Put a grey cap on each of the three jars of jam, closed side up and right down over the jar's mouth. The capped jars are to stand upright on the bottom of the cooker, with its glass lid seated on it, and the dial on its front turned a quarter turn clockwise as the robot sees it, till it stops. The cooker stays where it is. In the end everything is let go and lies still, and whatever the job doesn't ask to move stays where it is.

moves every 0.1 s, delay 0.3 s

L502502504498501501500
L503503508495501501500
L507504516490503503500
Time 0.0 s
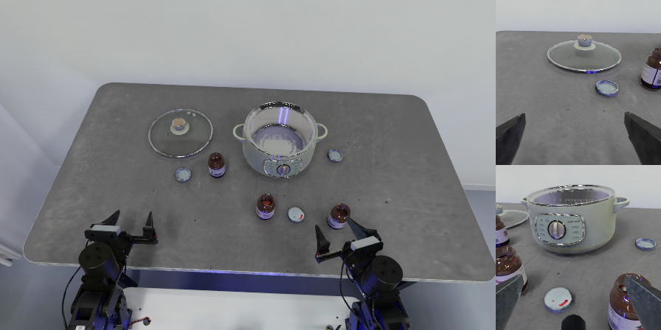C556 R558678329470519593595508529088 L426683337508525596600497493088

L510502524487504504500
L511493532488505505500
L512493535488506505500
L512496534486506505495
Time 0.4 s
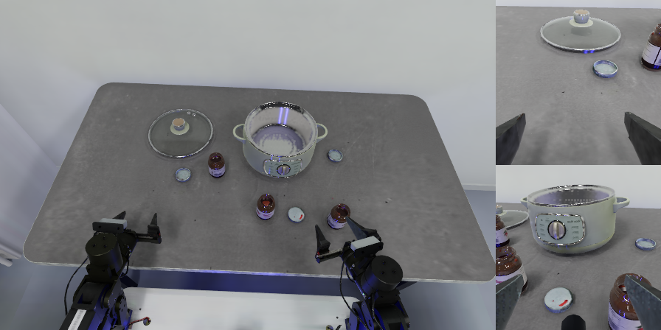C556 R558678329470519593595508529088 L428689339510537592600497491088

L513499534484506505495
L514503533483507505495
L514506531482507506500
L514506530482507505500
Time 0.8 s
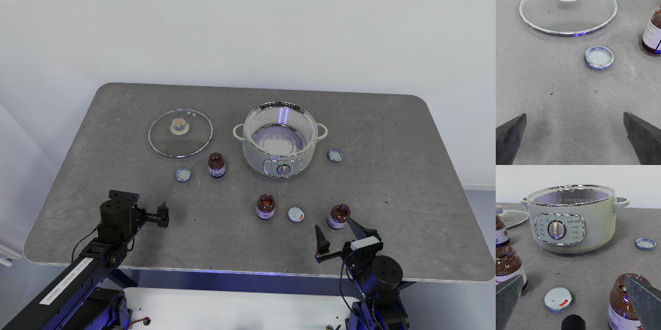C556 R558678329470519593595508529088 L432691349512557581599501485086

L513506530481507505500
L514507529481507505500
L514508528480507505500
L514508527481507505495
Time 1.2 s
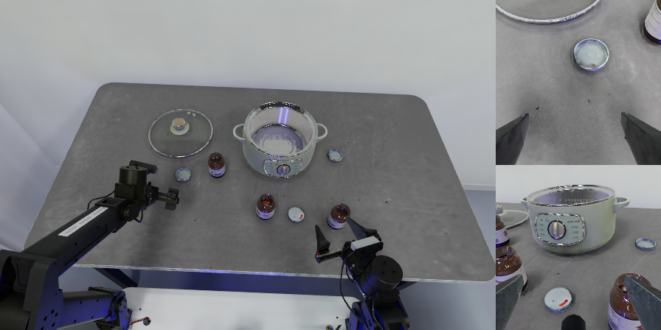C556 R558678329470519593595508529088 L438694362513578562597503476082

L512507523483506504495
L509505516487505503500
L507504513489504502500
L508503513490504502500
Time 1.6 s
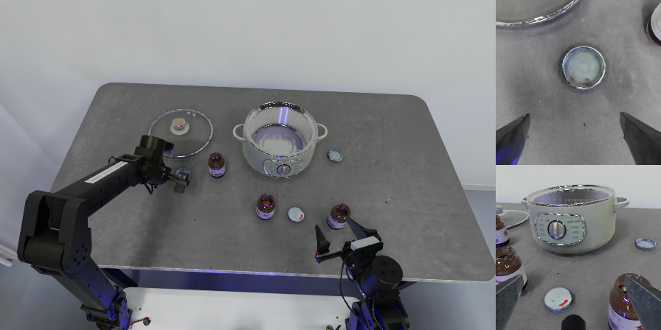C556 R558678329470519593595508529088 L443698373511591540595503468079

L508502512492504502500
L506502509493504502500
L505501508494503501500
L504501506496502501500
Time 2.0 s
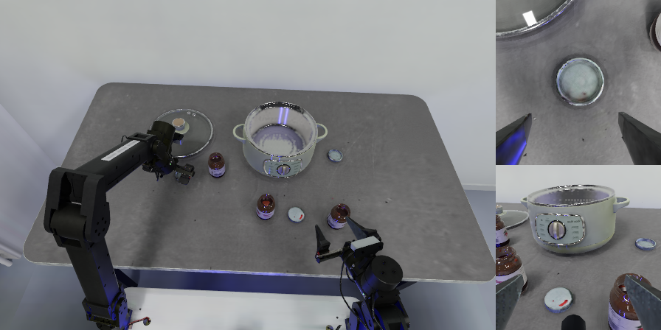C556 R558678329470519593595508529088 L445700378509596527593501464077

L505501507496502501500
L505501508496503501500
L505501508495503501500
L503500505497502501500
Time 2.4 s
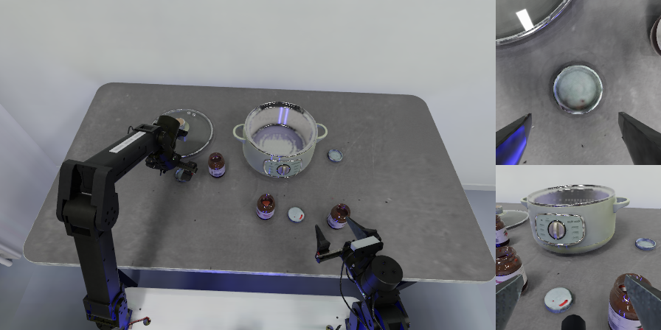C556 R558678329470519593595508529088 L446701380507598520593501462077

L503500502
L502499502
L502499503
L502499503
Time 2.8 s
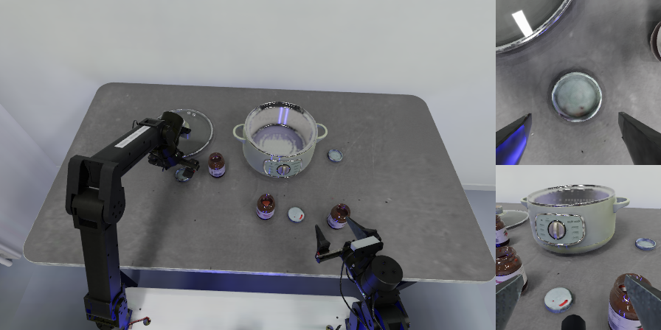C556 R558678329470519593595508529088 L447702382507599516592500461077

L502499503
L501499502
hold
hold
hold
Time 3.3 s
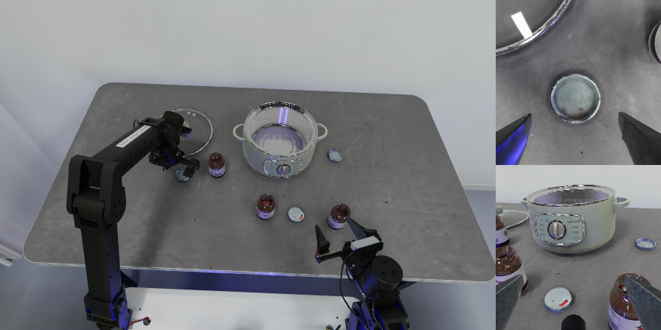C556 R558678329470519593595508529088 L448702382507599515592500460077

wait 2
R498499501499499501500 L501503501
R496499501498499502500 L501505501
R492497502495497504500 L501511503500500500495
R489496504493496506500 L502516504500500499495
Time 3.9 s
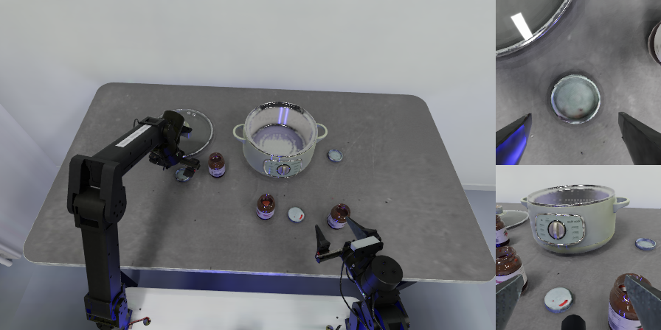C556 R558678329470519593595508529088 L448702383506599515592500460077

R486493505492494508500 L502520503
R484493505492494509500 L502520503
R483493504492494509500 L501515503
R484493504491494509500 L501511502
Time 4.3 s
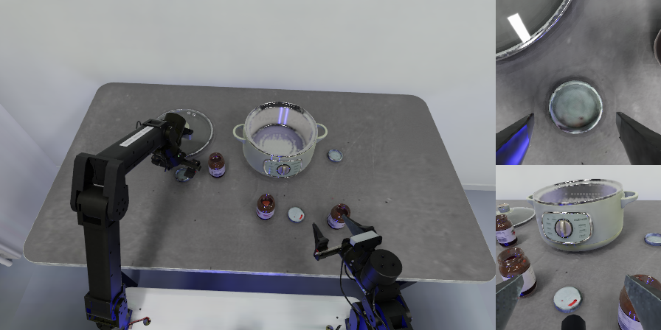C556 R555677330466524591594515532088 L448706384506599515592500460073

R484494505491494509500 L501506500500500500470
R484494505491494509500 L501503499500500500470
R484494504491494508500 L501502499500500500482
R484494504491493508500 L500502499500500500491
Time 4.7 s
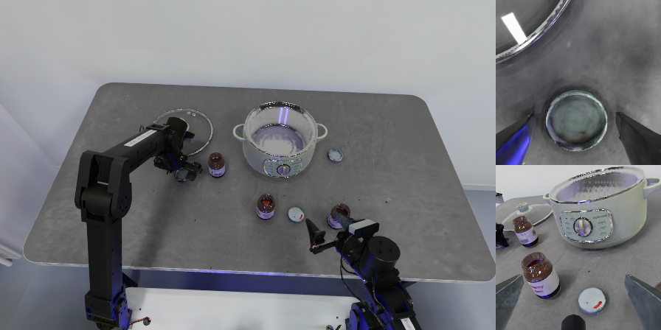C556 R550674331457529586590526536088 L448710385507599515591500460073

R484495504491493509495 L500502499500500500491
R484495504491494509495 L500502499500499500491
R484494504491494508500 L501496498500500499490
R484494504491494508500 L502490497501500498490
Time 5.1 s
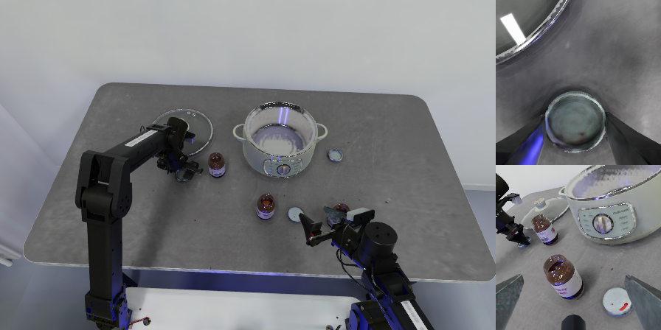C556 R545672333448533579583539539088 L449711385507599515591500459052

R483494504491494508500 L507480493505502495490
R484495504490494508500 L513472490509504491490
R484494504490494509500 L520471488513506487490
R484495504490493509500 L523474487515507485490
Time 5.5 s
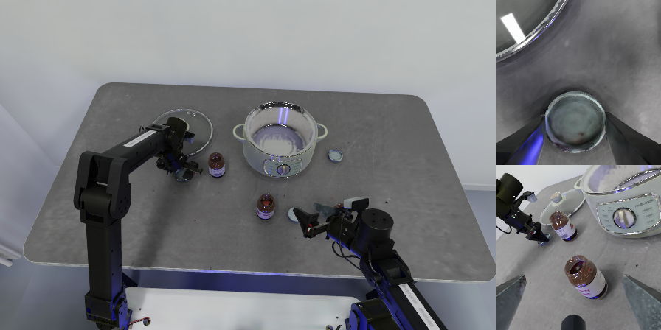C556 R538669335437535570574554540084 L449709384508598516591500459052

R484495504491493508500 L524476487516508484490
R484494504491494508500 L524475489518508484490
R484494504491494508500 L524473489518508484490
R484495504491494508500 L525472489518508484490
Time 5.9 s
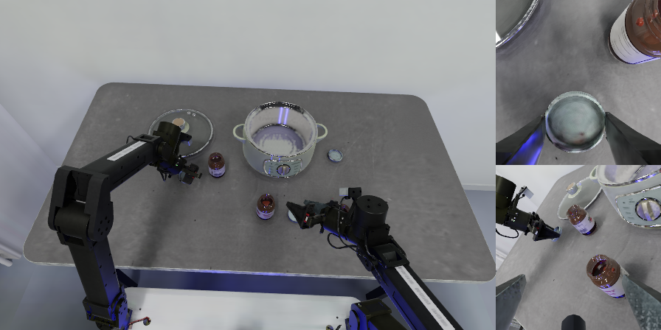C556 R533666337428535560565566539084 L455700377524593529588492453052

R483495504491494508495 L525472488518507484490
R483494504490494508495 L524472487517507484490
R484494504490493508500 L524470488517507484490
R484495504490493508500 L524470487518507484490
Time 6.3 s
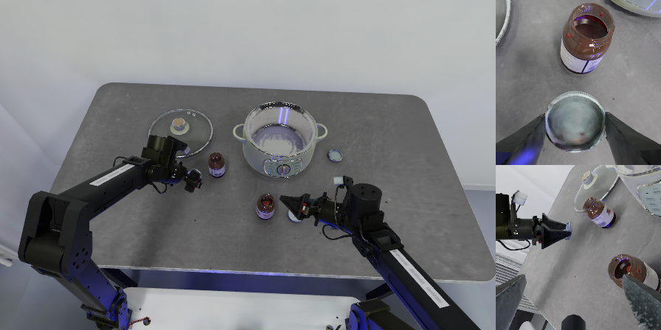C556 R527664339421534551555576536083 L463692371544579543581486443052

R484495503491493508500 L524470486518508483490
R484494503491494508500 L523469486518508483490
R484494504491494508500 L523468486518507484490
R484495504490494508500 L523468485518507484490
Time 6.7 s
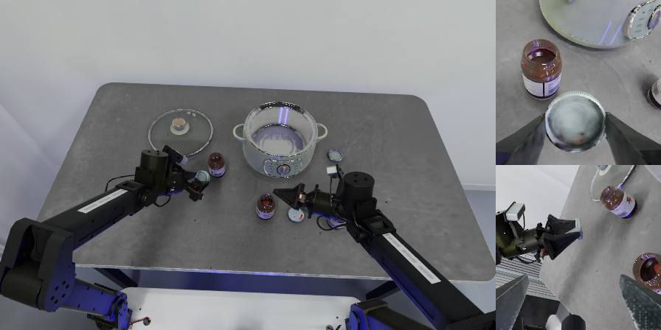C556 R522661340414530541544585530079 L471684364562559552572483433052

R484495504490493508500 L523468485518507483490
R484494504491493508500 L522467484518507483490
R484494504491494508500 L522466483518508483490
R484494504490494508500 L521466483518508483490
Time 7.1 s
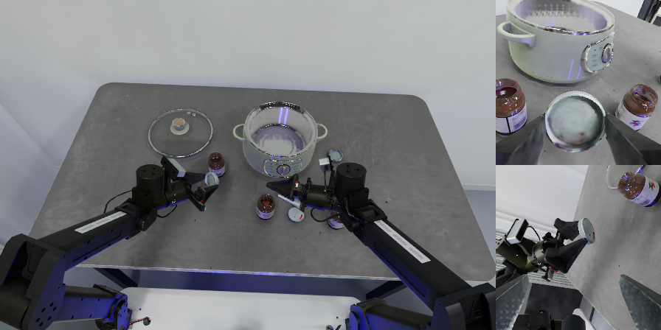C556 R516659342408525531533592523079 L479675357576535555562484423052

R485495504491494508500 L519468483517507484490
R487496503492494507500 L517470484516506486490
R490497502493495505500 L512475488513504489490
R491498502494496504495 L509480490510503491490
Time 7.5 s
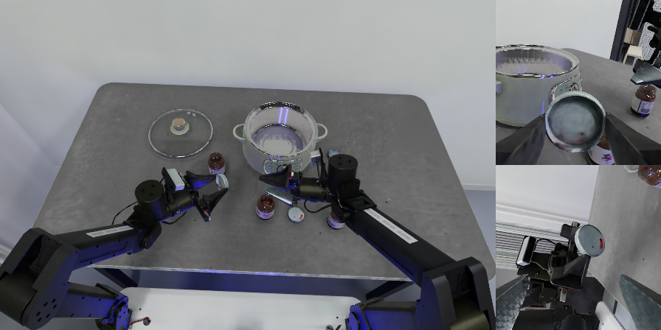C556 R511656344405519523523596516079 L486667351585511552553488416052

R492500502495497504495 L507483492508502492490
R493501502496497503500 L506485493507502493490
R494500501497497503500 L504487494506501494490
R495501501497498502500 L503490495505501495490
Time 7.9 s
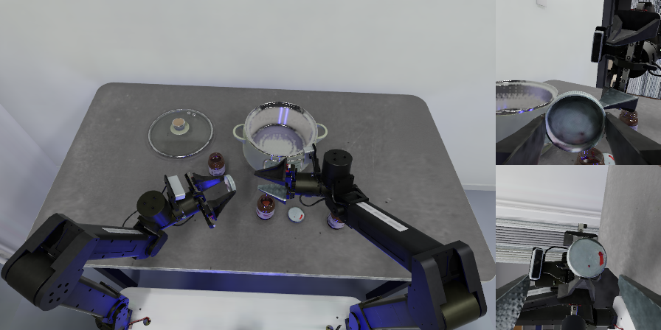C556 R507654345402513516514599508076 L492659346589490545545494411052

R495502501497498502500 L502492496504501496490
R496502501497498501500 L502492496504501496490
R496502501497498501500 L503491496504501495490
R495502501497498502500 L504491496504501495490
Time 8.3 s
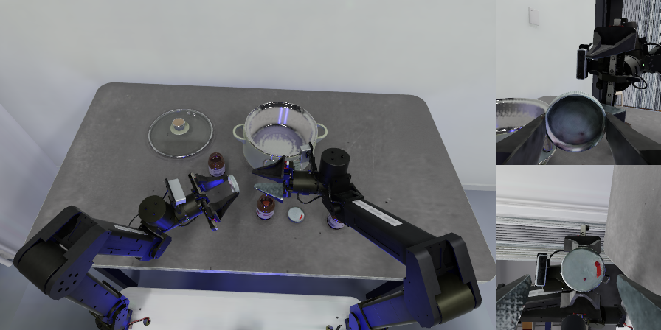C556 R505653346401510513510599506075 L494656343589481542542498409052

R496504501497499501500 L501493498503500497490
R498503500 L499494499
R499504500 L499495500
R498504500 L499496501
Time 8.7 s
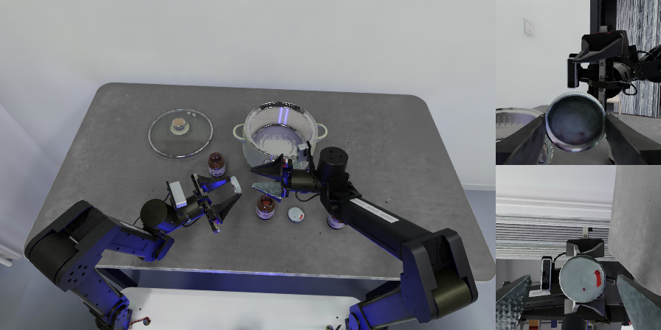C556 R504653346401508511508600503075 L495655342589476539540499408052

R498505501 L499498501
R499503501 L499498501
L500498501
L500498501
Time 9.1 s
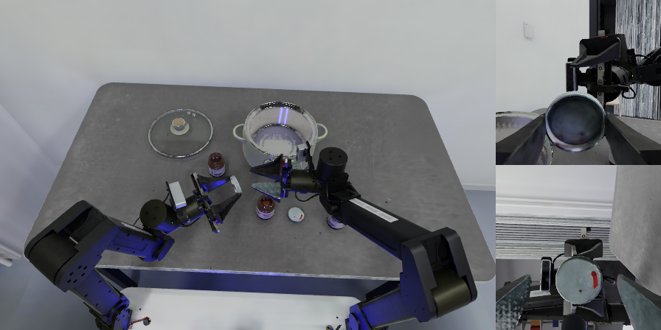C556 R504653346401508511508600502075 L495654342589475539540500408052

hold
hold
hold
hold
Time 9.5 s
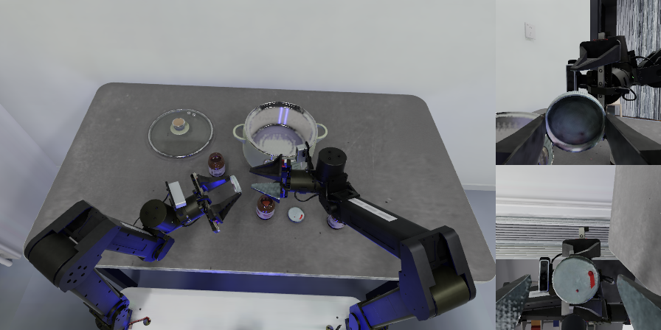C556 R504653346401508511508600502075 L495654342588475540541500409052

R497501499
R494501497
R487502495
R483502494
R482502494500501500493
R484502495500501500493
R489502497500501500495
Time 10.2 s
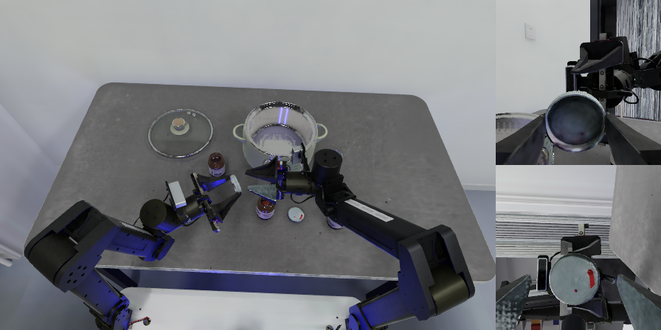C556 R501654345401508510508600502075 L495653342588475540541500409052

R494501498
R497501500500501500474
R499501500500501500475
R500500501500501500487
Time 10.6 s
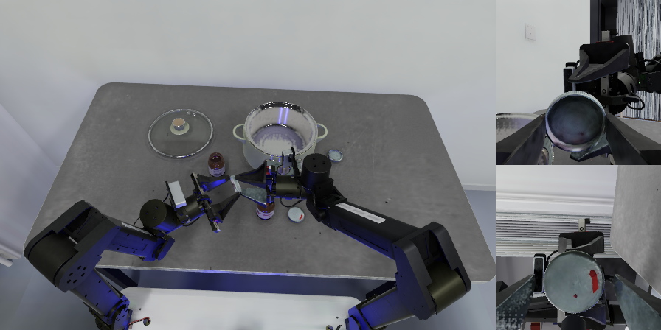C556 R495654342401508509508600502067 L495653342588475539541500409052

R500501501500501500491
R500501501500501500491
R500500501500501500490
L499499500500500500517
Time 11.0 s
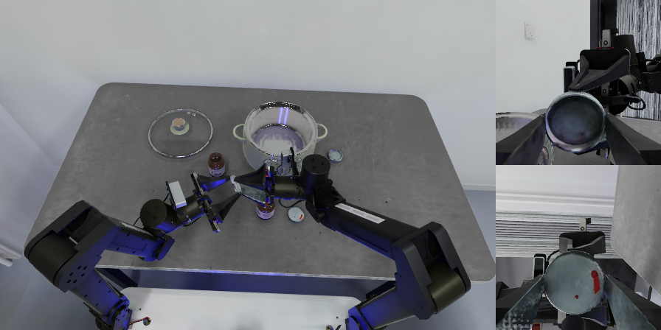C556 R494654342401508510508600503052 L495654342588475539541500409052

L499499500500500500517
L500500500500500500512
hold
hold
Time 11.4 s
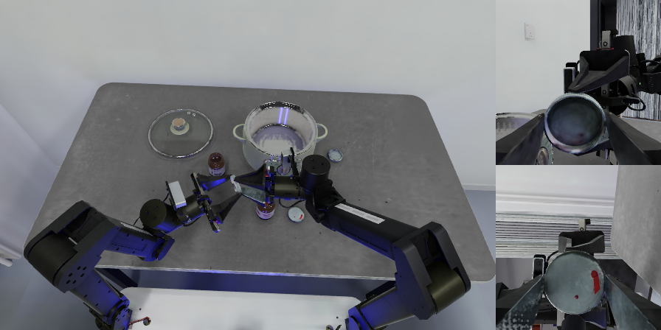C556 R494655342401508511508600502052 L495653342588475539541500409061

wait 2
R506500501500499499490 L493501496
R511501503501500497490 L486502493
R521505501502501492490 L476504486499500502500
R528509499503502488490 L471505481497500504500
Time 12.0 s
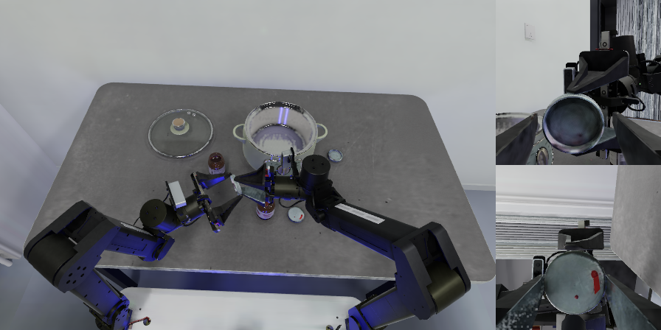C556 R495655342401508511508600502052 L495653342588475540541500409067

R521509498502501491490 L480506484497501503500
R523514496503501488490 L488511486493500508500
R528515493504502483490 L489513485490498513500
R534516493505504480490 L490516484488497518500
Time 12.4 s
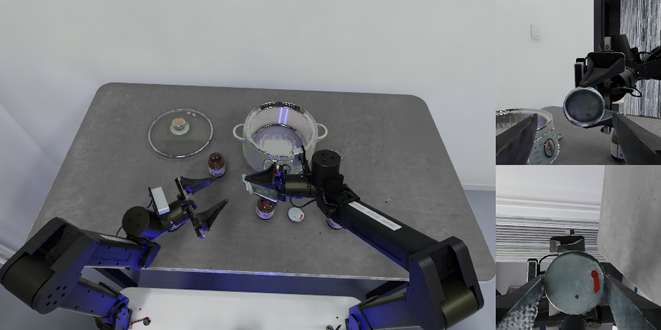C556 R502655343402517514517598504052 L486653338588476542543500410067

R535520492505504479490 L492525486484496521500
R536521492504504479490 L493524487484495521500
R536519492505504479490 L492522486485495521500
R536518493505504479490 L491520485486495520500
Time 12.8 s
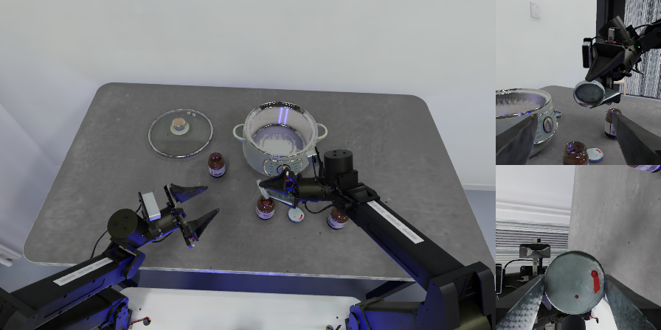C556 R513659341408535519537593508052 L481654332589493545545499411067

R536517493505503478490 L491518484487495520500
R537517493504503478490 L490516484487495520505
R537517492504504479490 L489514484488495520505
R537516492505504479490 L489513484488495519500
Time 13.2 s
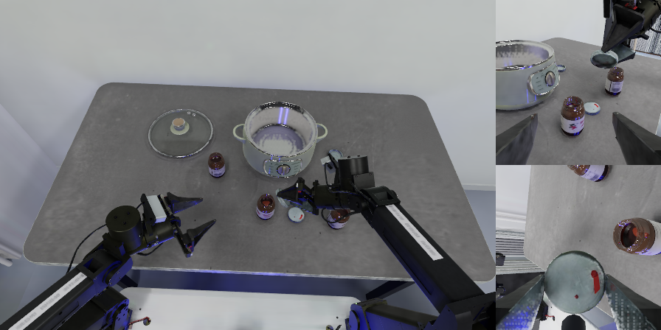C556 R525664339420554526557581509052 L479659327585519549551496414067

R537516493505504479490 L489512484488495519500
R537515493504504479490 L489511485488495518500
R537515493504504479490 L489511485489495517500
R537515493504504479490 L491508489492496513500
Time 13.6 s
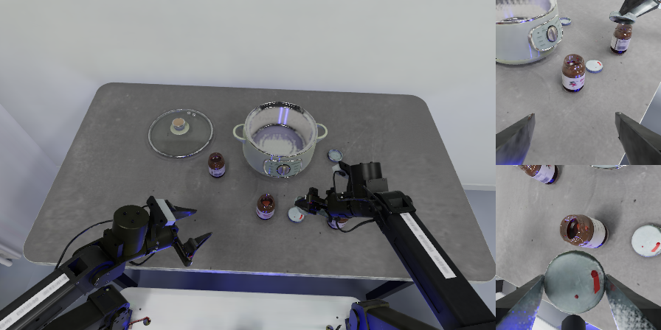C556 R538670336438571533577563509052 L475664321574547549557497418072

R538515493505504479490 L493504493494496509500
R536513493505504480490 L497501497497498504500
R533511494504503482490
R525508496502502487490 L501498500
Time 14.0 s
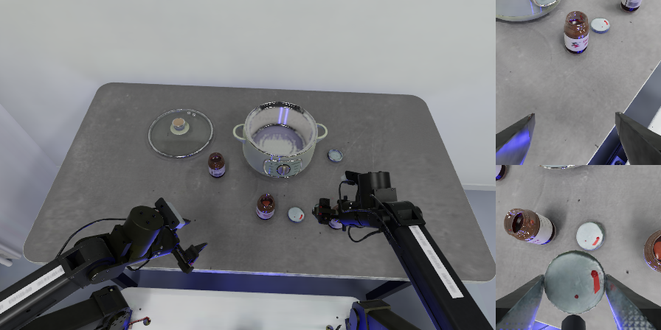C556 R553676333463583541593537507052 L471668316557569545562499422072

R520507497502502489490 L501497500
R517506497502502491490 L501497500
R515504498502502491490 L501497500
R513502499502502493490 L501498500
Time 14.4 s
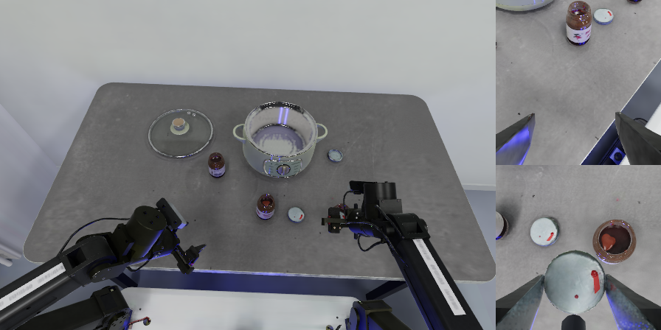C556 R563680330482587546598517504052 L471669315554572544563499423072

R511502499502501494490
R508501499502501496490
R508501499502501496490
R509501499502501495490
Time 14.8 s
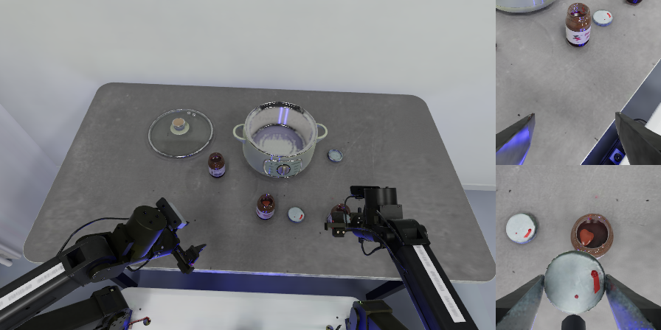C556 R568682329492588547600508503052 L471668315555571544563499422072

R510502499501501495490
R507501500501501497490
R503500500
R502499500
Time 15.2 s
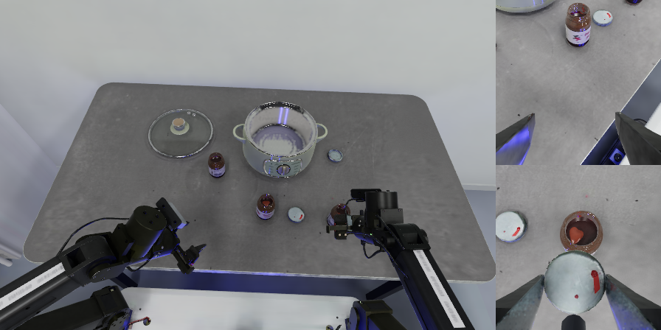C556 R571683329497587549600502502052 L471668315555571544563499422072

R501499500
hold
hold
R500500510
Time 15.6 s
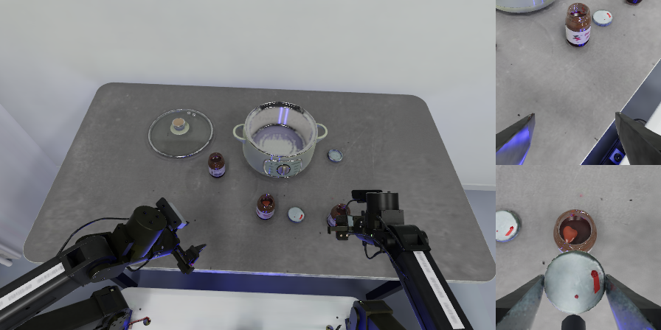C556 R572683328499587549600501502052 L471668315555571544563499422072

R499502519
R499504527
R499504528
R498504525
R499502517
R500506510
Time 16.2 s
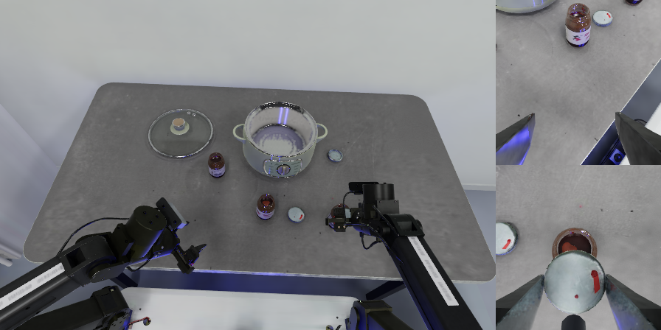C556 R572684335499587549600500501052 L471668315555571544563499422072

R500509507
R500508504
R500507502
R500507501
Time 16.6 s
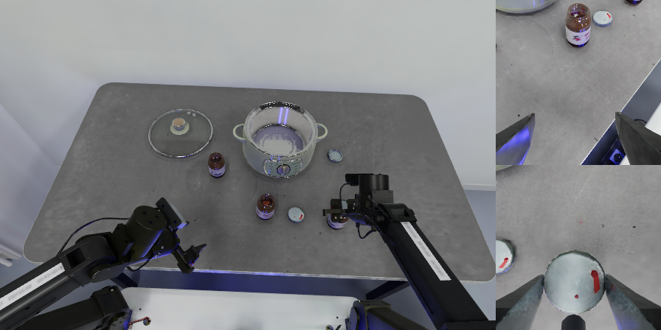C556 R572686341499587549600500502052 L471668315555571544563499422072

R500508501
R499507501
R499507501
R500507500
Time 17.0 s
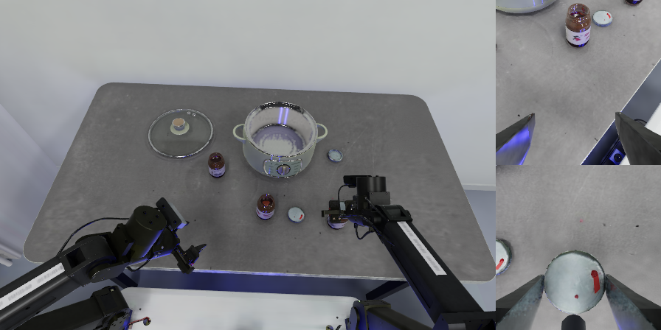C556 R572689342499587549600500501052 L471668315555571544563499422072

R500505500
R500503500
R500503499
R500503498
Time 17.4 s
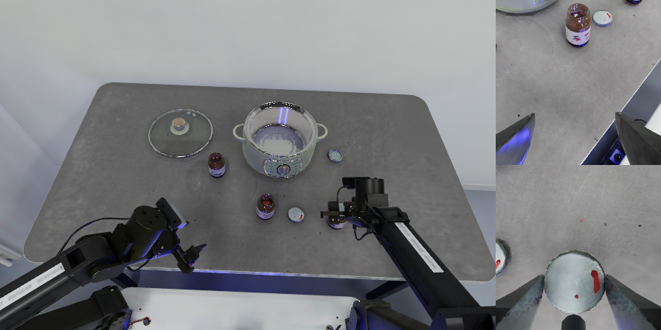C556 R572691343499587550600500501052 L471668315555571544563499422072

R500503498
R500503498
R500503498
R500502498
R500502498
R500502498499500500517
R500502498499500500517
R500500499499500500511
R500496503
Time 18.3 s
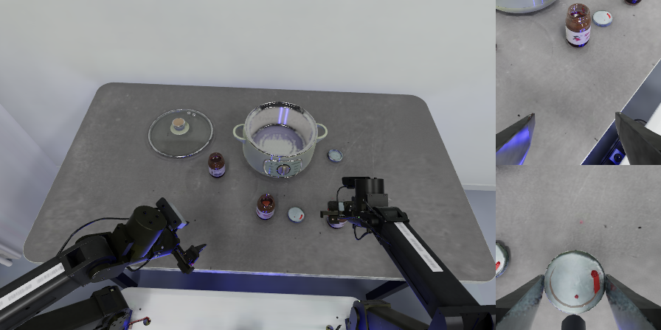C556 R572692343499587550600500502054 L471668315555571544563499422072

R500497503
R500498502
R500500502503500500500
R500503502506500500500
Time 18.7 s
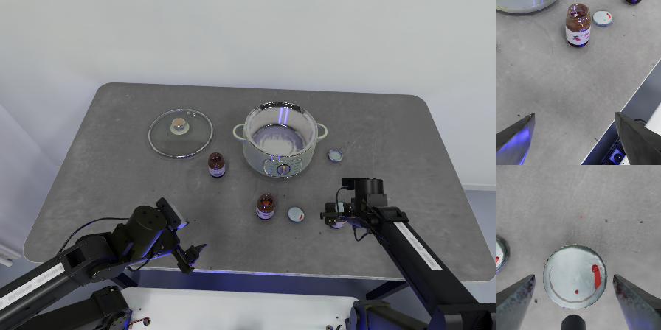C556 R572692342499588548600500502067 L471668315555571544563499422072

R500507503509500500500
R500508505511500500500
R500506506511500500500
R500503506509500500500
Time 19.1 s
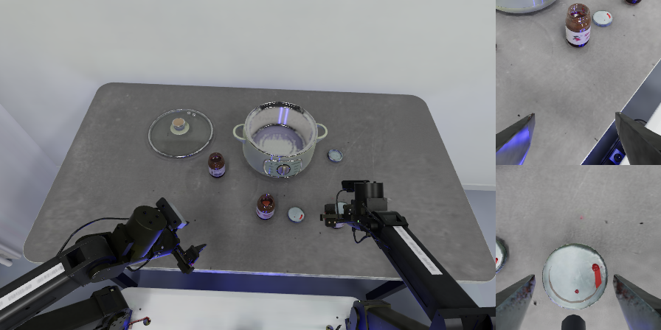C556 R572693342499586551600500502067 L471668315555571544563499422072

R501500505506500500477
R501498504503500500477
R500498502501500500488
R500498502501500500492
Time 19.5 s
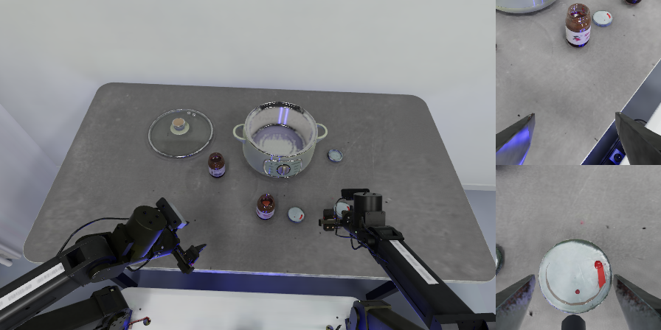C556 R572697342499580560600500502067 L471668315555571544563499422072

R500498502501500500491
R500498502501500500491
R499491503
R498485504
R492471513501499500490
R487462520501497500490
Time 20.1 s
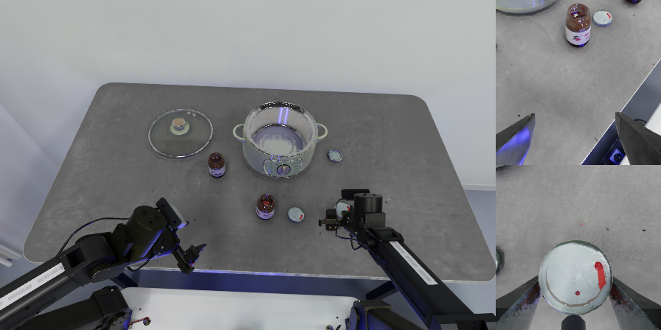C556 R572697343499579562600500502054 L471668315555571544563499422072

R481457527501496500490
R479458529500495500490
R477459530500495500490
R477459530500495500490
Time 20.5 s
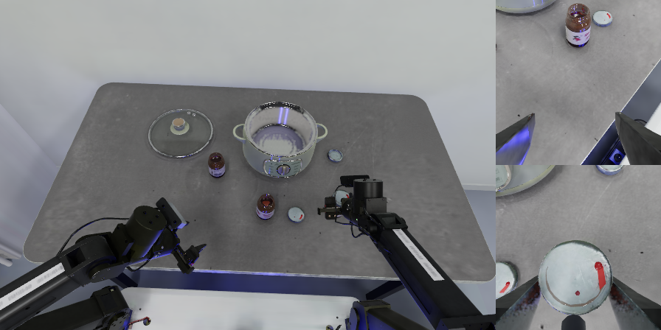C556 R568685349497578562600500505054 L471668315555571544563499422072

R477460530500495500490
R478460530500495500490
R477463531500494500490
R475467532500494500490
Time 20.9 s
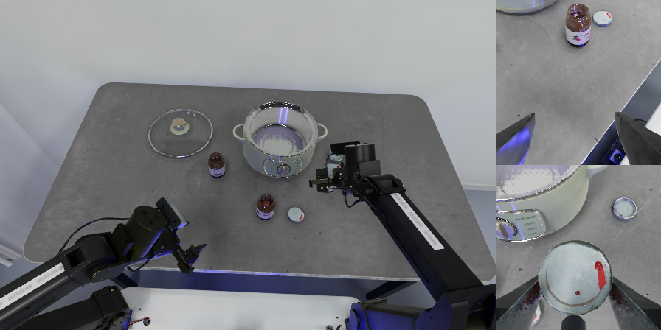C556 R561671360493578562599500512054 L471668315555571544563499422072

R474480531501495500490
R475491529501496501490
R477497527501496501490
R478498529502497501490
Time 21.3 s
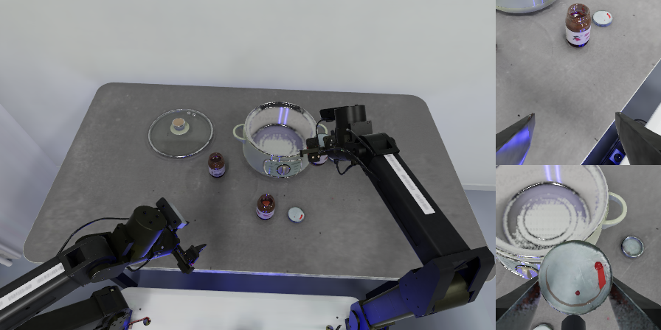C556 R551655375489578562598500519054 L471668315555571544563499422072

R476498530503497501490
R475499531503497501490
R475498532504497501490
R476498533504497501490
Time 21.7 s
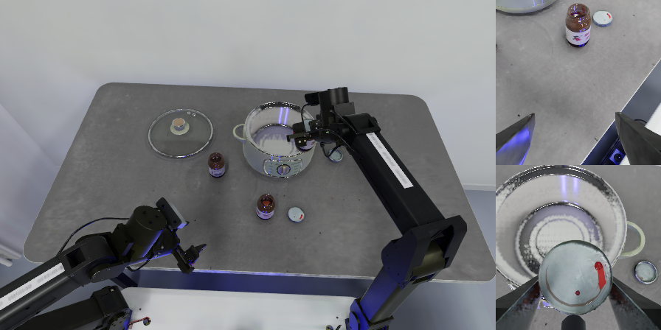C556 R543655386485577562597500523054 L471668315555571544563499422072

R476498532504497501490
R476501531503497501490
R476503530503497501490
R478504527502497501490
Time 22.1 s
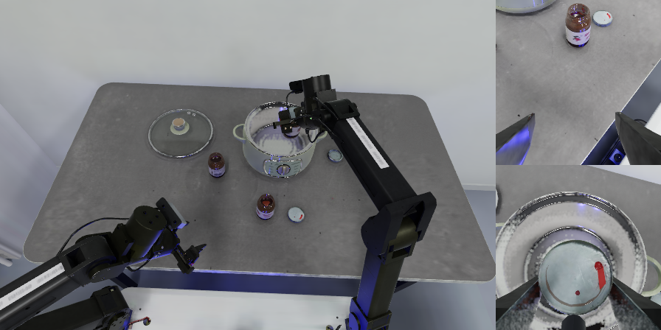C556 R535655399482575564596500527054 L471668315555571544563499422072

R481514523500497500490
R483524520
R488522513
R490524511499498500490
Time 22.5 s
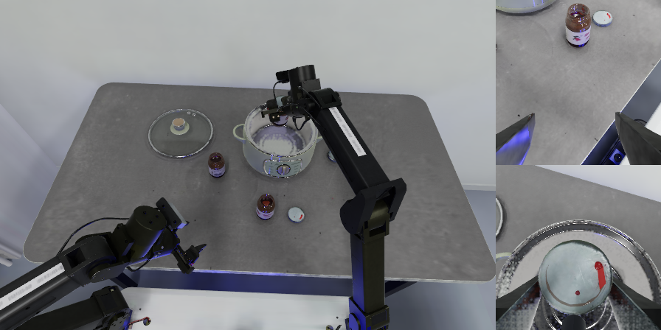C556 R527656411480573566596500530054 L471668315555571544563499422072

R491525513500498501490
R491525512
R493526510499499500490
R494521510
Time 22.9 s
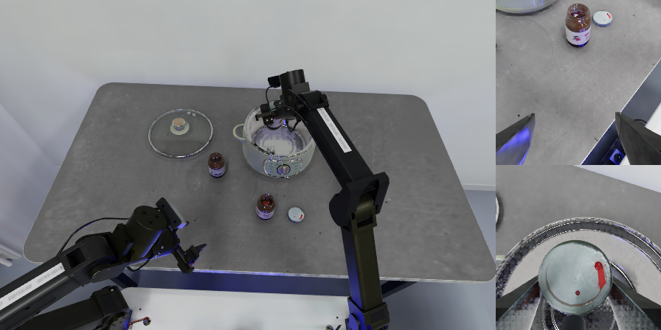C556 R524666415480575563595500531054 L471668315555571544563499422072

R494518509500500500490
R494514507
R495512505
R496510504500499500490
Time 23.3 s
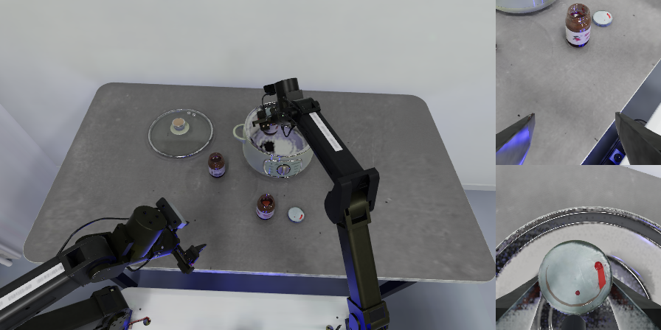C556 R522677418480577560595500532054 L471668315555571544563499422072

R496508504
R497508502
R497508502500500500490
R497504503
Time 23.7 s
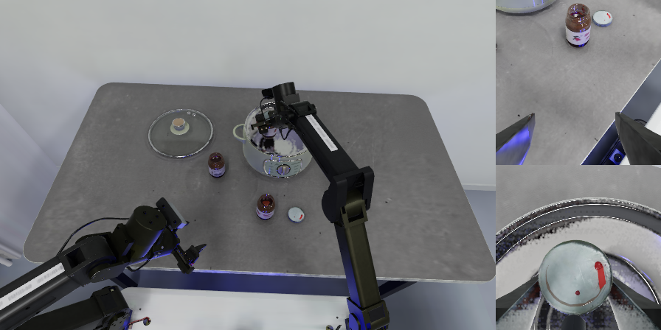C556 R522682419480578559595500532054 L471668315555571544563499422072

R497502503
R497506502500500500490
R497505502
R497502502
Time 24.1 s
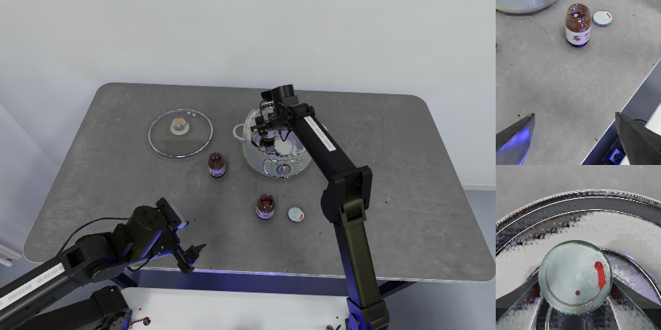C556 R522685419480579558595500532054 L471668315555571544563499422072

R498500501
R498500501
R497501501
R497500501
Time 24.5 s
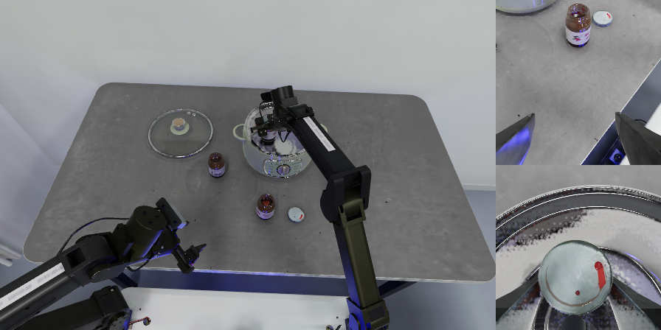C556 R522686419481579558595500532054 L471668315555571544563499422072

R498500501
hold
hold
hold
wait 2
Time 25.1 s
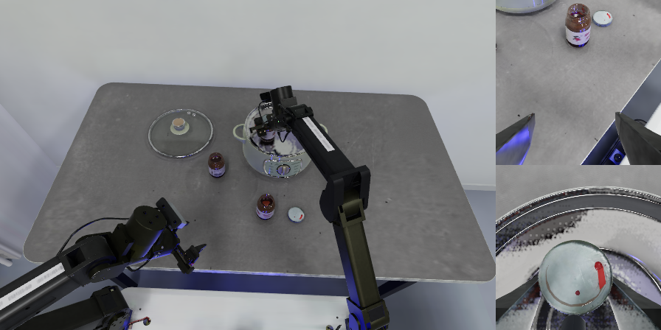C556 R521686419480579558595500533054 L471668315555571544563499422072

R500500501500500500514
R500500501500500500513
R500501499499500500509
R501506496
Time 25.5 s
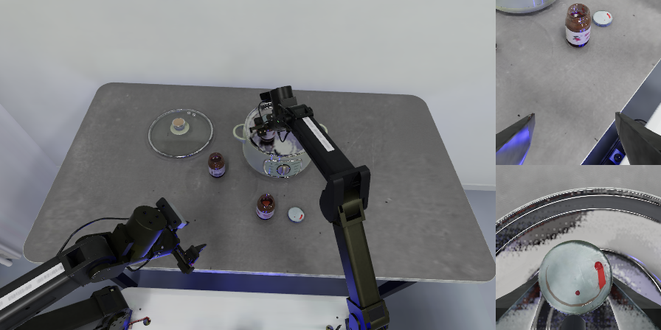C556 R521686420480579558595500532054 L471668315555571544563499422072

R501506496
R501505498
R502497496
R502488494
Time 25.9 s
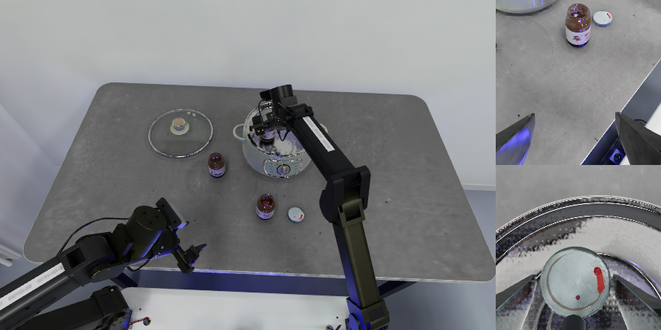C556 R521685420480578559595499532066 L471668315555571544563499422072

R506470488
R510456483
R523457484500498500506
R535467486499496499506
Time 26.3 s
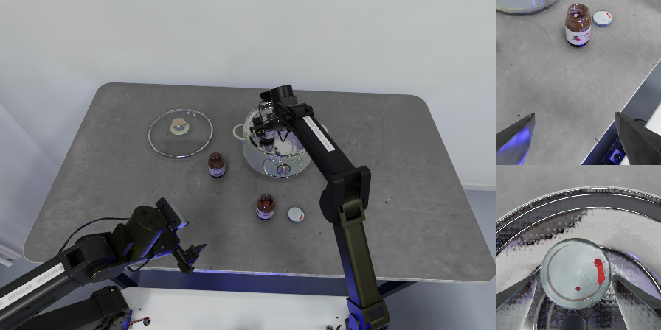C556 R522684418481580557595499532066 L471668315555571544563499422072

R541485489497496499505
R540493491498495499500
R535496493498494499500
R534496494499494500500
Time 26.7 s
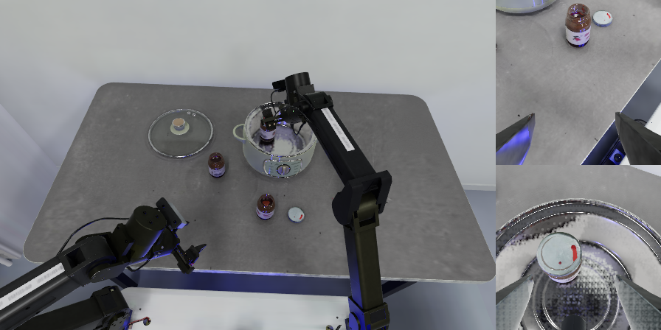C556 R528670413479579557594500534071 L471668315555571544563499422072

R535496493499495500500
R535496493499495500500
R535495494499495499500
R535496493499494499500
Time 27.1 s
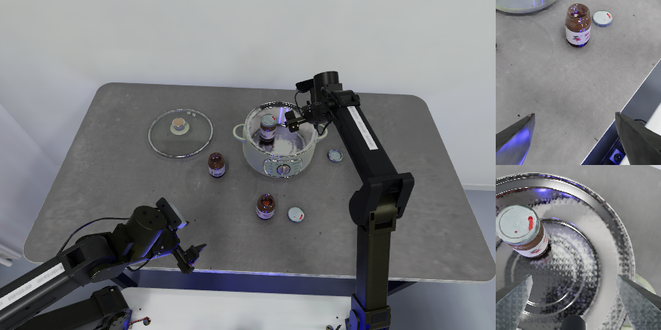C556 R544669410478582554593500538073 L471668315555571544563499422072

R535497492499494499500
R535498492499494500500
R535499493499494500500
R531499493499494500500
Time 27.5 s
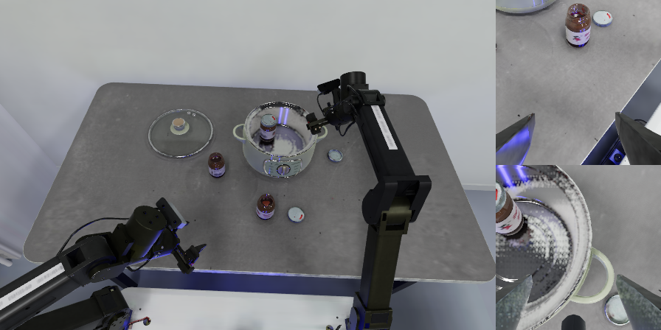C556 R561669408477583551591499542073 L471668315555571544563499422072

R524512494498494500500
R519525494497494500500
R513524496498495500500
R510525499500495500500
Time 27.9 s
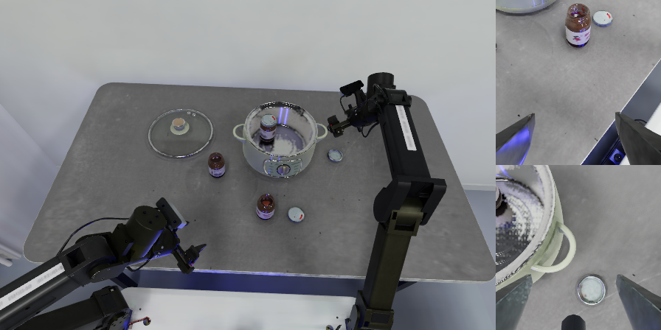C556 R574669405475584548588499547073 L471668315555571544563499422072

R506528501501494500500
R506532501500495500500
R503518501501496500500
R503515501501497501500
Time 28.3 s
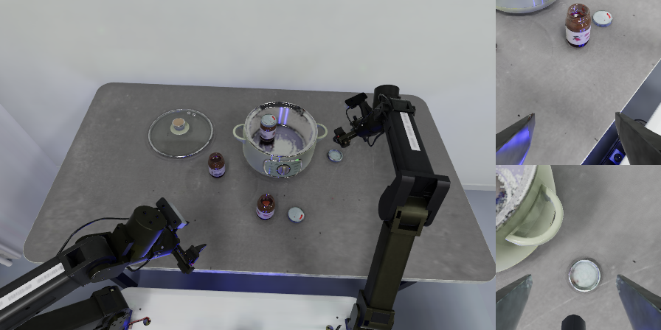C556 R580679403474586544586500551073 L471668315555571544563499422072

R502515502501497501500
R503518501500497501500
R503516500
R501511500501497501500
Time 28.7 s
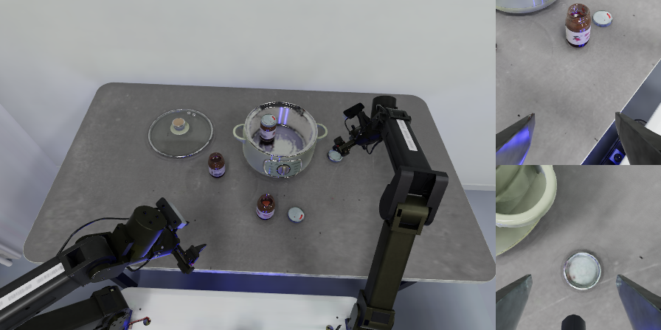C556 R582689403473587541584500555073 L471668315555571544563499422072

R501508501
R500506501
R500506500500498501500
R500506500
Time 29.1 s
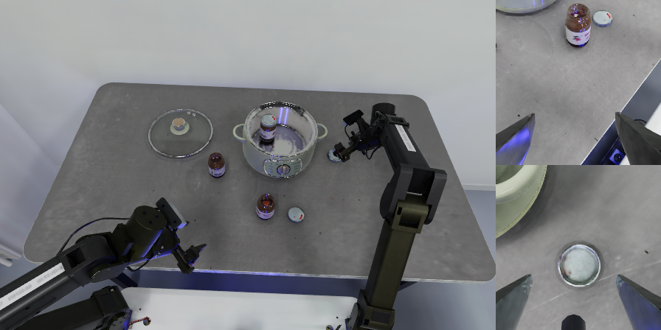C556 R584696402472587540583500556073 L471668315555571544563499422072

R500506500
R500506500
R499502501
hold
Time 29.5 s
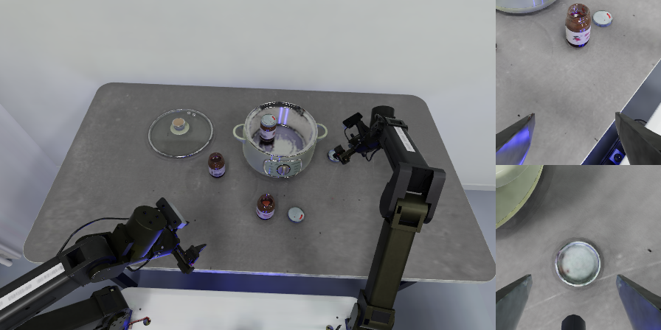C556 R584699402472588539582500558073 L471668315555571544563499422072

R498498501
R498499500
R498499500
hold
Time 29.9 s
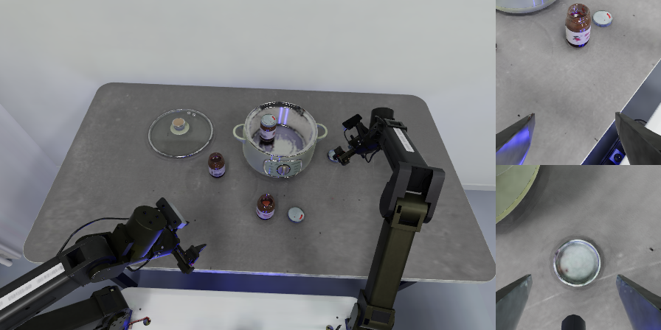C556 R585701402472588539582500558073 L471668315555571544563499422072

hold
hold
hold
R500502501 L500499501499500498500
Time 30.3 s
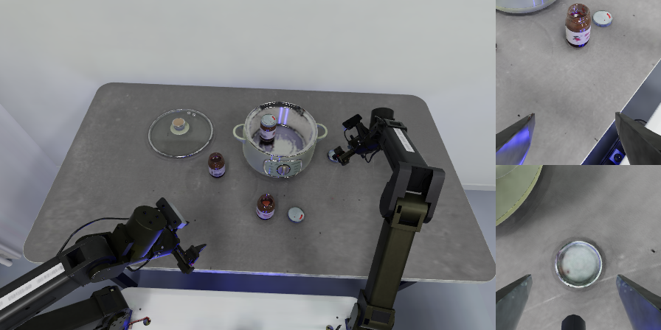C556 R584701402471587539581501558073 L471668315555571544563499422072

R499505502 L501499502498500497500
R498513505 L504497504495500494500
R498520508 L506496506492500491500
R497523509 L507495507490500489500
R495522509 L508495507490501489500
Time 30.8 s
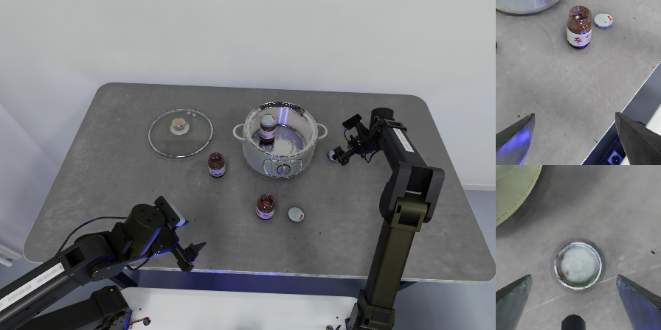C556 R584702403471587540581501558073 L471668316556570543564496423072

R496516507 L509494507490501489500
R497511505 L509494507490501488500
R499505503500500499469 L508493507490500488500
R500502502500500499469 L508493507490500488500
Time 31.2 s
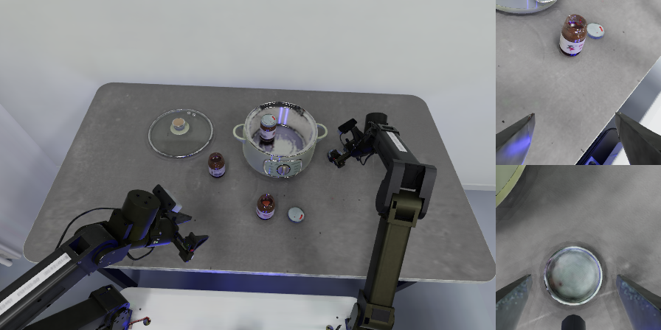C556 R583710406470587539581501559073 L473667319564568536564480425072

R500502500499500499481 L508493507490500488500
R499503499499500499491 L508494507490501488500
R499503498499500499491 L508493508490501488500
R500503499499500499491 L508493508490500488500
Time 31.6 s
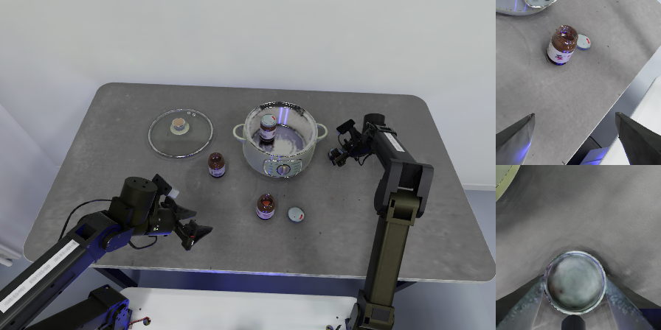C556 R583711407470587540581501559051 L476665322573563528560462430072

R500495497500500500490 L507492507490500488500
R500489495 L507492507489500488500
R501479486503499504490 L507493507490500489500
R502471478506498507490 L506494507492500489500
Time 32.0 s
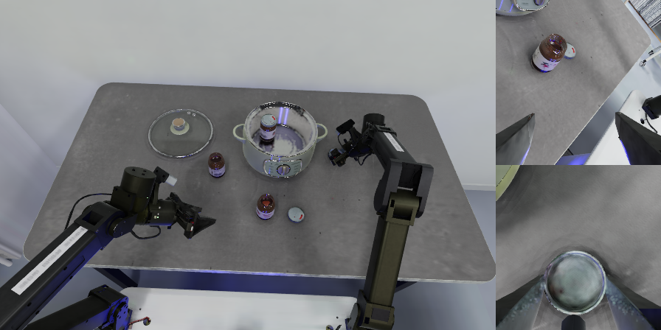C556 R583711407470587540581501559051 L478663326581556520554445437072

R502471481507497508490 L505494506494500491500
R501474480508497508490 L504496504493501492500
R498476474509496509490 L504498504492501493500
R498474472510495510490 L504497505493500492500
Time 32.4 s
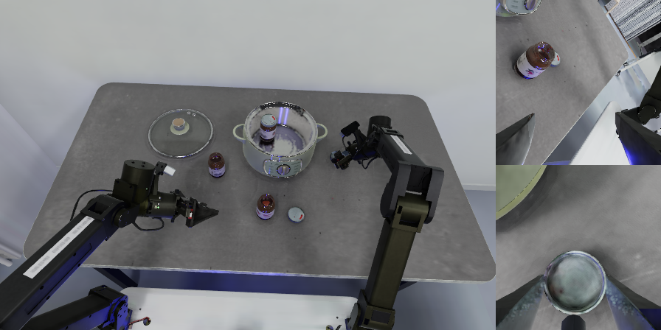C556 R583705400466584541580503560051 L480660328587547515547431444072

R491472477511495511490 L504495505493500492500
R482473478511495511490 L504496505493500491500
R478475481510495511490 L504498504492500492500
R475476484510496510490 L504498505493500492500
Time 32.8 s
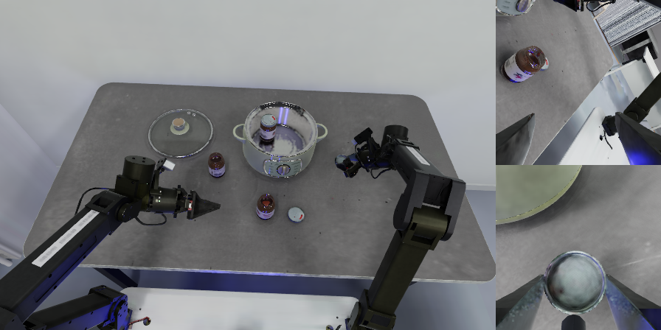C556 R582697389455576547577506563051 L482659331591540512540423451072

R471477485509496510490 L503498505493500492500
R468476485509496511490 L503498505492501492500
R479482492507498508490 L502499502494501495500
R480482492507498508490 L502499502495500495500
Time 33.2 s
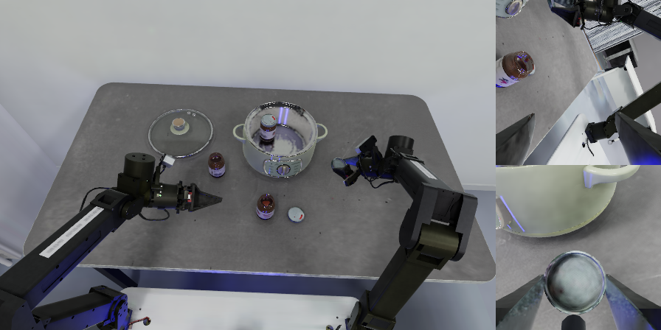C556 R576691382445566552573507568051 L484657332594533510534416457072

R475480488508497509490 L503499503494500494500
R468475484509496511490 L503498505493500493500
R480481491507497507490 L501499503495500495500
R481481491507498507490 L501499503495500495500
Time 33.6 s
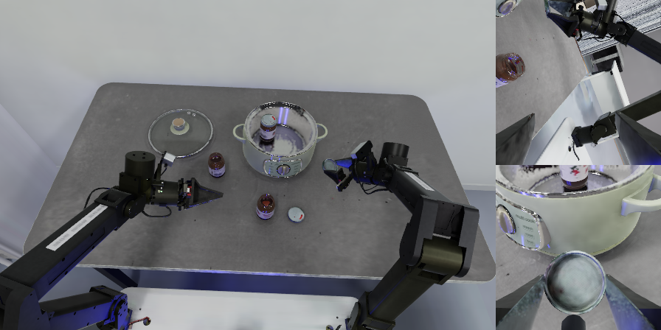C556 R565685376437555555569509571051 L485656334596526507527411464072

R476481487507498509490 L502500503493501494500
R468476484509496511490 L503499505492501493500
R480480492507497507490 L502499503495500495500
R481480491507498507490 L502499503495500495500
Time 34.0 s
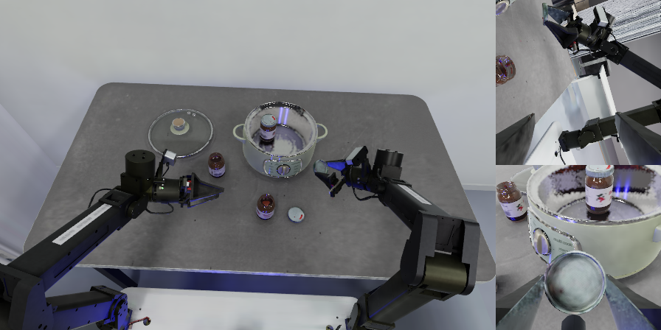C556 R557680372431545556567509574051 L486655336598521507522407469072

R476480486507498509490 L502499503494500494500
R470476483508496511490 L503499504493500493500
R481480491507498507490 L502499502495501495500
R481480491507498507490 L502498502495501495500
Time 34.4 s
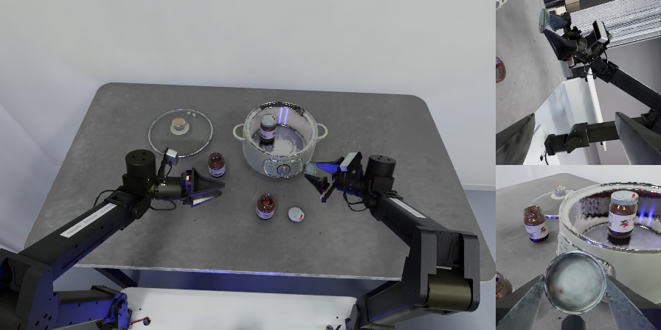C556 R546674366424532557562509578051 L487654338599513506514404477072

R477480487507498509490 L502499503494501494500
R472476484509497510490 L503499504493500493500
R483481491507499507490 L502500502495500495500
R483481491507499507490 L502498502496500495500
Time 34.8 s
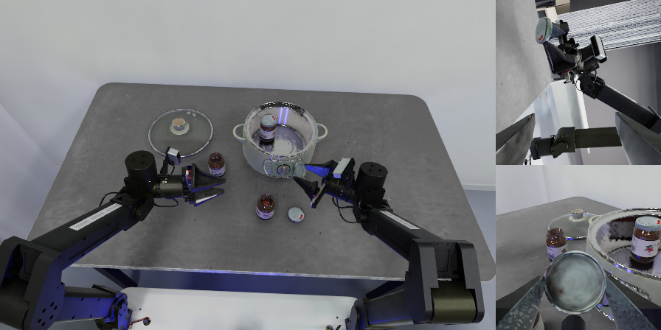C556 R537669361419520555558509581051 L488653340600507505507402484072

R477480487507499509490 L502499504494500494500
R471475483509497510490 L503499505493500493500
R483480490507499508490 L502500503495500496500
R484482491506500508490 L502499503495499496500
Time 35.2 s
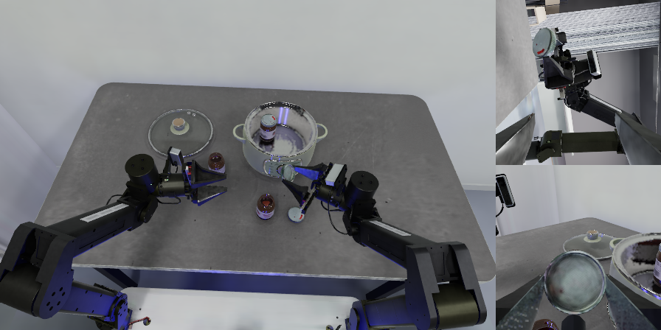C556 R527663356416509553554508584051 L490652341600500505500400490072

R478480487507499509490 L502500505493499494500
R473476483508498510490 L502500506493499493500
R484481490506500508490 L501500504495499495500
R487484492505500507490 L501500503495499496500
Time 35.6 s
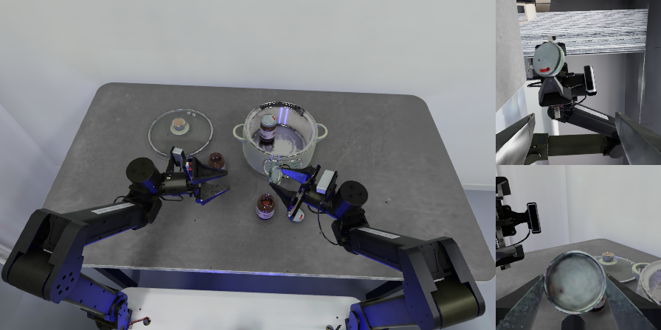C556 R518658351413496550550506587051 L491651342600493505493400497072

R486485491505500507490 L501501504495499496500
R485485489506499507490 L502501504495499496500
R489486492505500506490 L501501504496499497500
R491487494504500505490 L501501503496500498500
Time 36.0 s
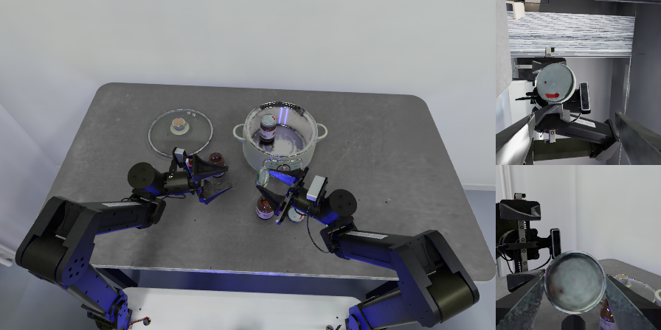C556 R510653347413485546546503588051 L492650344599487506487401503072

R493489495503500505490 L501501503497500498500
R495492496502500504490 L501501503498499498500
R496492497502500503490 L500501503
R497493497501500503490 L500501503498499499500
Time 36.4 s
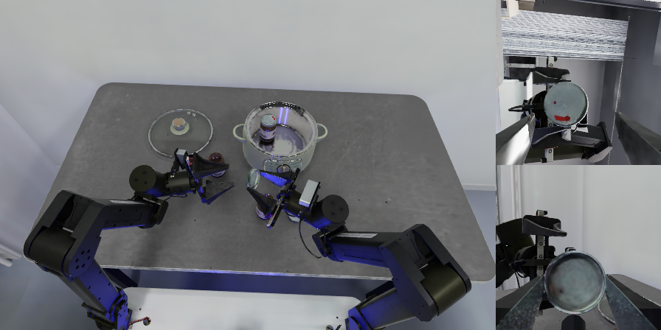C556 R504649343413478543544501590051 L493649345598484506483402508072

R496493497501501503490 L500502503
R496493497502501503490 L500502503497499499500
R498494498501501503490 L500503503
R501495499 L500503502
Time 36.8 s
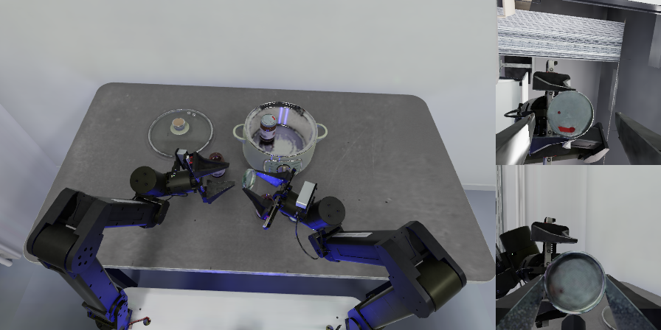C556 R502647342413474542543500590051 L493649345598482507481402509072

R502496500 L500503502
R502497500 L500503501
R502497500 L500503501
R502497501 L500502501
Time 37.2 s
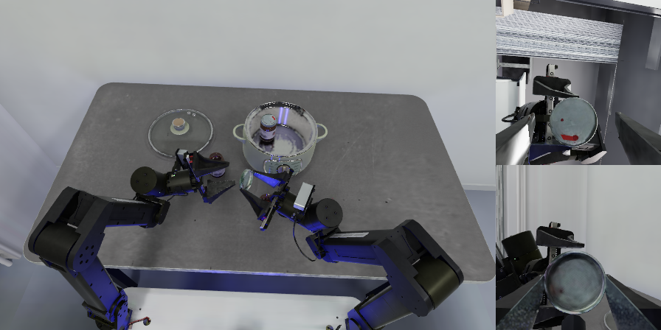C556 R501647341413472542543500590051 L493649346598481507480403511072

R501497501 L500502500
hold
hold
hold
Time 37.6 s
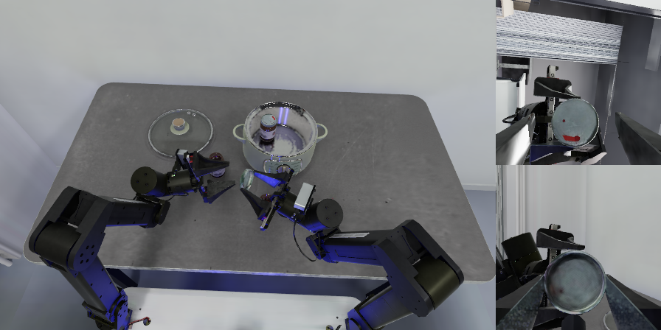C556 R501646341414472542544500590051 L493649346598481508480403511072

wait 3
L503499498
L506497497
L512495493
L516493491
L517494492501500500496
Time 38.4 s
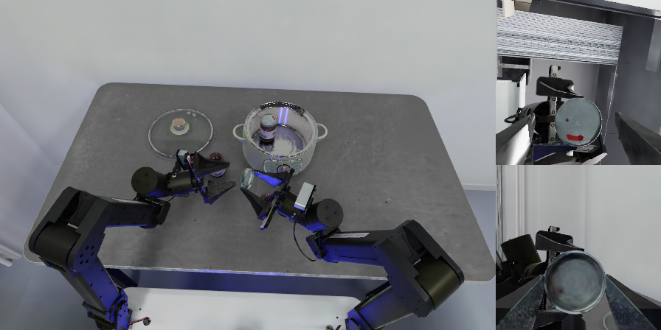C556 R501646342414471542544500590051 L494649345598481508481403511072

L516495494
L512496496
L508495498
L503496500501499499474
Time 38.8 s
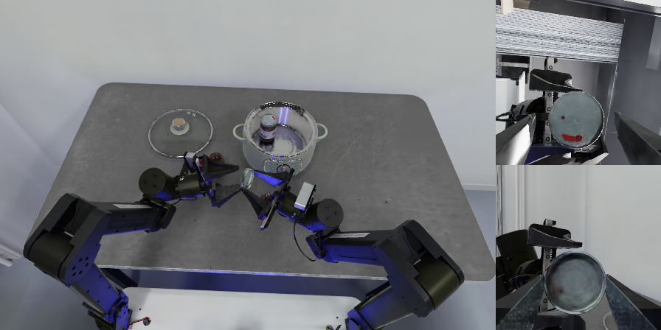C556 R501646342414471542544500590051 L499647342598481507480403511071

L501496501501500499474
L500496500501500499485
L500497500501501500491
L500497500501501500491
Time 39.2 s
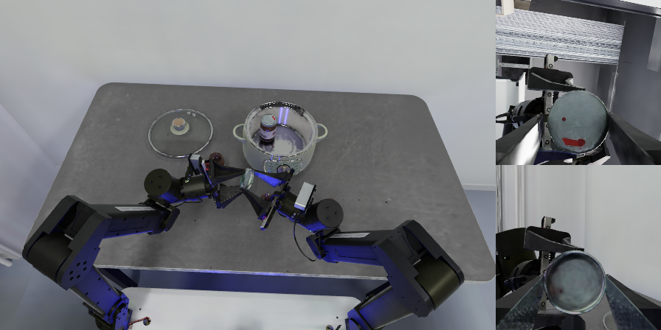C556 R501646342414472542544500590051 L502647341598481508481403511055

L500497500501501500491
R500500499501499500517
R500500499501499500517
R500501499500499499512
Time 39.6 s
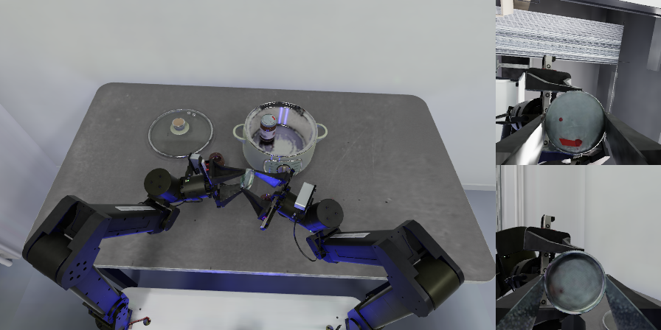C556 R501646342414472543544501590051 L502646341598481508481403511052

R500502499
R499502500
hold
hold
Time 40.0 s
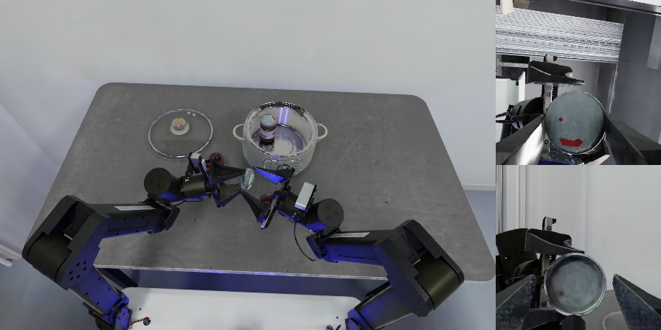C556 R501645341414471542544500590067 L502646341598481507481403511052

R506499497 L496502502
R513497494 L492504505500500502490
R523495489499501499500 L488508508503500507490
R530496485498501498500 L486512510505500511490
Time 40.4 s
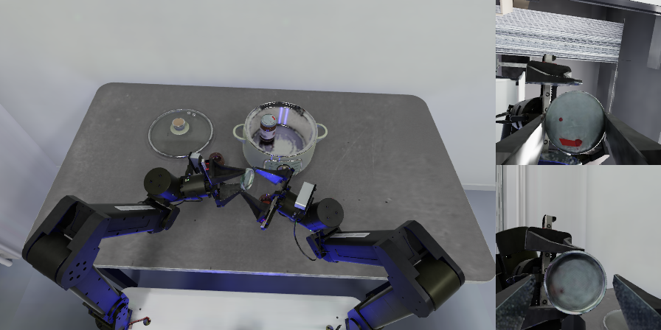C556 R501646341414472542543500590067 L502646341598481507481402511052

R520498489 L491510507504500509490
R512505489495501493500 L494513507505500512490
R511510487491502488500 L493515509507501516490
R510516486490503484500 L490518512508501519490
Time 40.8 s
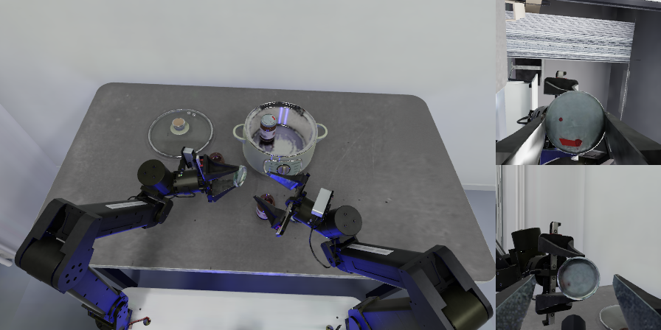C556 R510644337414473543545499589067 L498648344599488507487401507052

R508524487488504482500 L489522511508500520490
R507524487487505482500 L490522510508501520490
R508523487488506482500 L490521510509501520490
R509522486488506481500 L489522511509500521490
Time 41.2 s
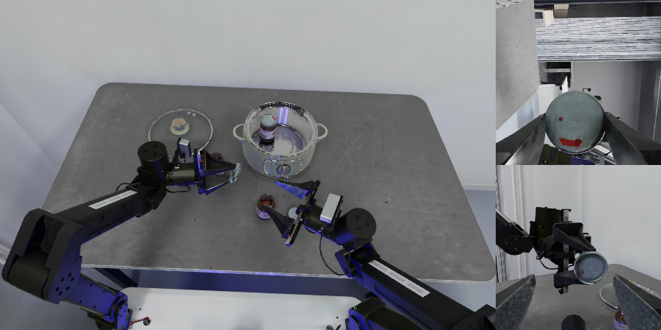C556 R514646331412489547547501588067 L494652349599507507507400497052

R509522486489505481500 L488522511509500521490
R510521486489505481500 L488521512509500521490
R510520485489505482500 L487520512509500520490
R511518485490506482505 L487519512509501520490
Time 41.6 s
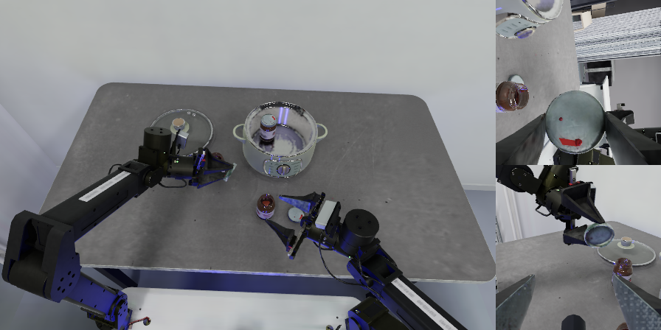C556 R517653325416515551553504585067 L491658354595530509531406486052

R511518485490506482505 L487519512509501521490
R512517486491506482500 L488519512509500521490
R512516486491505483500 L488519512509500521490
R512515486490506484500 L488518512509501520490
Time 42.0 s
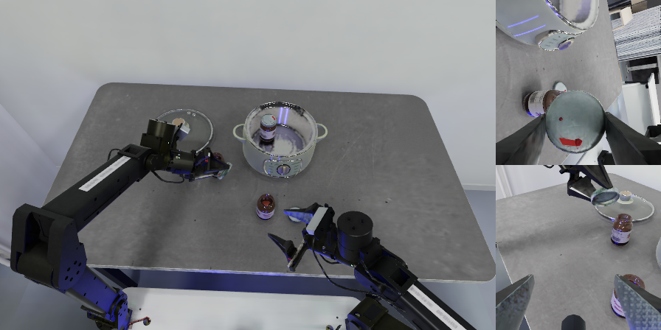C556 R519660319425541551558504582071 L486664359585551514552419475052

R511514486490506484500 L487517512508501520490
R509510490493505488500 L488517513508500520490
R507507494496504492500 L488517513509500520490
R504502499499503497500 L487517513509500521490
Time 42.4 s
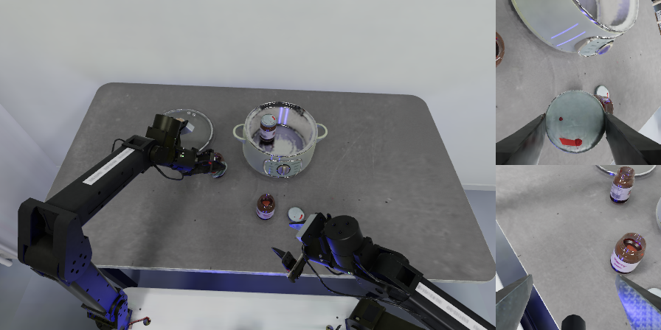C556 R522665313437561548561502579072 L482669363572566520568435467052

R502498501 L487516514509500521490
R500497502 L488515513508500520490
R500496502 L489513512507500517490
R500496502 L491510509506500513490
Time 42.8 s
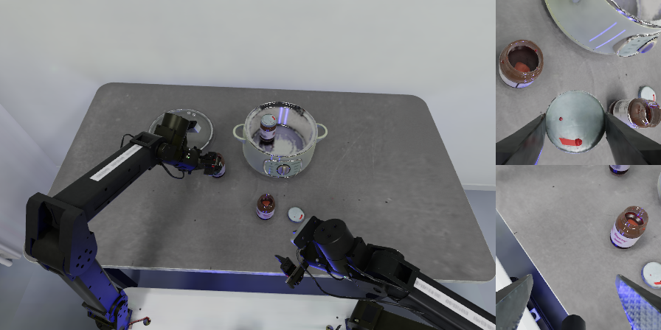C556 R525669310447572545565500576072 L478675369552580530583461460052

R500496502 L493508508505500511490
R499497501 L495507508504500510490
R499497501 L495507507504500509490
R499498501 L495506506504500508490
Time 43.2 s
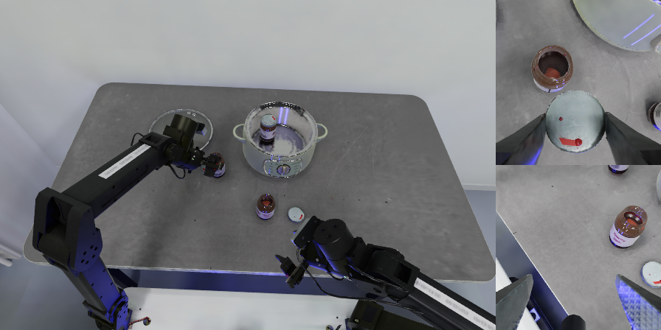C556 R525669310447572545565500576072 L474679372536585537588481457052

L496505506503500506490
L496506505503500506490
L496506505503500507490
L498505503502500505490
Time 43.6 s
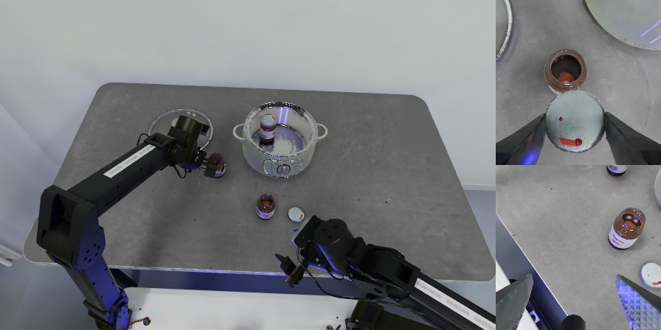C556 R525668310447571546565499576072 L473681375528587541589492456052

L499505501
L500503501
L500503500
L500502500
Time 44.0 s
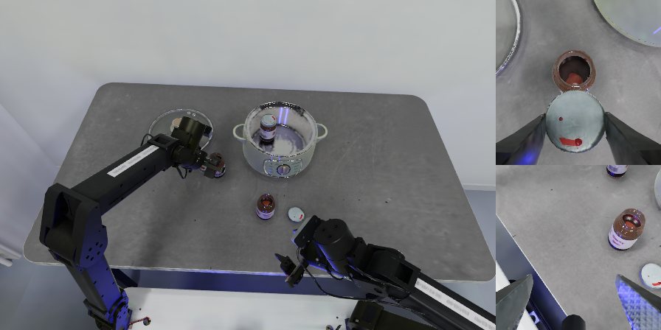C556 R525668310447571546565499576072 L472682376523587544590498456052

hold
hold
hold
hold
hold
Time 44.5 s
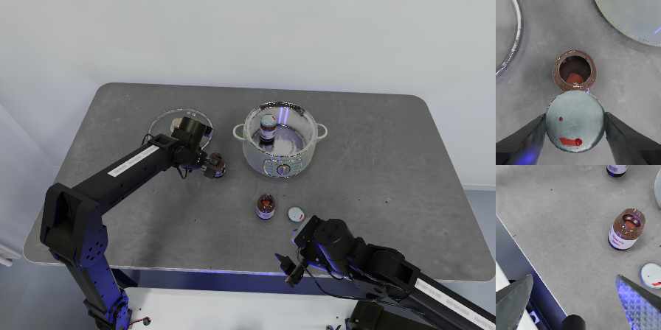C556 R525668310447571546565499576072 L472682376522587544590499456052

L504502508
L507504517
L511503524
L511502524
L509502521
L506501513
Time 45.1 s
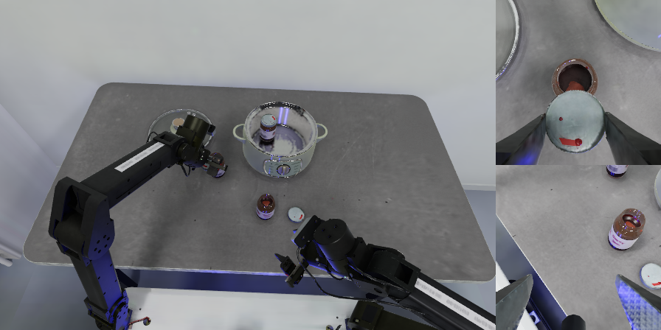C556 R525668310447571546565499576072 L473684379522587543590499456052

L503505507
L502508504
L501507504
L500506502
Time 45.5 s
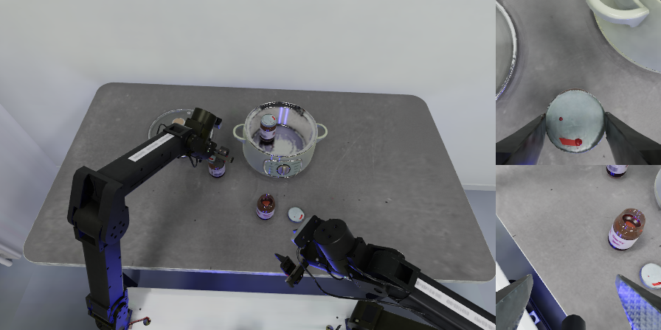C556 R525668310447571546565499576072 L477685387522587544590499456052

L500507501
L500509500
L500508500
L500507500
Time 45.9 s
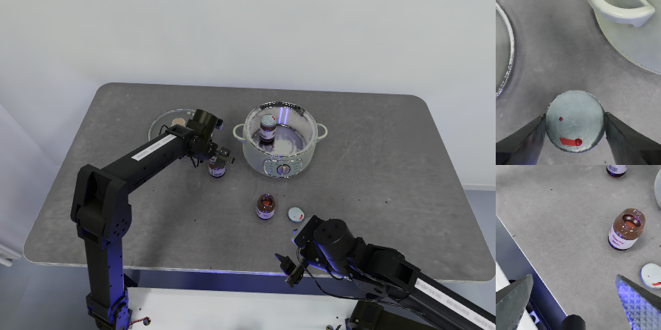C556 R525668310447571546565499576072 L478688388522587544590499456052

L499508500
L499506500
L499505499
L499505498
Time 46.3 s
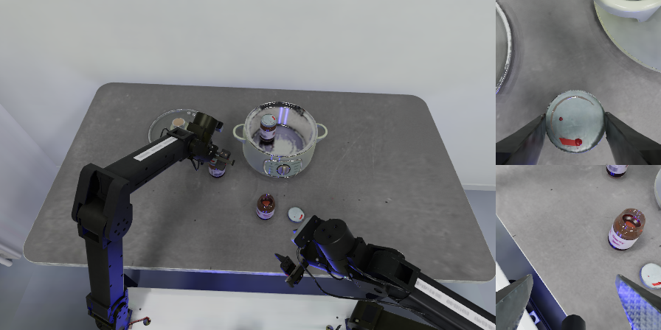C556 R525668310447571546565499576072 L478690388522587544590499456052

L499505498
L499505498
L499505498
L499504498
L499504498
L499504498499500500517
L499504498499500500517
L499502498499500500512
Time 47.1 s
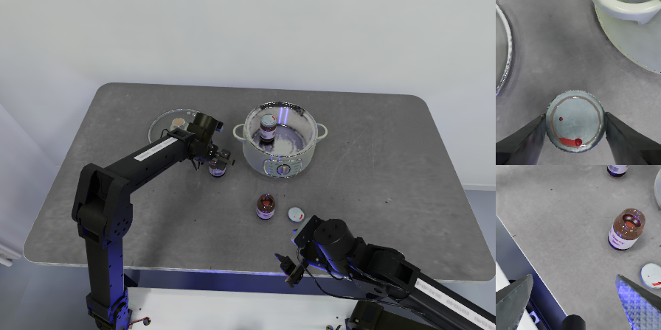C556 R525668310447571546565499576072 L478690389523586545590500456052

L500493502
L501493503
L501494502
L501496502
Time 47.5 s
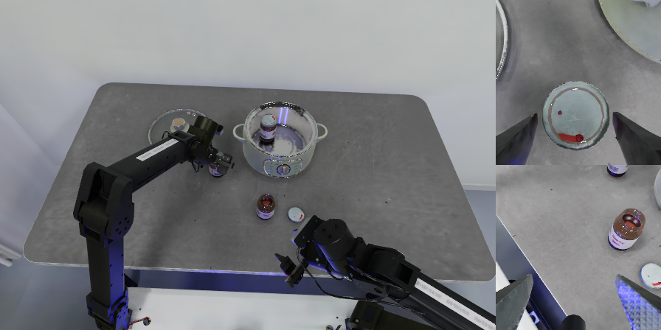C556 R525668310447571546565499576072 L477694387521588543590500456067

L500491499
L499486496
R497501506499501500500 L492476498502499500500
R493502512499502499500 L485471501504497499500
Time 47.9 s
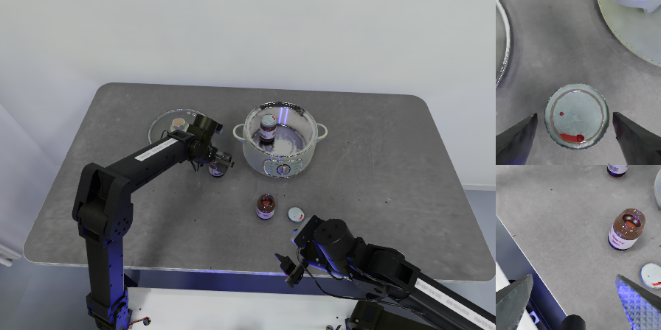C556 R525668310447571546565499576072 L477692388522587543590499456068

R485504521498504499500 L478476511507495498505
R480505528498505499500 L473484520509494498505
R482504527499505500500 L477492520508495499500
R482503527499505500500 L477495521508496499500
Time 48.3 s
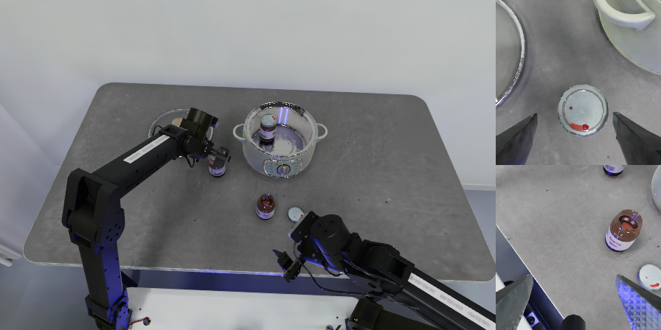C556 R523669314449572547567500574072 L474683388523585548591500458069

R480503530498506499500 L477496523509496498500
R480505531498507499500 L475497524510495498500
R481505530499507499500 L476499525510495498500
R481505531499507499500 L477502525510495498500
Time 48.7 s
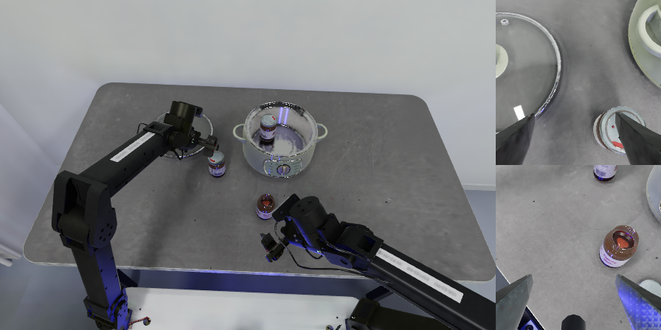C556 R516671324453574548572500569072 L465678396521578558594501465072

R481505531498507499500 L477504525510495498500
R482506531498507499500 L477510523510495498500
R481507531498507499500 L479514523510495498500
R482507530498506498500 L480516521510495498500
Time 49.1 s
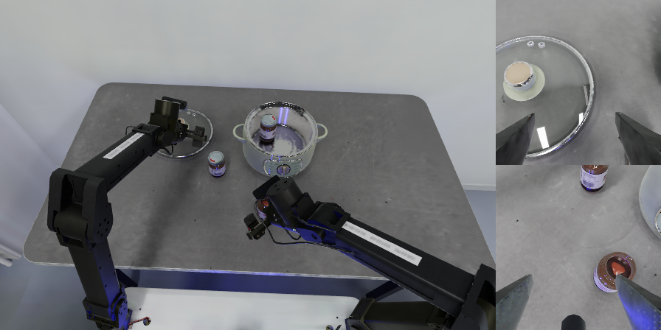C556 R509673337459576550578501563072 L455678406518570569596501473072

R482507530497506498500 L482518520510495497500
R482508530497507498500 L482520520510494497500
R484510528497507498500 L484521518510495497500
R485510528497507497500 L487516513507496498500
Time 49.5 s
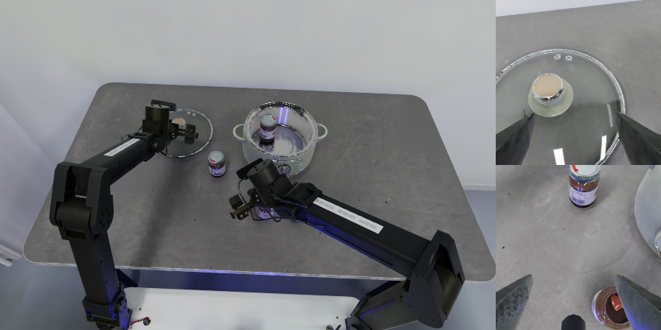C556 R501675349464578551583501556072 L446683414515561578598501480072

R484510529497507497500 L491510509506497499500
R484511528497507497500 L494507507504498499500
R485512528496507497500 L496507503
R484512529496507496500 L498505500
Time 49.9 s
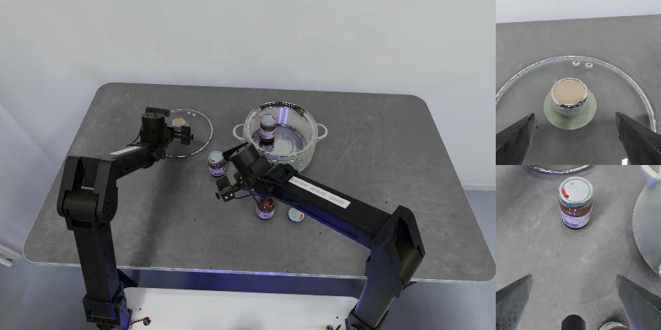C556 R494676361469579553587501549072 L441689420512552585599500486072

R485513527496507496500 L499503500
R488513523496506496500 L500504499
R492513519496505497500 L500504499
R494512515496504497500 L500504499
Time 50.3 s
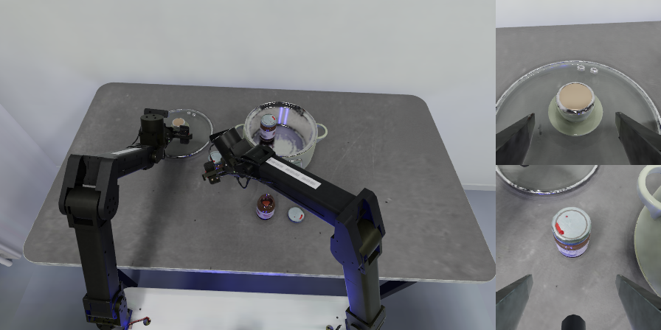C556 R486678374475581553591501541072 L440690422512549586599499487072

R495511512497504497500 L500504499
R497511509497503497500 L500503499
R498511506497502497500
R499510505497502497500
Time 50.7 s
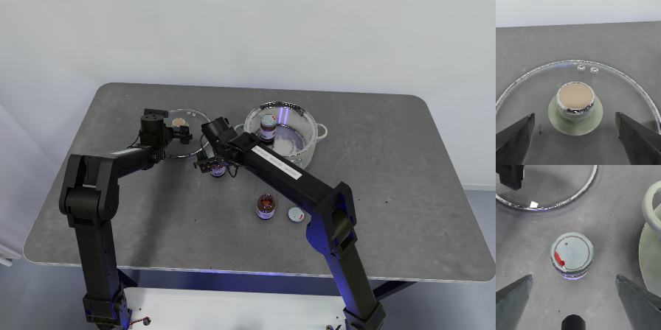C556 R482679381478582553593501536072 L440691422512549586599499487072

R499510505498502497500
R500511505498502497500
R500511505498502497500
R500511504497502497500
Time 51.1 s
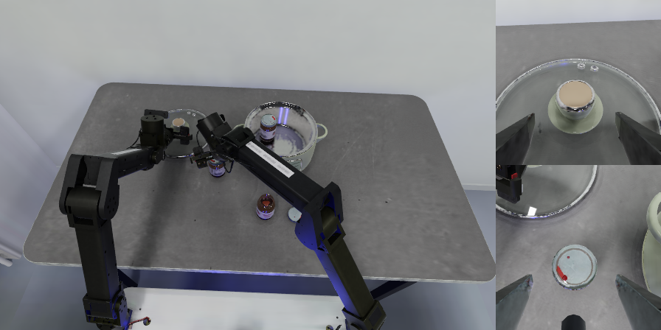C556 R479680385480583552594501534072 L440691422512550586599499487072

R502510501498501497500
R503511499498500497500
R503508499
R502505500
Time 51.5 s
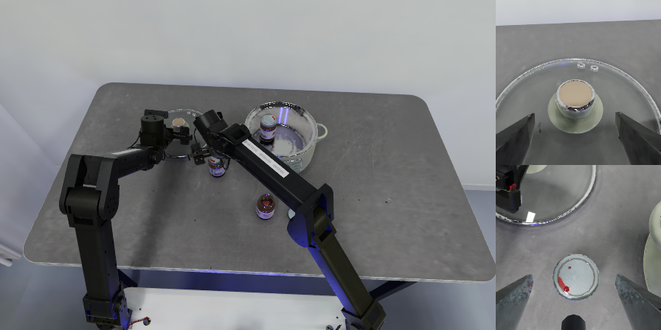C556 R478681387482583552595501532072 L440691421512550586599499487072

R502506500
R502505500
R502505500
R501504500
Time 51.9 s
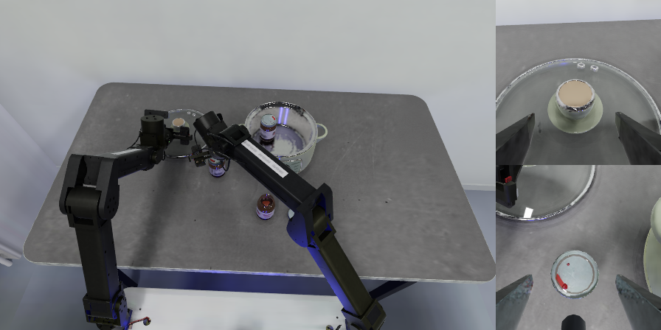C556 R479682387482584551595500532072 L440691421512550586599499487072

R500503500
R500503500
hold
hold
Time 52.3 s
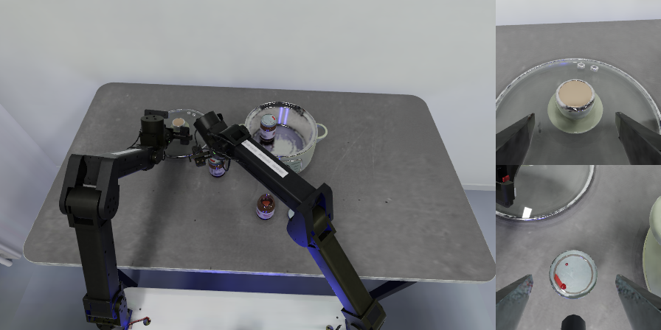C556 R479682387483584551595500532072 L440691421512550586599499487072

hold
R500505500
R500510501
R498515504
R497515506
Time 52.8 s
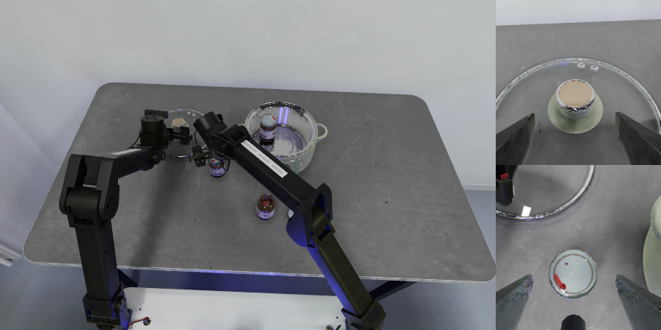C556 R479683387484585551595499531072 L440691421512550586599499487072

R496518507
R496520506
R495515506501500502496
R496512504
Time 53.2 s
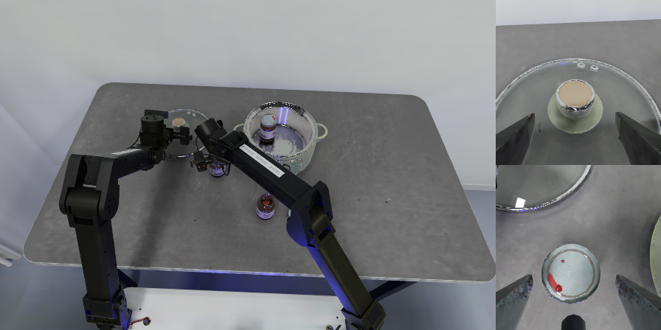C556 R479691388485585550595499531072 L440691421512550586599499487072

R497505503500500501474
R497501502500500501476
R498500500500500501488
R499500500500500501491
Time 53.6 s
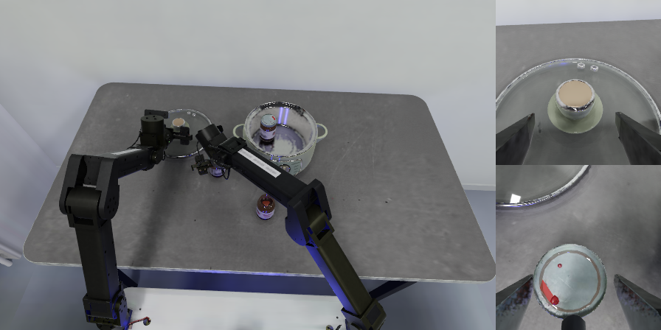C556 R479697389485585550595499531069 L440691421512550586599499487072

R499500500500500500491
R499500500500500500491
R500492500501499501490
R500485500
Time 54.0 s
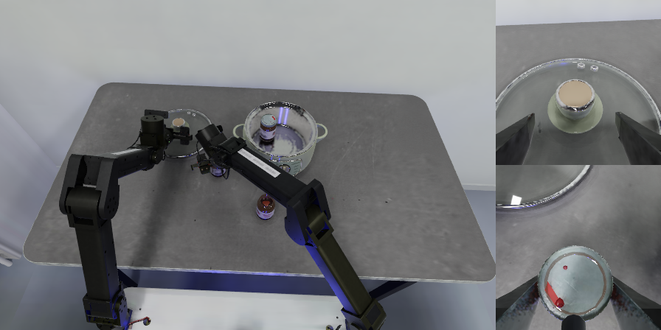C556 R478697389484585551595499531055 L440691421512550586599499487072

R505465503503496502490
R509446507506493504490
R512432512510491506490
R515430514511490507490
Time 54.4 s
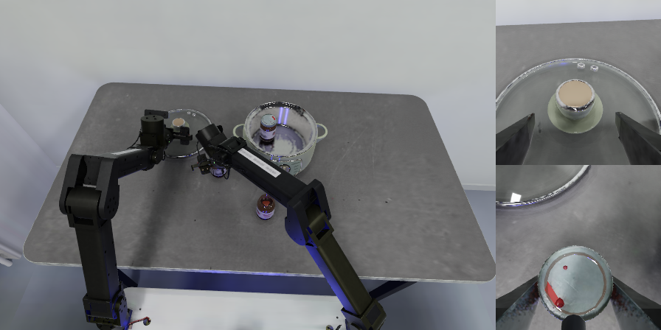C556 R479696389484586549595499532055 L440691421512550586599499487072

R515434513511488506490
R513435511511487506490
R519442512510490506490
R526449514508494505490
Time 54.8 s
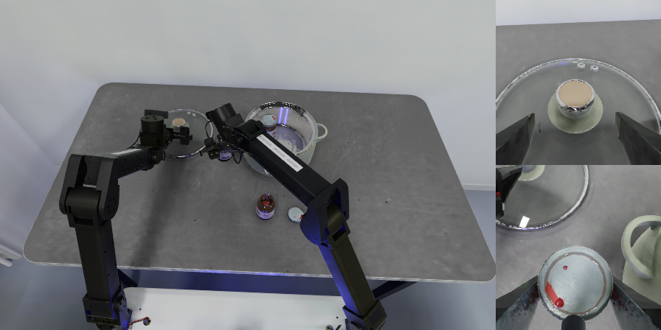C556 R485675392475580555591500542055 L440691421512550586599499487072

R530467515505500504490
R533482515503503502490
R532489515502505502490
R531488516503506503490
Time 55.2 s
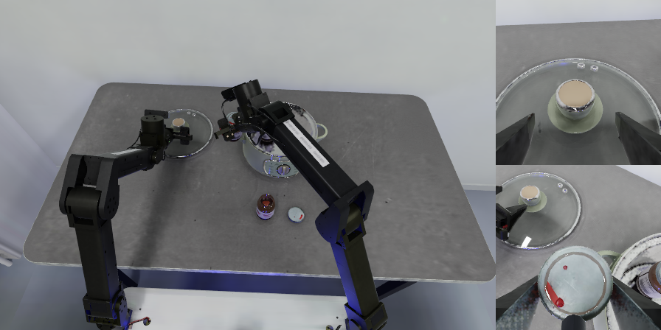C556 R495658397466574559587500550055 L440691421512550586599499487072

R532486516503506503490
R532485517504506503490
R519485512504504503490
R519486512504504502490
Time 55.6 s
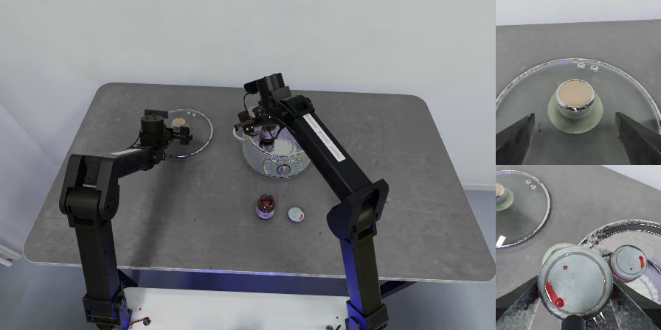C556 R509658402472575560590499543055 L440691421512550586599499487072

R523486514504505502490
R532488517503507502490
R524489513503505502490
R522491513502504502490
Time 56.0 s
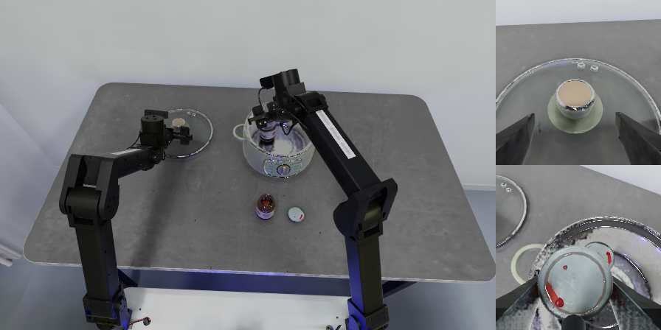C556 R518658405476575562593499537055 L440691421512550586599499487072

R523492514502504502490
R531493516502506502490
R523493512502505501490
R516502511501504500490
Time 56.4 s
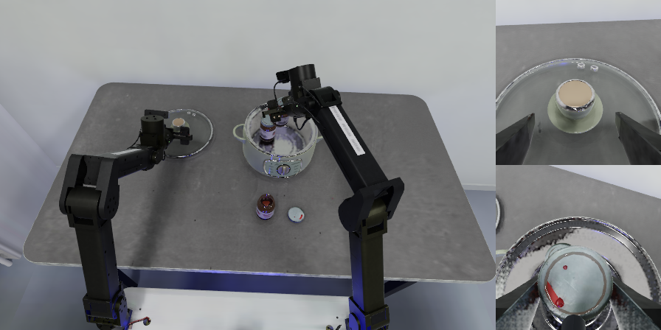C556 R530657410481575564596500529055 L440691421512550586599499487072

R513512512499503500490
R510509510
R506514508499501501490
R498518507498500501490
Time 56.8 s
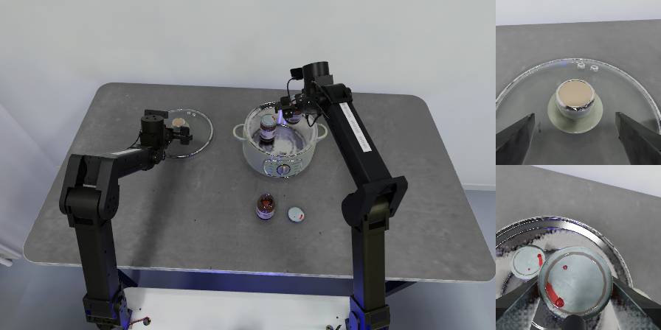C556 R540660414486576564598499522055 L440691421512550586599499487072

R495521507498499500490
R496522506497499500490
R495517506499499501490
R496514506499499501490
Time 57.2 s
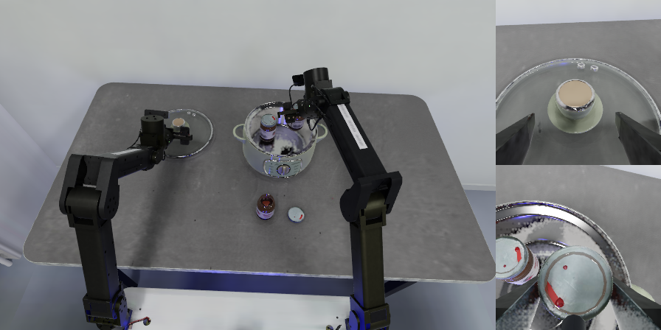C556 R543670416489580559598499520055 L440691421512550586599499487072

R496509506
R497505505501499501490
R497502506
R497501506502500501490
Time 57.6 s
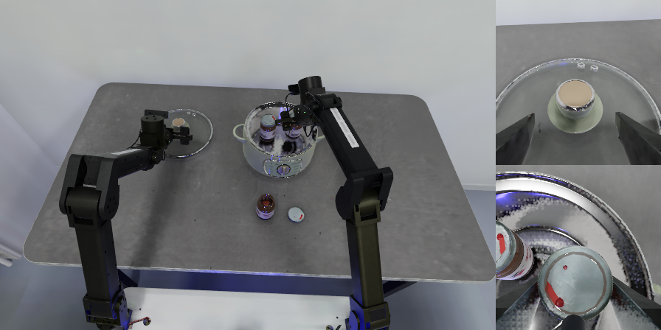C556 R543680417490584553598499520055 L440691421512550586599499487072

R497501505
R497500505501500502490
R497497505
R497497504
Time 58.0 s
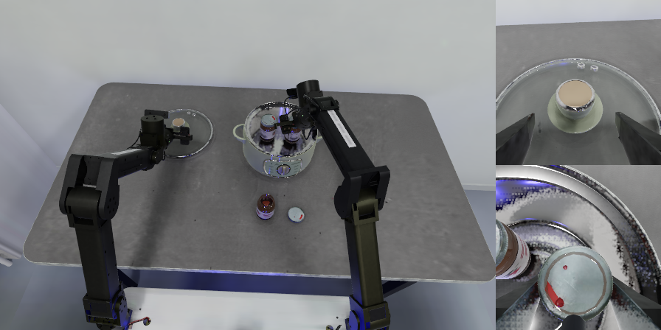C556 R542684417490585551598499520055 L440691421512550586599499487072

R498499503501499501490
R498500503
R498499502
R498499501
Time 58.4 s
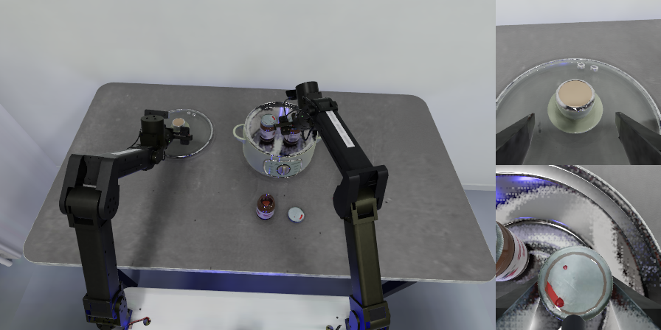C556 R542686418490585551598499520055 L440691421512550586599499487072

hold
hold
hold
R498499501
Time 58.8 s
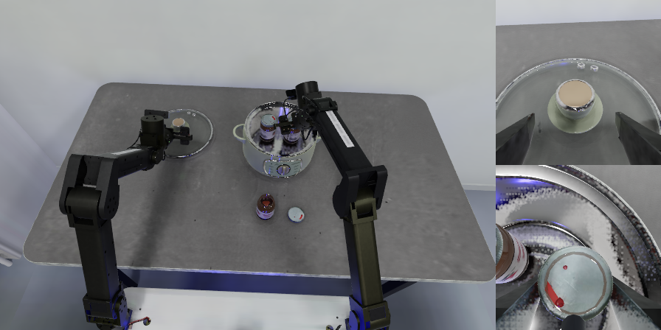C556 R542686418490585551598499520055 L440691421512550586599499487072

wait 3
R499499500501500501514
R499499500501500501512
R500499500500500500508
R502497500
R502501498
R502504497
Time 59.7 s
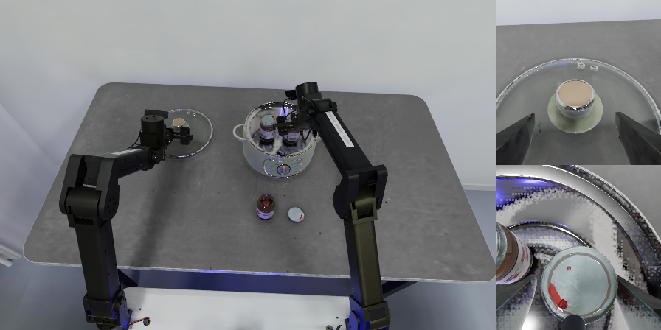C556 R541686418488585552598501521066 L440691421512550586599499487072

R503494496
R503484494
R504468485
R505457478
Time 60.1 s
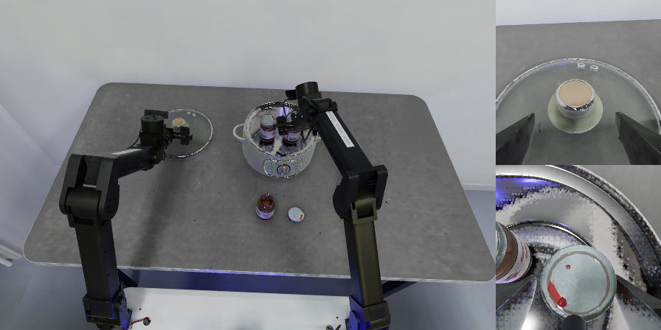C556 R542686418489585551598500521066 L440691421512550586599499487072

R504465470
R502479465499499500500
R500488467
R499490468501498500508
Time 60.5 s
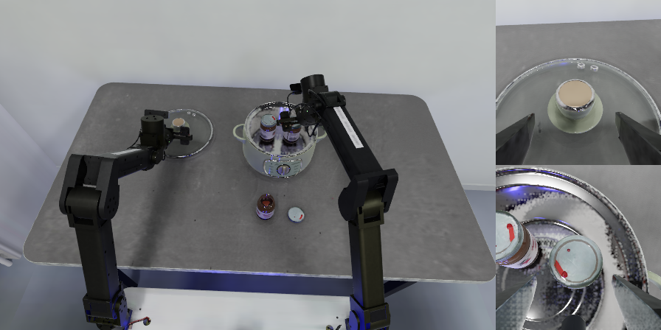C556 R543674412489585552598500521066 L440691421512550586599499487072

R499492466501498500508
R499493465501497500500
R499495478
R499496477
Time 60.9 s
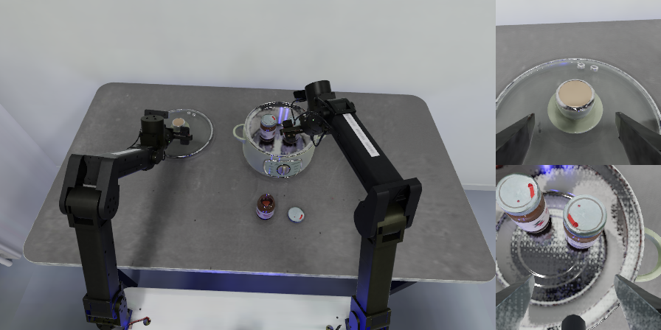C556 R544671399489586550597500523069 L440691421512550586599499487072

R500497470501498500500
R500495464
R499494478
R499499477501498501500
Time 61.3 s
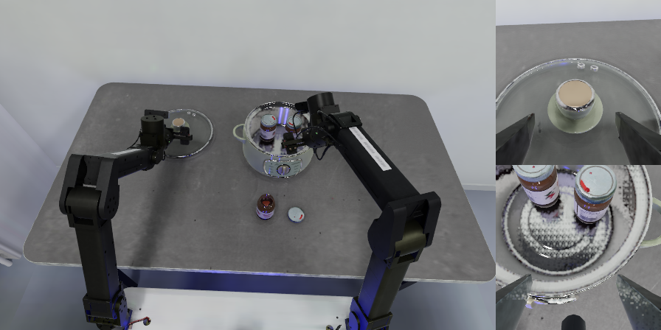C556 R543670386488586549597500525073 L440691421512550586599499487072

R500503470
R500502465501497500500
R498510470501497501500
R499520475
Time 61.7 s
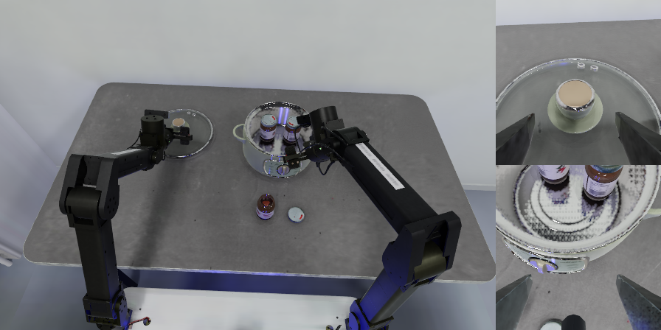C556 R543670374487587548596499528073 L440691421512550586599499487072

R499524478501498500500
R499524481501498501500
R499525483502498501500
R498527483502498501500
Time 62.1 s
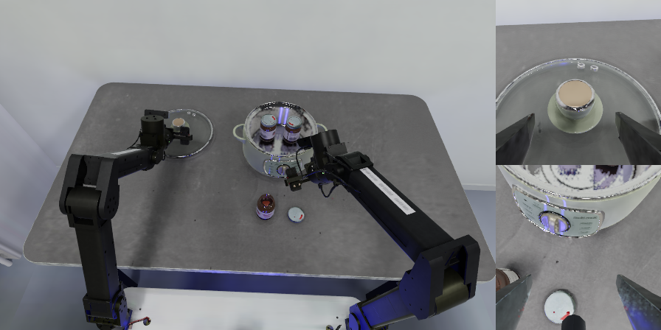C556 R543675362485587547595500530073 L440691421512550586599499487072

R497516490502498501500
R498513493
R498514492502498501500
R499516490
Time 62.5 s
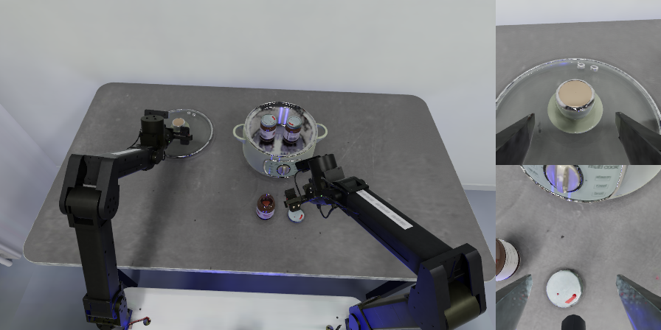C556 R543688353484588545594500533073 L440691421512550586599499487072

R498512493
R497509495
R498506497
R499504498502499501500
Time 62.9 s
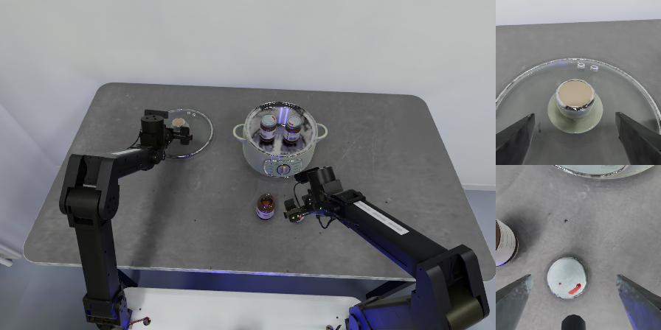C556 R544695349484588545594500535073 L440691421512550586599499487072

R499503498
R498503498
R498503498
R498504498
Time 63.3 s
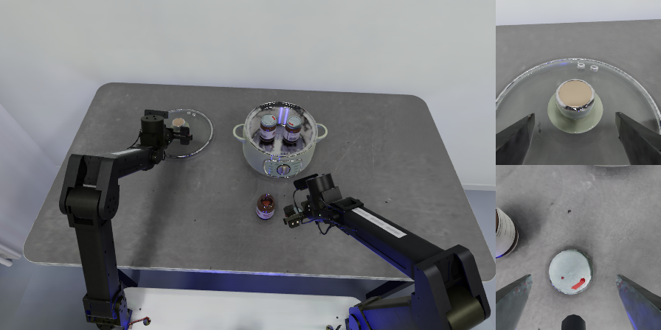C556 R543698347483588545593500535073 L440691421512550586599499487072

R498502498
R498499500
R499497502
R500497502
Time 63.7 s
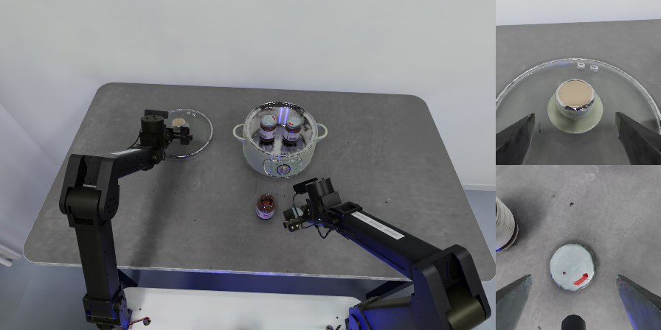C556 R543701346483588545593500536073 L440691421512550586599499487072

R499497502
R499497501
R500498501
hold
hold
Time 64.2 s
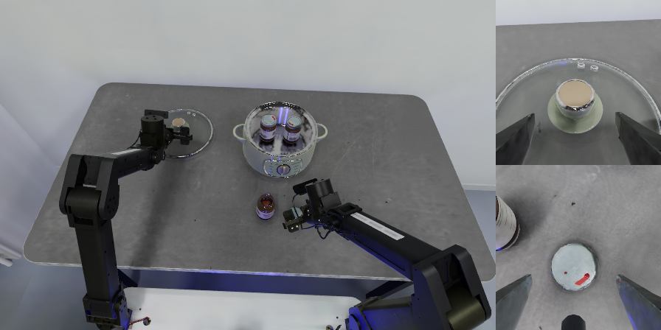C556 R543701346483587546593500536073 L440691421512550586599499487072

hold
R500503501
R500505502
R499512504
R498517506
R498520507
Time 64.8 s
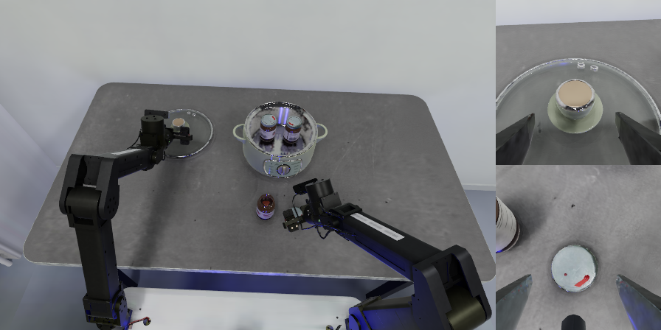C556 R543701346482587546593500536073 L440691421512550586599499487072

R498519509
R498513507
R498508505
R498504503500499500469
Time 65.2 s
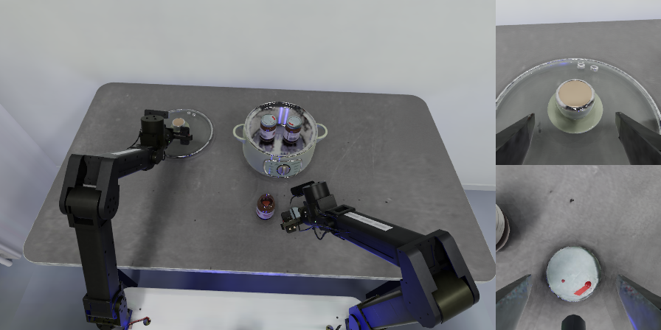C556 R542708348483587546593500536073 L440691421512550586599499487072

R499502500499499500469
R499501499500499500481
R500501498499499500490
R500501499499498500491
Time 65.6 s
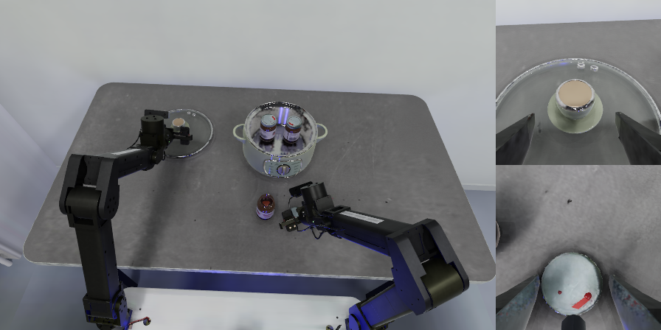C556 R542711350483587546594500535056 L440691421512550586599499487072

R500501499499498500491
R499495498
R499487498
R496471497500497500490
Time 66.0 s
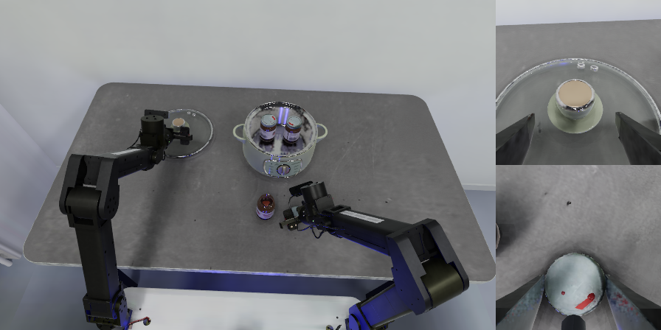C556 R542711350483587546594500535052 L440691421512550586599499487072

R494460495500495500490
R492453493499493500490
R491453490498492499490
R487458486497491499490
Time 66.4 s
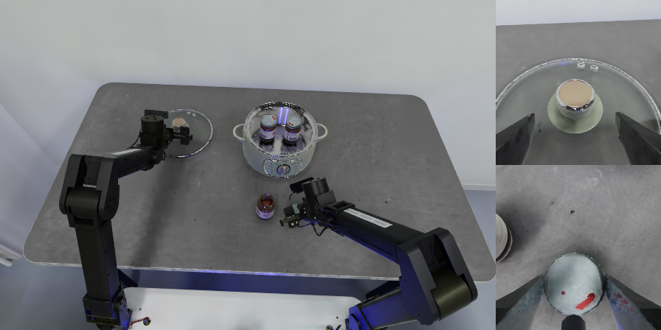C556 R541703350481587547593500538052 L440691421512550586599499487072

R484463484498490499490
R482481483498492499490
R482495485498494499490
R485502488498496499490
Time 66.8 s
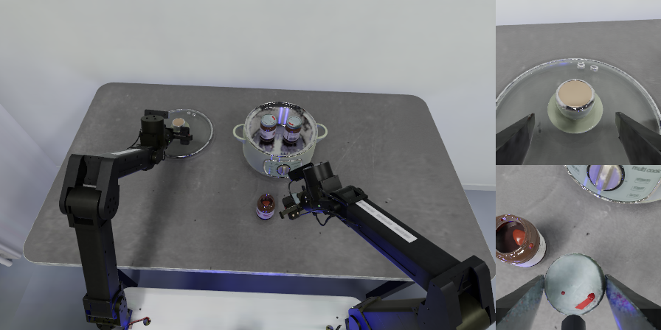C556 R536684347477586545589500546052 L440691421512550586599499487072

R489500493
R491499495500499500490
R494499497
R495500497
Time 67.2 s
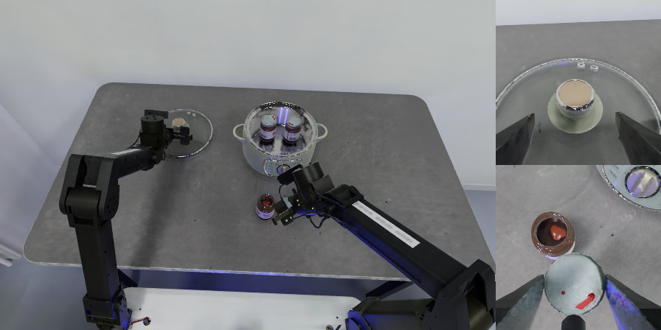C556 R530682343474587541584500554052 L440691421512550586599499487072

R495501497501500500490
R494502497
R493501498501499500490
R494500500
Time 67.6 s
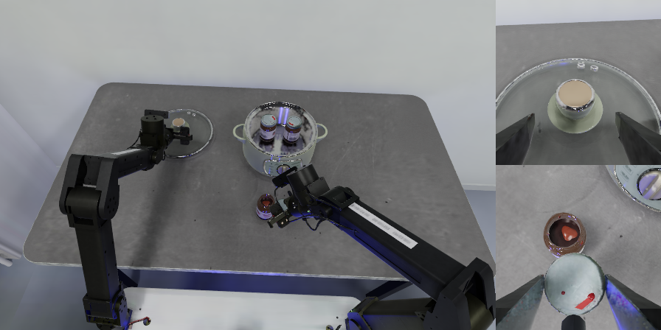C556 R527682341473587540583500556052 L440691421512550586599499487072

R497500501
R499499502
R500498502
R500498501
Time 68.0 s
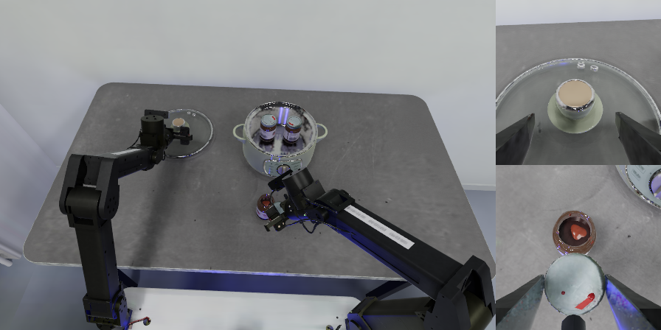C556 R525683339473588540582500557052 L440691421512550586599499487072

R500498501
hold
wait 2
R494501508
R489502515
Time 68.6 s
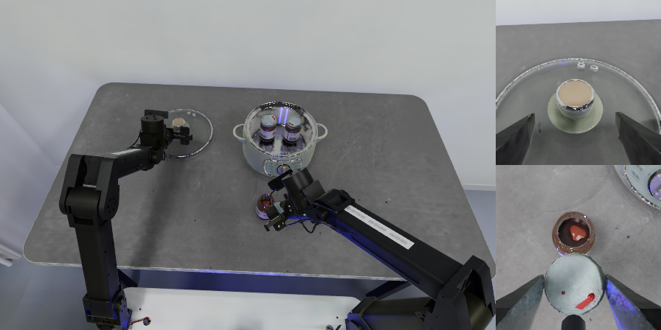C556 R525683340473587540582500557052 L440691421512550586599499487072

R485504521
R485504521
R487504519
R492503513
R496507507
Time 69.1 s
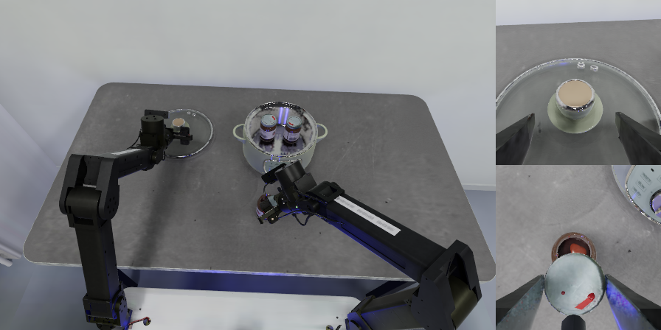C556 R521683345473587541582500557052 L440691421512550586599499487072

R498510504
R499509503
R499507502
R500508501
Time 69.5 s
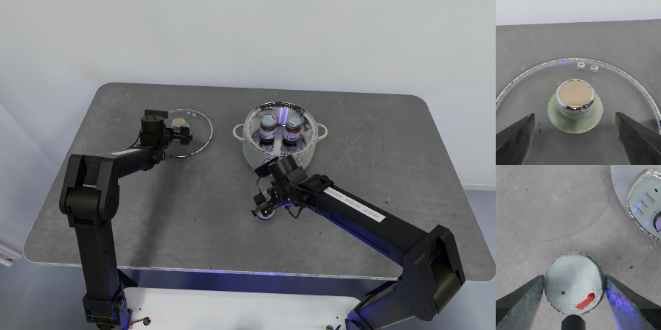C556 R517685350473587541583499556052 L440691421512550586599499487072

R501509500
R500508500
R500507500
R500508500
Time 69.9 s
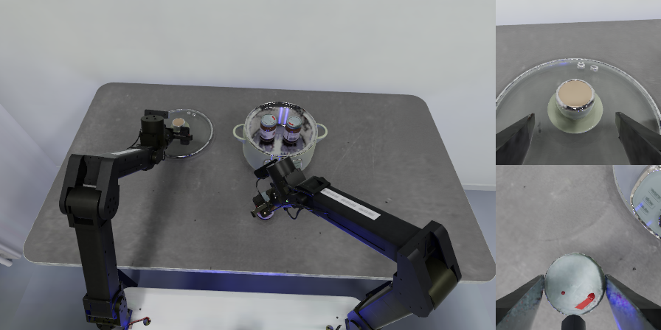C556 R517688351473587541583499556052 L440691421512550586599499487072

R500506500
R501504500
R501502500
R501502500
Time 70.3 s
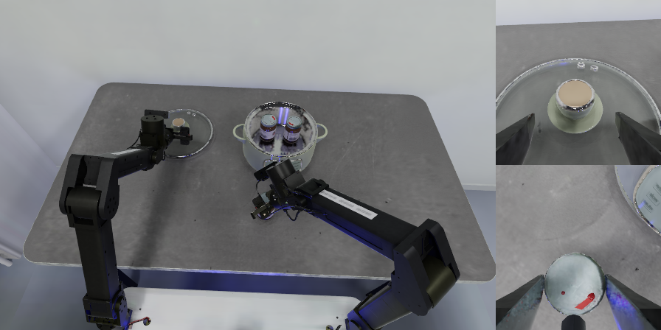C556 R517690351473587541583500556052 L440691421512550586599499487072

R501502500
R501502500
R501502499
R501502499
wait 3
R501501499499500500517
R501501499499500500517
R500501499499500500511
R498498500
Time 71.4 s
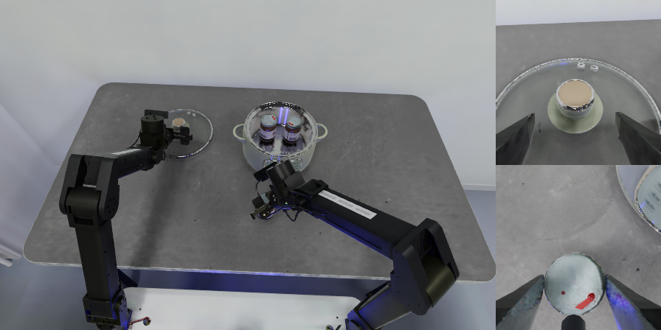C556 R517691351472587541583500556054 L440691421512550586599499487072

R498498501
R499498500
R499504500499500499500
R499510500498500498500
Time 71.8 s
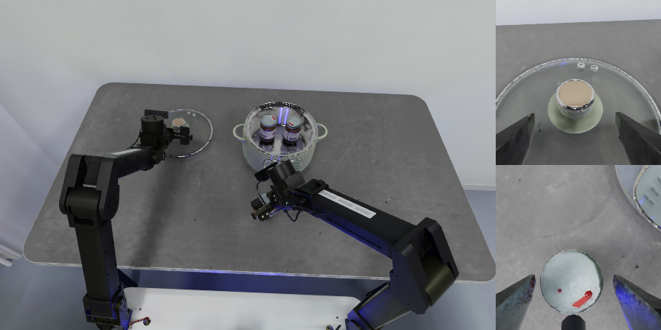C556 R518691351473588540583500556067 L440691421512550586599499487072

R500515501497500498500
R500515501497500498500
R500509502499500499477
R500502502500500500477
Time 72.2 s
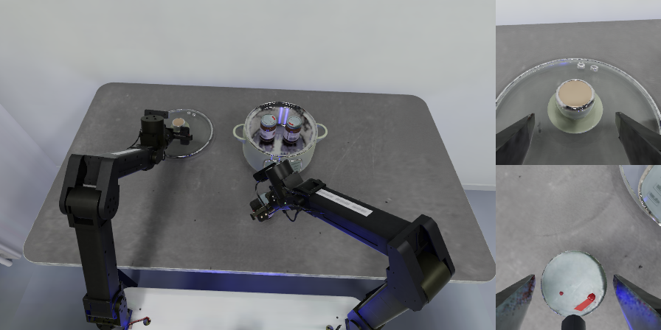C556 R517694351474589538583500556067 L440691421512550586599499487072

R500499502501500500488
R500499502501500500491
R500499502501500500491
R500499502501501500491
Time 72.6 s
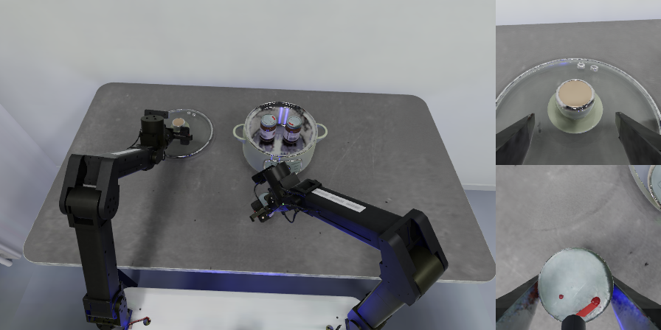C556 R517697350475590536583500556055 L440691421512550586599499487072

R501492503
R501484505
R502467512501502500490
R504453518501504501490
R506446523501505501490
R509447524500505500490
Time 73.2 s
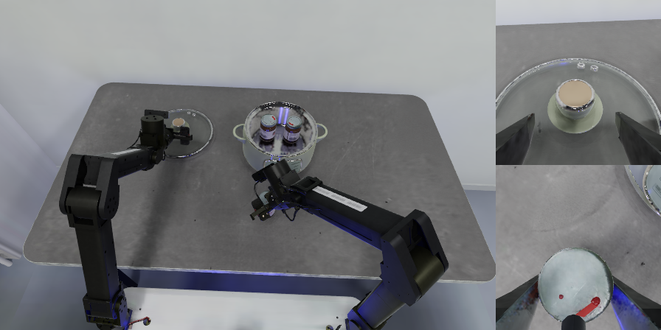C556 R517694351476590536583500556055 L440691421512550586599499487072

R509449524499506499490
R509450524498506499490
R510455526499506499490
R512460528500506500490
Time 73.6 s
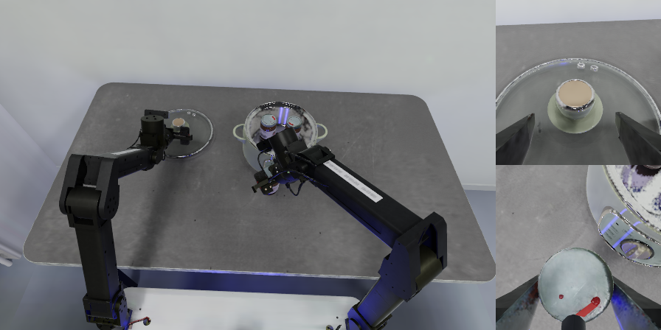C556 R519673361477589539586500551055 L440691421512550586599499487072

R513477531501506500490
R513491533502506501490
R511498533502506501490
R510499535503506502490
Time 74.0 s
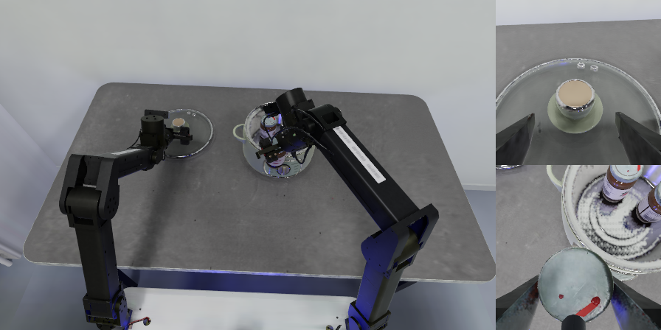C556 R523656373480589542590500544055 L440691421512550586599499487072

R510499536505505502490
R511500537505505502490
R506499525504503502490
R503508521502503502490
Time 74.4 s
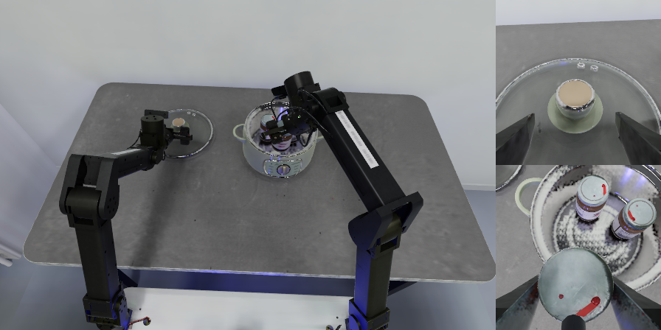C556 R528655386483587546593499536055 L440691421512550586599499487072

R502517523501503501490
R502515520
R501520511499501500490
R499525507498501500490
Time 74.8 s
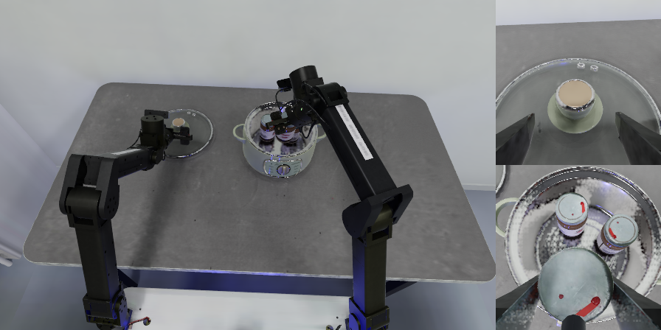C556 R531658395484586549595499532055 L440691421512550586599499487072

R497527506
R497527506498500500490
R497522507499500500490
R498520507499500501490
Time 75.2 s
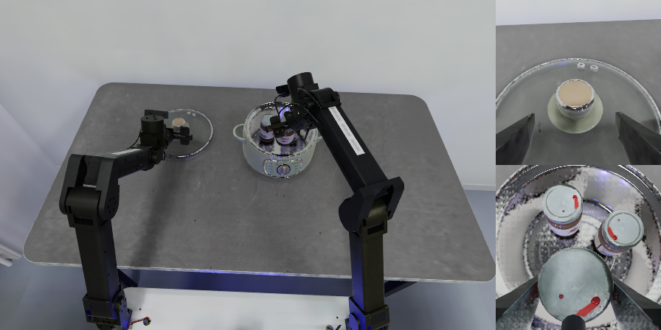C556 R532666399486588546595499531055 L440691421512550586599499487072

R499516505
R498512504
R497509505
R497506504502500501490
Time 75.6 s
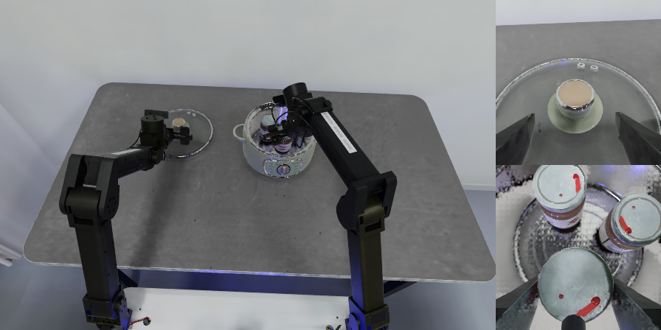C556 R532677399487590542595499531055 L440691421512550586599499487072

R497503504
R498503503
R497501503
R497500504
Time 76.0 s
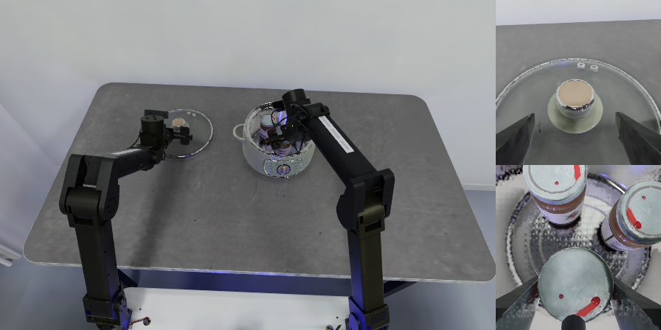C556 R532684400488590541595499530055 L440691421512550586599499487072

R498501504
R498500503
R498500502
R498500502
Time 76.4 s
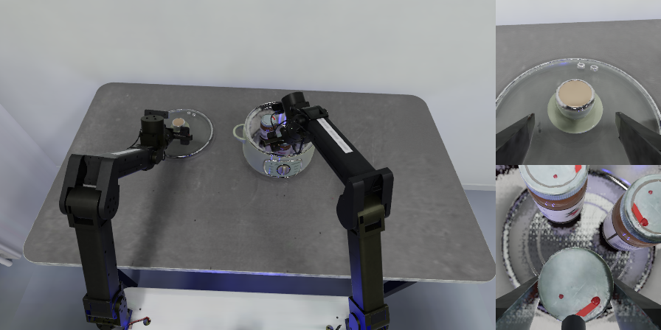C556 R532686400488590541595499530055 L440691421512550586599499487072

R498500502
R499500502
R499500502
R499500502
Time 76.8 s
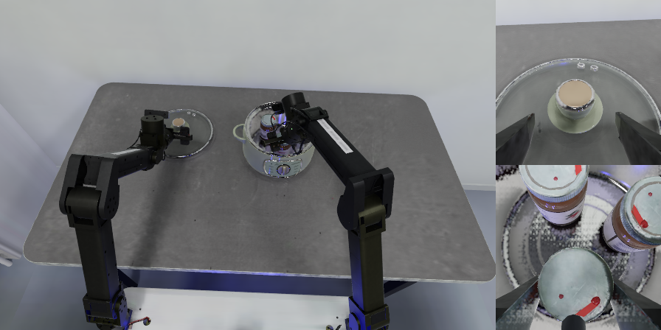C556 R532686400487590542595499530055 L440691421512550586599499487072

R499500501
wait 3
R500500500499500500514 L500502503
R500499500499500500512 L501504506
R500500498499500500508 L501509514501500500496
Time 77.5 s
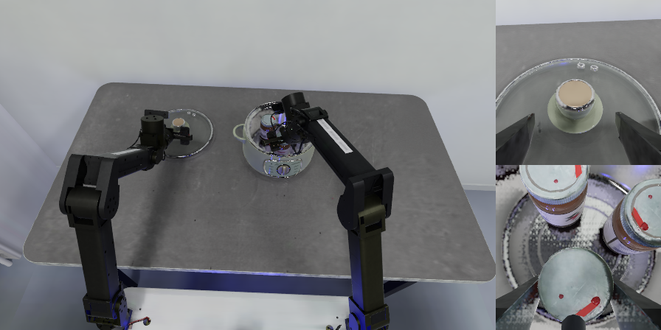C556 R532686401487590543595500530055 L440691421512550586599499487072

R501504496 L502512520
R502495494 L503515522501500500493
R503486493 L503514522501500500495
R505474488 L502508517501500500495
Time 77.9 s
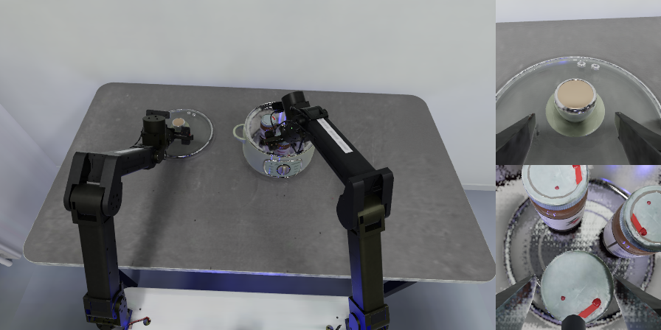C556 R531685401486589543595500531066 L440695425512550586599499487070

R506467484501501500500 L501504511
R506469484 L501501507
R509475479506503501494 L500500504500499500468
R512480473510504501494 L500499502500499500468
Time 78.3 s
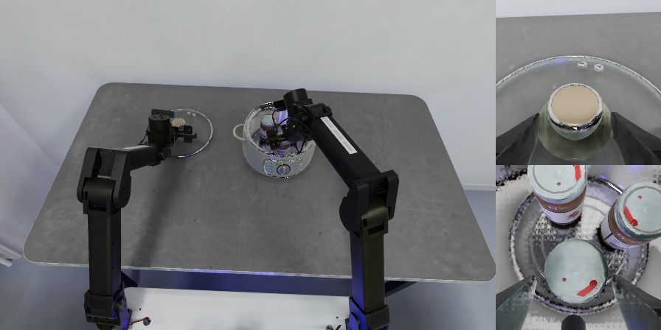C556 R532681399487590542595500531066 L441700431512550586599499487064

R509482484511504502500 L500499501500500500480
R509483486515505503494 L500499501501500500488
R514490478517506503494 L500499501501500500488
R510489484514505503500 L500499501501500500488
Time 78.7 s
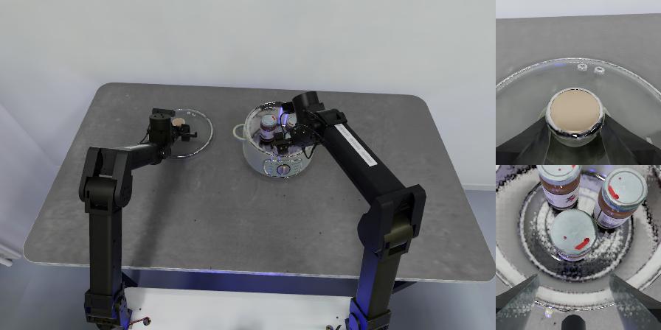C556 R536671388487586549596499528061 L441701432512550586599499487043

R510487487517505504500
R514493478519506504500
R511492484515505503500
R511489486517506503500 L501491501
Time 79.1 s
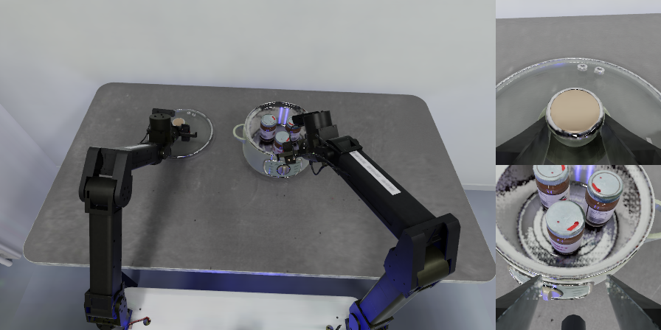C556 R540668380487577563597497523055 L441701432512550586599499487043

R514493478519506504500 L501484500
R511493483514505503500 L501485500
R509493489514505503500 L502471501
R510498485515505503500 L504457502
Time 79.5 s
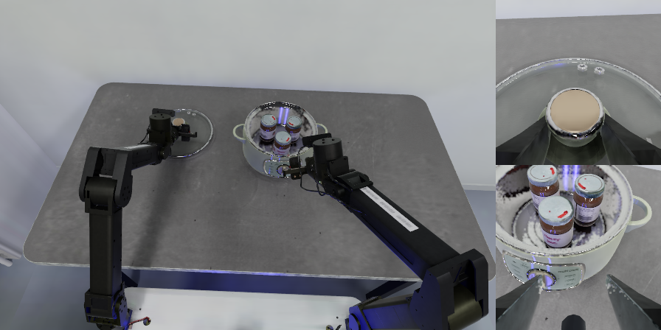C556 R545668370489563577599496517055 L441701432512550586599499487043

R513500482516506504500 L505447504504501500490
R511499485516506504500 L506437507507501500490
R510500485516505504500 L507434508508501499490
R511501485515505504500 L507435506507501499490
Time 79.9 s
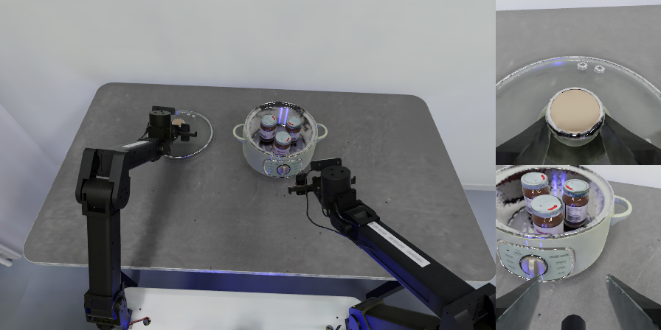C556 R549670362492549587599496511055 L442698430511556582599499487043

R507496491511504503500 L505451505507501499490
R505493496508503502500 L504451504507501499490
R504495496507502502500 L505446504506501499490
R505499494506502501500 L507436504507502499490
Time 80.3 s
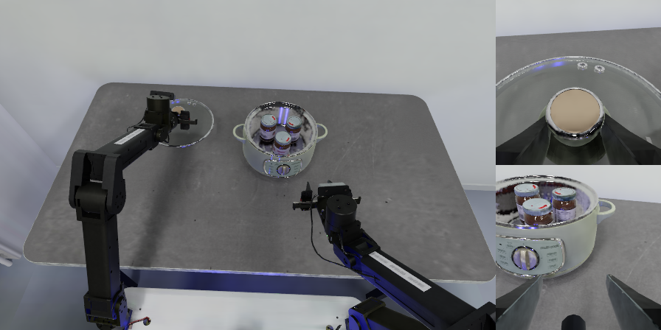C556 R552673356495536593600498506055 L444684430512555582599499486043

R503497497505502501500 L506443506509501499490
R502494500504502501500 L507446504508501499490
R501494501 L508447501506502499490
R501496500 L509442500506502499490
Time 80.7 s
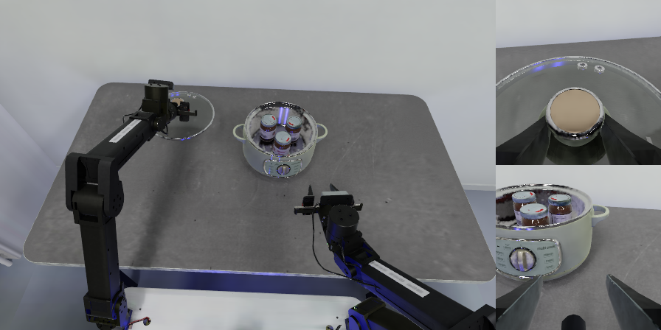C556 R553674353497528596600499504055 L445672430513555582599499485043

R501497500 L519444498508504499490
R501497500 L529450495509505499490
R501497500 L528461495508505498490
L530470493507506498490
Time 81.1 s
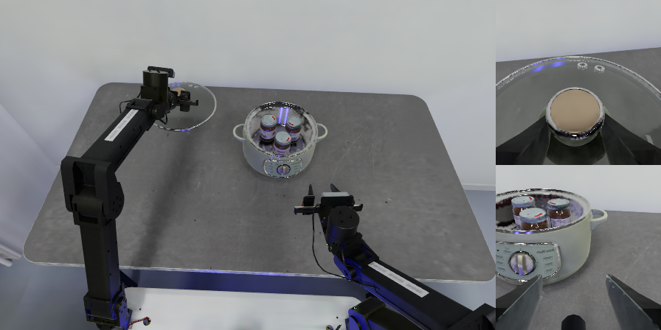C556 R553673353497527596600500503055 L448661429514556582599500483043

L532472492508506498490
L534473492509506498490
L526474496509505497490
L526475496509505497490
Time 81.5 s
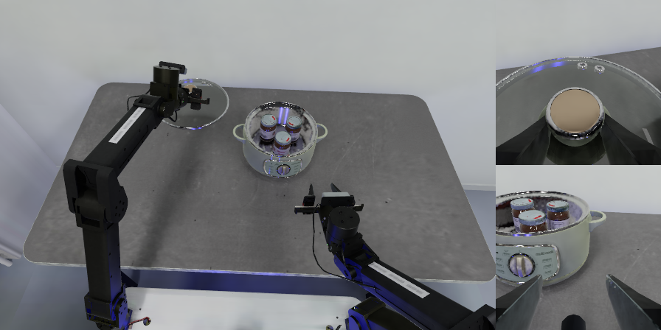C556 R554672353498526597600500502055 L458657426520555581597499476043

L529474494509506497490
L535473493509506497490
L528472495509505497490
L528473495509505497490
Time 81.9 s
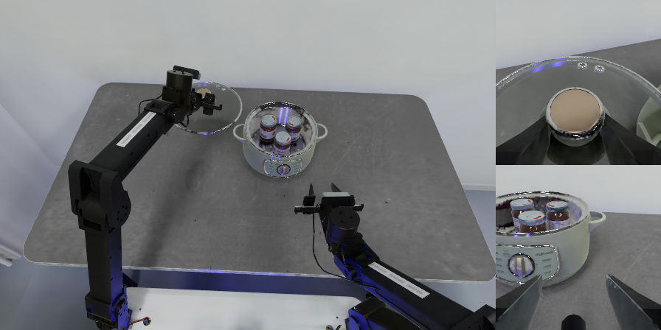C556 R554672353498526597600500502055 L469657422527554580595499469043

L529474495509506496490
L534474493509506496490
L527474495509505496490
L528475495508505496490
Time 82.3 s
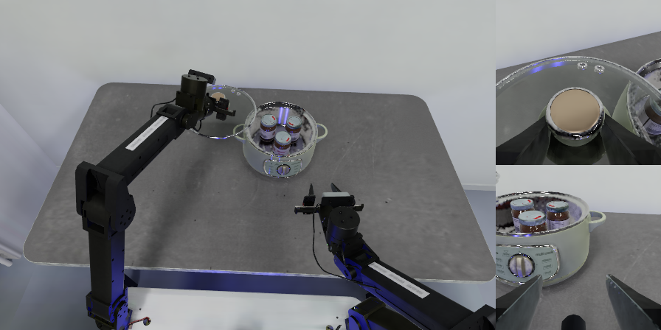C556 R554672353498526597600500502055 L481657418533553578592499462043

L530476495508506496490
L535477494508506496490
L529475497508505496490
L529472496509505495490
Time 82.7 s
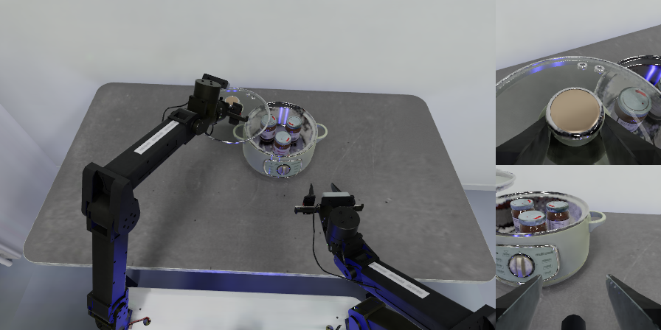C556 R554672353498526597600500502055 L492657413539552576589499455043

L531471496509505495490
L536472496510506495490
L529473497509505495490
L526472497508505495490
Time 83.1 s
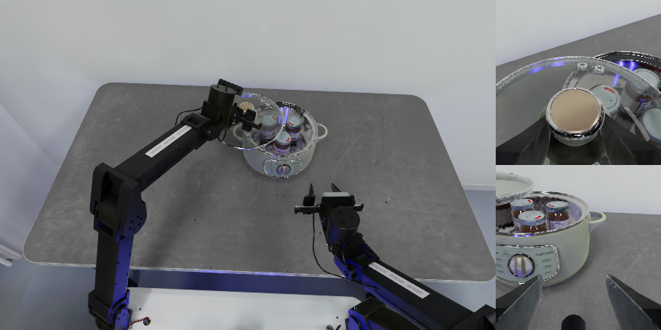C556 R554672353498526597600500502055 L503659409544552573586499449043

L523471499508504495490
L521471499508504495490
L521474497508504496490
L518474498508503496490
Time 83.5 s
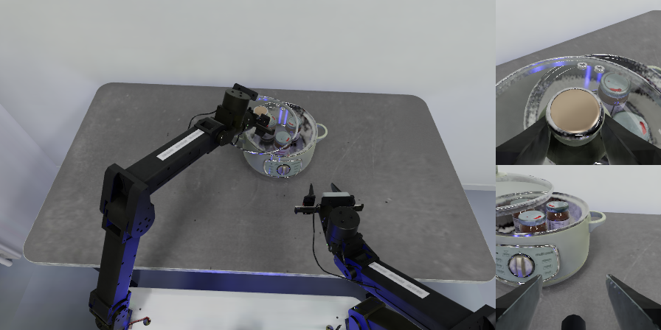C556 R554672353498526597600500502055 L513659406550550571582498443043

L514473501508503495490
L511471502508502495490
L510470503508502495490
L512470502508502495490
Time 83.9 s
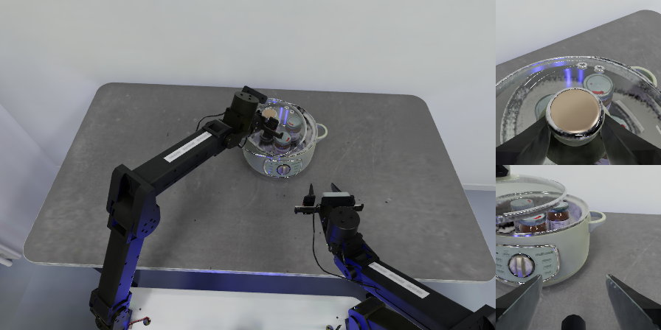C556 R554672353498526597600500502055 L519659403553550569580499440043

L512472501507502495490
L511473501507502495490
L508473502507501495490
L505473503507501495490
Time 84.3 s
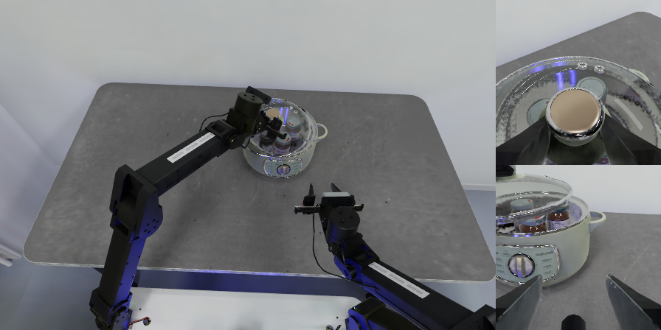C556 R554672353498526597600500502055 L522659403554549569579499439043

L504472504507501495490
L503471504507500495490
L503472504507500495490
L503472504507500495490
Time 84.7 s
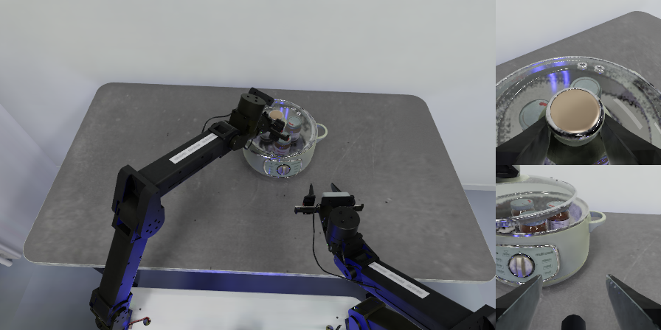C556 R554672353498526597600500502055 L524659402555549568578499438043

L503475503506501496490
L502482501504501497490
L501490500
L500497500
hold
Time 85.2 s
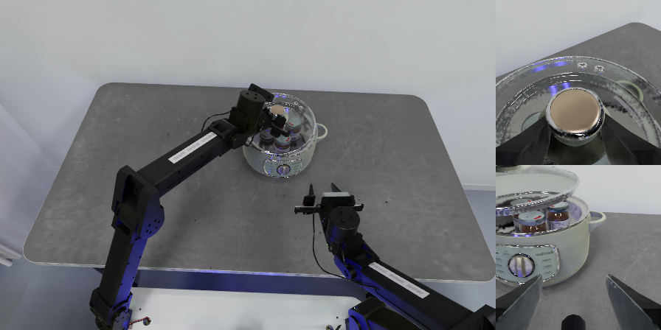C556 R554672353498526597600500502055 L525654403556544570578499437043

hold
L502504503
L504508507
L509516513
L511524517
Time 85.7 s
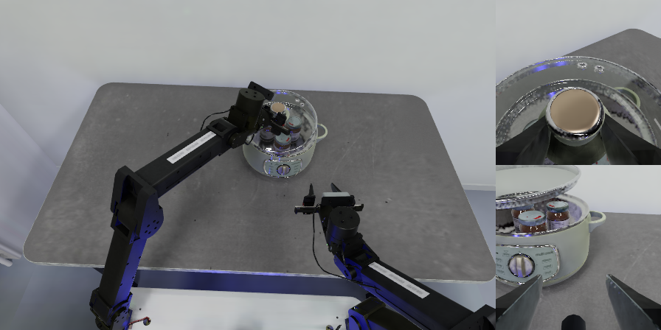C556 R554672353498526597600500502055 L525652403557542570578499437043

L511526516
L509523513500499500490
L506513508
L502508503
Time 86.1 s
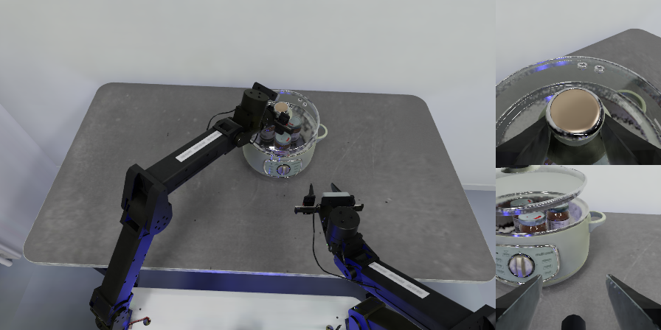C556 R554672353498526597600500502055 L528657408557542570578499437043

L500508500
L497509497
L495509494499500501490
L497507496497500502490
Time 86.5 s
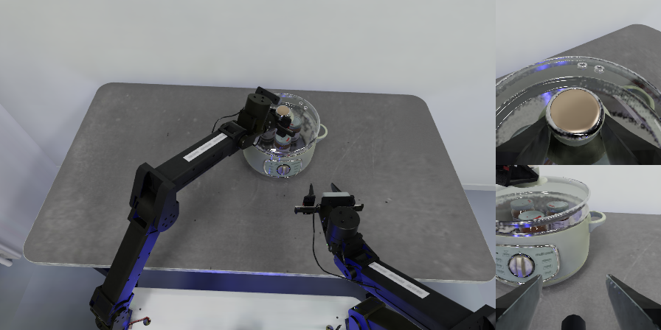C556 R554672353498526597600500502055 L530662410557542570578499437043

L499507500496500503490
L500512501494500505490
L500515500494500505490
L499517500494499505490
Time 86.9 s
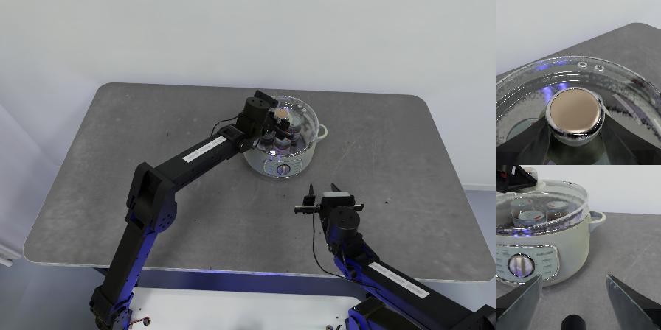C556 R554672353498526597600500502055 L529664409557542570578499437043

L500516501494499505490
L500514500495500504490
L499512499497500502490
L499509499
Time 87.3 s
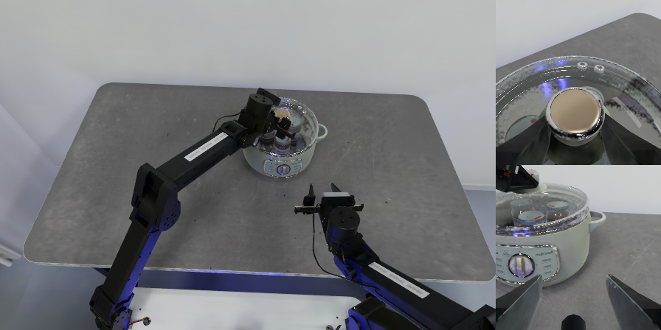C556 R554672353498526597600500502055 L530665409556547568578499437043

L499508500
L498508500
L499508500
L499507500
L499507499
L499506499
L499505500
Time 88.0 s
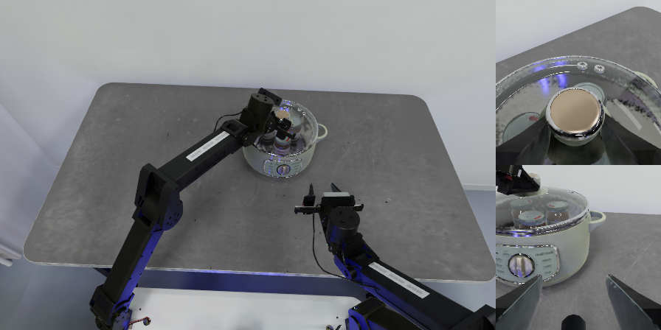C556 R554672353498526597600500502055 L530667409555550567577499437043

L498505499
L498505499
L498504499
L498504499
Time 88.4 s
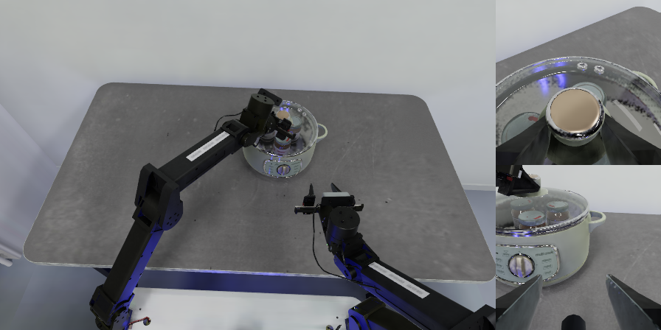C556 R554672353498526597600500502055 L530667409555550567577499437043

L498504499
L498504499
L498504499
L499503499
L499504499
L499504499
L499505500
L500506501
L500506501
L500506501
L500506501499499502526
L500505501499499502526
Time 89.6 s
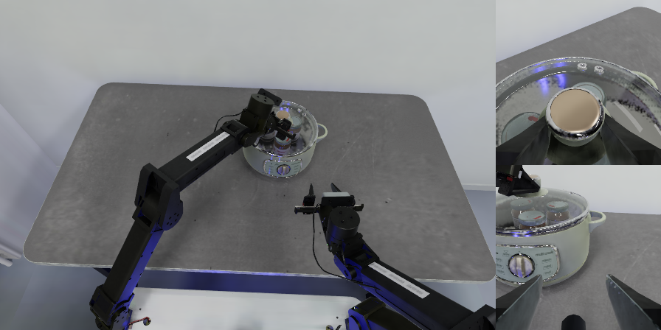C556 R554672353498526597600500502055 L530667409556550567577499437043

L501504500499500501518
L503507499
L503507498
L503503499
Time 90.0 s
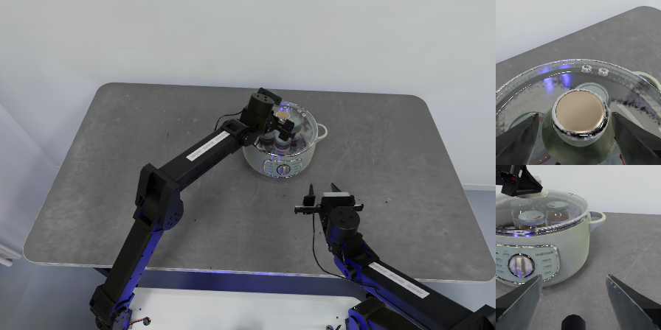C556 R554672353498526597600500502055 L529667410554550568579500438065

L503500499
L498498493
L493495488
R497503502 L485488481
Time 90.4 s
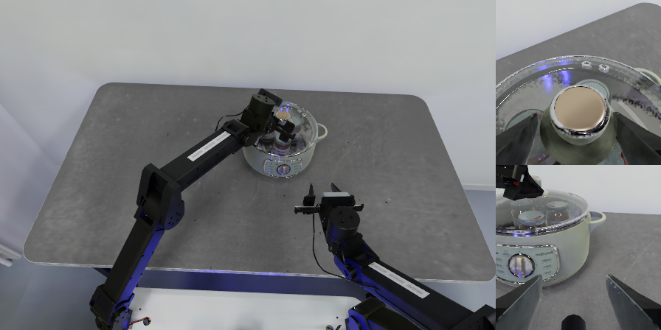C556 R554672353498526597600500502055 L530668410553551567579500438068

R493505505 L480482477
R493504505 L482483479
R488506509 L478486481502501498500
R483511514 L472491481
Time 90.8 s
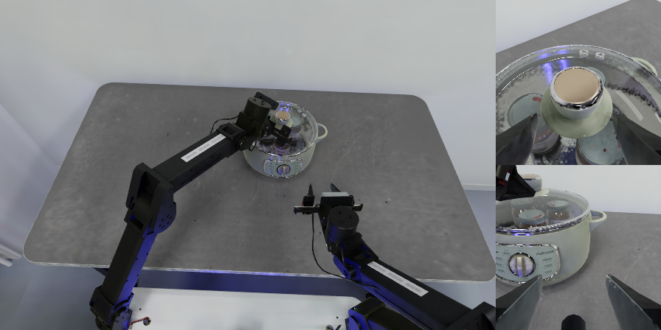C556 R553673354498526596600499502055 L526667404553553566578499438068

R481512515 L472490481502502499500
R480510515 L471488482
R479511516 L471490481
R480512516 L470491481501502499500
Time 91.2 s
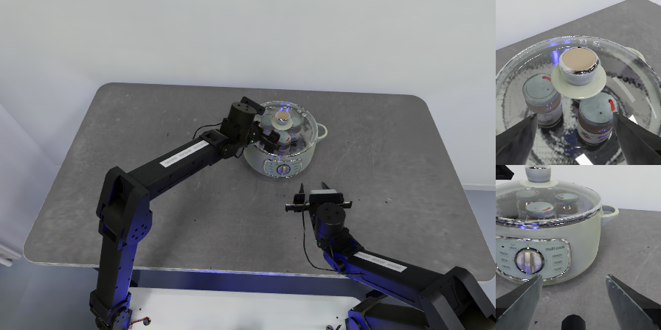C556 R548678358498527596600498503055 L516663396555552566577499437068

R482511514 L473492484
R485509512 L478493486
R488508509 L483494488502502499500
R491507507 L486495490
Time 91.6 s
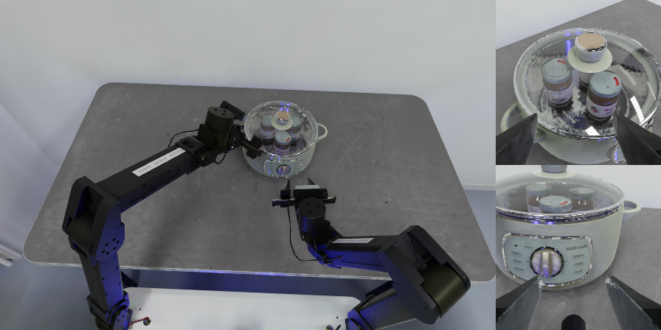C556 R540683364498527596600498503055 L505660389556551565576499435068

R493506505 L488496493
R495506504 L490496494
R495505503 L492496495
R496504503 L493496496
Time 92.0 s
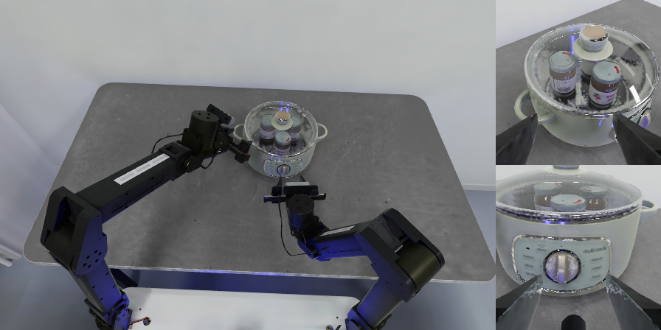C556 R535686368498526597600499503055 L498659385557550565575499434068

R496504503 L493497496
R496505503 L492497495
R496505502 L493497495
R498504501 L495498497
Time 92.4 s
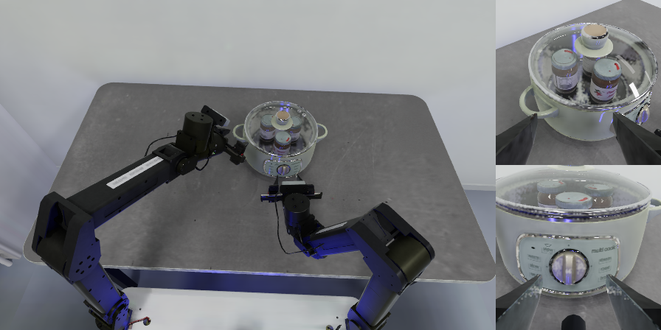C556 R533687370498525597600499503055 L496658383558550565575499434068

R500502500 L497499499
L498499499
R500502499 L498499499
hold
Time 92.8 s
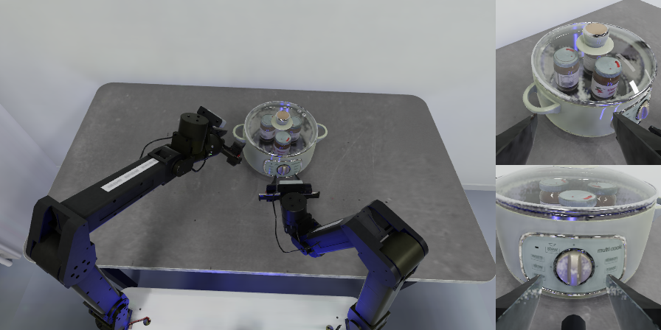C556 R532688371498525597600499503055 L494658382558549565575499434068

L499499499
hold
hold
hold
R500501503
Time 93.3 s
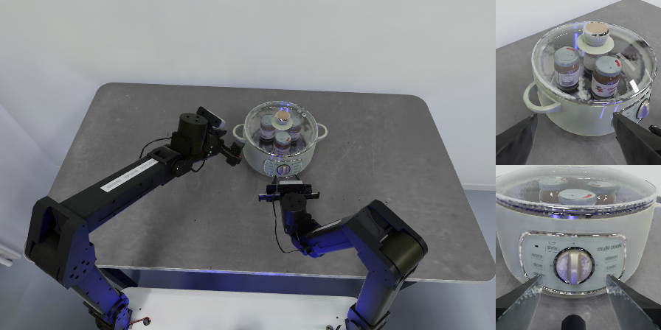C556 R532688371498526597600499502055 L493658382558549565575499434068

R500502506
R500502506
R500502506
R499502507
R499502507
R499502507
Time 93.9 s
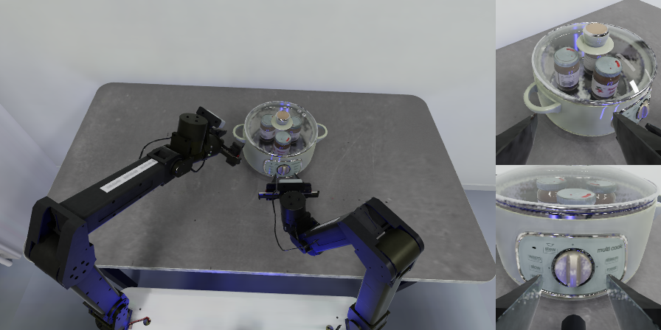C556 R532689372499526597600500501055 L493658382558549565575499434068

R500503507
R500502506
R499502506
R499502507
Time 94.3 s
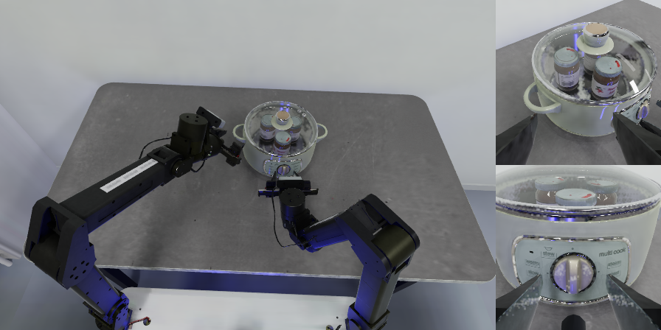C556 R532689375499525597600500501055 L493658382558549565575499434068

R499503506
R499502505
R499502505
R500502505
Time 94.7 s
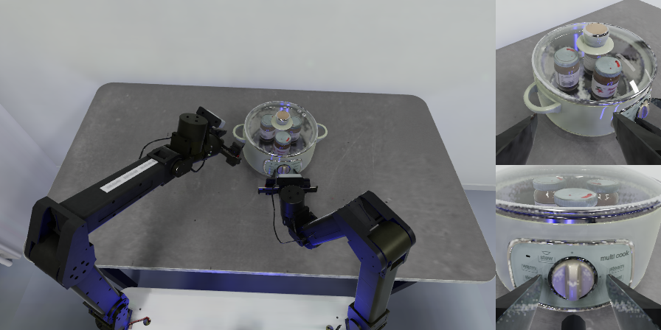C556 R532690377499525597600501501055 L493658382558549565575499434068

R500500500500500500500
R500500500
hold
hold
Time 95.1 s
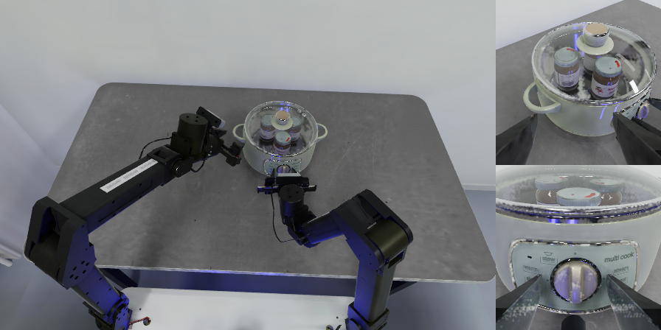C556 R531691378498525597600501502055 L493658382558549565575499434068

R502500499500500499491
R502500498500500499491
R501499499500500500477
R501499500500500500481
R500499501500500500490
R500499501500500500491
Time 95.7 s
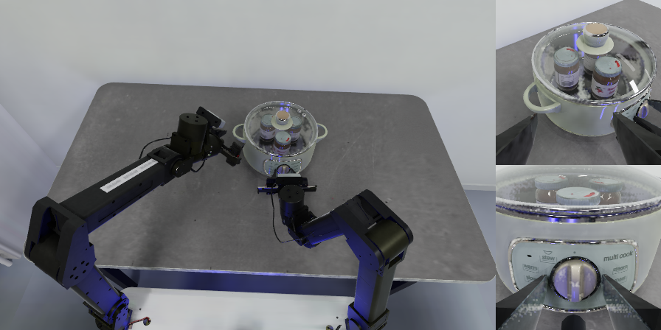C556 R531691378498525597600501502042 L493658382558549565575499434068

R501499500500500500491
hold
R500499501500504515490
R500499501499508530490
R500499501498512545490
R501499500497514553490
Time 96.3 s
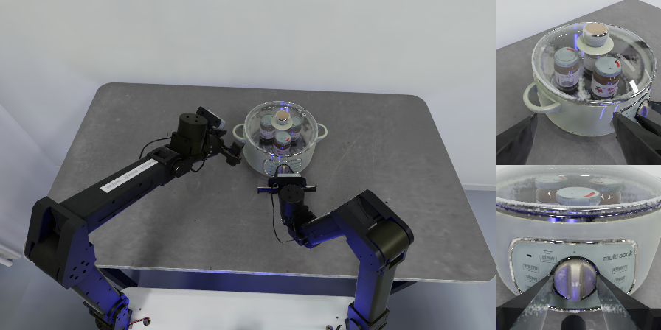C556 R531691378498526597600501502038 L493658382558549565575499434068

R501500500497516558490
R501500500497516559490
R502500500497516557490
R502500501497515555490
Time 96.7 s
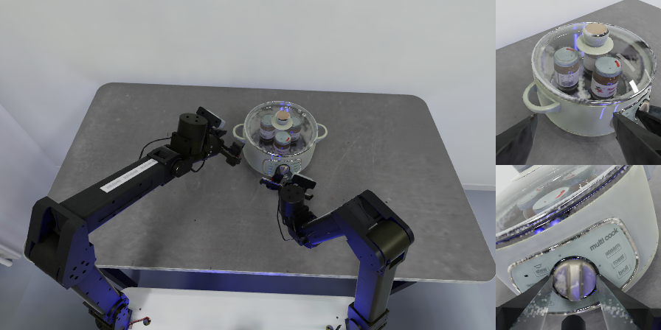C556 R531691378497526597584553488038 L493658382558549565575499434068

R502501501497513547490
R502500501497511540490
R501500500498509530490
R501501500498507523490
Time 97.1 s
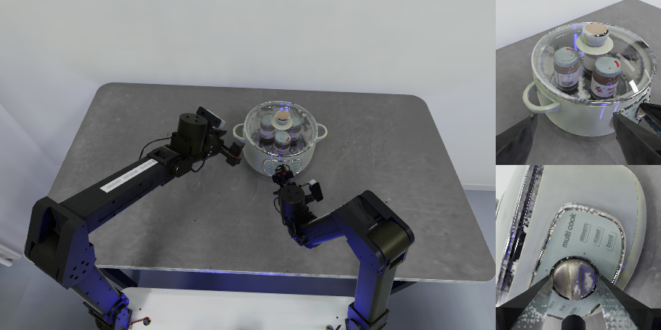C556 R531691377497525597528593476038 L493658382558549565575499434068

R502501501499504513490
R502501501499503508490
R501501500500502505490
R501501500500502505490
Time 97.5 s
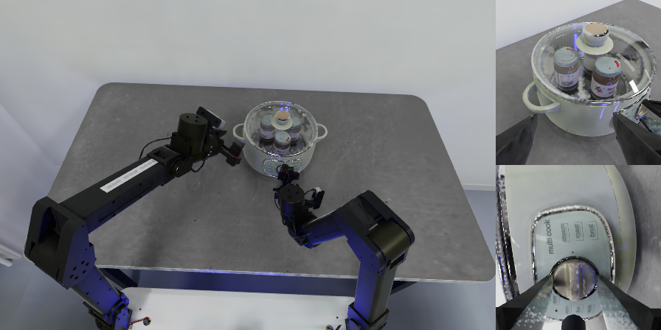C556 R531691377498526597494596474038 L493658382558549565575499434068

R501500501500502505490
R501500501500502504490
R501501500500501503490
hold
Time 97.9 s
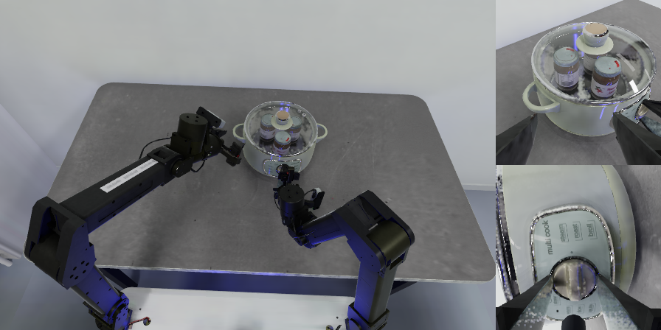C556 R531691377498526597492596474038 L493658382558549565575499434068

hold
hold
hold
R501500500500500500517
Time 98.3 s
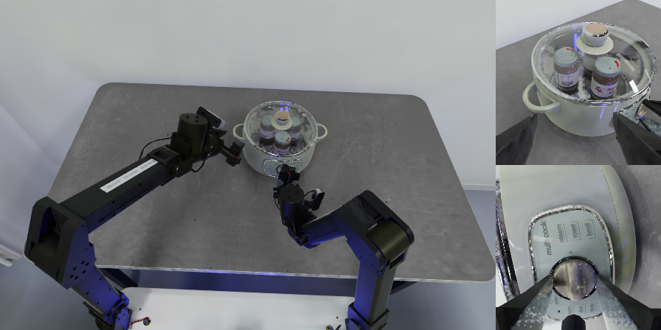C556 R531691377498526597489596474037 L493658382558549565575499434068

R501500501500500500517
R500501500499499497512
R499505499498499496500
R499506499498498495500
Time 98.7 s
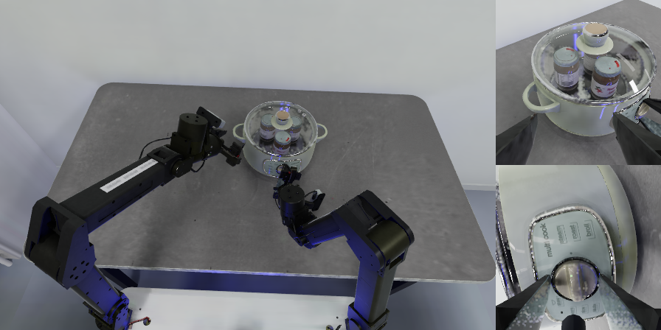C556 R531690378498524597484596476047 L493658382558549565575499434068

R499506499498498495500
R499506499498498495500
R500504493498498495500
R500502486498498495500
R500491473498498496509
R498480465499498496508
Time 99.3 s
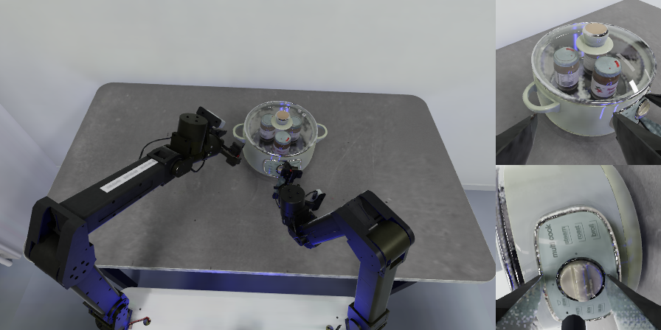C556 R532689378499524597483596476053 L493658382558549565575499434068

R498470467499499496523
R500466471499499495519
R500474479498498495518
R500485486498498494509
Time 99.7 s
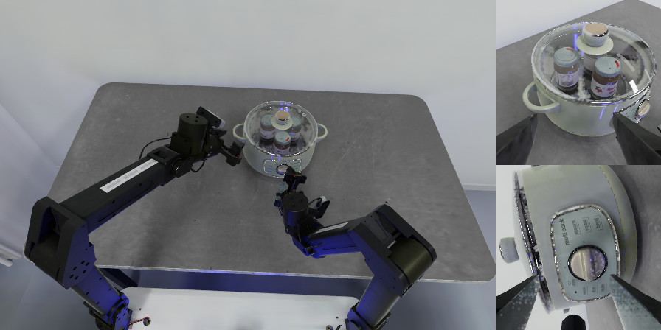C556 R532685370498524597483595476061 L493658382558549565575499434068

R499497492498498494505
R498501495499498495500
R497502497499498495500
R497501497499498495500
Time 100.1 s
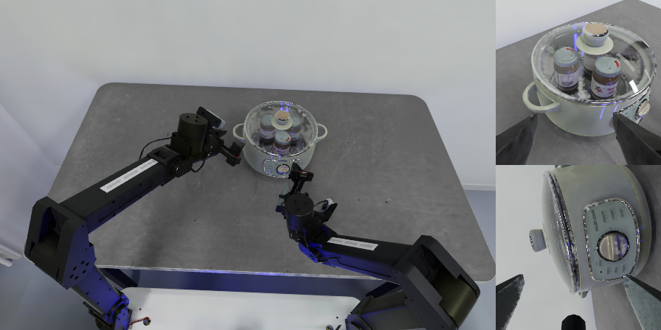C556 R533673362499524597483595476087 L493658382558549565575499434068

R498501497499498495500
R498501497499498496500
R498501498500498496500
hold
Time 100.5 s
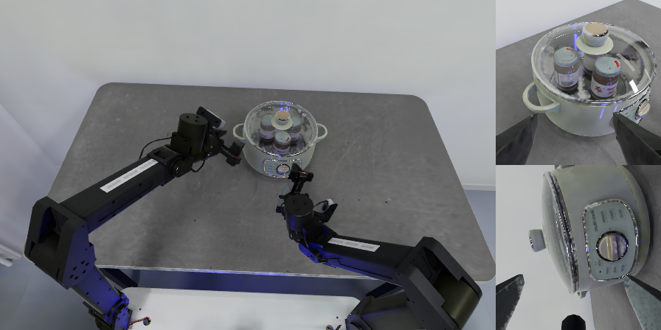C556 R533673361499525597484595475087 L493658382558549565575499434068

hold
hold
hold
hold
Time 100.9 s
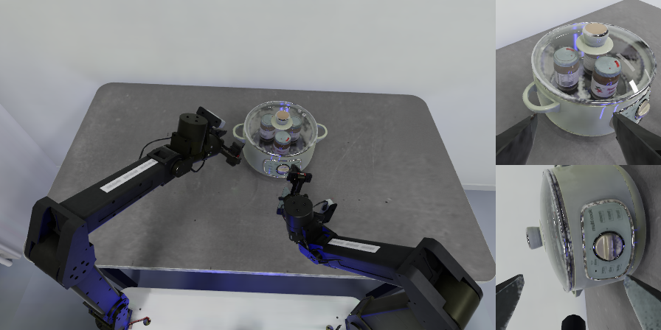C556 R532674361499526597488596474087 L493658382558549565575499434068

hold
hold
hold
hold
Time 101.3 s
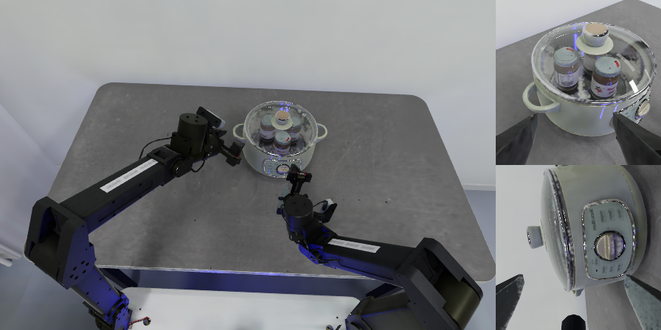C556 R532674361499526597488596474087 L493658382558549565575499434068

hold
hold
hold
hold
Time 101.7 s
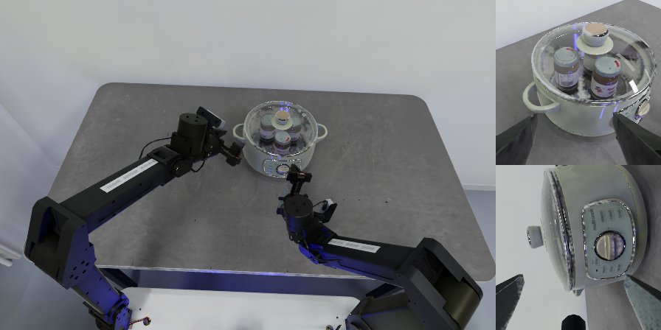C556 R532674361498526597488596474087 L493658382558549565575499434068

hold
hold
hold
hold
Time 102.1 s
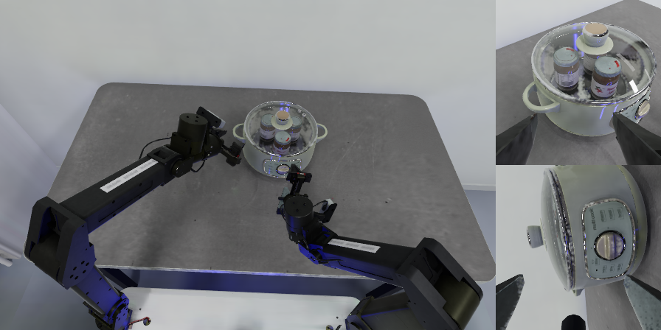C556 R532674361498526597488596474087 L493658382558549565575499434068

done
